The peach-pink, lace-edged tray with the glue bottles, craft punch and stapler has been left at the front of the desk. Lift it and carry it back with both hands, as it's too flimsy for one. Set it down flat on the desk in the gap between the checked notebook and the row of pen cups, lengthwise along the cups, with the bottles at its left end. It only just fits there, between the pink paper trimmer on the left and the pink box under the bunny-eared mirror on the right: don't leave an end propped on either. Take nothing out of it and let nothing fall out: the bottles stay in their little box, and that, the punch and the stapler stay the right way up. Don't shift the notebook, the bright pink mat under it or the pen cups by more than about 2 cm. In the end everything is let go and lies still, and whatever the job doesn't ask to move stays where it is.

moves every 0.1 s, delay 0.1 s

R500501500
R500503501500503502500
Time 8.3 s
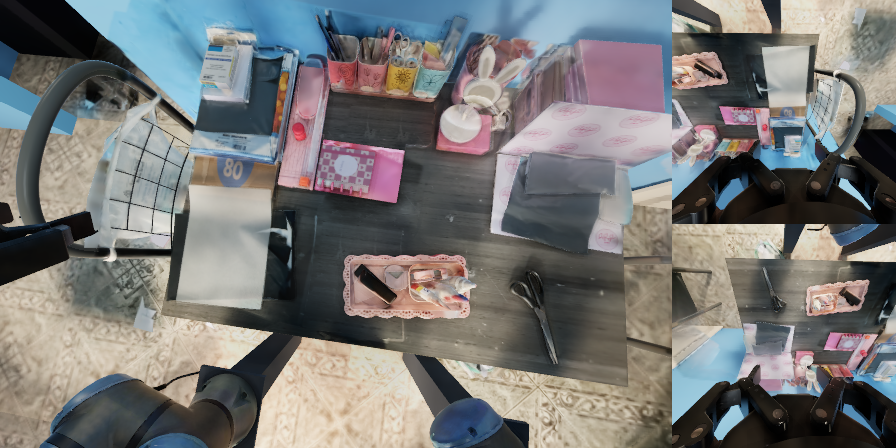C579 R598569241505588547401499513087 L420566266506588547401499514088

R501507501499506504500
R501510502499509506500
R501515502498511508500
R501518503498514510500
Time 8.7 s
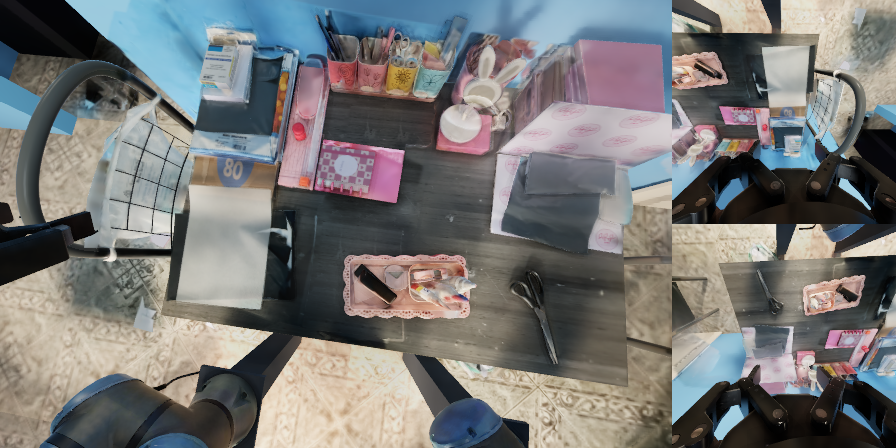C579 R598572242504589546403492523087 L420566266506588547401499514088

R501521503498516512500
R501523503498519513500
R501525503497520514500
R500527503496522514500
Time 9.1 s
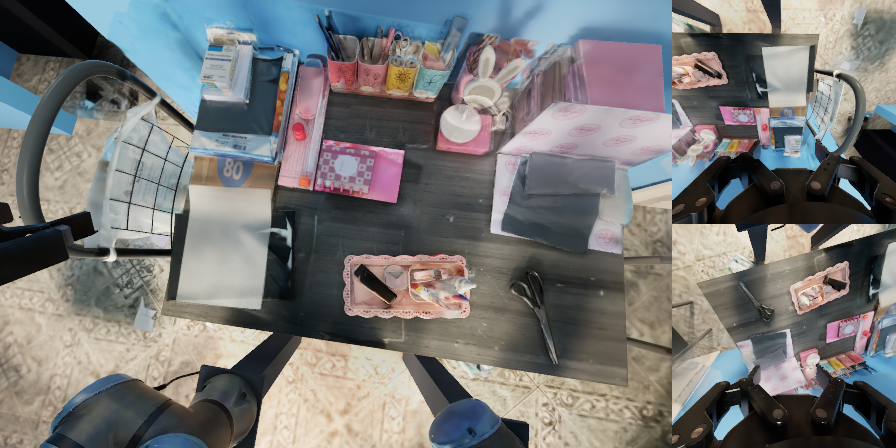C579 R598580243500590543413479544087 L420566266506588547401499514088

R500528503495523514500
R498530503495525515500
R498531502495526515500
R497532501494526515500
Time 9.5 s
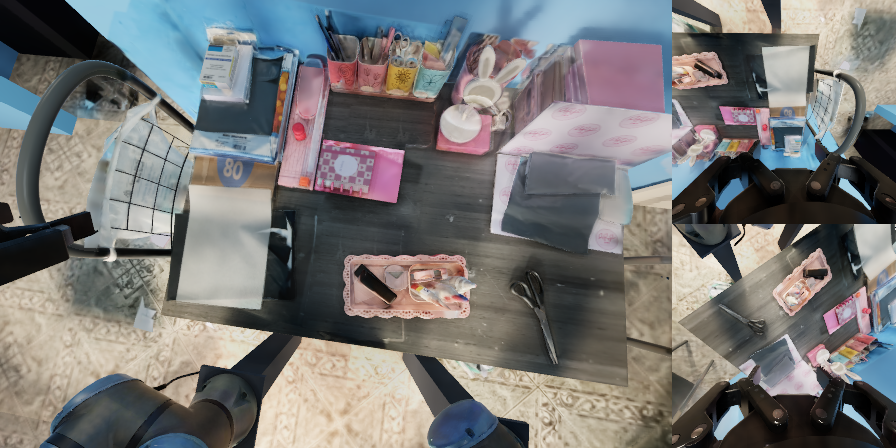C579 R598591244495592538436468570087 L420566266506588547401499514088

R497531501494526514500
R496531500493526514500
R495530499493526513500
R494529499493525513500
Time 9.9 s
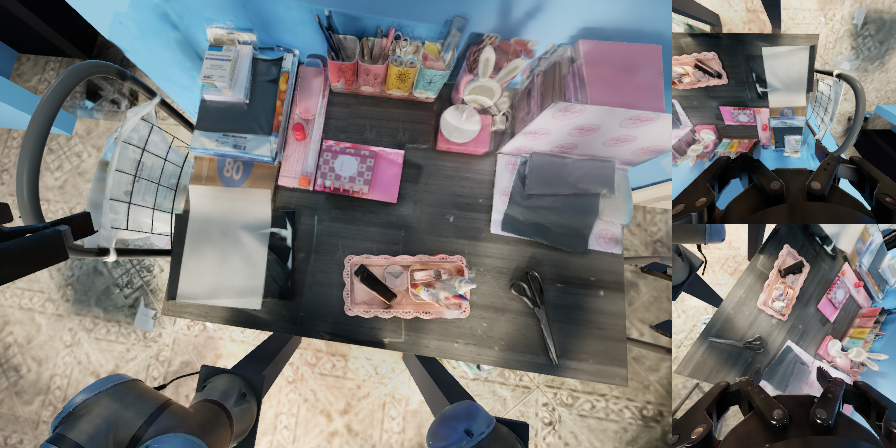C579 R597602244490594533468466588087 L420566266506588547401499514088

R494528499493524511500
R494527498493522511500
R494525497493521509500
R495522497493519509500
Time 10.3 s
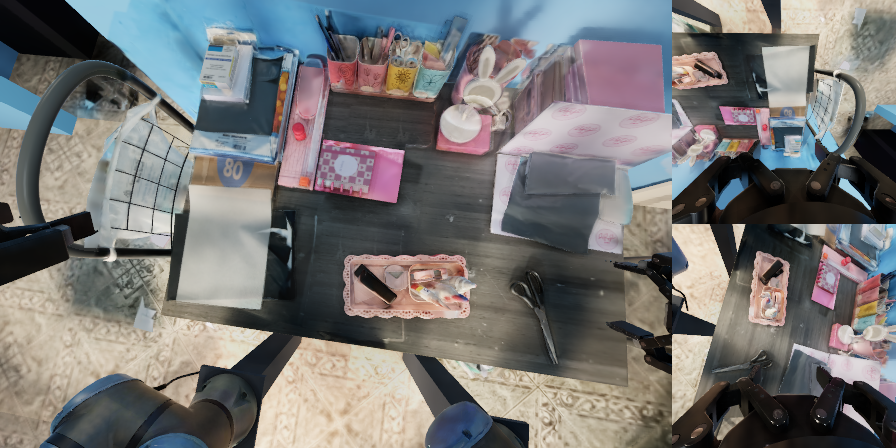C579 R595612243486595528500472596087 L420566266506588547401499514088

R495519498494517507500
R496516498495514506500
R496514498496512504500
R497510498497509503500
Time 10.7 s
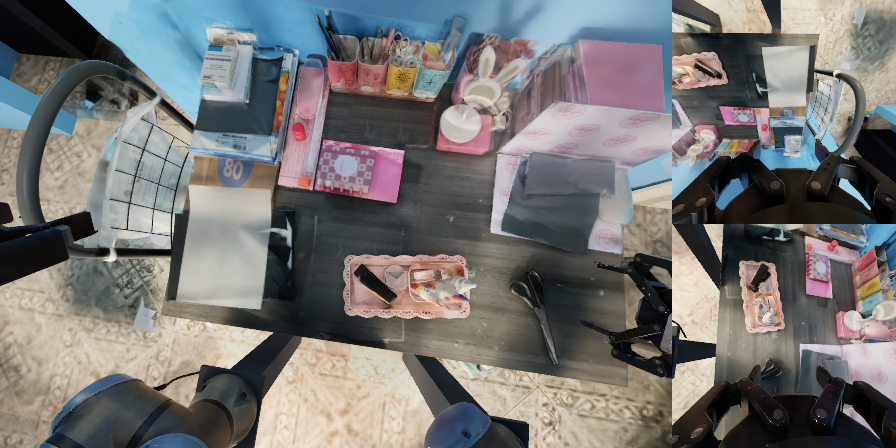C579 R593618242483596525520479596087 L420566266506588547401499514088

R498506499498505502500
R499502500
hold
hold
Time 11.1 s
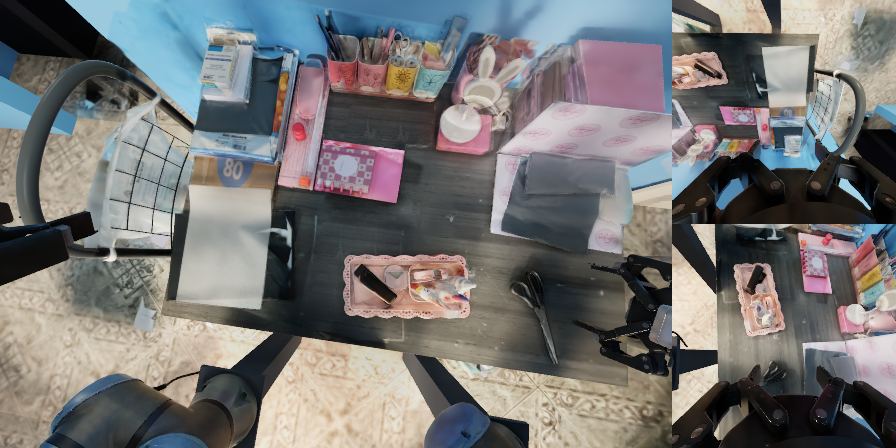C579 R592620242483596524525481595087 L420566266506588547401499514088

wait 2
L501501500
L503503502500503501500
L507506504499506502500
L511509506499510504500
L515513507499513505500
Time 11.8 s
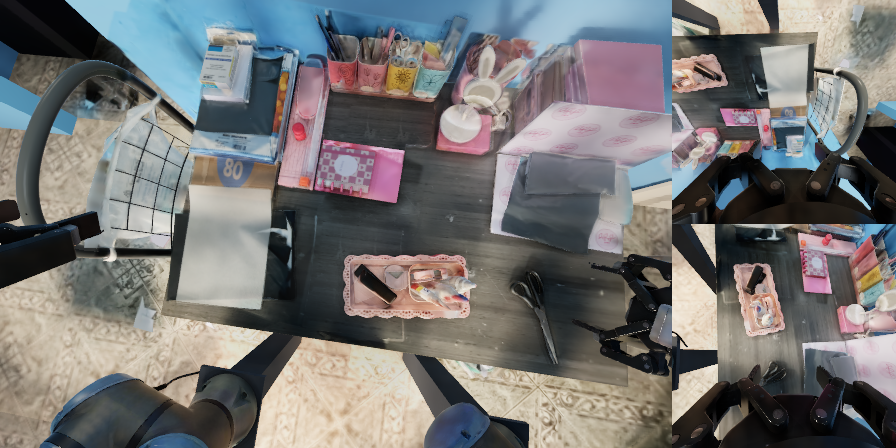C579 R592620242483596524525481595087 L422568268507588546402497520088

L518516508499516506500
L521519510499519507500
L524522510499521508500
L527525510499524509500
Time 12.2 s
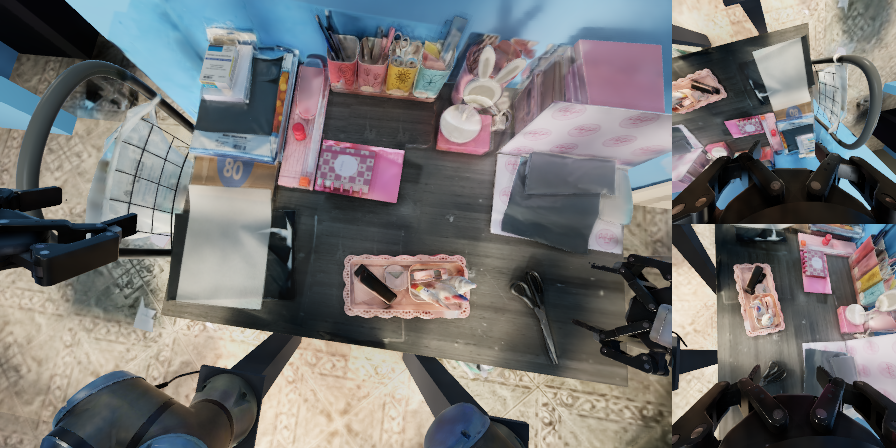C579 R592620242483596524525481595087 L429574271509590544410489541088

L530527509498526509500
L532529509498529510500
L534532508499530510500
L535534506499532510500
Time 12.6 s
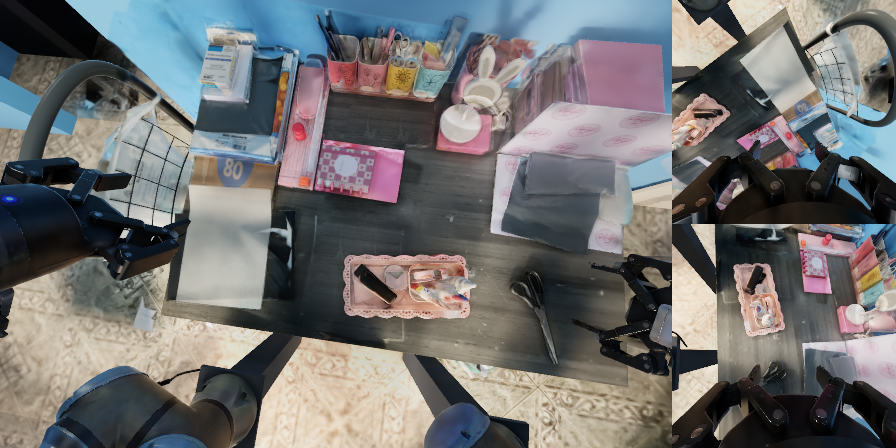C579 R592620242483596524525481595087 L440584274512592538431480570088

L536536504499533510500
L536537502499535510500
L537539500500536510500
L537540498500537509500
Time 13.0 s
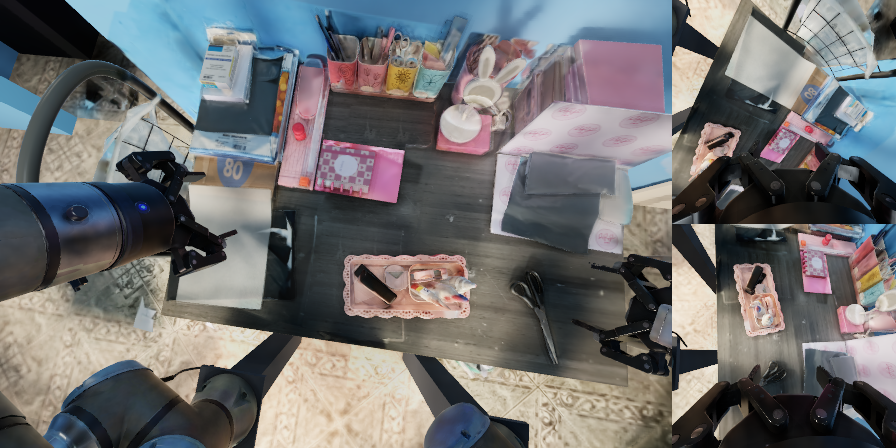C579 R592620242483596524525481595087 L453598275516594531469474592088

L537540495500538509500
L536541493500538509500
L535541490500538508500
L533541489501538508500
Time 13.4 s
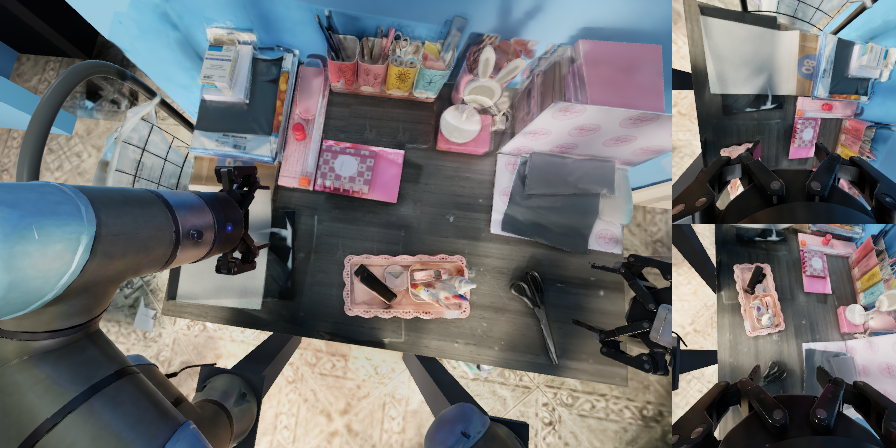C579 R592620242483596524525481595087 L466613273518596523518474595088

L531540487501538507500
L530539485501537506500
L528538483500536505500
L526537482500535505500
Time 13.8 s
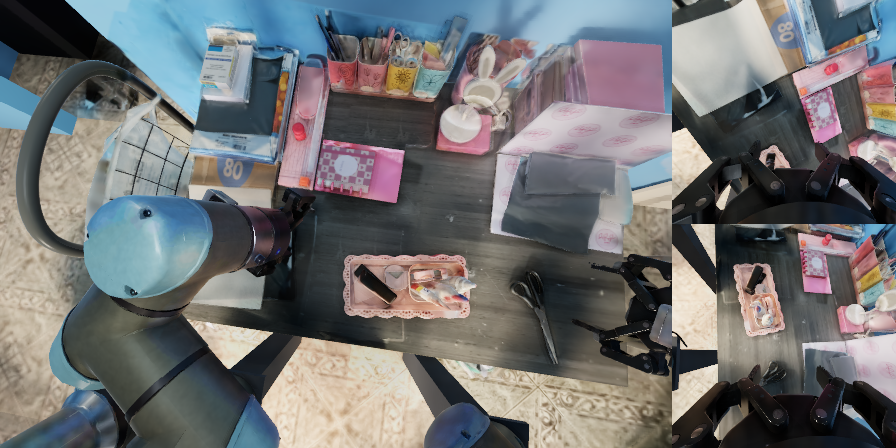C579 R592620242483596524525481595087 L477627268520597515561476576088

L523536481501534505500
L520534481501533504500
L518532481501531503500
L516529482500529503500
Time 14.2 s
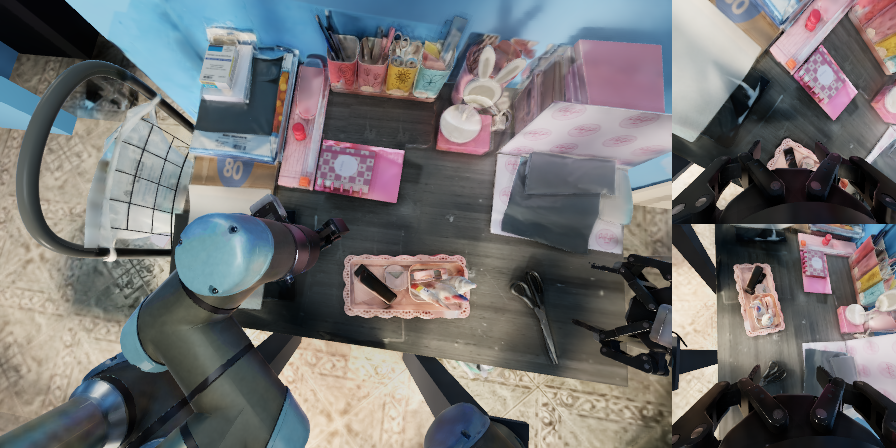C579 R592620242483596524525481595087 L484639261519598508588479543088

L515527482500527503500
L512524483500525502500
L510522484500522501500
L508518486500519501500
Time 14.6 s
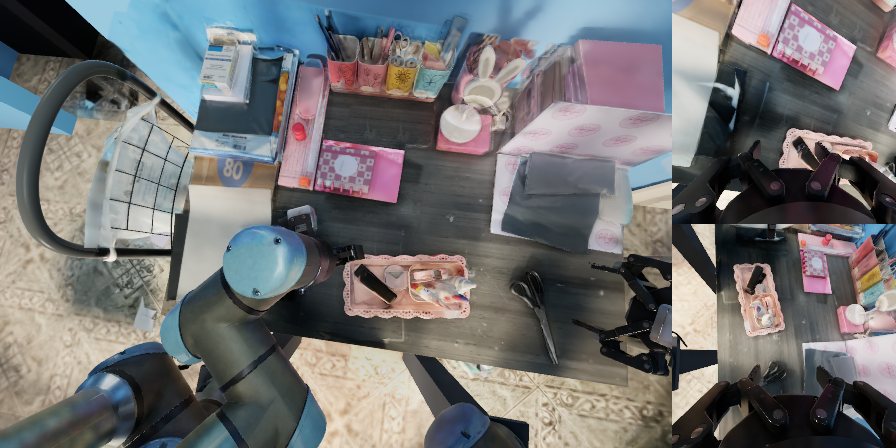C579 R592620242483596524525481595087 L489648255518598502597482514088

L507516488500516501500
L505512490500513501500
L504509492500510500500
L503505495500506500500
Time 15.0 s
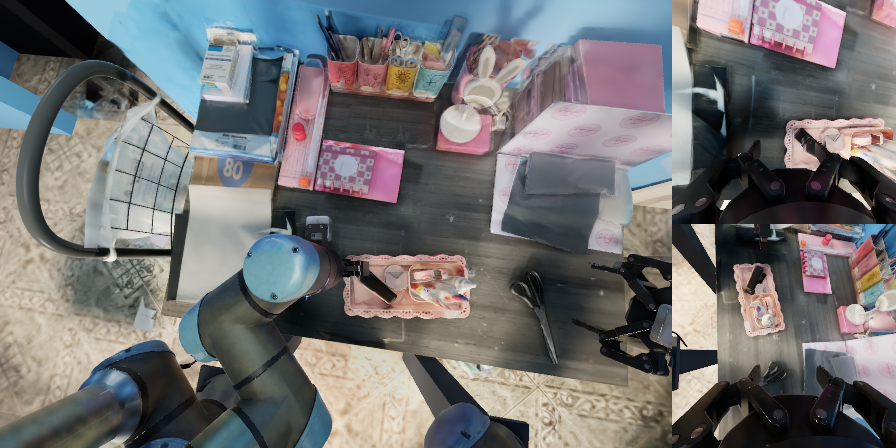C579 R592620242483596524525481595087 L491653251517599499598483496088

L501503498
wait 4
R500502500500501501500
R499505499499504502500
R497509498497508503500
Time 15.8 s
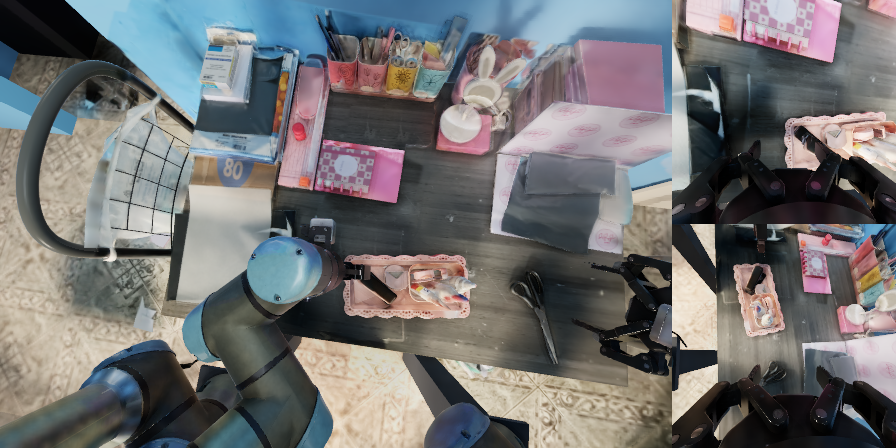C579 R592620242482596524526481595087 L491654250517598499598483494088

R495514497495512504500
R494518496494516506500
R493522494492519507500
R491524493491522508500
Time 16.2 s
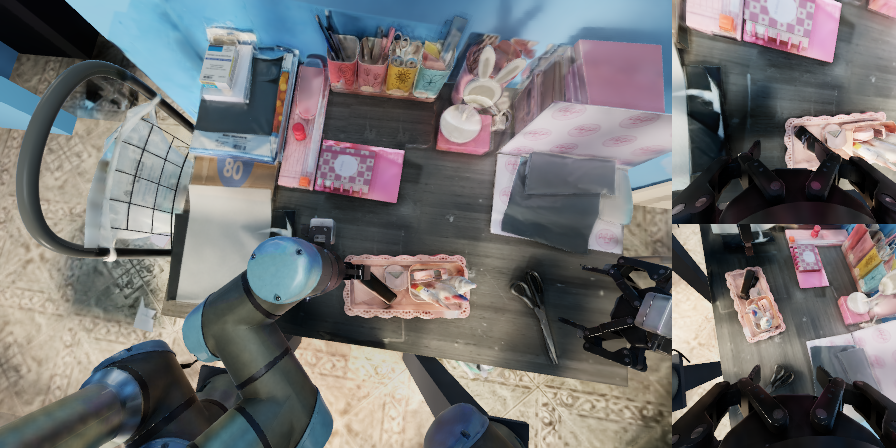C579 R590626241480596521545490589087 L491654250517598499598483494088

R490526492490524508500
R489528491489526508500
R487529491488527508500
R486529489487527508500
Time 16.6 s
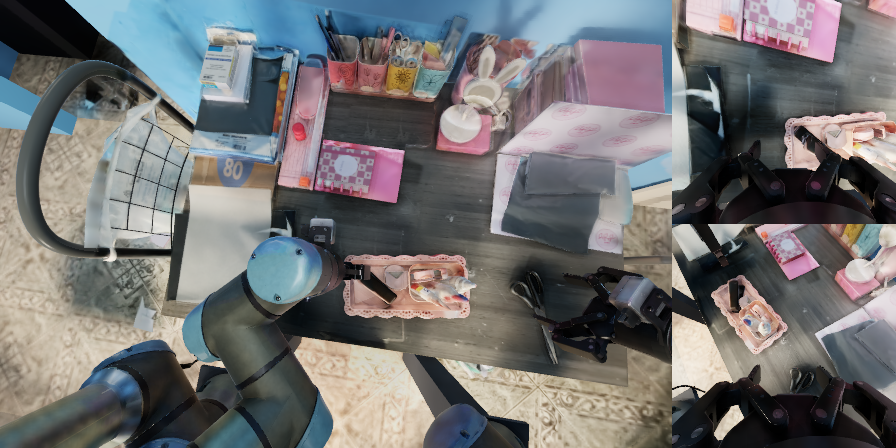C579 R587635238476596514570507571087 L491654250517598499598483494088

R486529488487528508500
R486528488487527507500
R486527488487527506500
R486524488487525505500
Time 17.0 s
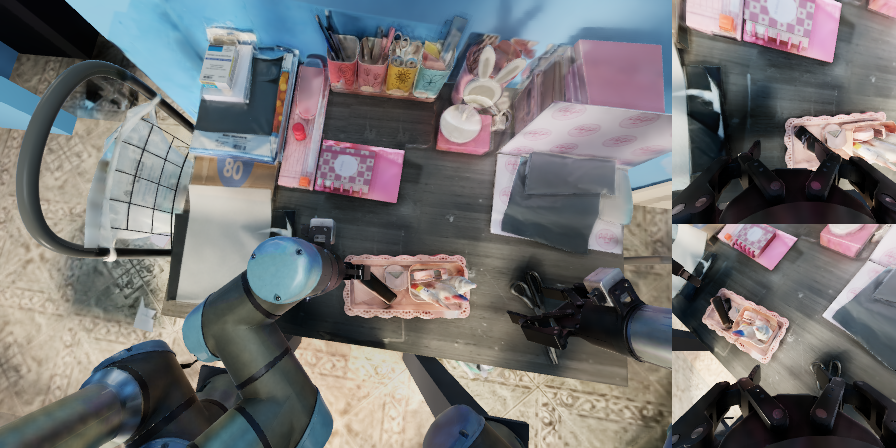C579 R581645234471595508588524540087 L491654250517598499598483494088

R487522487487523504500
R487520488488520504500
R489517489490518503500
R491514491492515503500
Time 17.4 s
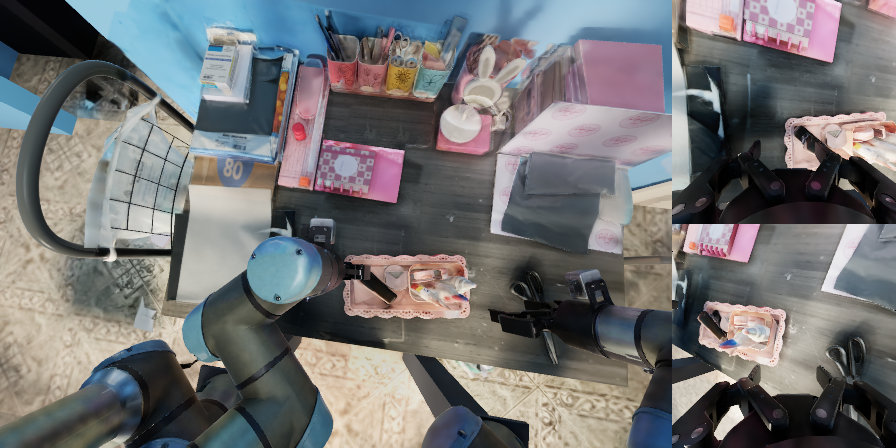C579 R577653229467594502594533511087 L491654250517598499598483494088

R493510494494511502500
R495507496496507501500
R498503498498503500500
R499501499
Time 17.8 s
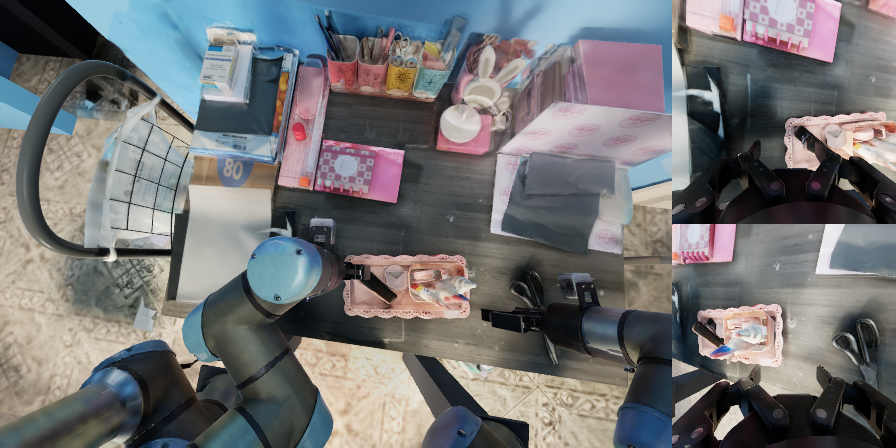C579 R575655228466594501594534499087 L491654250517598499598483494088

hold
hold
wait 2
R495502502500500500460 L502503502500500500460
R490504505500500500460 L504507504500500500460
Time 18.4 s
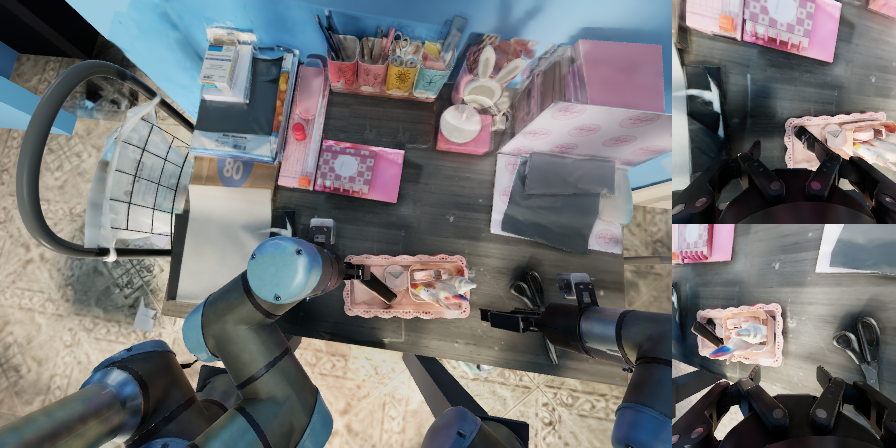C579 R575655228466594500594534499086 L491654250517598499598483494086

R489505506500500500460 L504508504500500500460
R489508505500500500461 L504509504500500500464
R490510503500500500475 L504510503500500500480
R490510503500500500486 L504511503500500500488
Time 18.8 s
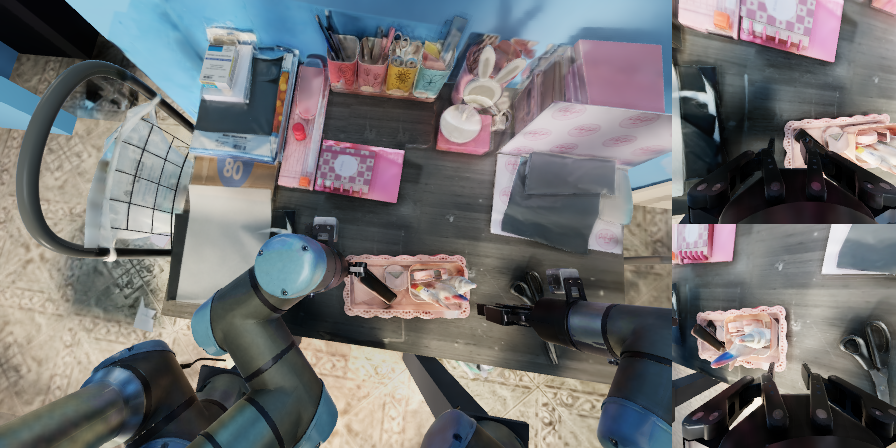C579 R571658230466594500594534499032 L493657252517599499598483494032

R492510502 L504510502
R493510501 L503510501
R493510500 L503510501
R494508500 L502509500
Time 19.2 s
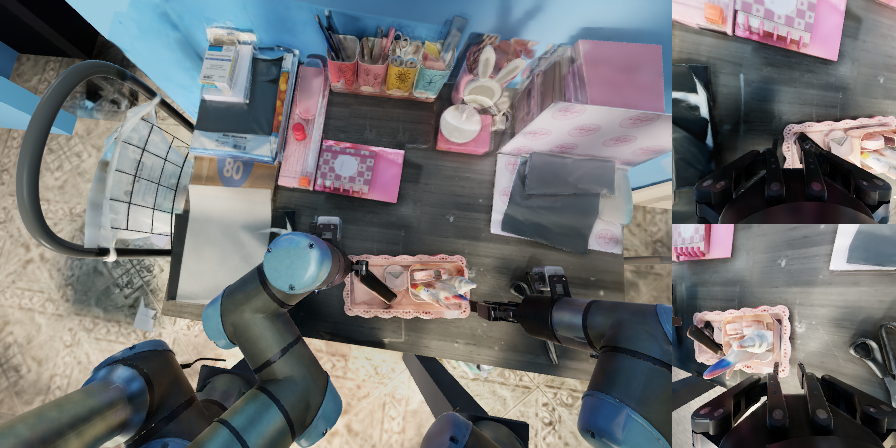C579 R568661231466594500594534499032 L494661253517599499598483494032

R495508500 L502508500
R496508500 L502508499
R497508500 L502507500
R497507500 L502507499
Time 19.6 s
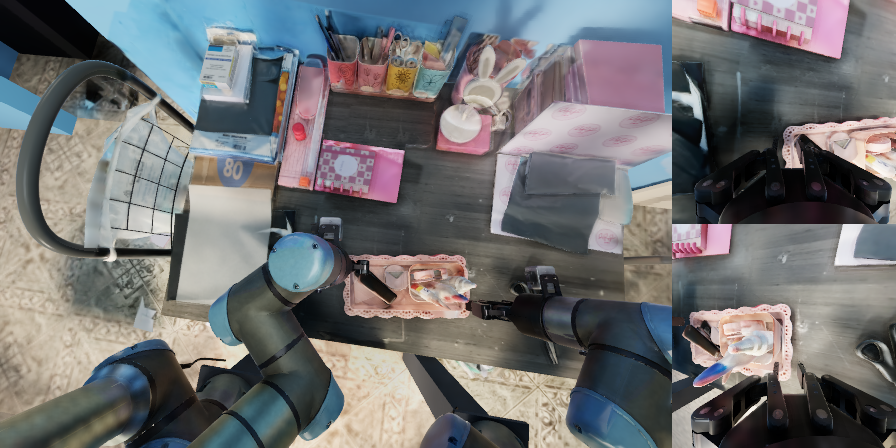C579 R567664231466594500594534499032 L494664252517599499598483494032

R497506500 L501506500
R497506499 L501506500
R497505499 L501504500
R498504499 L501504500
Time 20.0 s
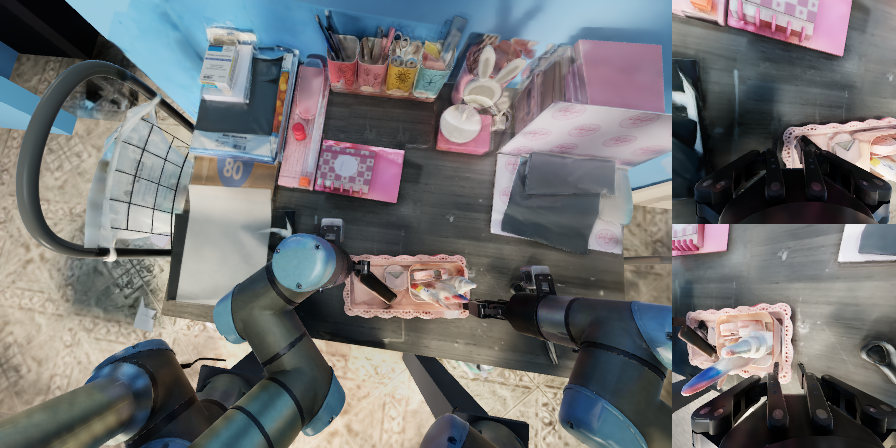C579 R566666231466594500594534499032 L495666253517599499598483494032

R498504500 L501503500
R498504500 L501504500
R498504500 L501503499
R498503499 L501503499
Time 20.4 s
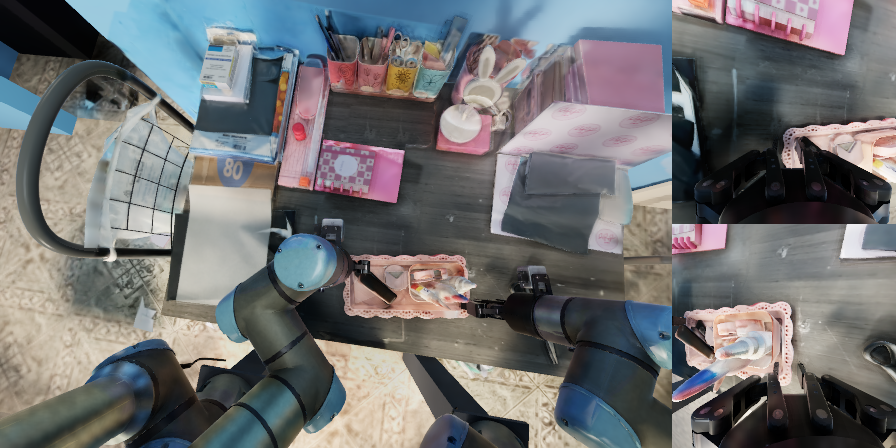C579 R566667231466594500594534499032 L495667253517598499598483494032

R498503499 L501503500
R498503499 L501503500
R498503500 L500503500
R498503500 L500502500
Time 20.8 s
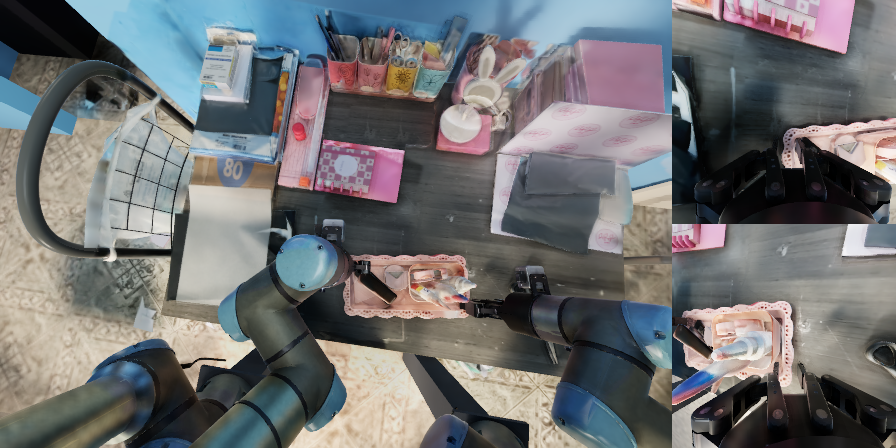C579 R566668231466594500594534499032 L495668252517598499598483494032

R498503500 L500503500
R498503499 L501503500
R498503499 L501503500
R498503499 L501503500
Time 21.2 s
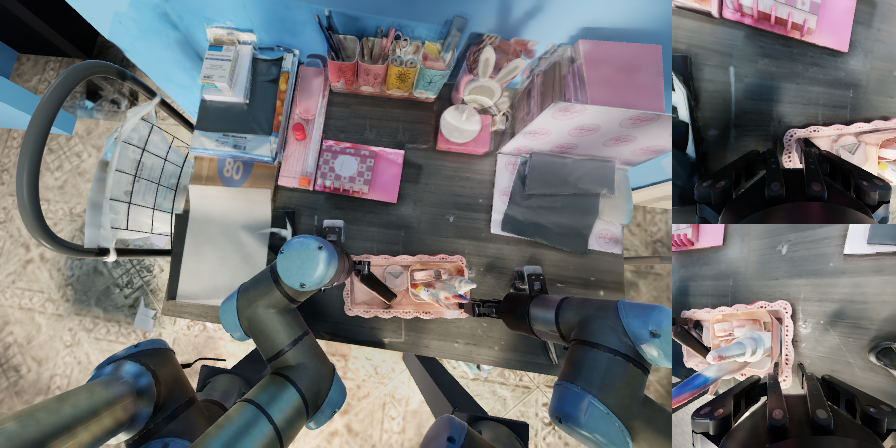C579 R565669231466594500594534499032 L495669252517598499598483494032

R498503500 L501503500
R498502499
R498501500
R499501499
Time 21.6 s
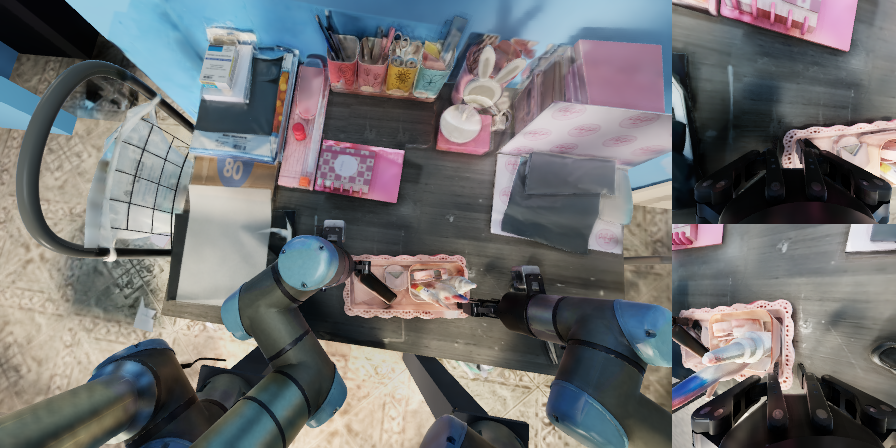C579 R565669231466594500594534499031 L495670252517598499598483494032

hold
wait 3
R500500500500500500468 L500500500500500500468
R500500500500500500468 L500500500500500500468
R500500500500500500470 L500500500500500500470
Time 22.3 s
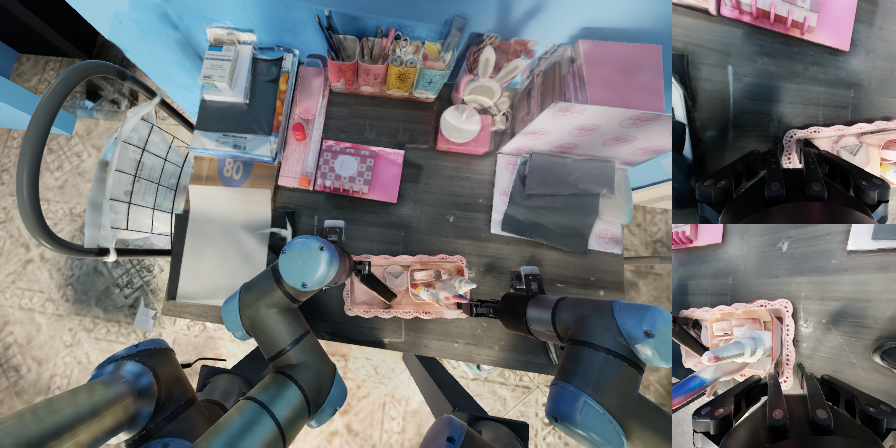C579 R565670231466594500594534499018 L496670252517598499598483494020

R500500500500500500482 L499500500500500500480
R500500500500500500482 L499500500500500500480
R500500500500500500482 L499500500500500500480
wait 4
R500494501 L499494501
R500489502 L499488501
R500484504 L500484504
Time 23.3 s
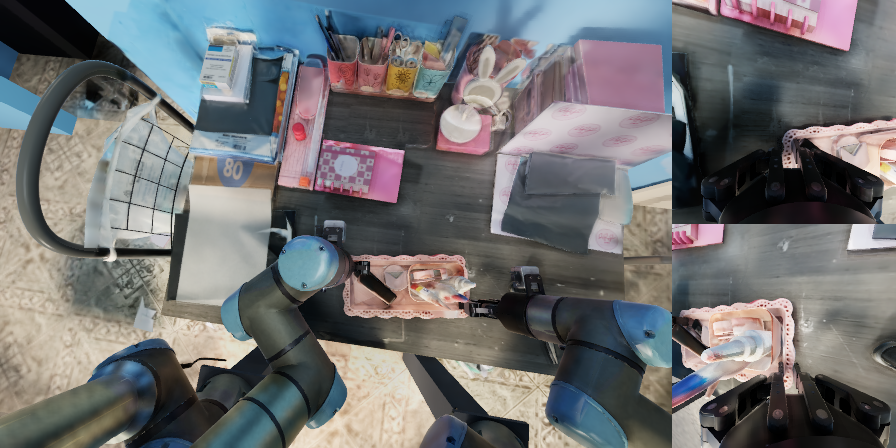C579 R565668231466594500594534499018 L495669252517599499598483494020

R500484506 L500484506
R500489505 L500489506
R500495503 L500494503
L501498501
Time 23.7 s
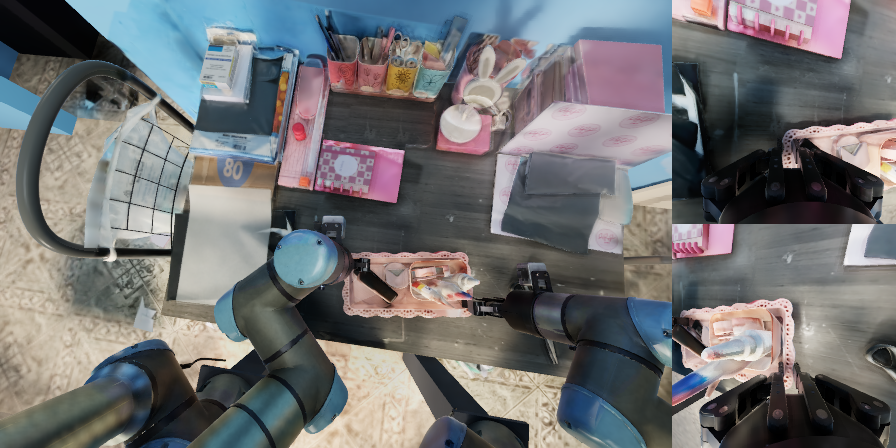C579 R564664232466594500594534499018 L495665254517599499598483494020

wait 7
R500500501500499500490 L499500499500499500490
R500500503500497500490 L497500498500497500490
R499500507500495500490 L495500495500495500490
R498501509500493500490 L494501493500493500490
R498501512500491500490 L492501490500491500490
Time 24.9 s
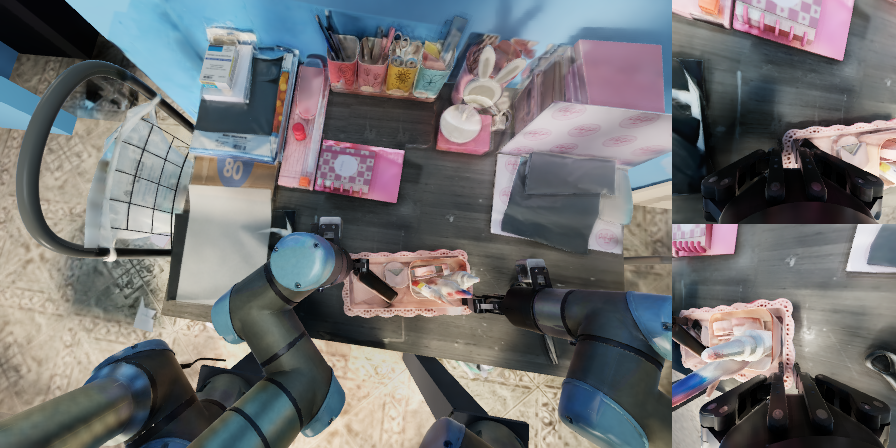C579 R564664235466594499594534504018 L494664252517598500598483499020

R497501514500490500490 L491501489500490500490
R496500515499489500490 L491500488500490500490
R496500515499489500490 L492501488500490500490
R497500511500492500490 L494501490500492500490
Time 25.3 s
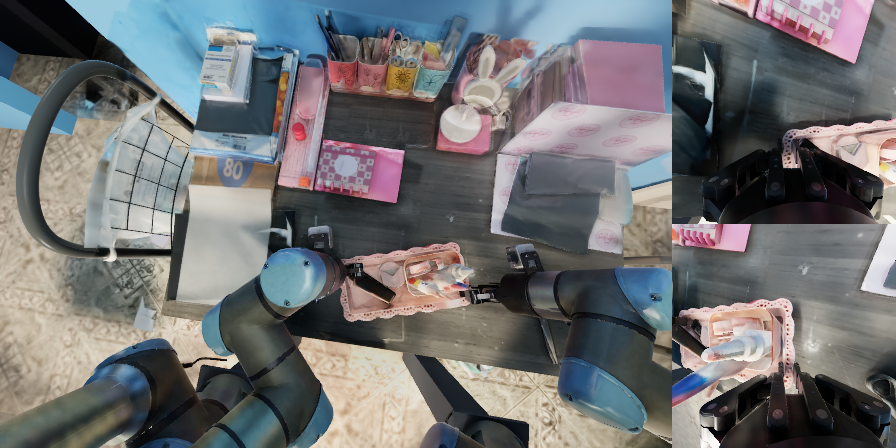C579 R563664240467594494593534516018 L491664248518598502598482512020

R497501511500492501490 L494501490500492500490
R496500512500492500490 L494500490500491501490
R496500512500492500490 L494500491500492501490
R495500511500492500490 L495501491500492501490
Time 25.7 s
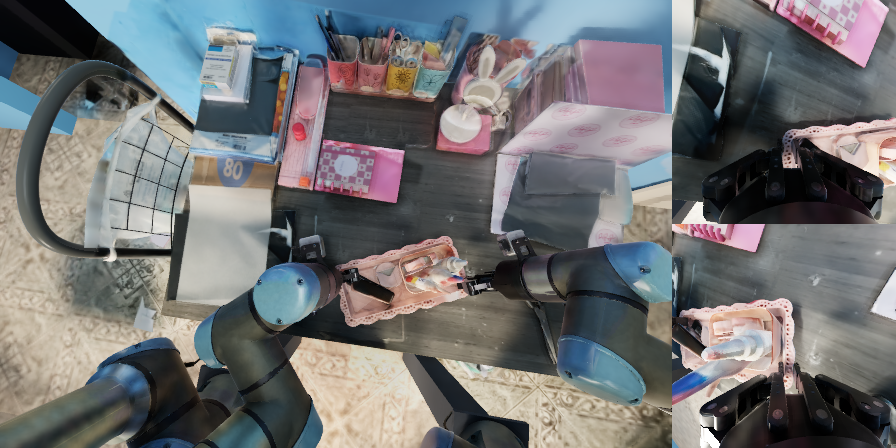C579 R562664244468594491591534526018 L489664245517599504596483523019

R495501512500491501490 L495502490500492500490
R495500512500491500490 L495501490500492500490
R495500511500492500490 L496501490500492500490
R494500512500491500490 L496501490500491500490
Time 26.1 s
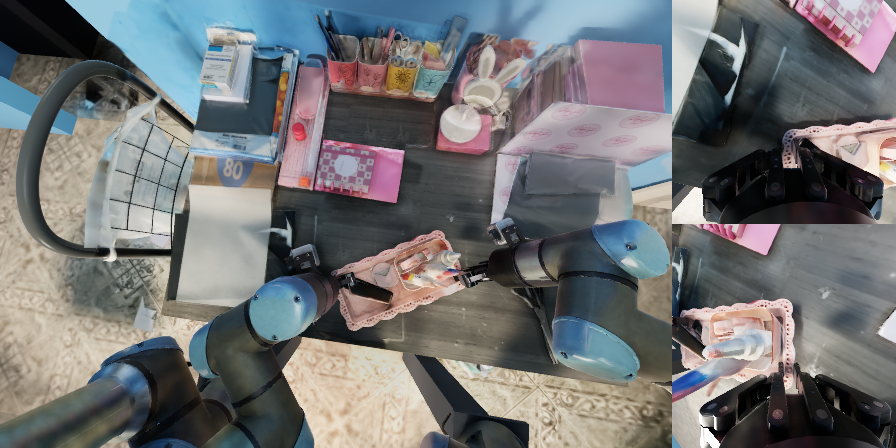C579 R560664248468594488587534535018 L488664242517598506593483532019

R494501511499492500490 L496501490500492500490
R494501511500492500490 L496500491500492500490
R494501511500492500490 L497500490500492500490
R493500512500492500490 L497501490500492500490
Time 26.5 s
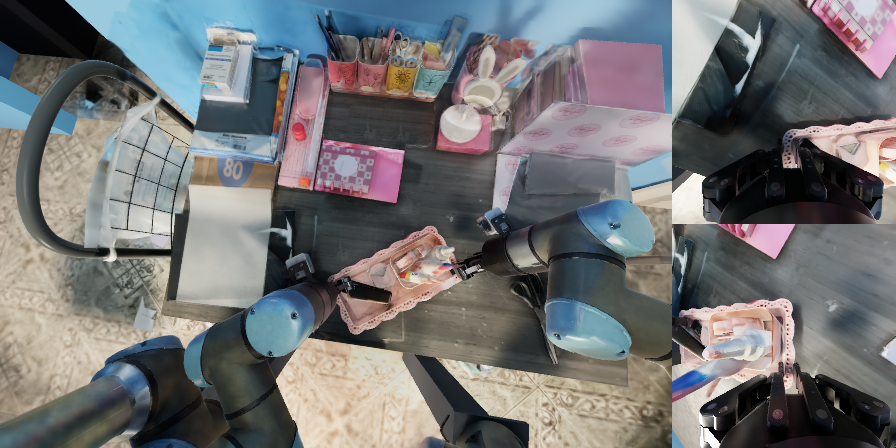C579 R558664253470594484583534544018 L487664239516598508589482542019

R493500511499492500490 L497502490500492501490
R492500512500491500490 L497501490500491501490
R493500511500491500490 L497501491500492501490
R492500511500491500490 L497501491500492500490
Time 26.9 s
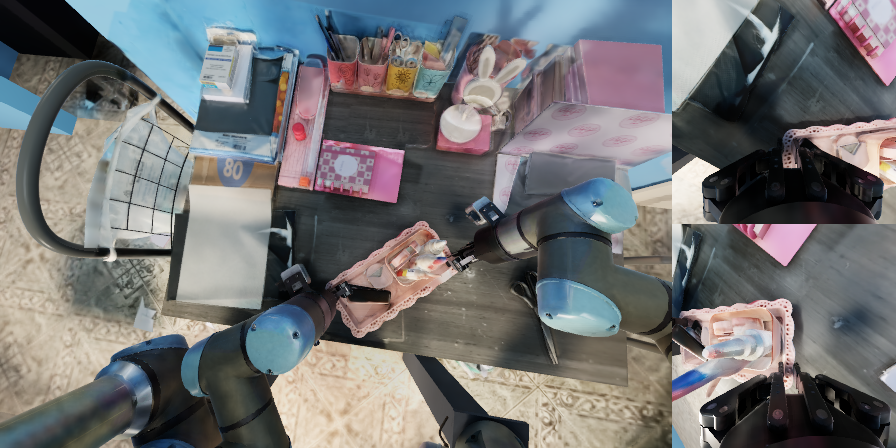C579 R555664257472594481578534553018 L486664235515598509584483551019

R492501511499492500490 L498501491500492500490
R492501511500492500490 L498501491500492500490
R492501511500492500490 L499501491500492500490
R491500511500491500490 L499501491500492500490
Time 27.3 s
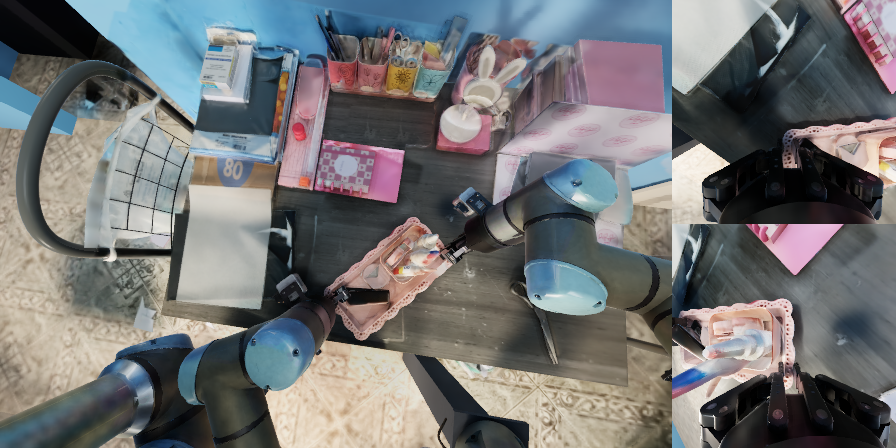C579 R553664261474594478572534560018 L486664233514598511579482559019

R491500511500492500490 L499501491500492500490
R491500510500492500490 L499501491499492501490
R490501510500491500490 L499502491499491501490
R490501510500491500490 L499502492500492501490
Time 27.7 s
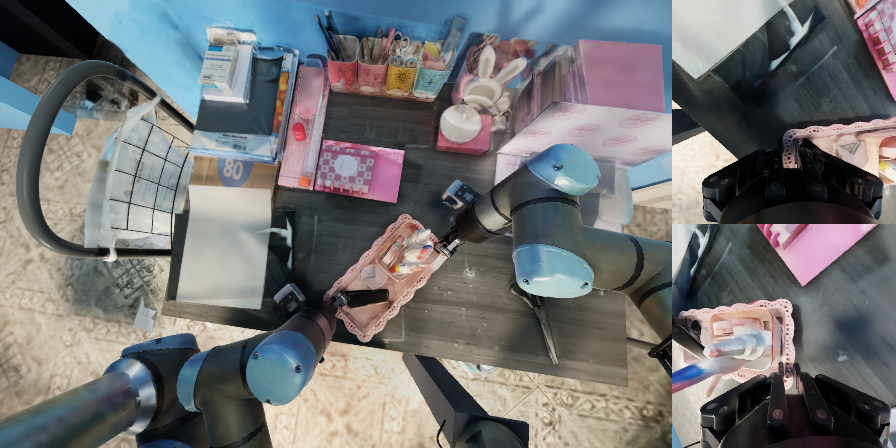C579 R549664265476594476565534568018 L486664229513599512571483568019

R490500510500492500490 L500501492500492500490
R490500510499492500490 L500501492500492500490
R490500510499492500490 L500501492500492500490
R490501509500491500490 L500501492500492501490
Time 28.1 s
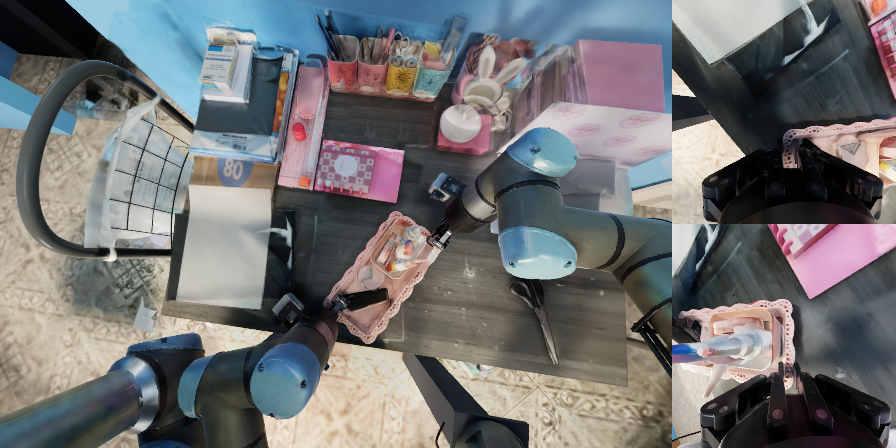C579 R545664269479594473558534574018 L486664227512598513564482575019

R489501509500491500490 L501501492500492501490
R489501510500492500490 L501501493500492501490
R489500510500492500490 L501502493500492500490
R489501509500492500490 L501502493500491500490
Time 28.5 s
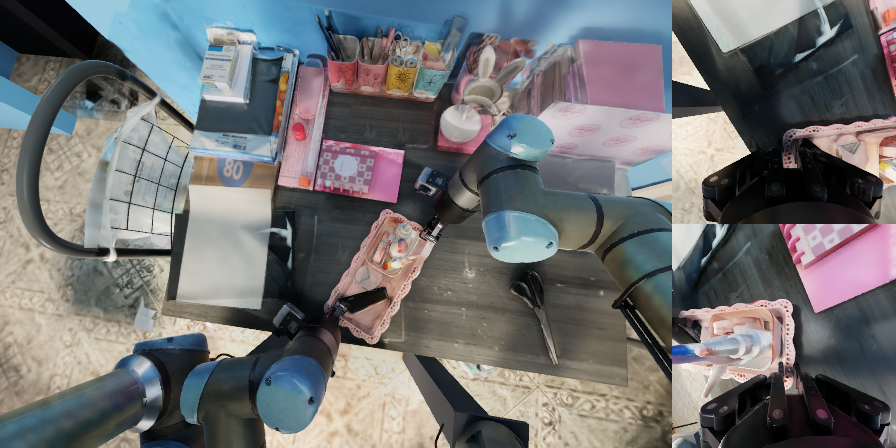C579 R541664273482594471550534580018 L487664224510598515556482581019

R489501509500491500490 L501502493500491500490
R489501509500492500490 L502502494500492501490
R488501509500491500490 L502502493500492501490
R488502508500492500490 L502503493500492501490
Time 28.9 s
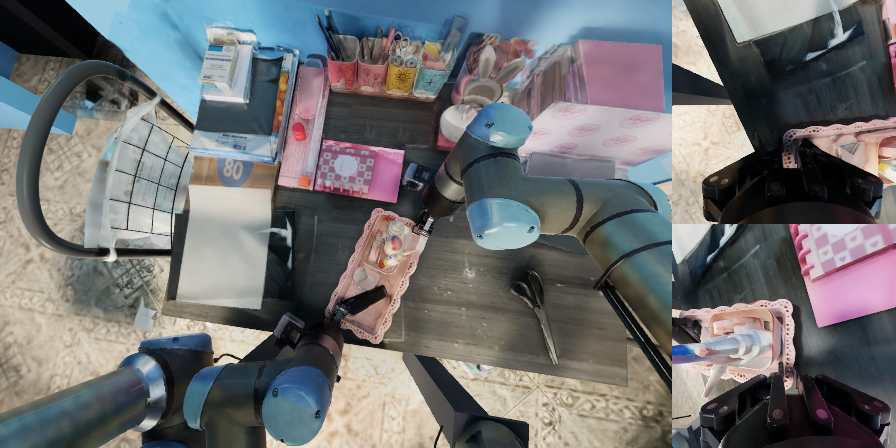C579 R537664276485594469541534585018 L488664222508598516547482587019

R488502508500492500490 L502503493500492500490
R488502508500492500490 L503503494500492500490
R488502508500491500490 L502503494500492501490
R488502508500491500490 L503503495499492501490
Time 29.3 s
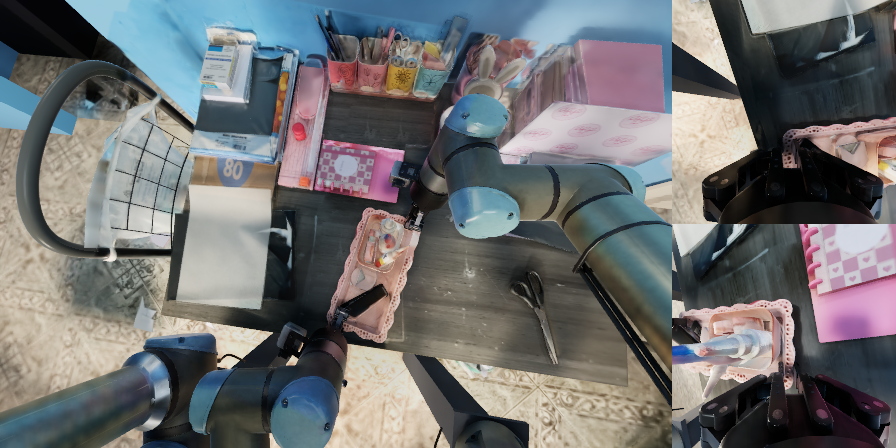C579 R532665279488594468532534589018 L489665220507598517537482591019

R488502507500492500490 L503503495499493501490
R489502507500493500490 L503504495499493500490
R492502505500495500490 L501503496500495501490
R493501505500495500490 L502503497500495500490
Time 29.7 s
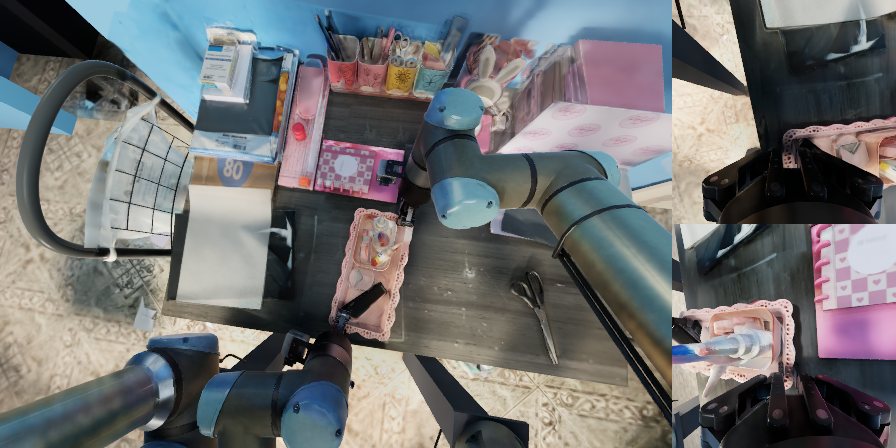C579 R528666281491594467523534591018 L491665218506598516529483594019

R493501504500495500490 L501503497500495501490
R492502505500495500490 L502503497500495500490
R493502504500495500490 L501503497500496501490
R495502503500497500490 L500503498
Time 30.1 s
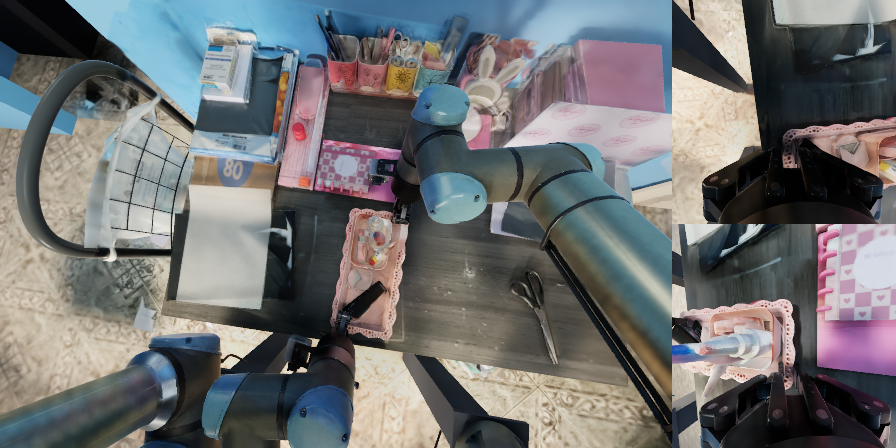C579 R525666282493594466518534592018 L492666218505598517523482596019

R496501503500497500490 L501503498500497501490
R496502503500497500490 L500503498
R495502503500497500490 L501503498500497501490
R496502502500497499490 L500503498500497501490
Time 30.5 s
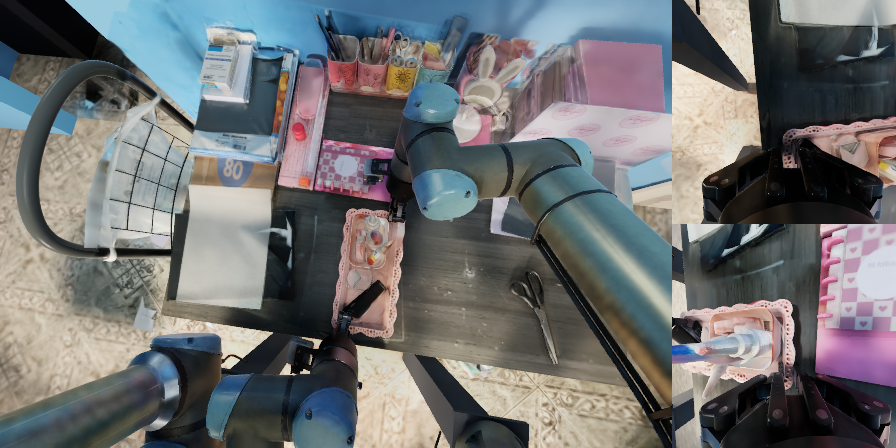C579 R523667283495594466514534593018 L492666217504598517520482596019

R496501503 L500503498500497500490
R498501502500498500490 L500502498
R498501502 L500502499499499500490
R498501502500498500490 L500502499
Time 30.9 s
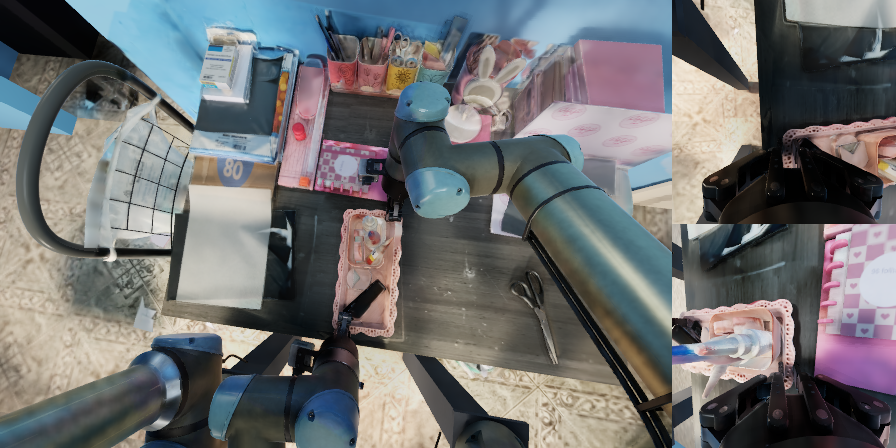C579 R522667284496594466512534593018 L493667217504598518517482597019

R498502502 L500503499499498501490
R498502502500498500490 L500503498
R499502502 L500503498
R499501502 L500502499500499501490
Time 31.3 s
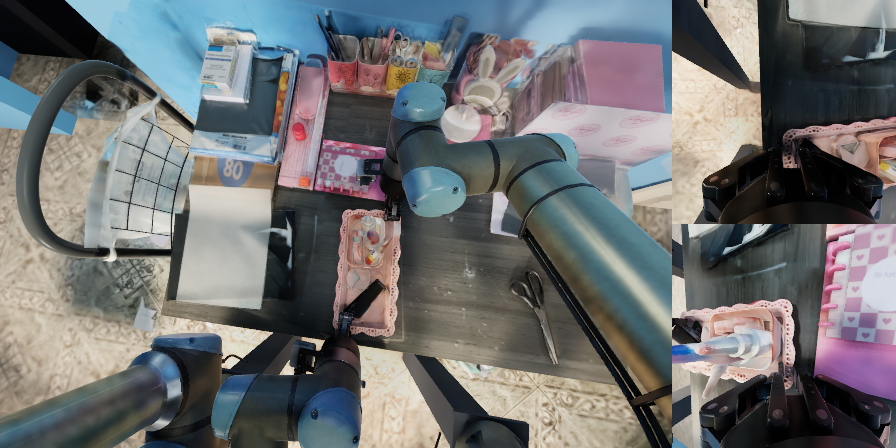C579 R521668284496594465510535593018 L493667217503598517515483597019

R499501502500499500490 L500502499
R499501502 L500503499
R499502502 L499503499500499500490
R500502501 L499503499
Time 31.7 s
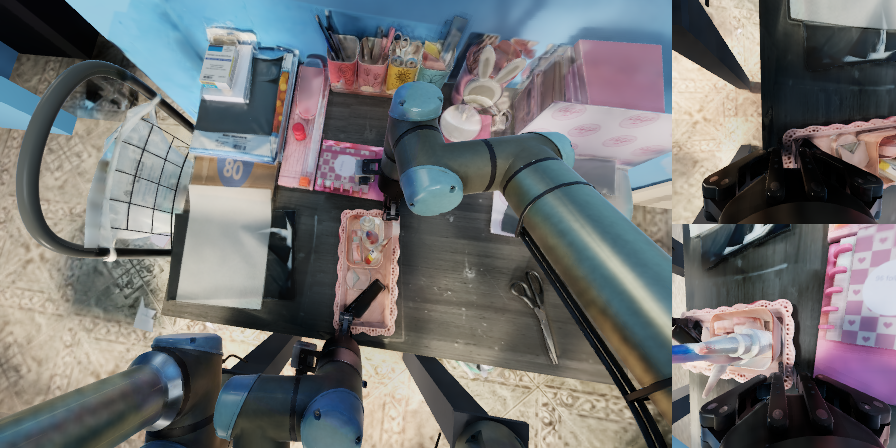C579 R521668284497594465509535593018 L493668217503598517514482597019

R500502502 L499503499
R500502502 L499504499
R500503501 L499504499
R500503502 L499504499
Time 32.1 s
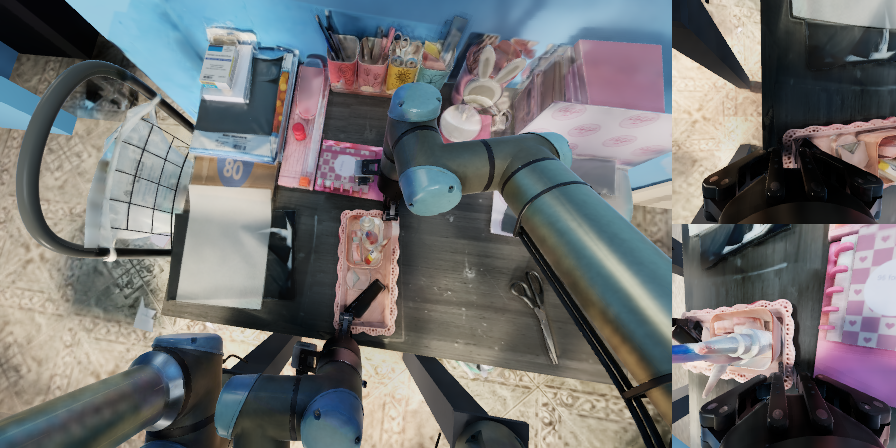C579 R520669284497594465509535593018 L493669217503598518514482597019

R501503501 L499504499
R501502501 L499503499
L498502499
L499501499
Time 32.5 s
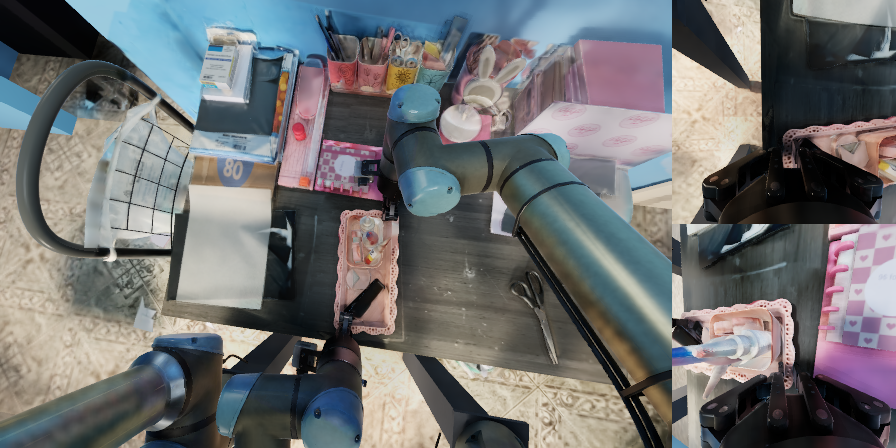C579 R520669284497594465509535593018 L493669217503598518514482597019

L499501499
L499501499
L499501499
L499501499
L499501499
L499501499
L499501499
L499501499
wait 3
R501501501501499500514 L499501499499500501514
R501500501501499500514 L499501499499500501513
R501498502501499500514 L499498499499500500513
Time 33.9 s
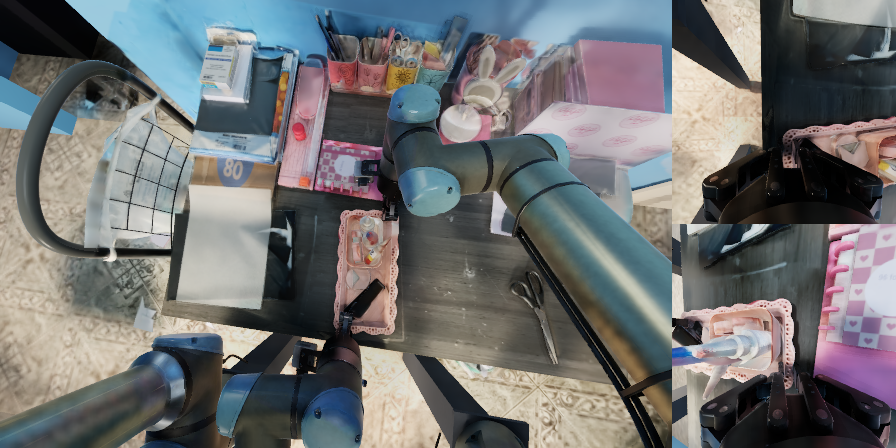C579 R521670285497594466508534594024 L493669216502598517514483598026

R500494502500500500507 L499495499500500500505
R501490504 L499490498
R501486506 L499487497
R501485506 L500484498
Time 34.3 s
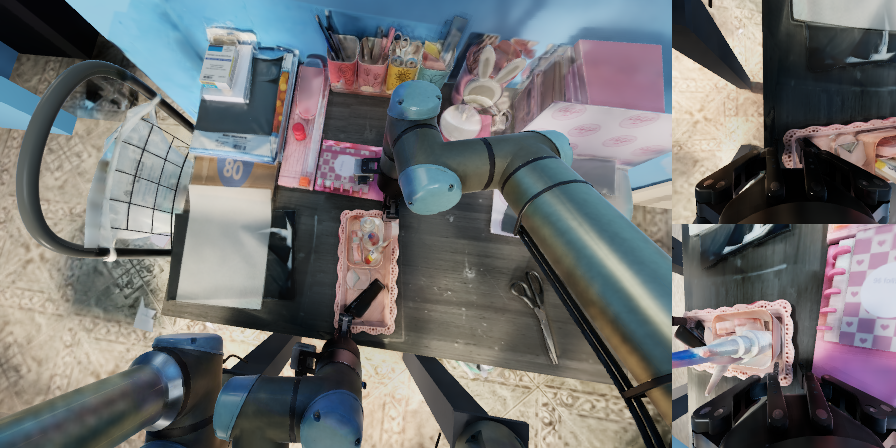C579 R521667285497594466508534594031 L493666216502598517514483598032

R505486504 L498485502
R509488502 L496486506
R512488501 L494487508
R510489501 L494488507
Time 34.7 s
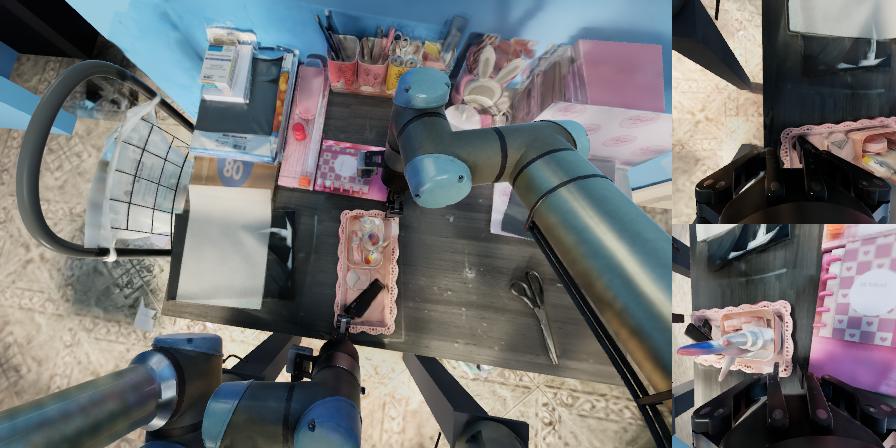C579 R523662286497594466508534594031 L492661217502598517514483598032

R512491499 L494490509
R513493498 L493492511
R515494495 L493492513
R514494495 L493493512
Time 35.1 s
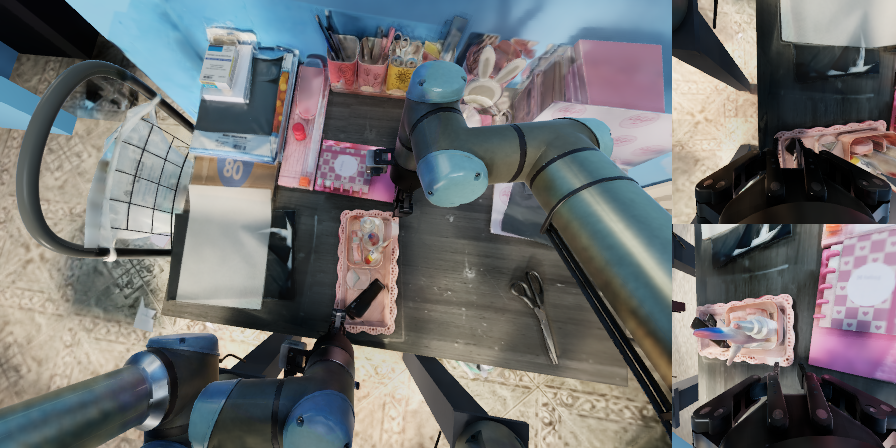C579 R527659286497594466508534594031 L489658221502598517514483598032

R514495493501500500500 L494493513499500500500
R513496493 L494494513
R513496492502500500500 L494493514498500500500
R513496493 L494494513
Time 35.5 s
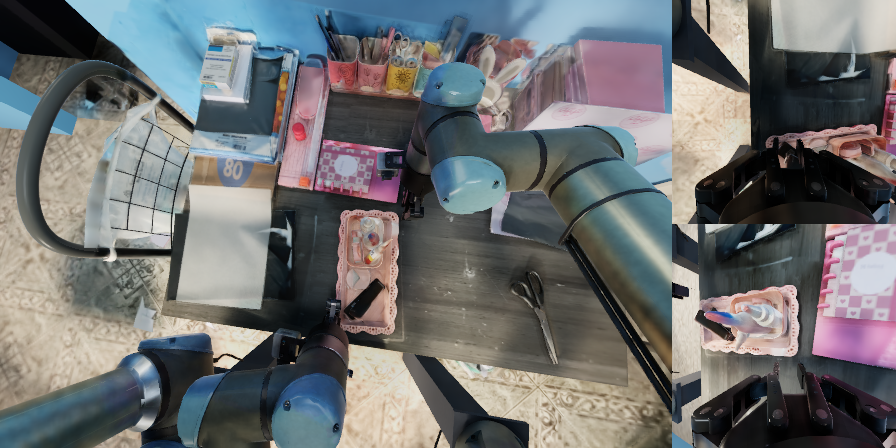C579 R532657283497594467508533594031 L487656226502599516514483598032

R513497491502500499500 L494494514498500501500
R512497491 L494496514498499501500
R512497489502500500500 L495495515497499501500
R512497490502500500500 L495496514
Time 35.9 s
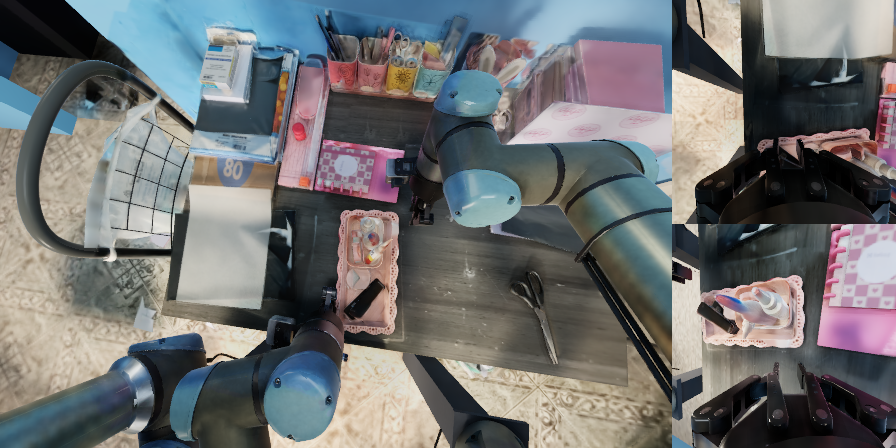C579 R536656280498595469509531595031 L485654231502599514513486598032

R511498489503500500500 L495496514498500500500
R510498488 L495497514498500500500
R509498487503500500500 L496496515497500500500
R509498488 L496496514497500501500
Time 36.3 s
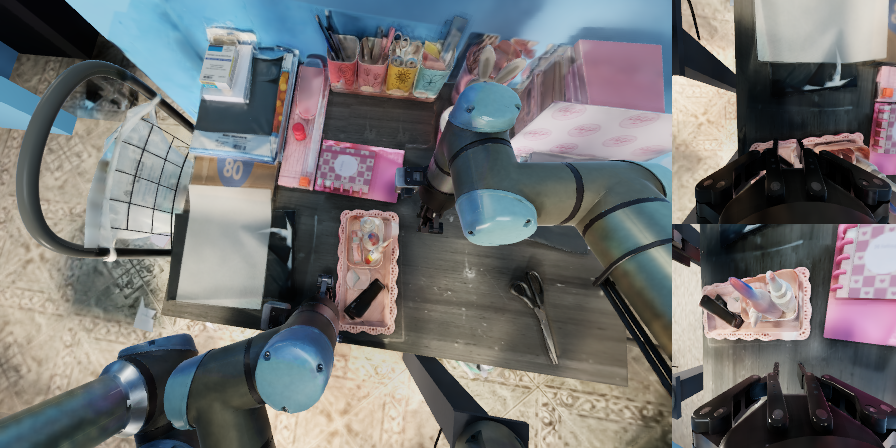C579 R540655276498596471509529595031 L484652236502599511513488598032

R508498487503501500500 L496496514497500501500
R508498487503501500500 L496496515497500500500
R507499485503500500500 L496496516497500500500
R506499487503500499500 L496497515497499500500
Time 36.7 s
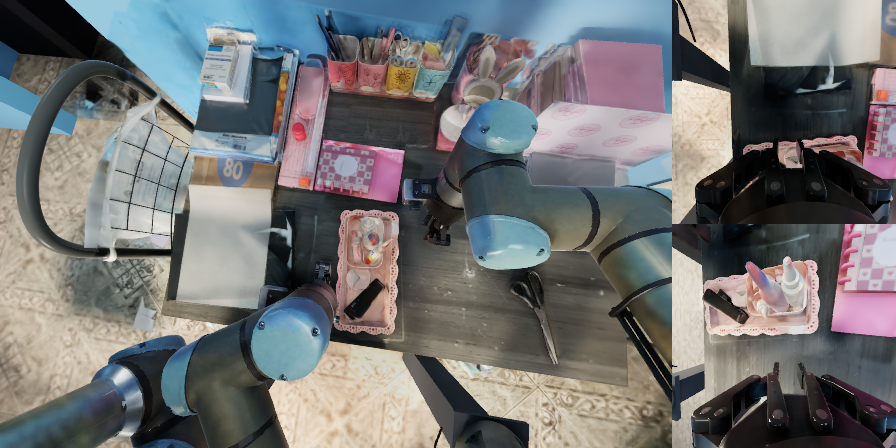C579 R542655271497597475510525596031 L482650241502600508513492599032

R505499486503500499500 L497497514497499501500
R505499486503500499500 L498497515496499501500
R504499484503500500500 L498497516496500501500
R504499485503500500500 L498498515497500500500
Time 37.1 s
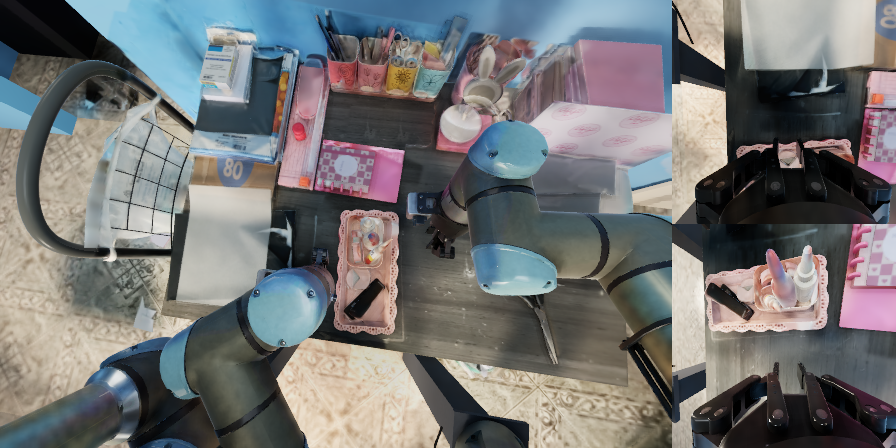C579 R544654266498598478510522597031 L481649247501600504512496599032

R503499485504500500500 L497498515497500500500
R502499485503500500500 L498498515497500500500
R501499484503500500500 L498497516496499501500
R501499485503500500500 L499498515496499501500
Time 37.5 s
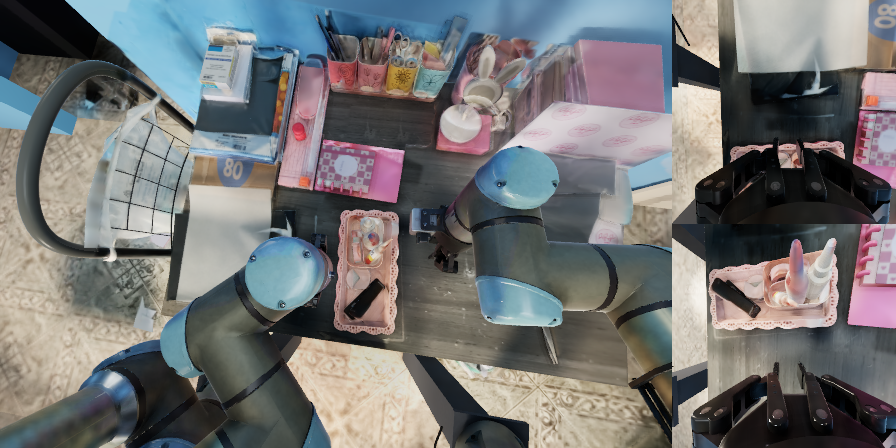C579 R544654260498598482510518598031 L481648252500600500512499599032

R500500485504500499500 L499497516496499501500
R499500485504500499500 L500498515496500500500
R498500484504501499500 L500498516496500500500
R498500485503501500500 L500499515496500500500
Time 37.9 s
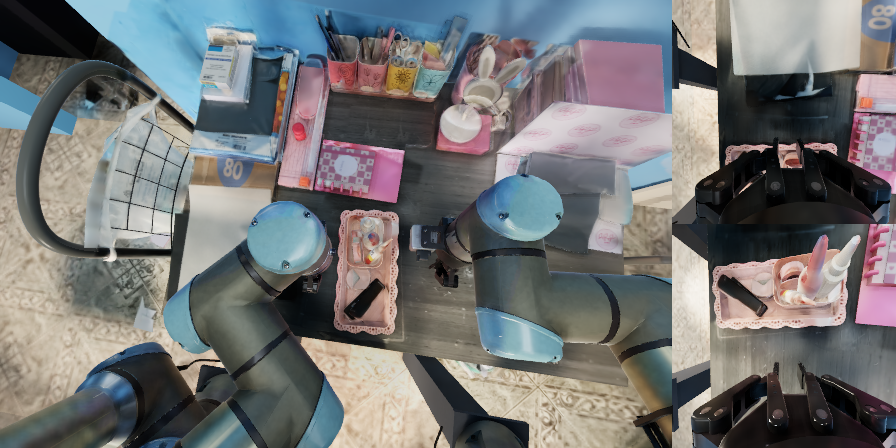C579 R544654255499599487510513599031 L481647258500600496511504599032

R497500485503500500500 L500498516496500501500
R496500486504500500500 L500498515496500501500
R496499485504500500500 L501498516496499500500
R496500486504500500500 L501499515497499500500
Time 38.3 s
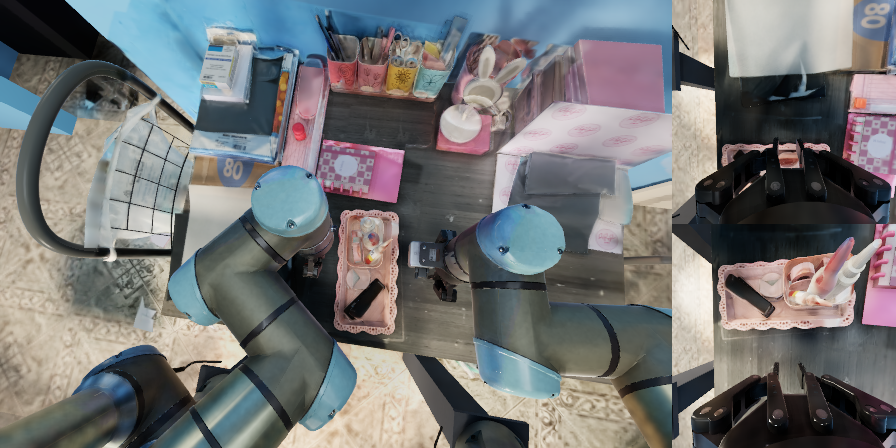C579 R543653250499600492511509599031 L481646264499600491511509599032

R495500485503500500500 L502499515497499500500
R494500485504500499500 L502499515496500501500
R493500485504500499500 L502499516496500500500
R494500486504500499500 L502499515496500500500
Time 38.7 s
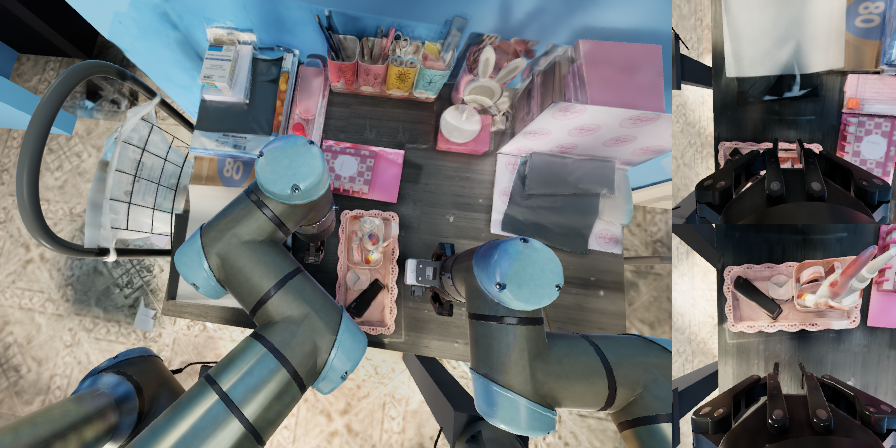C579 R541653244500600496511504599031 L482645269499599487510513599032

R493500487503500500500 L503499515496499500500
R493500487503500500500 L504499515496499501500
R492500487503500500500 L504499516496499501500
R492500486503500500500 L504500515496500501500
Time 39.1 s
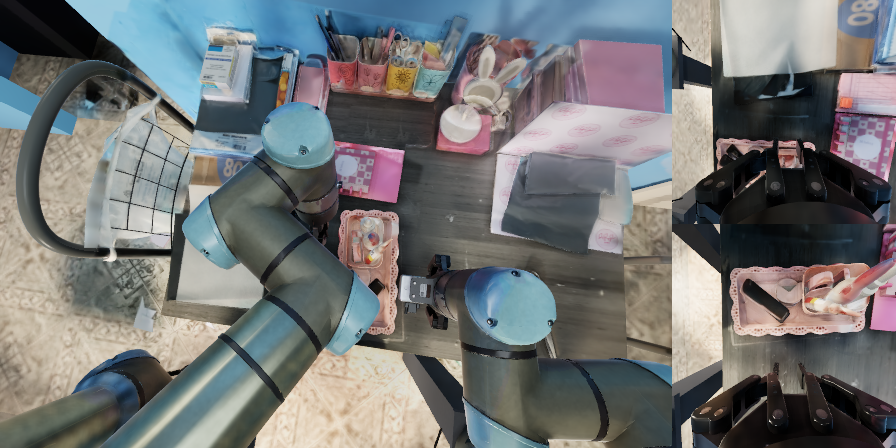C579 R538653240500600500511500599031 L483645275498599483509517598032

R492500487503500500500 L504500515496500500500
R491501487503500499500 L505500515497500500500
R491501487504501499500 L506500515497499500500
R491500488503501499500 L506500514497499500500
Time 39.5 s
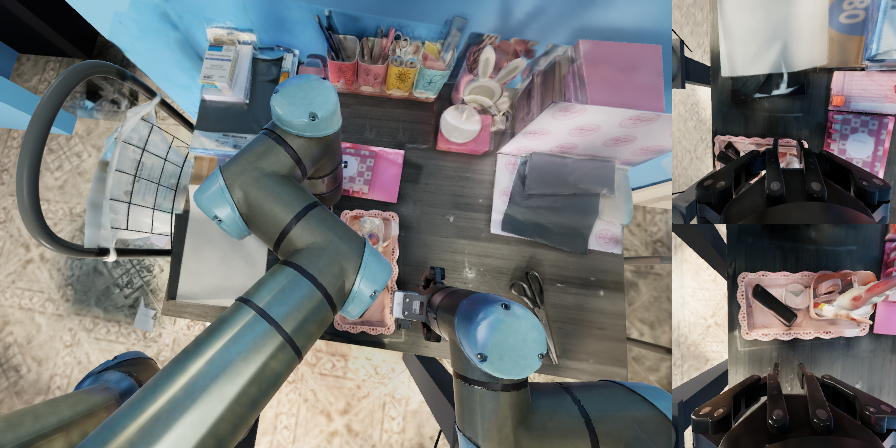C579 R535653235501600504512496599031 L485644280498598479509521597032

R491500488503500500500 L506501514496500500500
R490500489503500500500 L507501514496500500500
R490501488503500500500 L508501514497500501500
R490500489503500500500 L508500513497499501500
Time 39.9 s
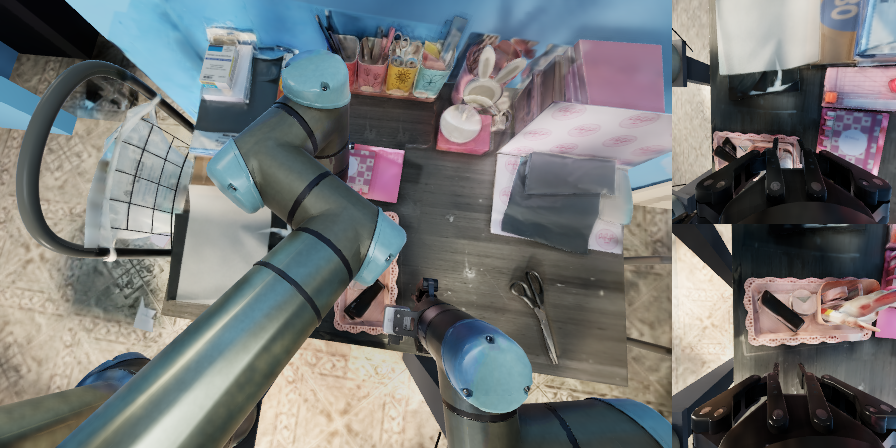C579 R532653231501600508512492599031 L488644285498597475508525596032

R489500489503500500500 L508501513
R489500489 L509501513497499500500
R488501489502500499500 L510502512497500500500
R489501490502500499500 L510502512497500500500
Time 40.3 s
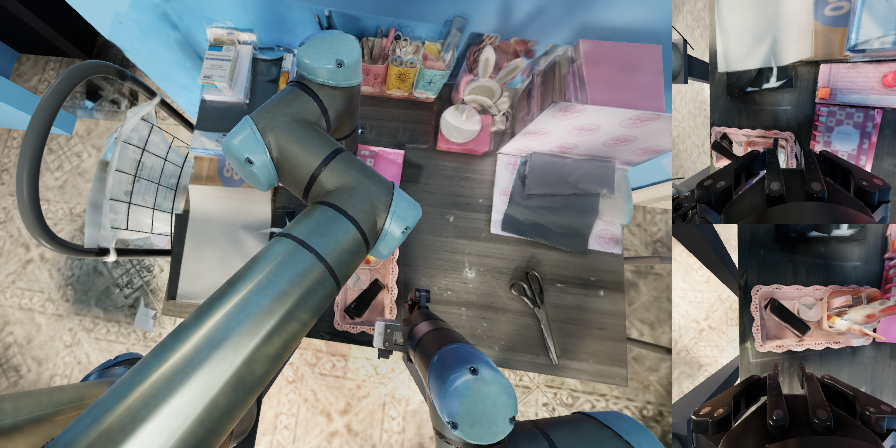C579 R528653227501599511512489599031 L491644290498596472508528596032

R488501490503500499500 L511503511497500500500
R489500490 L511503510
R488500490502500500500 L512502510497500500500
R488500491 L511502509
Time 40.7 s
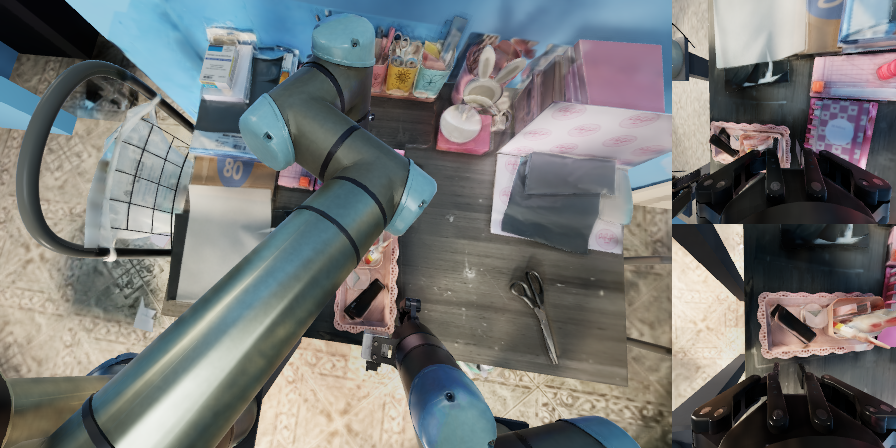C579 R523653224502599513512487598031 L495645294498595470508530595032

R488501491502500500500 L513503508
R487501491 L514504507498499500500
R487501491502500500500 L515504507
R487500492 L514504507
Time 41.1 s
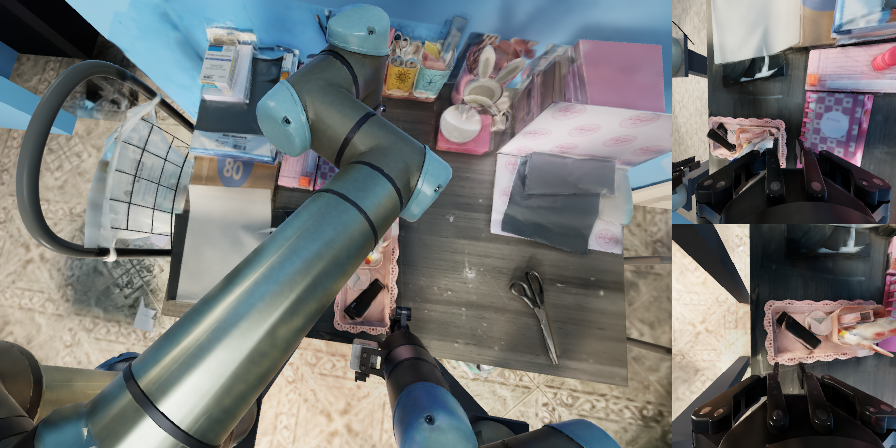C579 R519653220502599515512485598031 L500645297498595468507532594032

R487500493 L514505504499500501500
R487501493 L515506503
R486501493501500499500 L516506502
R487500494 L515506503498500500500
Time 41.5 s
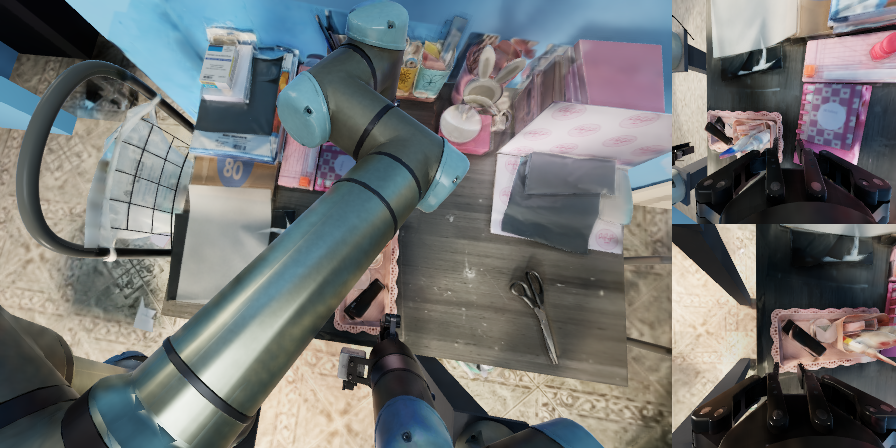C579 R514653218502599516513484598031 L506647298497594467507533594032

R486500494 L515506501
R486500495 L515506500
R485500494 L515507498
R486500495 L515506500
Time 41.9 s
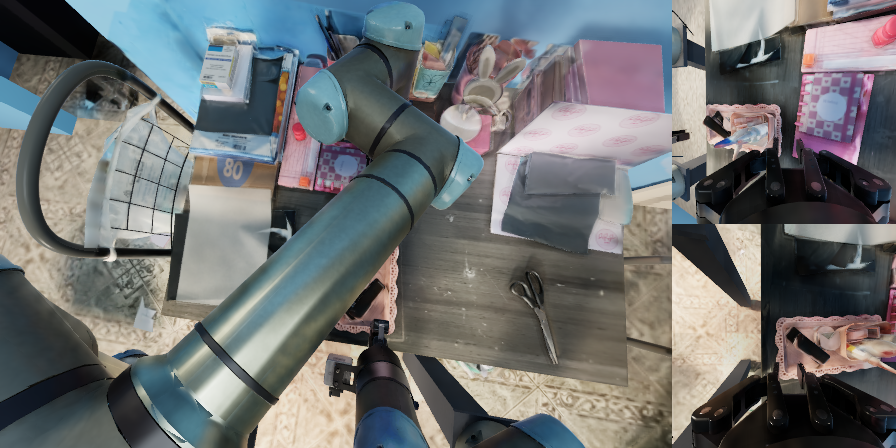C579 R509653216503599517512483598031 L511649298497594466507534594032

R491500497 L510505500
R492500497 L509505499
R492500498 L508506497
R489500497 L510506497
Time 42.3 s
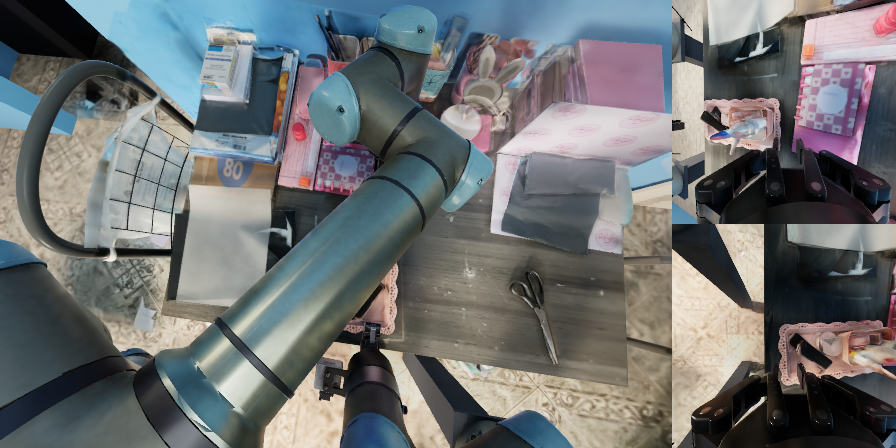C579 R505653214503599517512483598031 L515650298497594466507534594032

R491501497 L509505497
R491500497 L509505498
R493500498 L508505498
R494500499 L506505499
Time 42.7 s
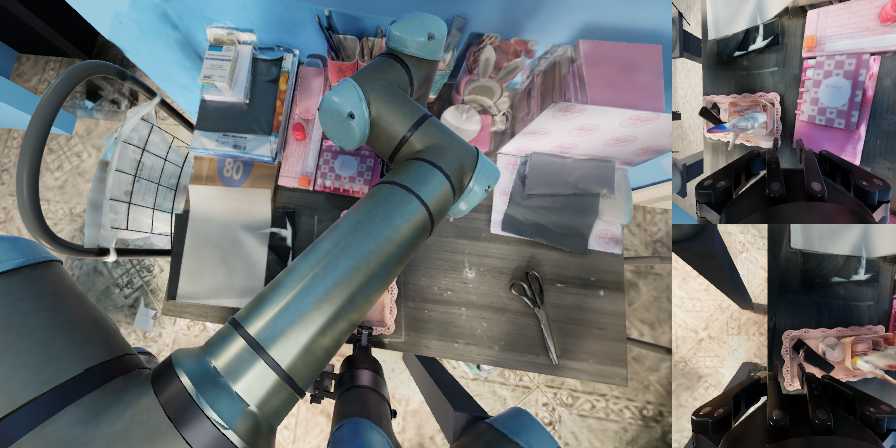C579 R502653213503599517512483598031 L518651297497594466507534594032

R495500499 L505504498
R495501499 L505504498
R494500499 L505504498
R495501499 L504504498
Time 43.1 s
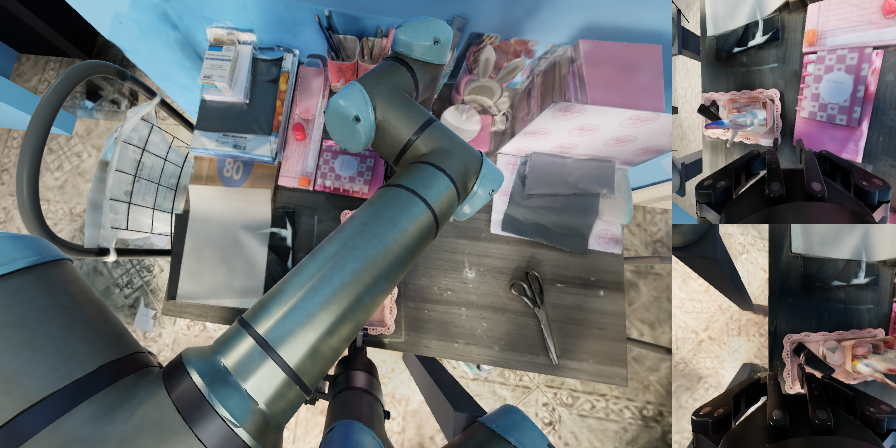C579 R500653213503599517512483598031 L519652296497594466507534594032

R495500499 L504504498
R496500500 L503504498
R496500500 L503504498
R497500500 L502504498
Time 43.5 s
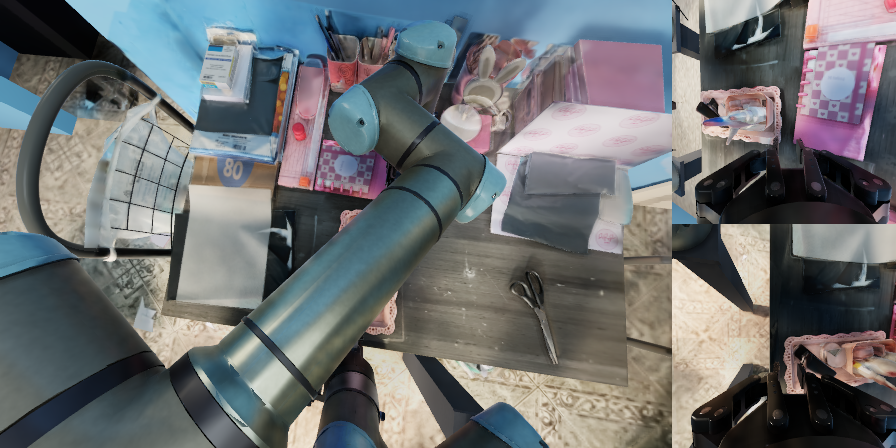C579 R498653213503599517512483598031 L521653295497594466507534594032

R498500499 L502503498
R498500500 L502503498
R497500499 L502503498
R497501500 L502504498
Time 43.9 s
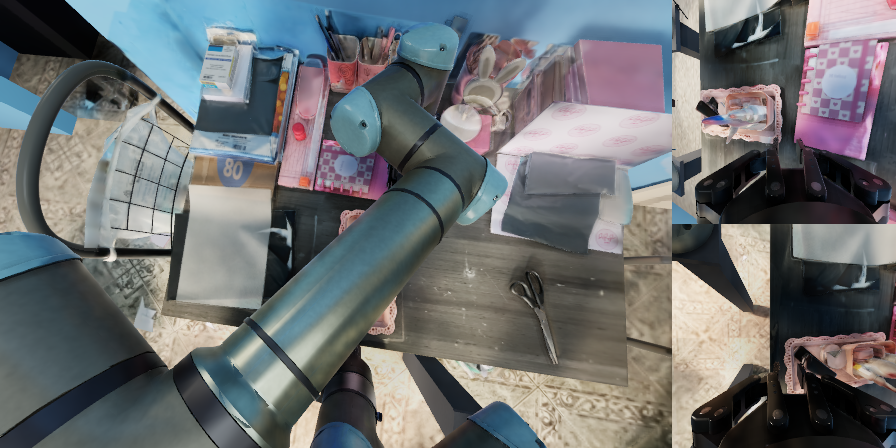C579 R498653212503599517512483598031 L522653295497594466507534594032

R497500500 L502504499
R498500500 L502504498
R497500500 L502503499
R497500499 L503503499
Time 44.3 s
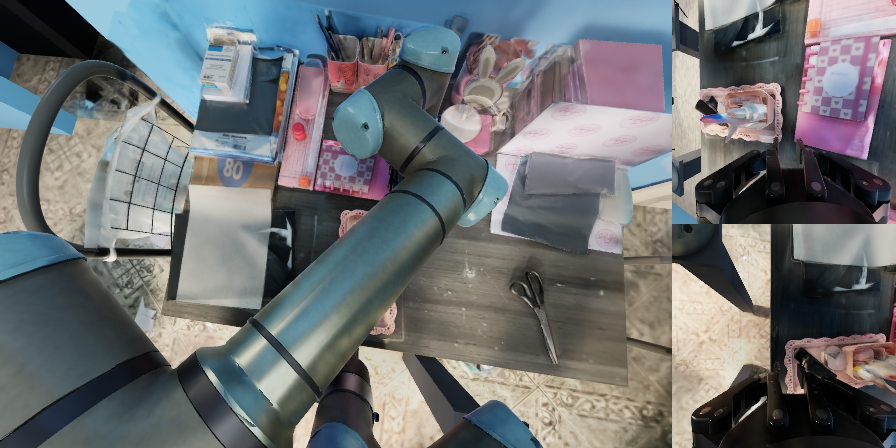C579 R496653212503599517512483598031 L522654294497594466507534594032

R497501499 L502503499
R497500500 L503503498
L501502499
L501502499
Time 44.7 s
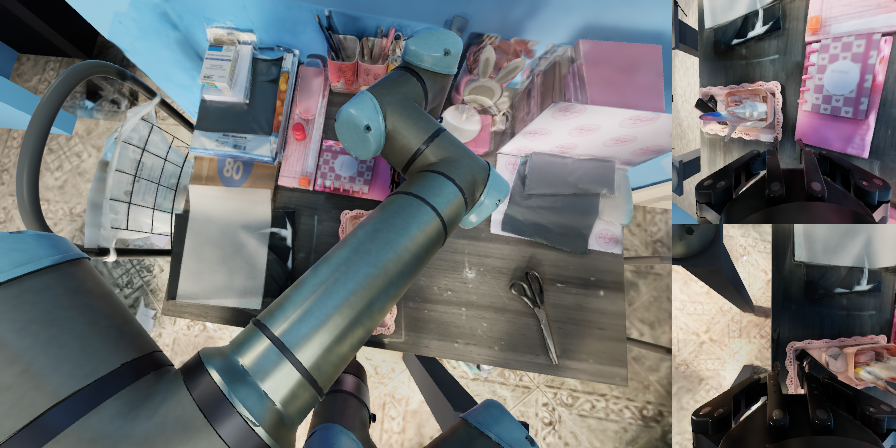C579 R495653212503599517512483598031 L523654294497594466507534594032

L499502500
L499502500
L499502500
L500502500
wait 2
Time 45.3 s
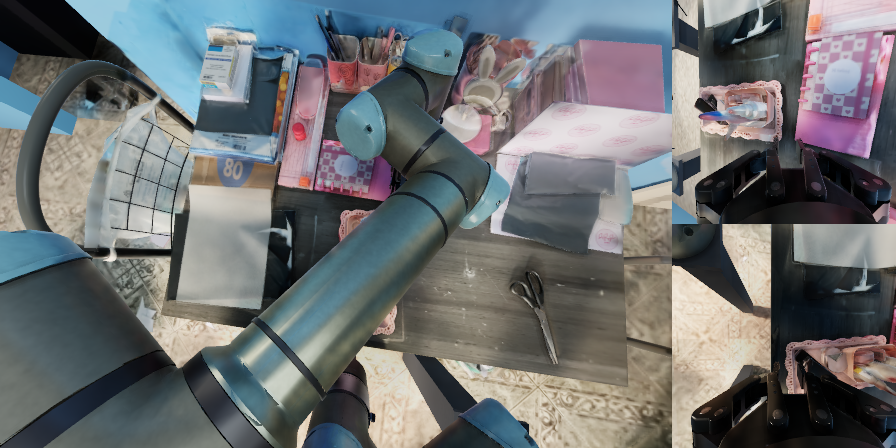C579 R495653212503599517512483598031 L523655294497594466507535594032

hold
hold
R499504502 L497502495
R497507504 L494504490
R496509505 L493505488
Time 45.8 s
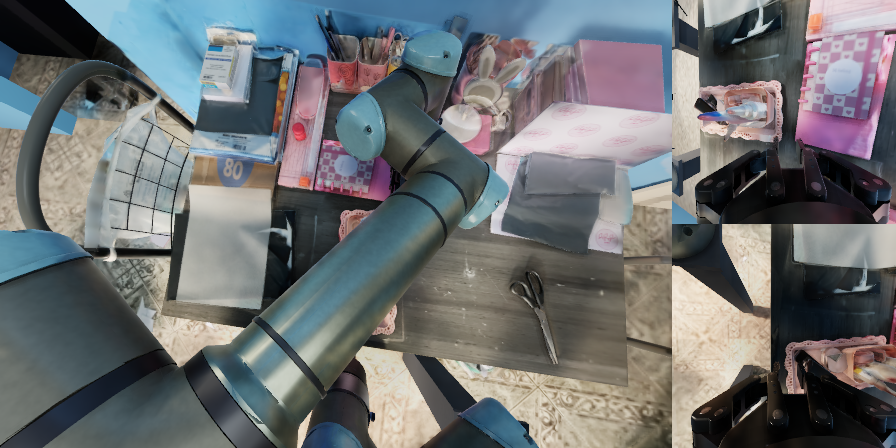C579 R495654213503599517512483598031 L522656293497594465507535593032

R497510504 L496505489
R497512505 L497507490
R498512504 L497507491
R499512503 L498507493
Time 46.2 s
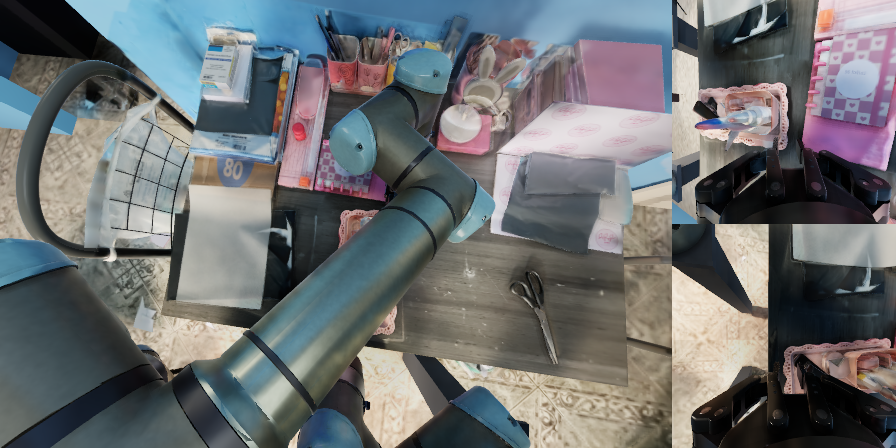C579 R494658214503599517512483598031 L520659289497594465507535593032

R500511502 L499507494
R500512502 L500507494
R501510502 L500506495
R501509502 L500506496
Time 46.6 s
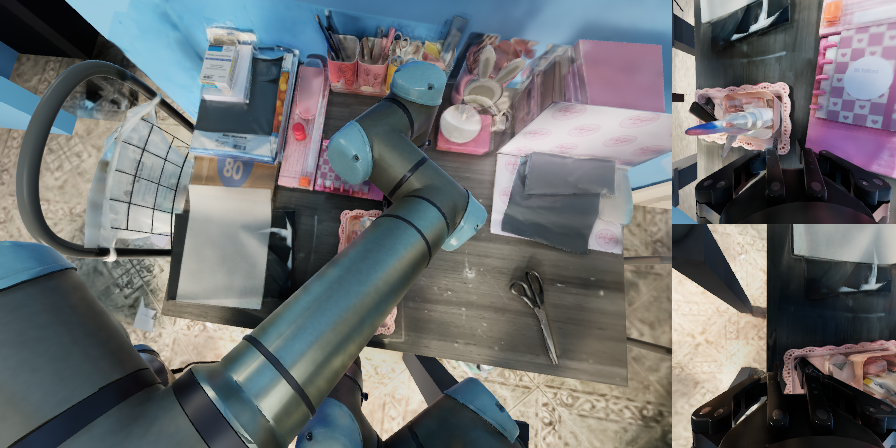C579 R493662215503599517512483598031 L520662287497594465507535593032

R501508501 L501506497
R500508501 L501506497
R501508500 L501506497
R501507501 L500506497
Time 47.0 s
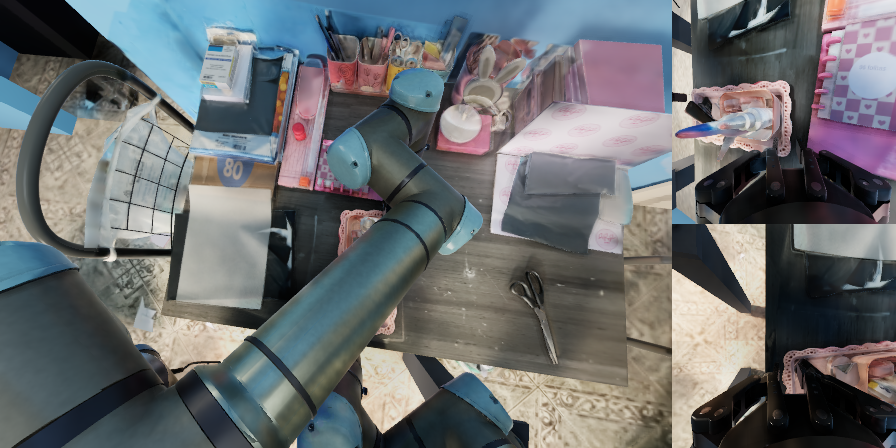C579 R493665216503599517512483598031 L520664286497594466507535594032

R501506500 L500505497
R500504501 L500504497
R500504500 L500504497
R501504500 L501504498
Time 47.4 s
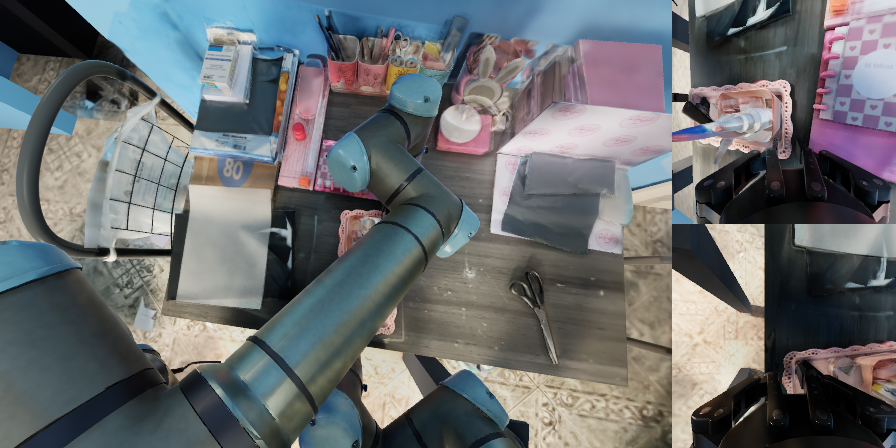C579 R494666216503599517512483598031 L520665286497594466507535594032

R501505500 L501504498
R501504500 L501504498
R500504500 L500504498
R500503500 L500504498
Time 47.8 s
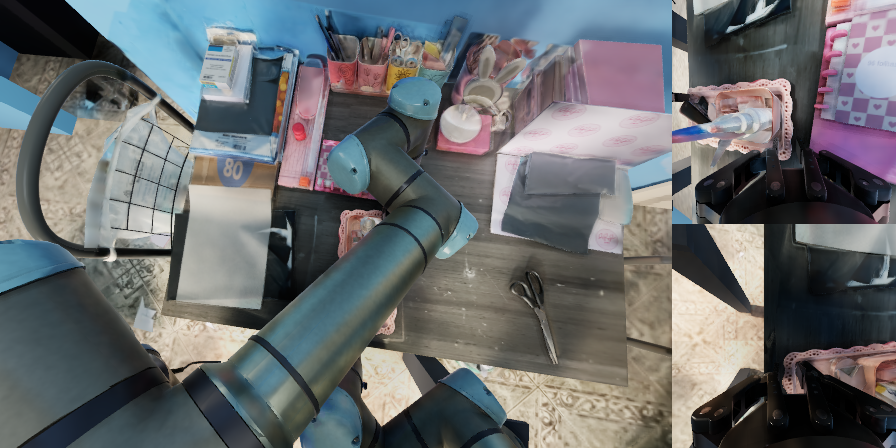C579 R494668216503598517512483598031 L520667285497594466507535594032

R501504500 L500503498
R501503500 L500503498
R501503500 L500503498
R500503500 L500503498
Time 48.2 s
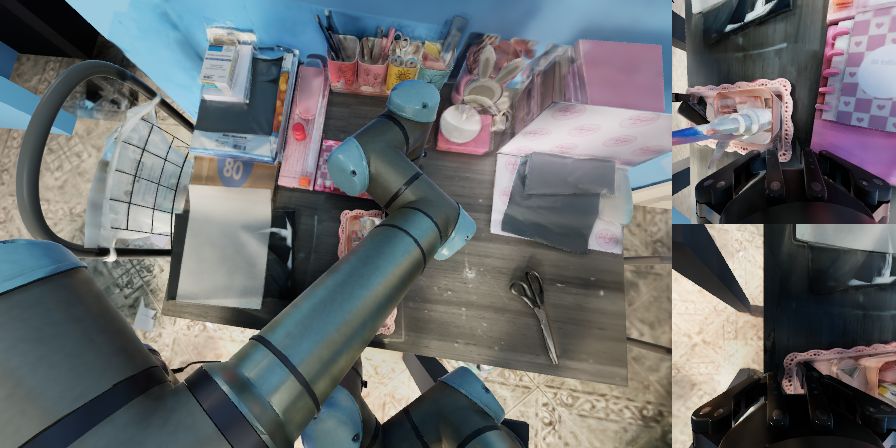C579 R494669216503599517512483598031 L519668285497594466507535594032

R500503500 L501503498
R500503500 L501503498
R501503500 L501504498
R501504500 L500503498
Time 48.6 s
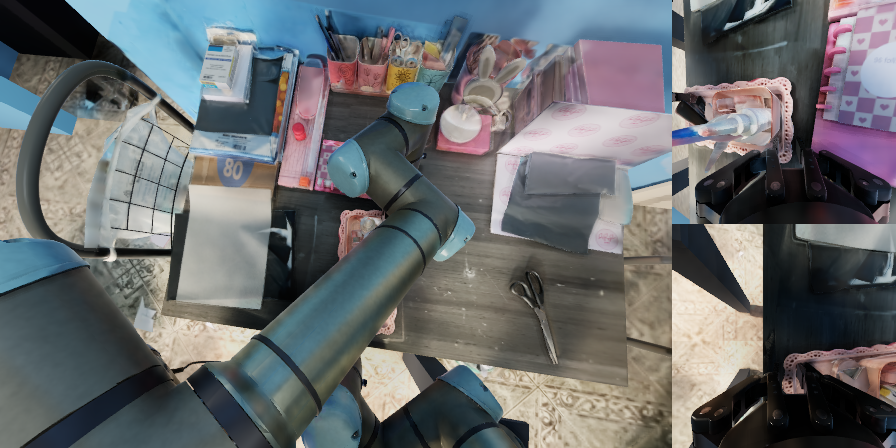C579 R494670217503599517512483598031 L520669285497594466507535594032

R501503500 L500503499
hold
hold
hold
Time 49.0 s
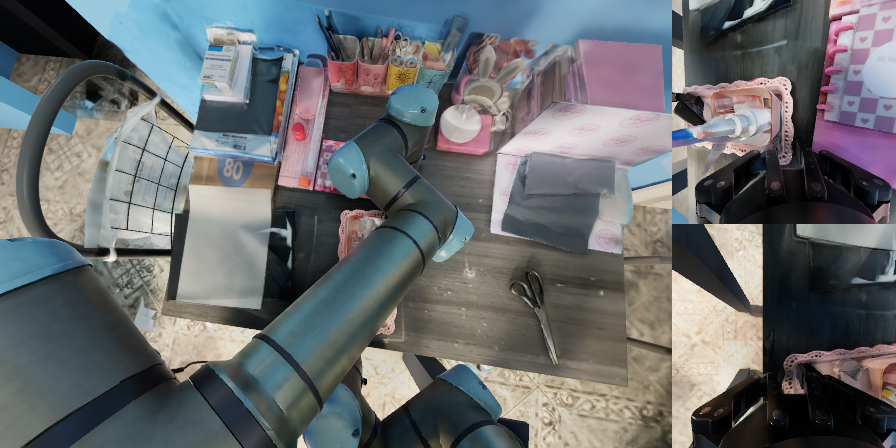C579 R494670217503599517512483598031 L519669284497594465507535594032

hold
R500500500500500500468 L500500499500500500468
R500500500500500500468 L500500499500500500468
R500500500500500500470 L500500499500500500471
R500500499500500500480 L500498500501500500482
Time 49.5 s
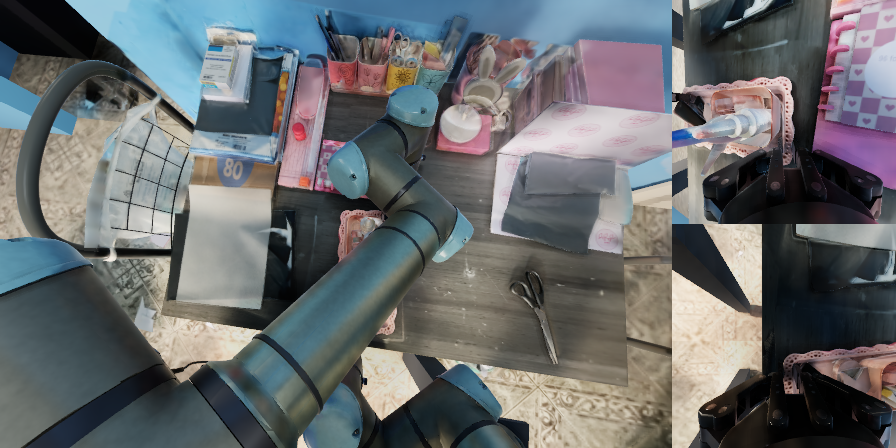C579 R494670217503598517512483598020 L519669284497594465507535593018

R500500499500500500480 L500498500501500500482
R500500499500500500480 L500498500501500500482
hold
hold
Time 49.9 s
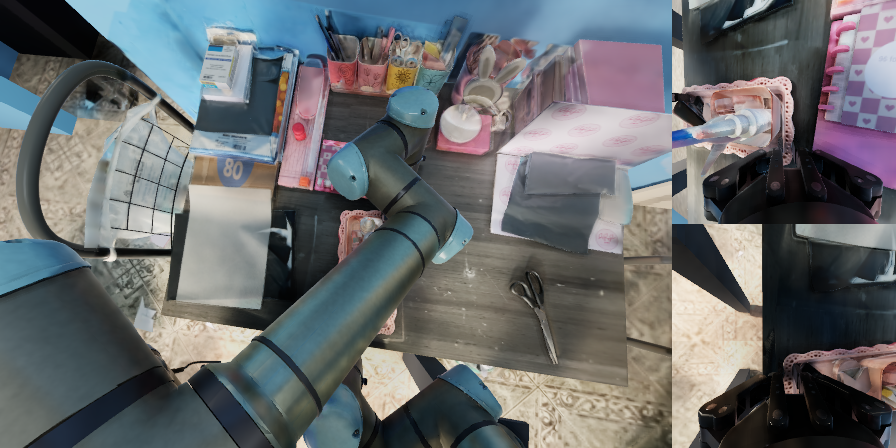C579 R494670217503598517512483598020 L519669284497594466507534594018

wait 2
R500494500 L501493501
R500488501 L501488501
R500483502 L501483503
R499483504 L501483504
R499483505 L501483505
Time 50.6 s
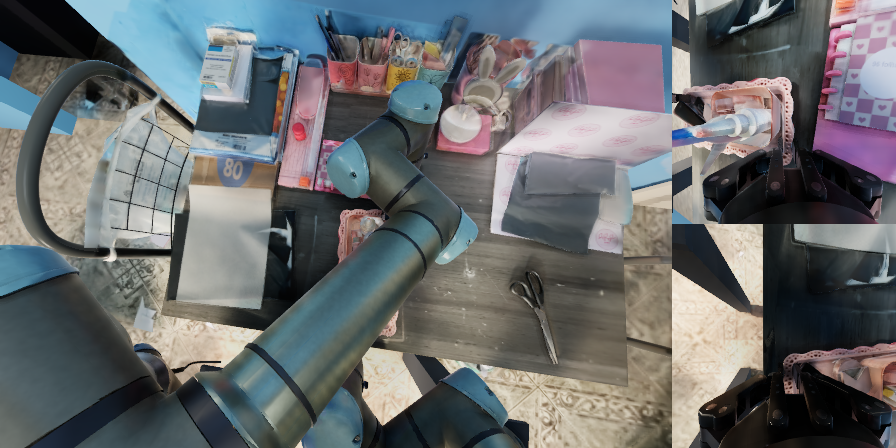C579 R494666217503599517512483598019 L519665284497594466507534594018

R499483506 L501483506
R499488504 L501489504
R499494503 L501495503
R499498501
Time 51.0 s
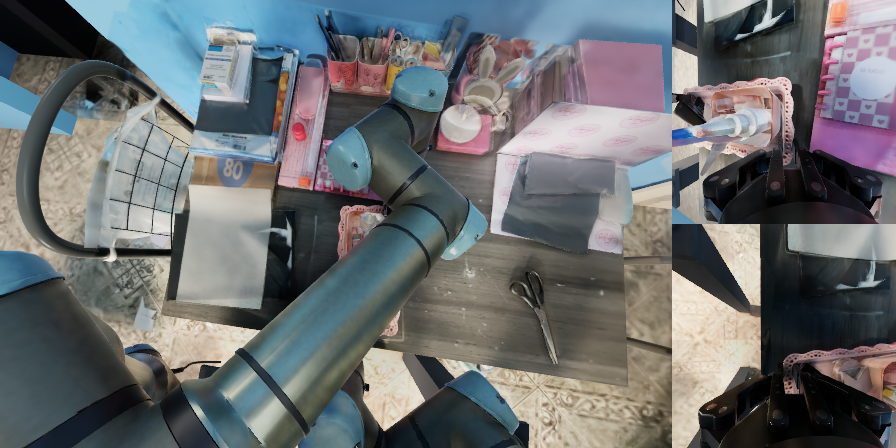C579 R494662218503599517512483598019 L520661285497594466507534594018

R499499501
R498499501
R498499501
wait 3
R503498503500497501490 L497498506500497499490
R506497506500494501490 L493497510500494499490
R509496507500491501490 L490496514500491500490
R507497506501493500490 L493497510500493500490
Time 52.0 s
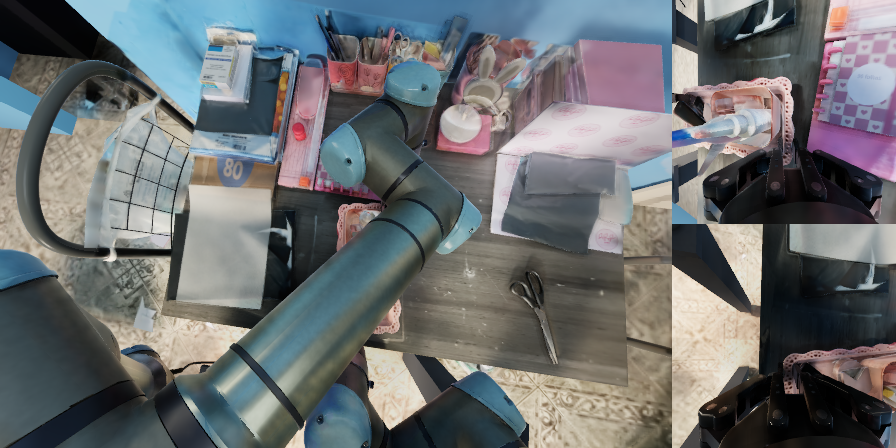C579 R496661219501599517507483598019 L517660288499594466501534594018

R508498506501493500490 L493498510500493500490
R508499507500493500490 L492499510500493499490
R510498508500492500490 L490499513500492500490
R507498506500494500490 L492499510500494500490
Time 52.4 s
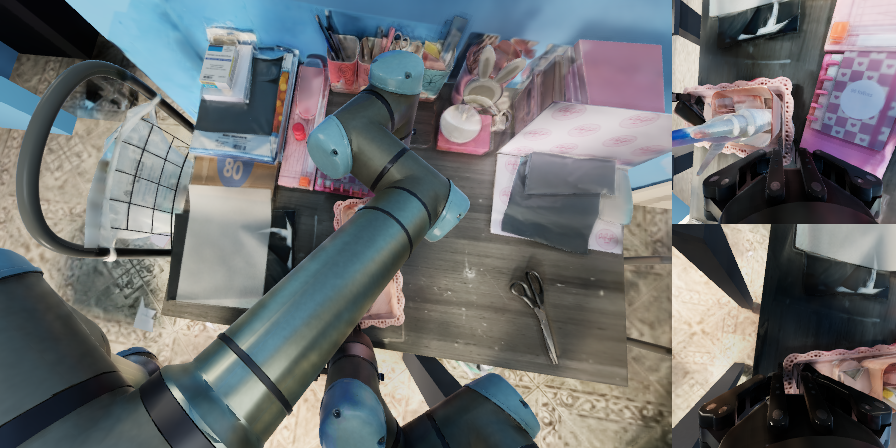C579 R499661222500599517497483599019 L514659292503594466493534594018

R508499507500494500490 L492500510500494500490
R508500508500493500490 L491501510500493500490
R511500509500492500490 L489502513500491500490
R508499507500494500490 L492502509499493500490
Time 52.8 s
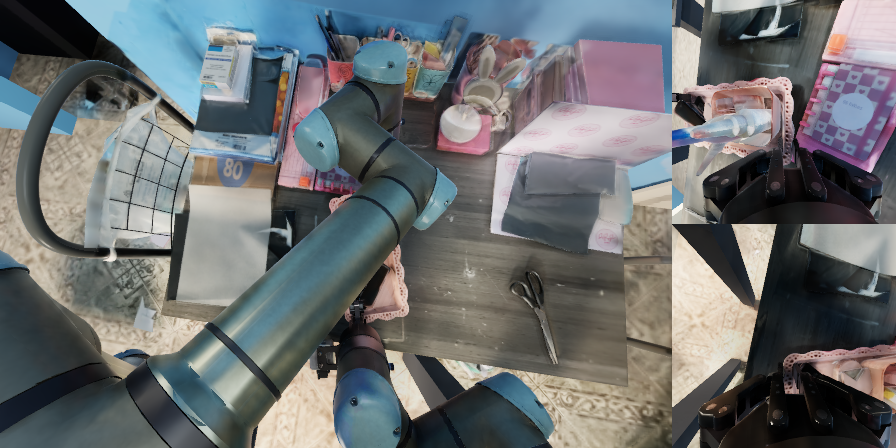C579 R502661224498599517489483598020 L511659296505594467485534593018

R508499507500494500490 L492502509499493500490
R509500509500493500490 L491502510499493500490
R511500511501491500490 L489501512500491500490
R508500508500494500490 L493502509500494500490
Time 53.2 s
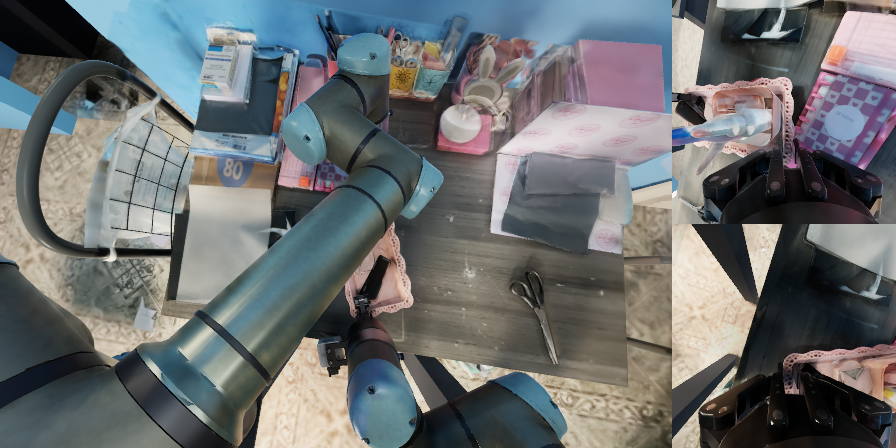C579 R506661227497599517480483597019 L508659299509594467477534591018

R507499508500494500490 L493502508500494500490
R508499509500493500490 L491501509500493500490
R511499513500491500490 L488501512500491500490
R508499509500494501490 L492502508500494500490
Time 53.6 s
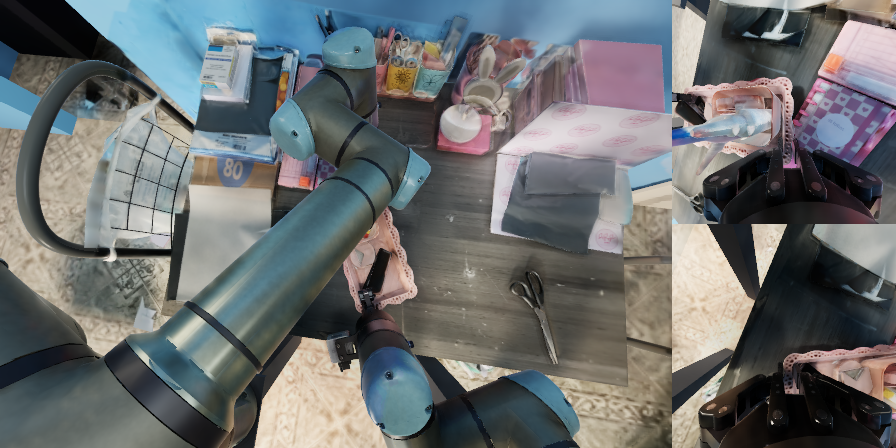C579 R509660230496599516472483594019 L505659302511594468469534589018

R508500509500494500490 L493501508500494500490
R508500510500494500490 L492501508500493500490
R510500513501492500490 L489502511499491500490
R508500510500494500490 L492502508500494500490
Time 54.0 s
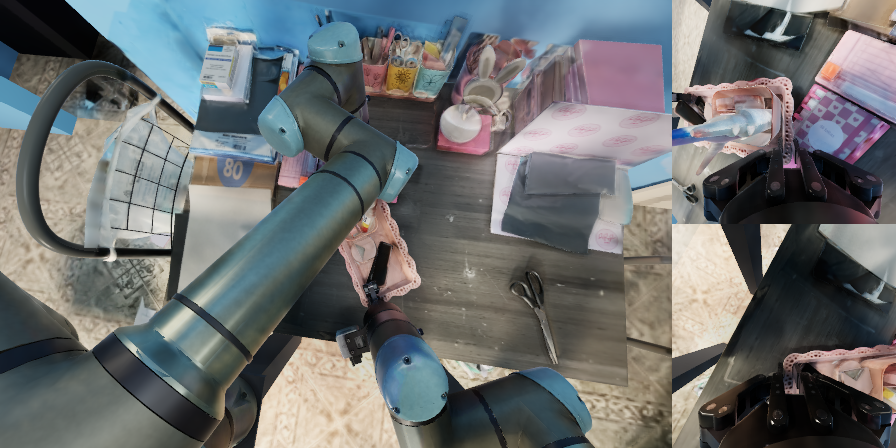C579 R512660234494599516464483592019 L502659306514594469461534586018

R508500510500494500490 L493502508500494500490
R509500510500493500490 L492502508500493500490
R510499514500492500490 L490500510500492500490
R508500511500494500490 L491501508500493500490
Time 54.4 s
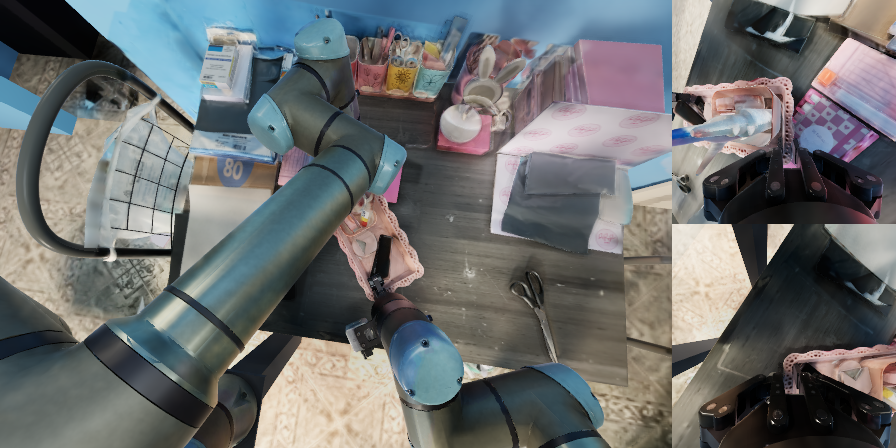C579 R515660238492598516456482588019 L499659309517594470454534582018

R508501511500494500490 L492501507500494500490
R509500512500494500490 L491501507499493500490
R510500514500492500490 L491501509500492500490
R509500513500493500490 L492501508500493500490
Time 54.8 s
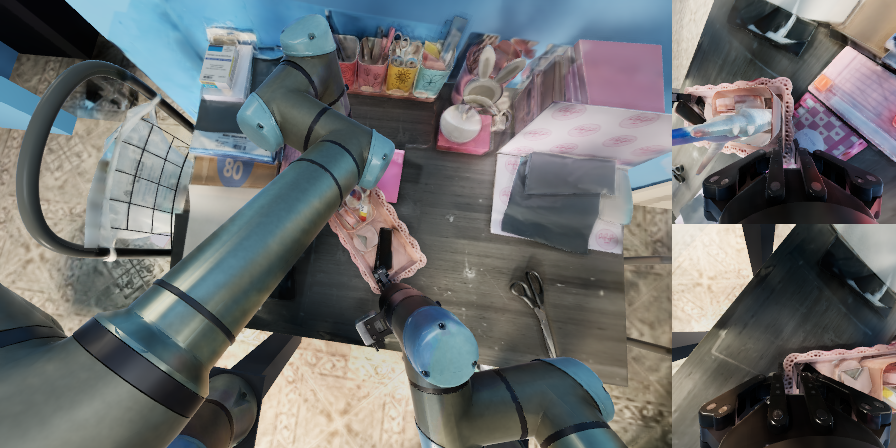C579 R518660242491598515450483585019 L496659311519594471448534578018

R508500513500493500490 L493502507500493500490
R508500514500494500490 L492501508500493500490
R509500515500493500490 L492501508500493500490
R509500514500493500490 L492502507500493500490
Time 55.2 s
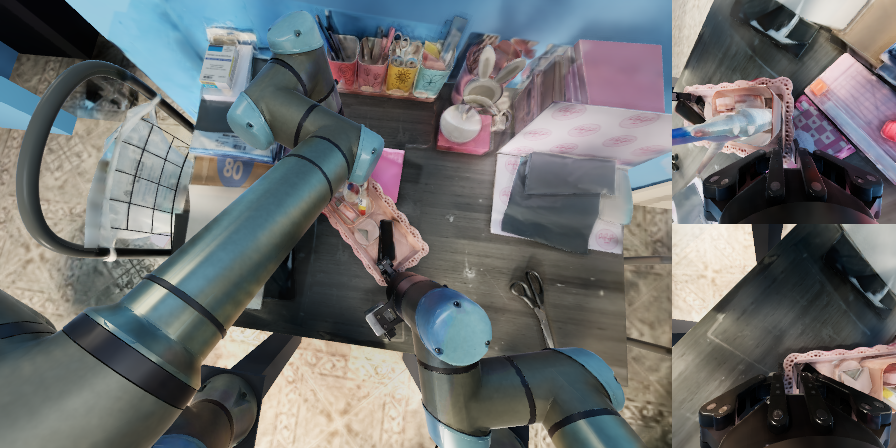C579 R521660247490598514443483580019 L494659314521594474441534573018

R509500514500493500490 L492502507499493500490
R508500514500494500490 L492502507499493500490
R508500515500494500490 L492501507499493500490
R508500515500494500490 L492502507500493500490
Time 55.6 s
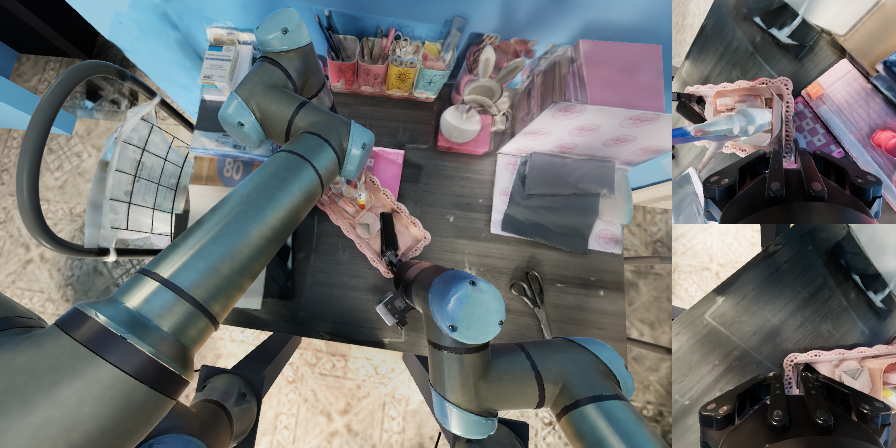C579 R524660252488598513436482575019 L491659316524594475435534568018

R506500511500495500490 L494502505500495500490
R506500511500495500490 L495502505500496500490
R507499512500495499490 L494501505500495500490
R508500515500494499490 L493501507500494500490
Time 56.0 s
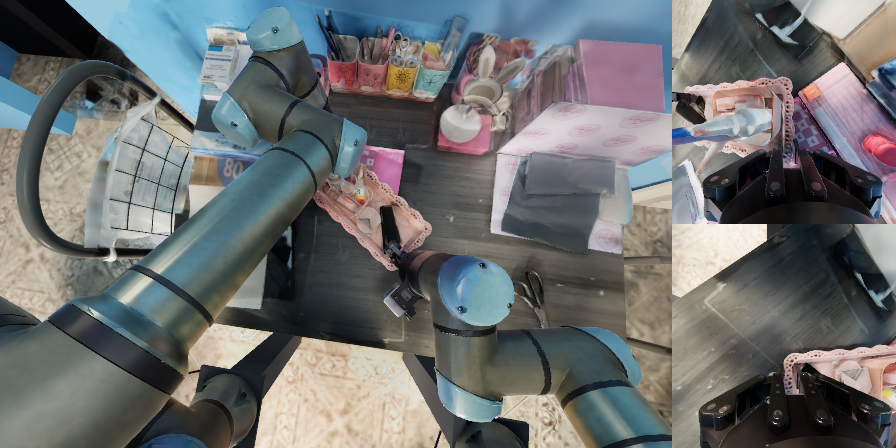C579 R526660256487598512431482570019 L489659319525594477431534564018

R508500515500494500490 L493502506500493500490
R507500512500495500490 L495501505500495500490
R506500512500495500490 L495502505500495500490
R506500513500495500490 L495501506499495500490
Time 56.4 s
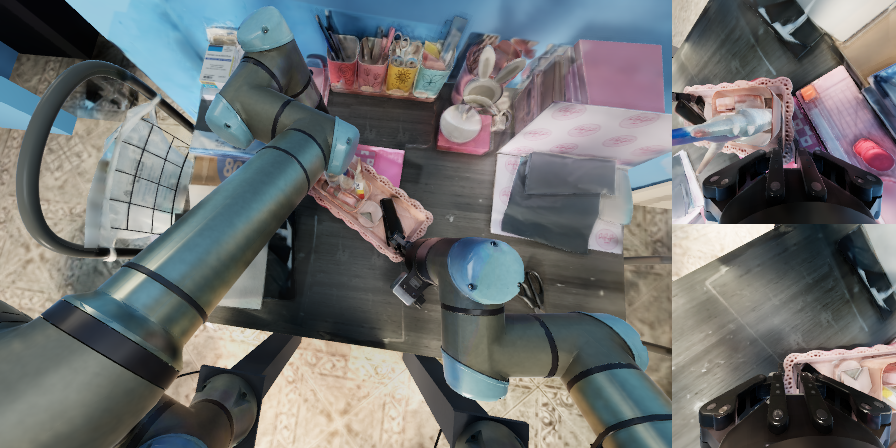C579 R528660260487598511427483566019 L487659320527594479427534559018

R507500516500494500490 L494501507499494500490
R508500516500495500490 L495501506499494500490
R507500514500495499490 L495502505500494500490
R507500514500495500490 L495502505500495500490
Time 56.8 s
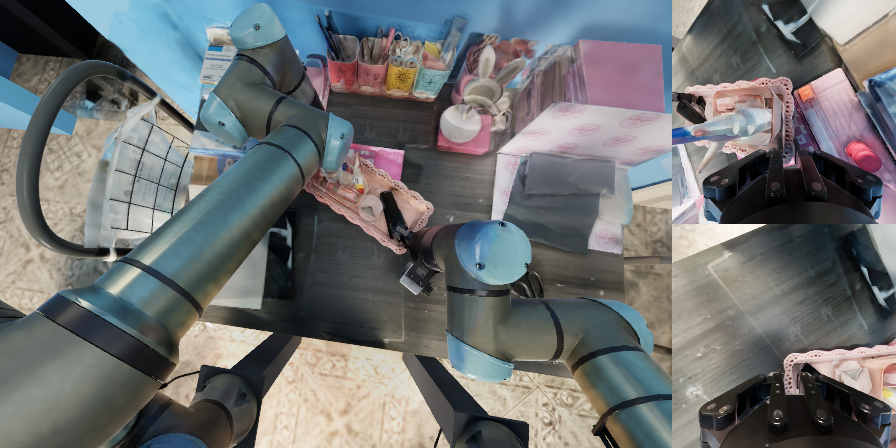C579 R531661266486598510422483560019 L485659323528594480423534554018

R506500515500495500490 L495502505500495500490
R506500516500495500490 L495501506500495500490
R507499516500495499490 L495502506500494500490
R507499516500494500490 L495502506499494500490
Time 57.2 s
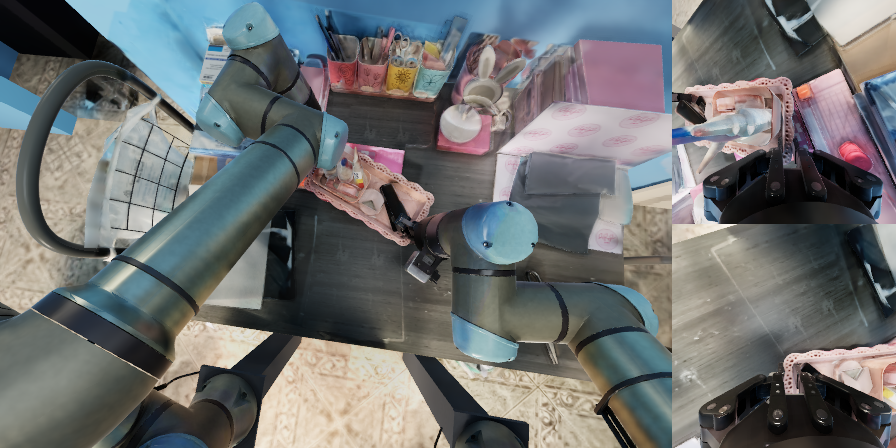C579 R533660271486599509418483555019 L484658325529594483420534549018

R507500516500495500490 L495503506499494500490
R506500516500495500490 L495502506499495500490
R506500516500495500490 L496502506500495500490
R506500516500495500490 L496502506500495500490
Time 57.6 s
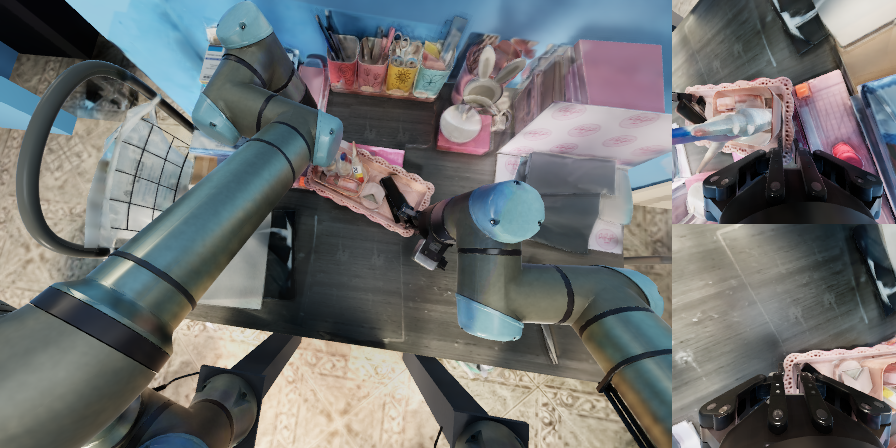C579 R535660277485598508415483549019 L482658327530594484417534543018

R506500516500495500490 L496503506500494500490
R505500516500495500490 L496503506499494500490
R506500517500495500490 L496503506499495500490
R506500517501495500490 L496502507500495500490
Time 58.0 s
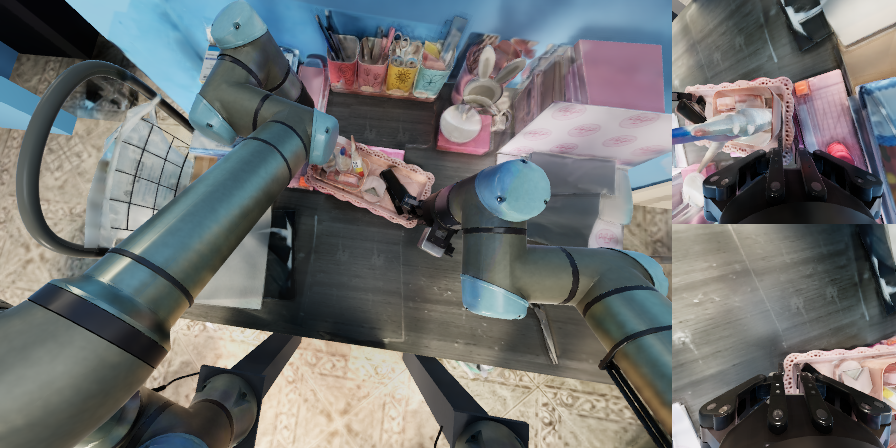C579 R536660282484598507412482544019 L481659329532594486414534537018

R506500516501496499490 L497502506500495500490
R506499516500496499490 L497502506500495500490
R505500517500496500490 L496502506499496500490
R505500517500495500490 L497502507499496500490
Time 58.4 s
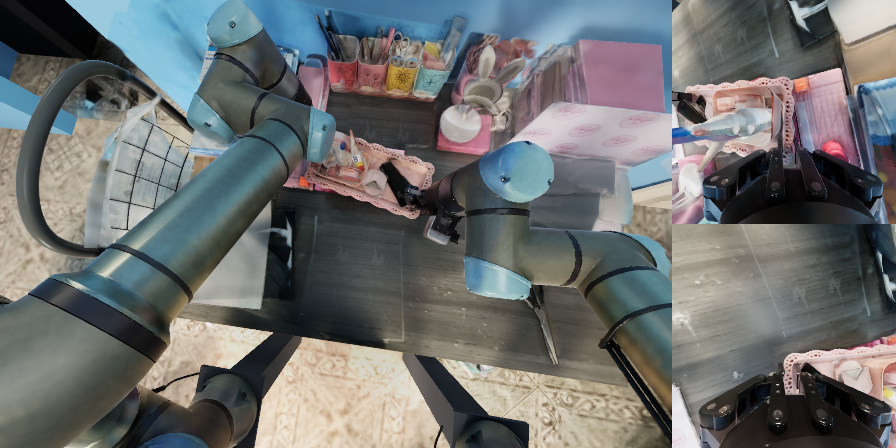C579 R538660288484599506409483539019 L480658331532594489412534533018

R505500517500496500490 L497503507499496500490
R505499517500496500490 L498503507500495501490
R505499517500496500490 L498502507500495500490
R505500517500496500490 L498502507500495500490
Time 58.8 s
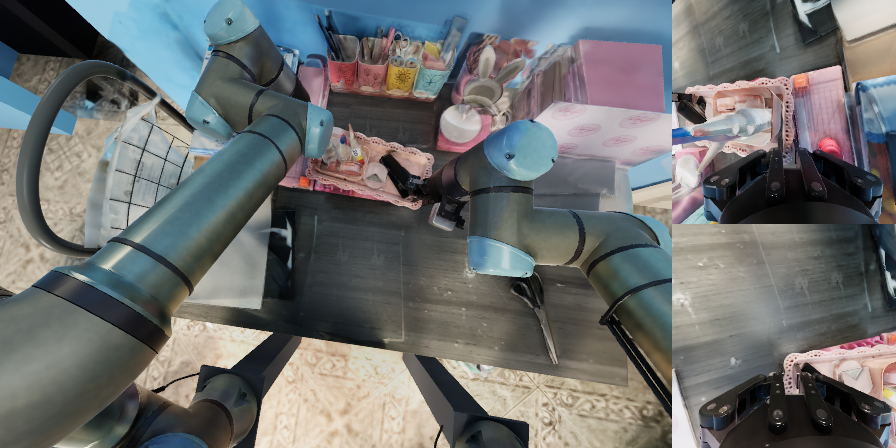C579 R540660294483598506408482534019 L479659334532594490410534527018

R505500517500496500490 L498502508499496500490
R505500517500496500490 L499502508499497500490
R504500517501496500490 L499502509499497500490
R504500516500496499490 L498503508500496500490
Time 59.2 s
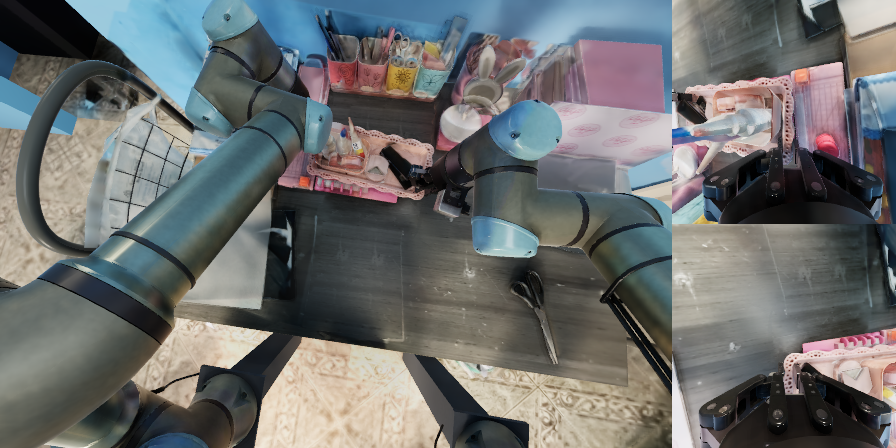C579 R541660299483598505406482529019 L479658337533594491409534524018

R504500516500497500490 L499503508500496500490
R504499517500497500490 L499502509500497500490
R504500517 L499503510499497500490
R504500517500497500490 L500502510499497500490
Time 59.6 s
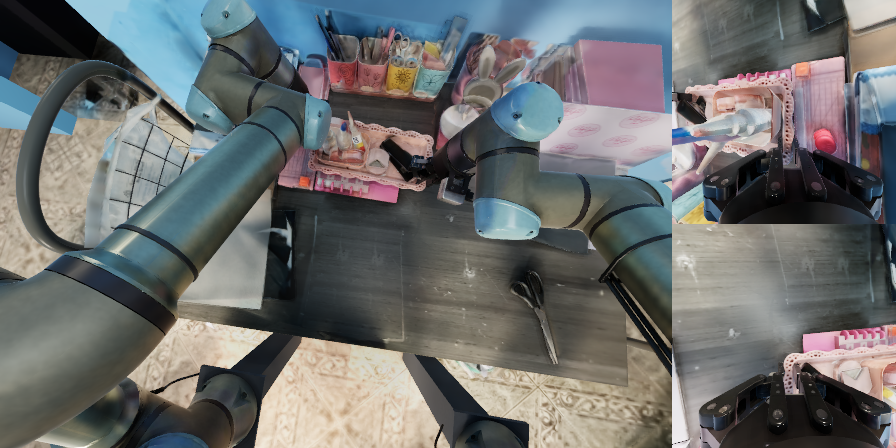C579 R542660305483598504405482526019 L479658340534594493408534520018

R504500517 L500503509499497500490
R504500517500498500490 L500502511
R504500517 L501502513
R504500517501499499490 L502503514500499500490
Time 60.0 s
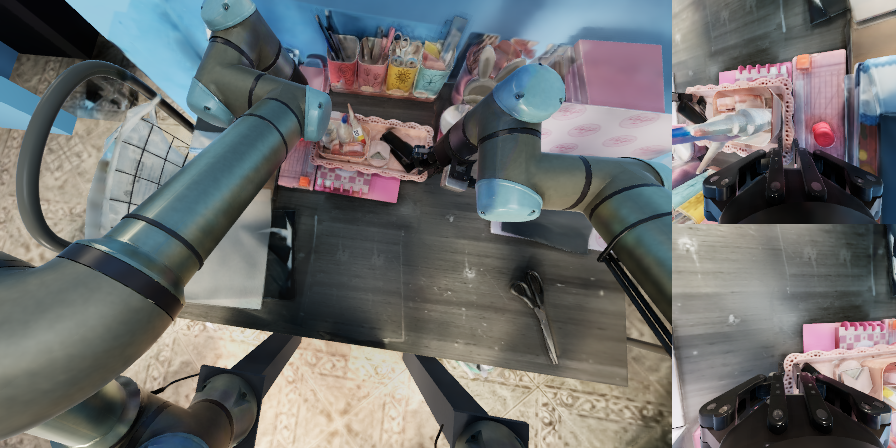C579 R544661311483598504404482523019 L479658344534594494408534517018

R504500517 L502503514
R504500517500499499490 L501503513
R503499517 L501503514
R503500516 L501503514
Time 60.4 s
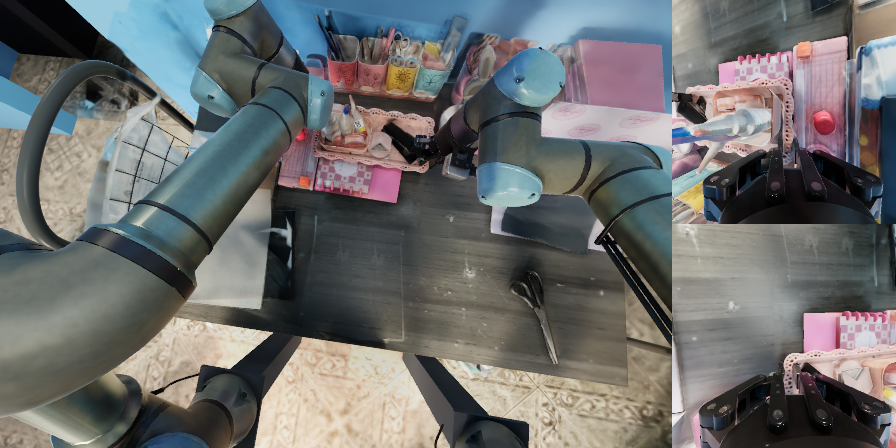C579 R545661317483599504404483522019 L480658350534594494408534517018

R503500515 L502503514
R503500514 L502503513
R503500513 L502503512
R503500511 L502503510
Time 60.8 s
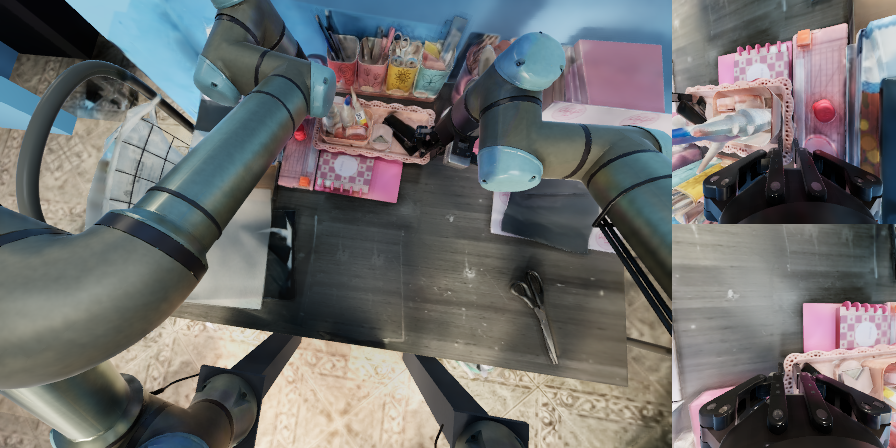C579 R546661322483599504404483523019 L481659355534594494408534517018

R502500509 L501503507
R502501508 L501504506
R502502508 L500505506
R502503507 L501506506
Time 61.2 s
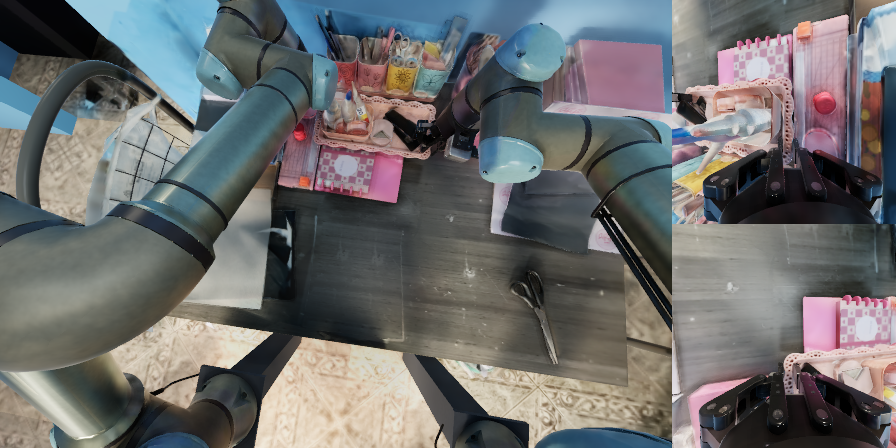C579 R546661325483599504404483522019 L481659357534594494408534517018

R502503507 L501506506
R502502506 L501505505
R502502506 L500504505
R501501505 L500504504
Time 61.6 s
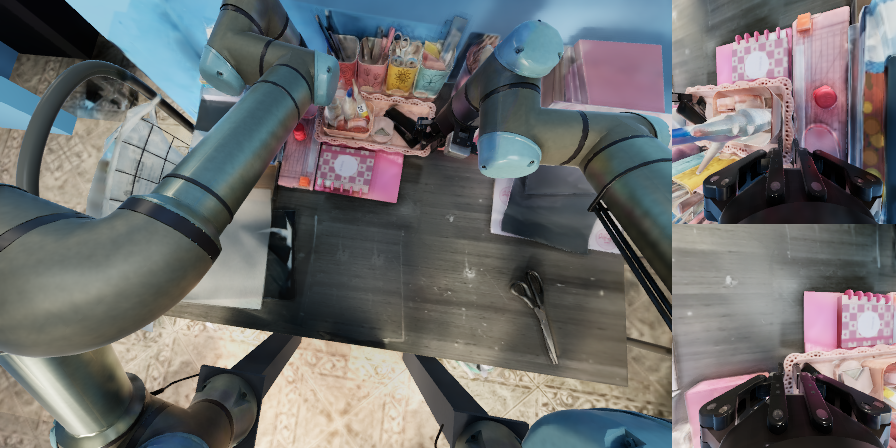C579 R546662327483599504404483522019 L481660359534594494408534517018

R501502505 L500505504
R501501504 L500505503
R501501504 L500505502
R501501504 L500504502
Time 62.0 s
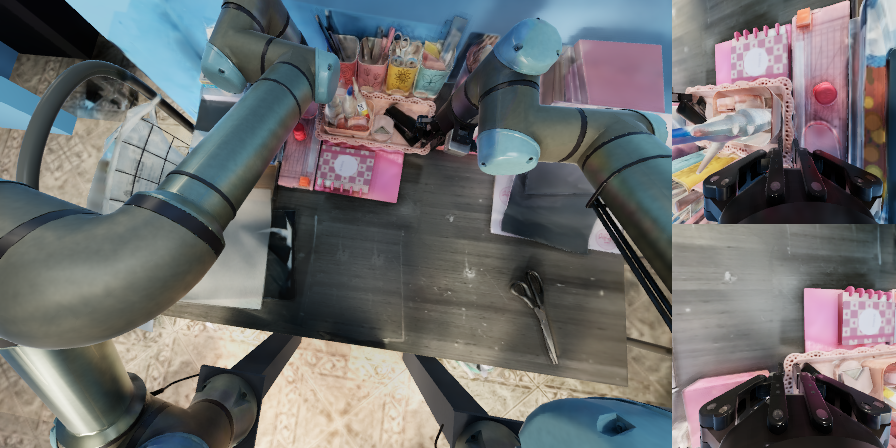C579 R547662328483599504404483522019 L482660361534594494408534517018

R501501504 L500504502
R502501504 L500504502
R502501503 L500504502
R502501503 L500504502
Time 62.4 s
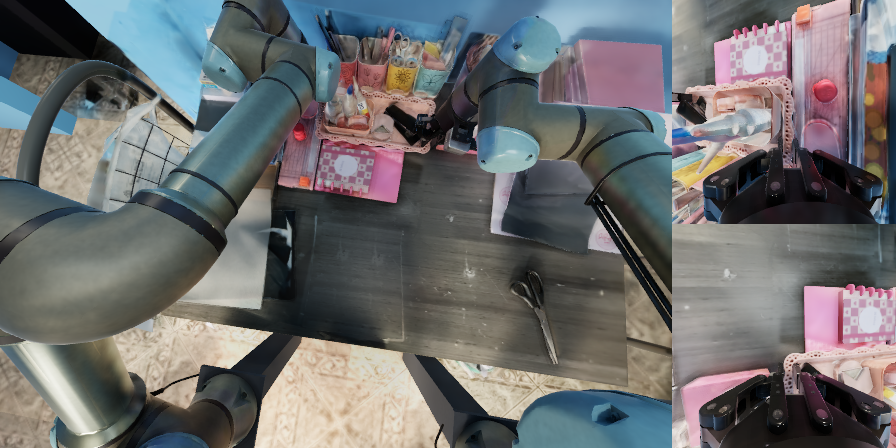C579 R547663329483599504404483522019 L482661362534594494408534517018

R501501503 L500504502
R501501504 L500504503
R501501504 L500504502
R501501504 L500504502
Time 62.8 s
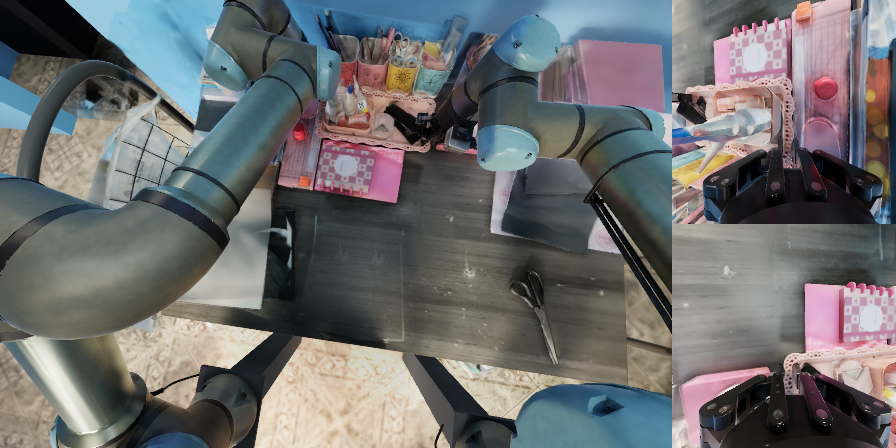C579 R547663330483599504404483522019 L482661363534594494408534517018

R501501503 L500504502
R501500503 L500504502
L500503501
L500503500
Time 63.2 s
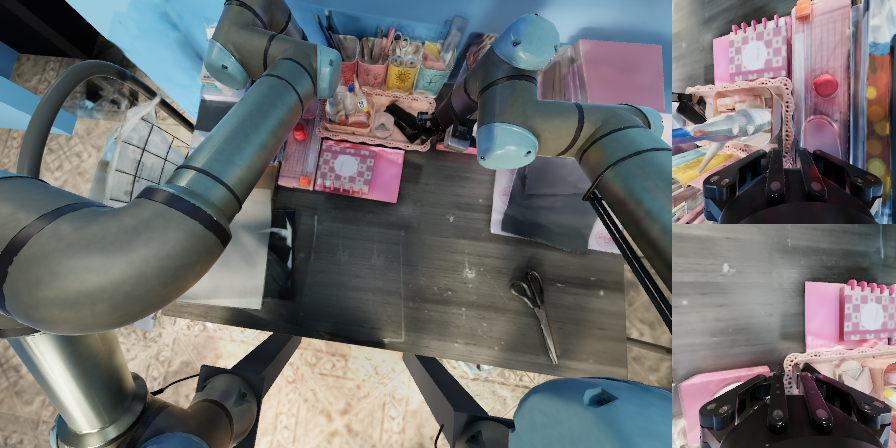C579 R547663331483599504404483522019 L482661363534594494408534517018

L500503499
L500503499
L499503499
L499503499
L500502499
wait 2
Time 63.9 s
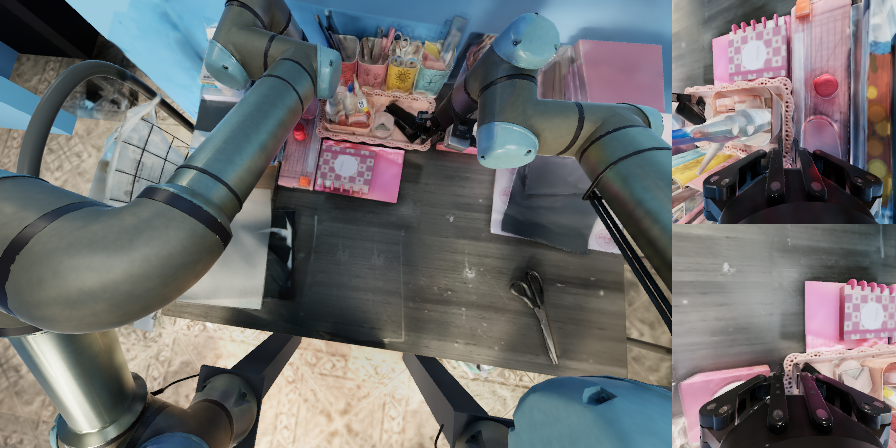C579 R547664331484599504404483522019 L482662363534594494408534517018

hold
R501503501 L500502501500499501490
R501505502500500501490 L500503502
R501506503 L500503503
R500504503 L500502504
R500504502 L500502503
R500505501500500501490 L500502502
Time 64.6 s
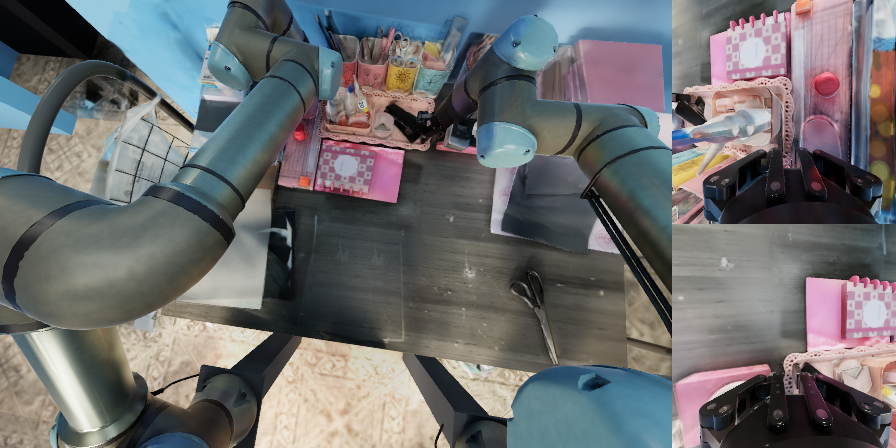C579 R547665332483598504404482522019 L482664364533594494407534516018

R500505500 L500502502
R500504500 L500502502
R499504499 L500502502500500501490
R500504499 L500501502
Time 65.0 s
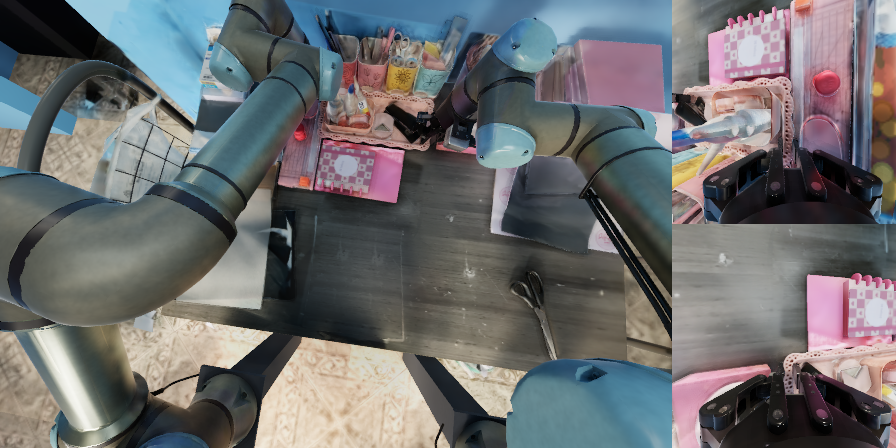C579 R547667332482598504404482522019 L482665364533594494407534516018

R500503499
R500504499 L500501501
R500504499 L501502501
R500504499 L501502501
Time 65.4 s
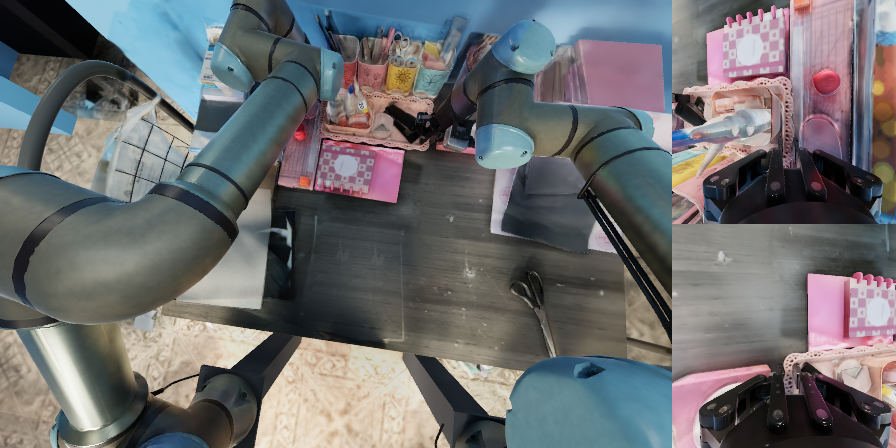C579 R547667332482598504404481522019 L482666364532594494407533516018

R500504499 L501502501
R500504499 L500502501
R500505498 L500502501
R500504498 L500502501
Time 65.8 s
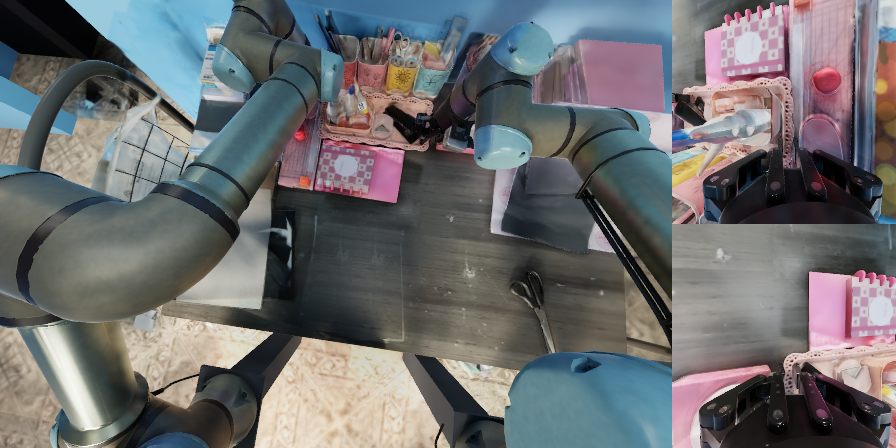C579 R547668332482598504404481522019 L482666364532594494407533516018

R500504498 L500502500
R500504499 L500502501
R500503499
R500502499
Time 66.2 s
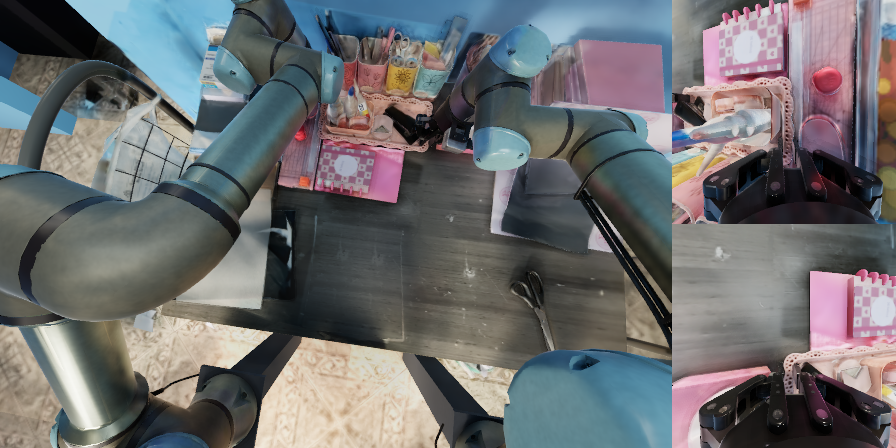C579 R547669332482598504404481522019 L482668364532594494407533516018

hold
L500498501
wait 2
R500500499500500500514 L500498500500500500514
R500499499500500500506 L500498500500500500510
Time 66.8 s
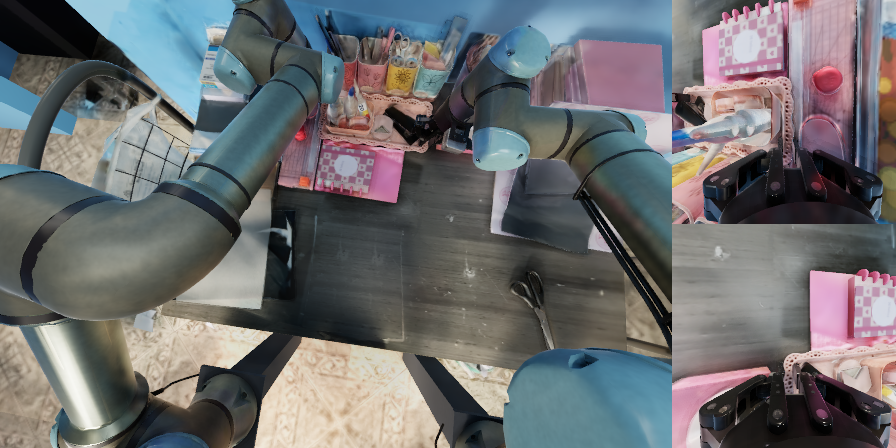C579 R547670332482598504404481522019 L482668364532594494407533516018

R500497499500500500506 L499496501500500500510
R501493500 L498494500
R502488500 L496489500
R503484501 L495486500
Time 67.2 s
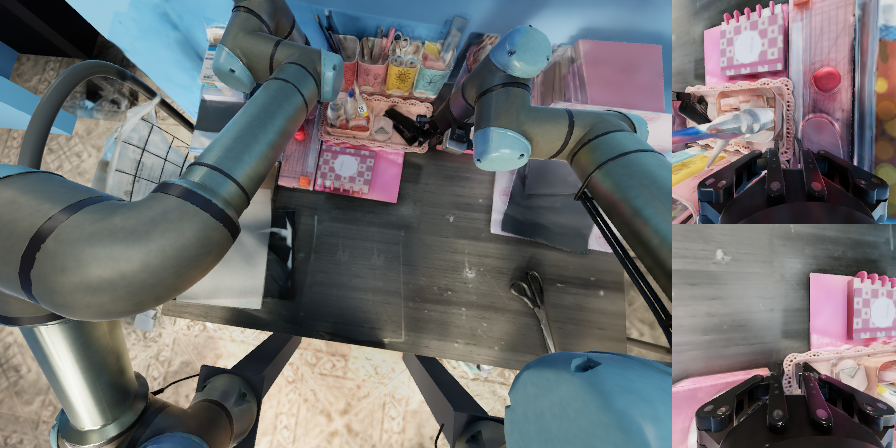C579 R548668331482598503404481523024 L482666365532594494407533516028

R503482501 L494484501
R503484501 L495485501
R503484501 L495485501
R503483501 L495485500
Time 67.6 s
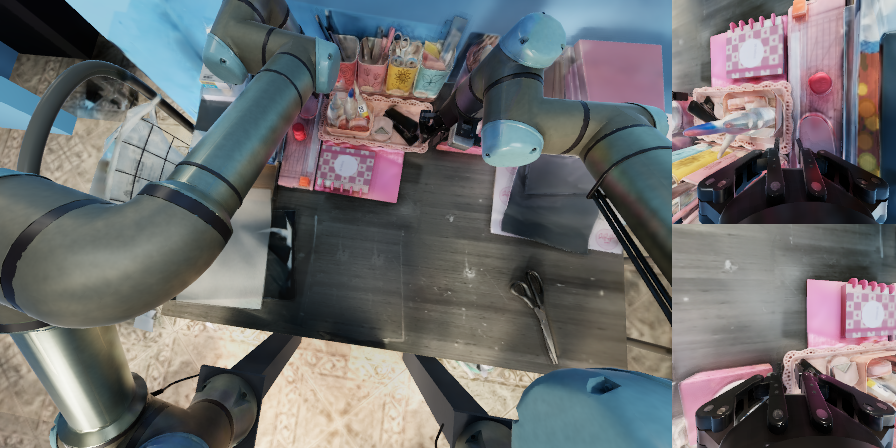C579 R549663331482598503404481523024 L480661365532594494407533516028

R503482501 L494484500
R503484500 L495485500
R503484501 L495485501
R503483501 L495485501
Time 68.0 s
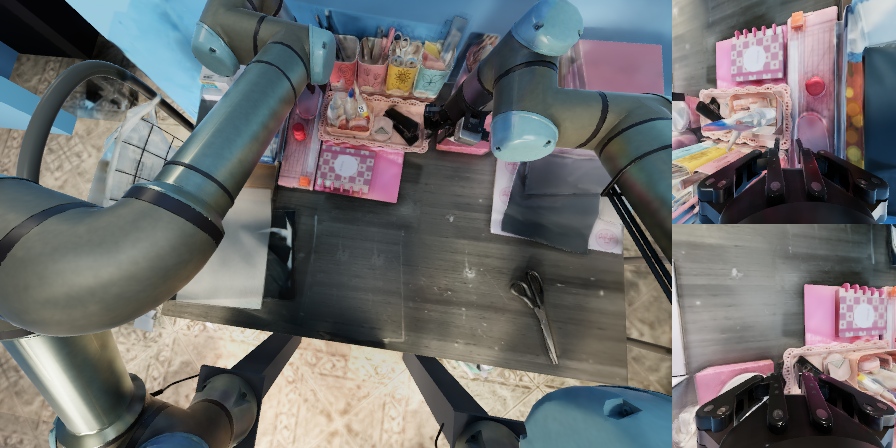C579 R550657331482598503404481523024 L478655365532595494407533516028

R503482501 L494484500
R503484500 L495485500
R501490501 L497491500
R500495501 L499496500
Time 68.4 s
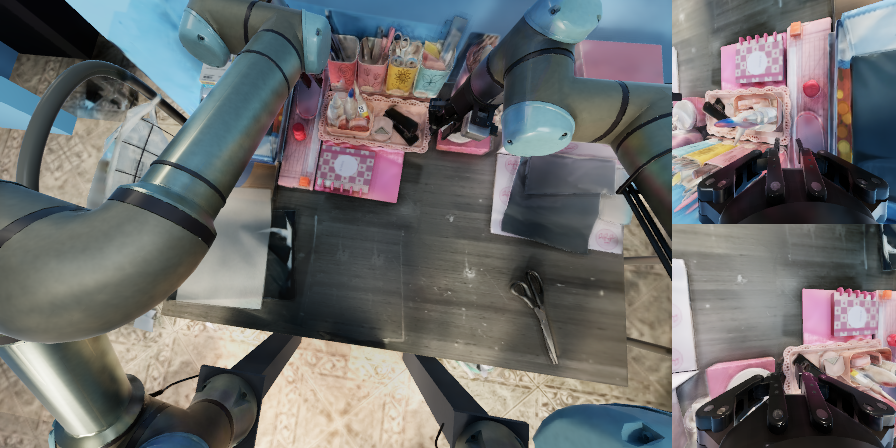C579 R551652331482598503404481522024 L476650366532595494407533516028

R500498501
hold
hold
hold
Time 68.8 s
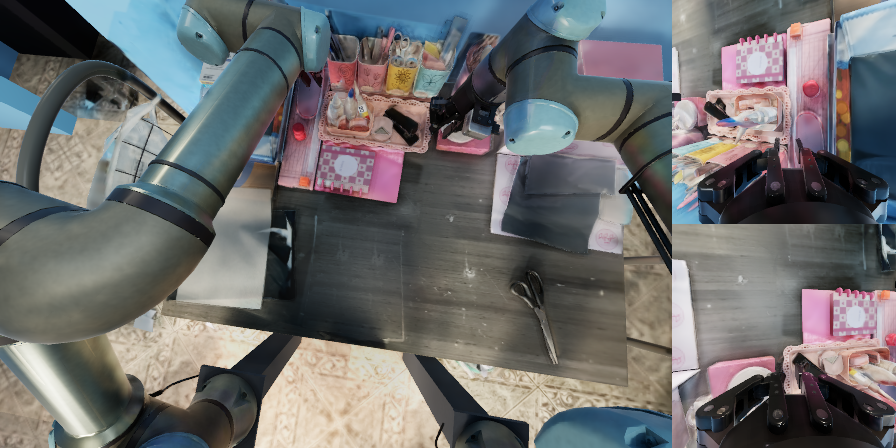C579 R551652331482598504404481522025 L476650366532594494407533516028

hold
hold
hold
hold
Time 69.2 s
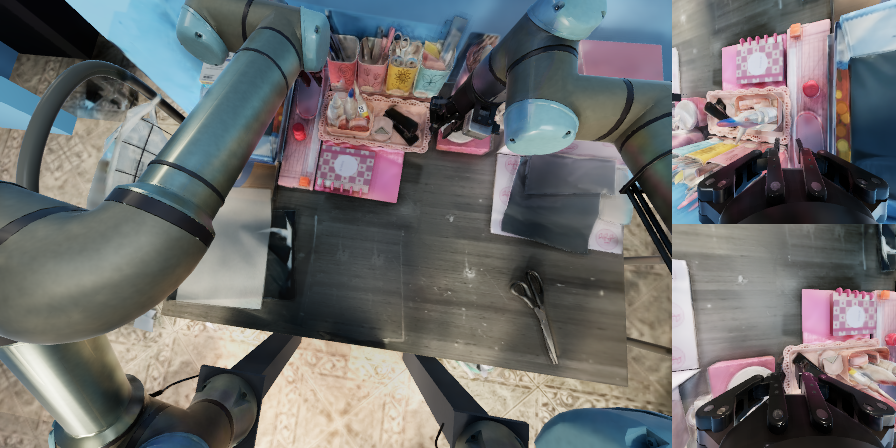C579 R551652331482598504404481522025 L476650366532594494407533516028

hold
hold
hold
hold
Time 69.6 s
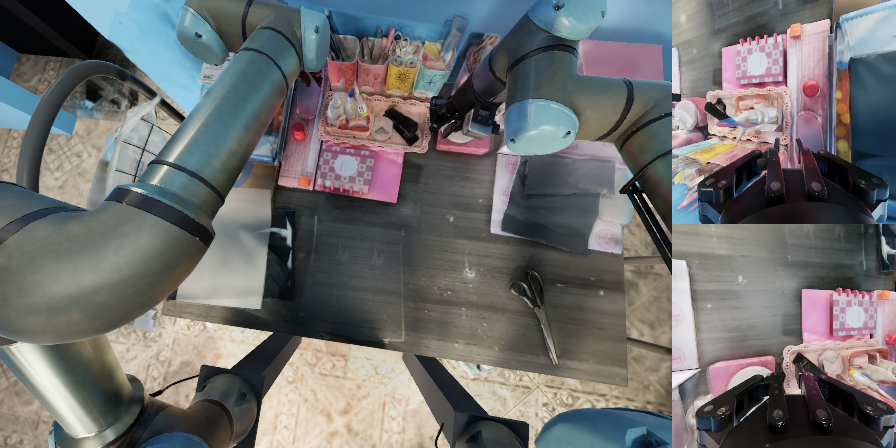C579 R551652331482598504404481522025 L476650365532594494407533516028

done
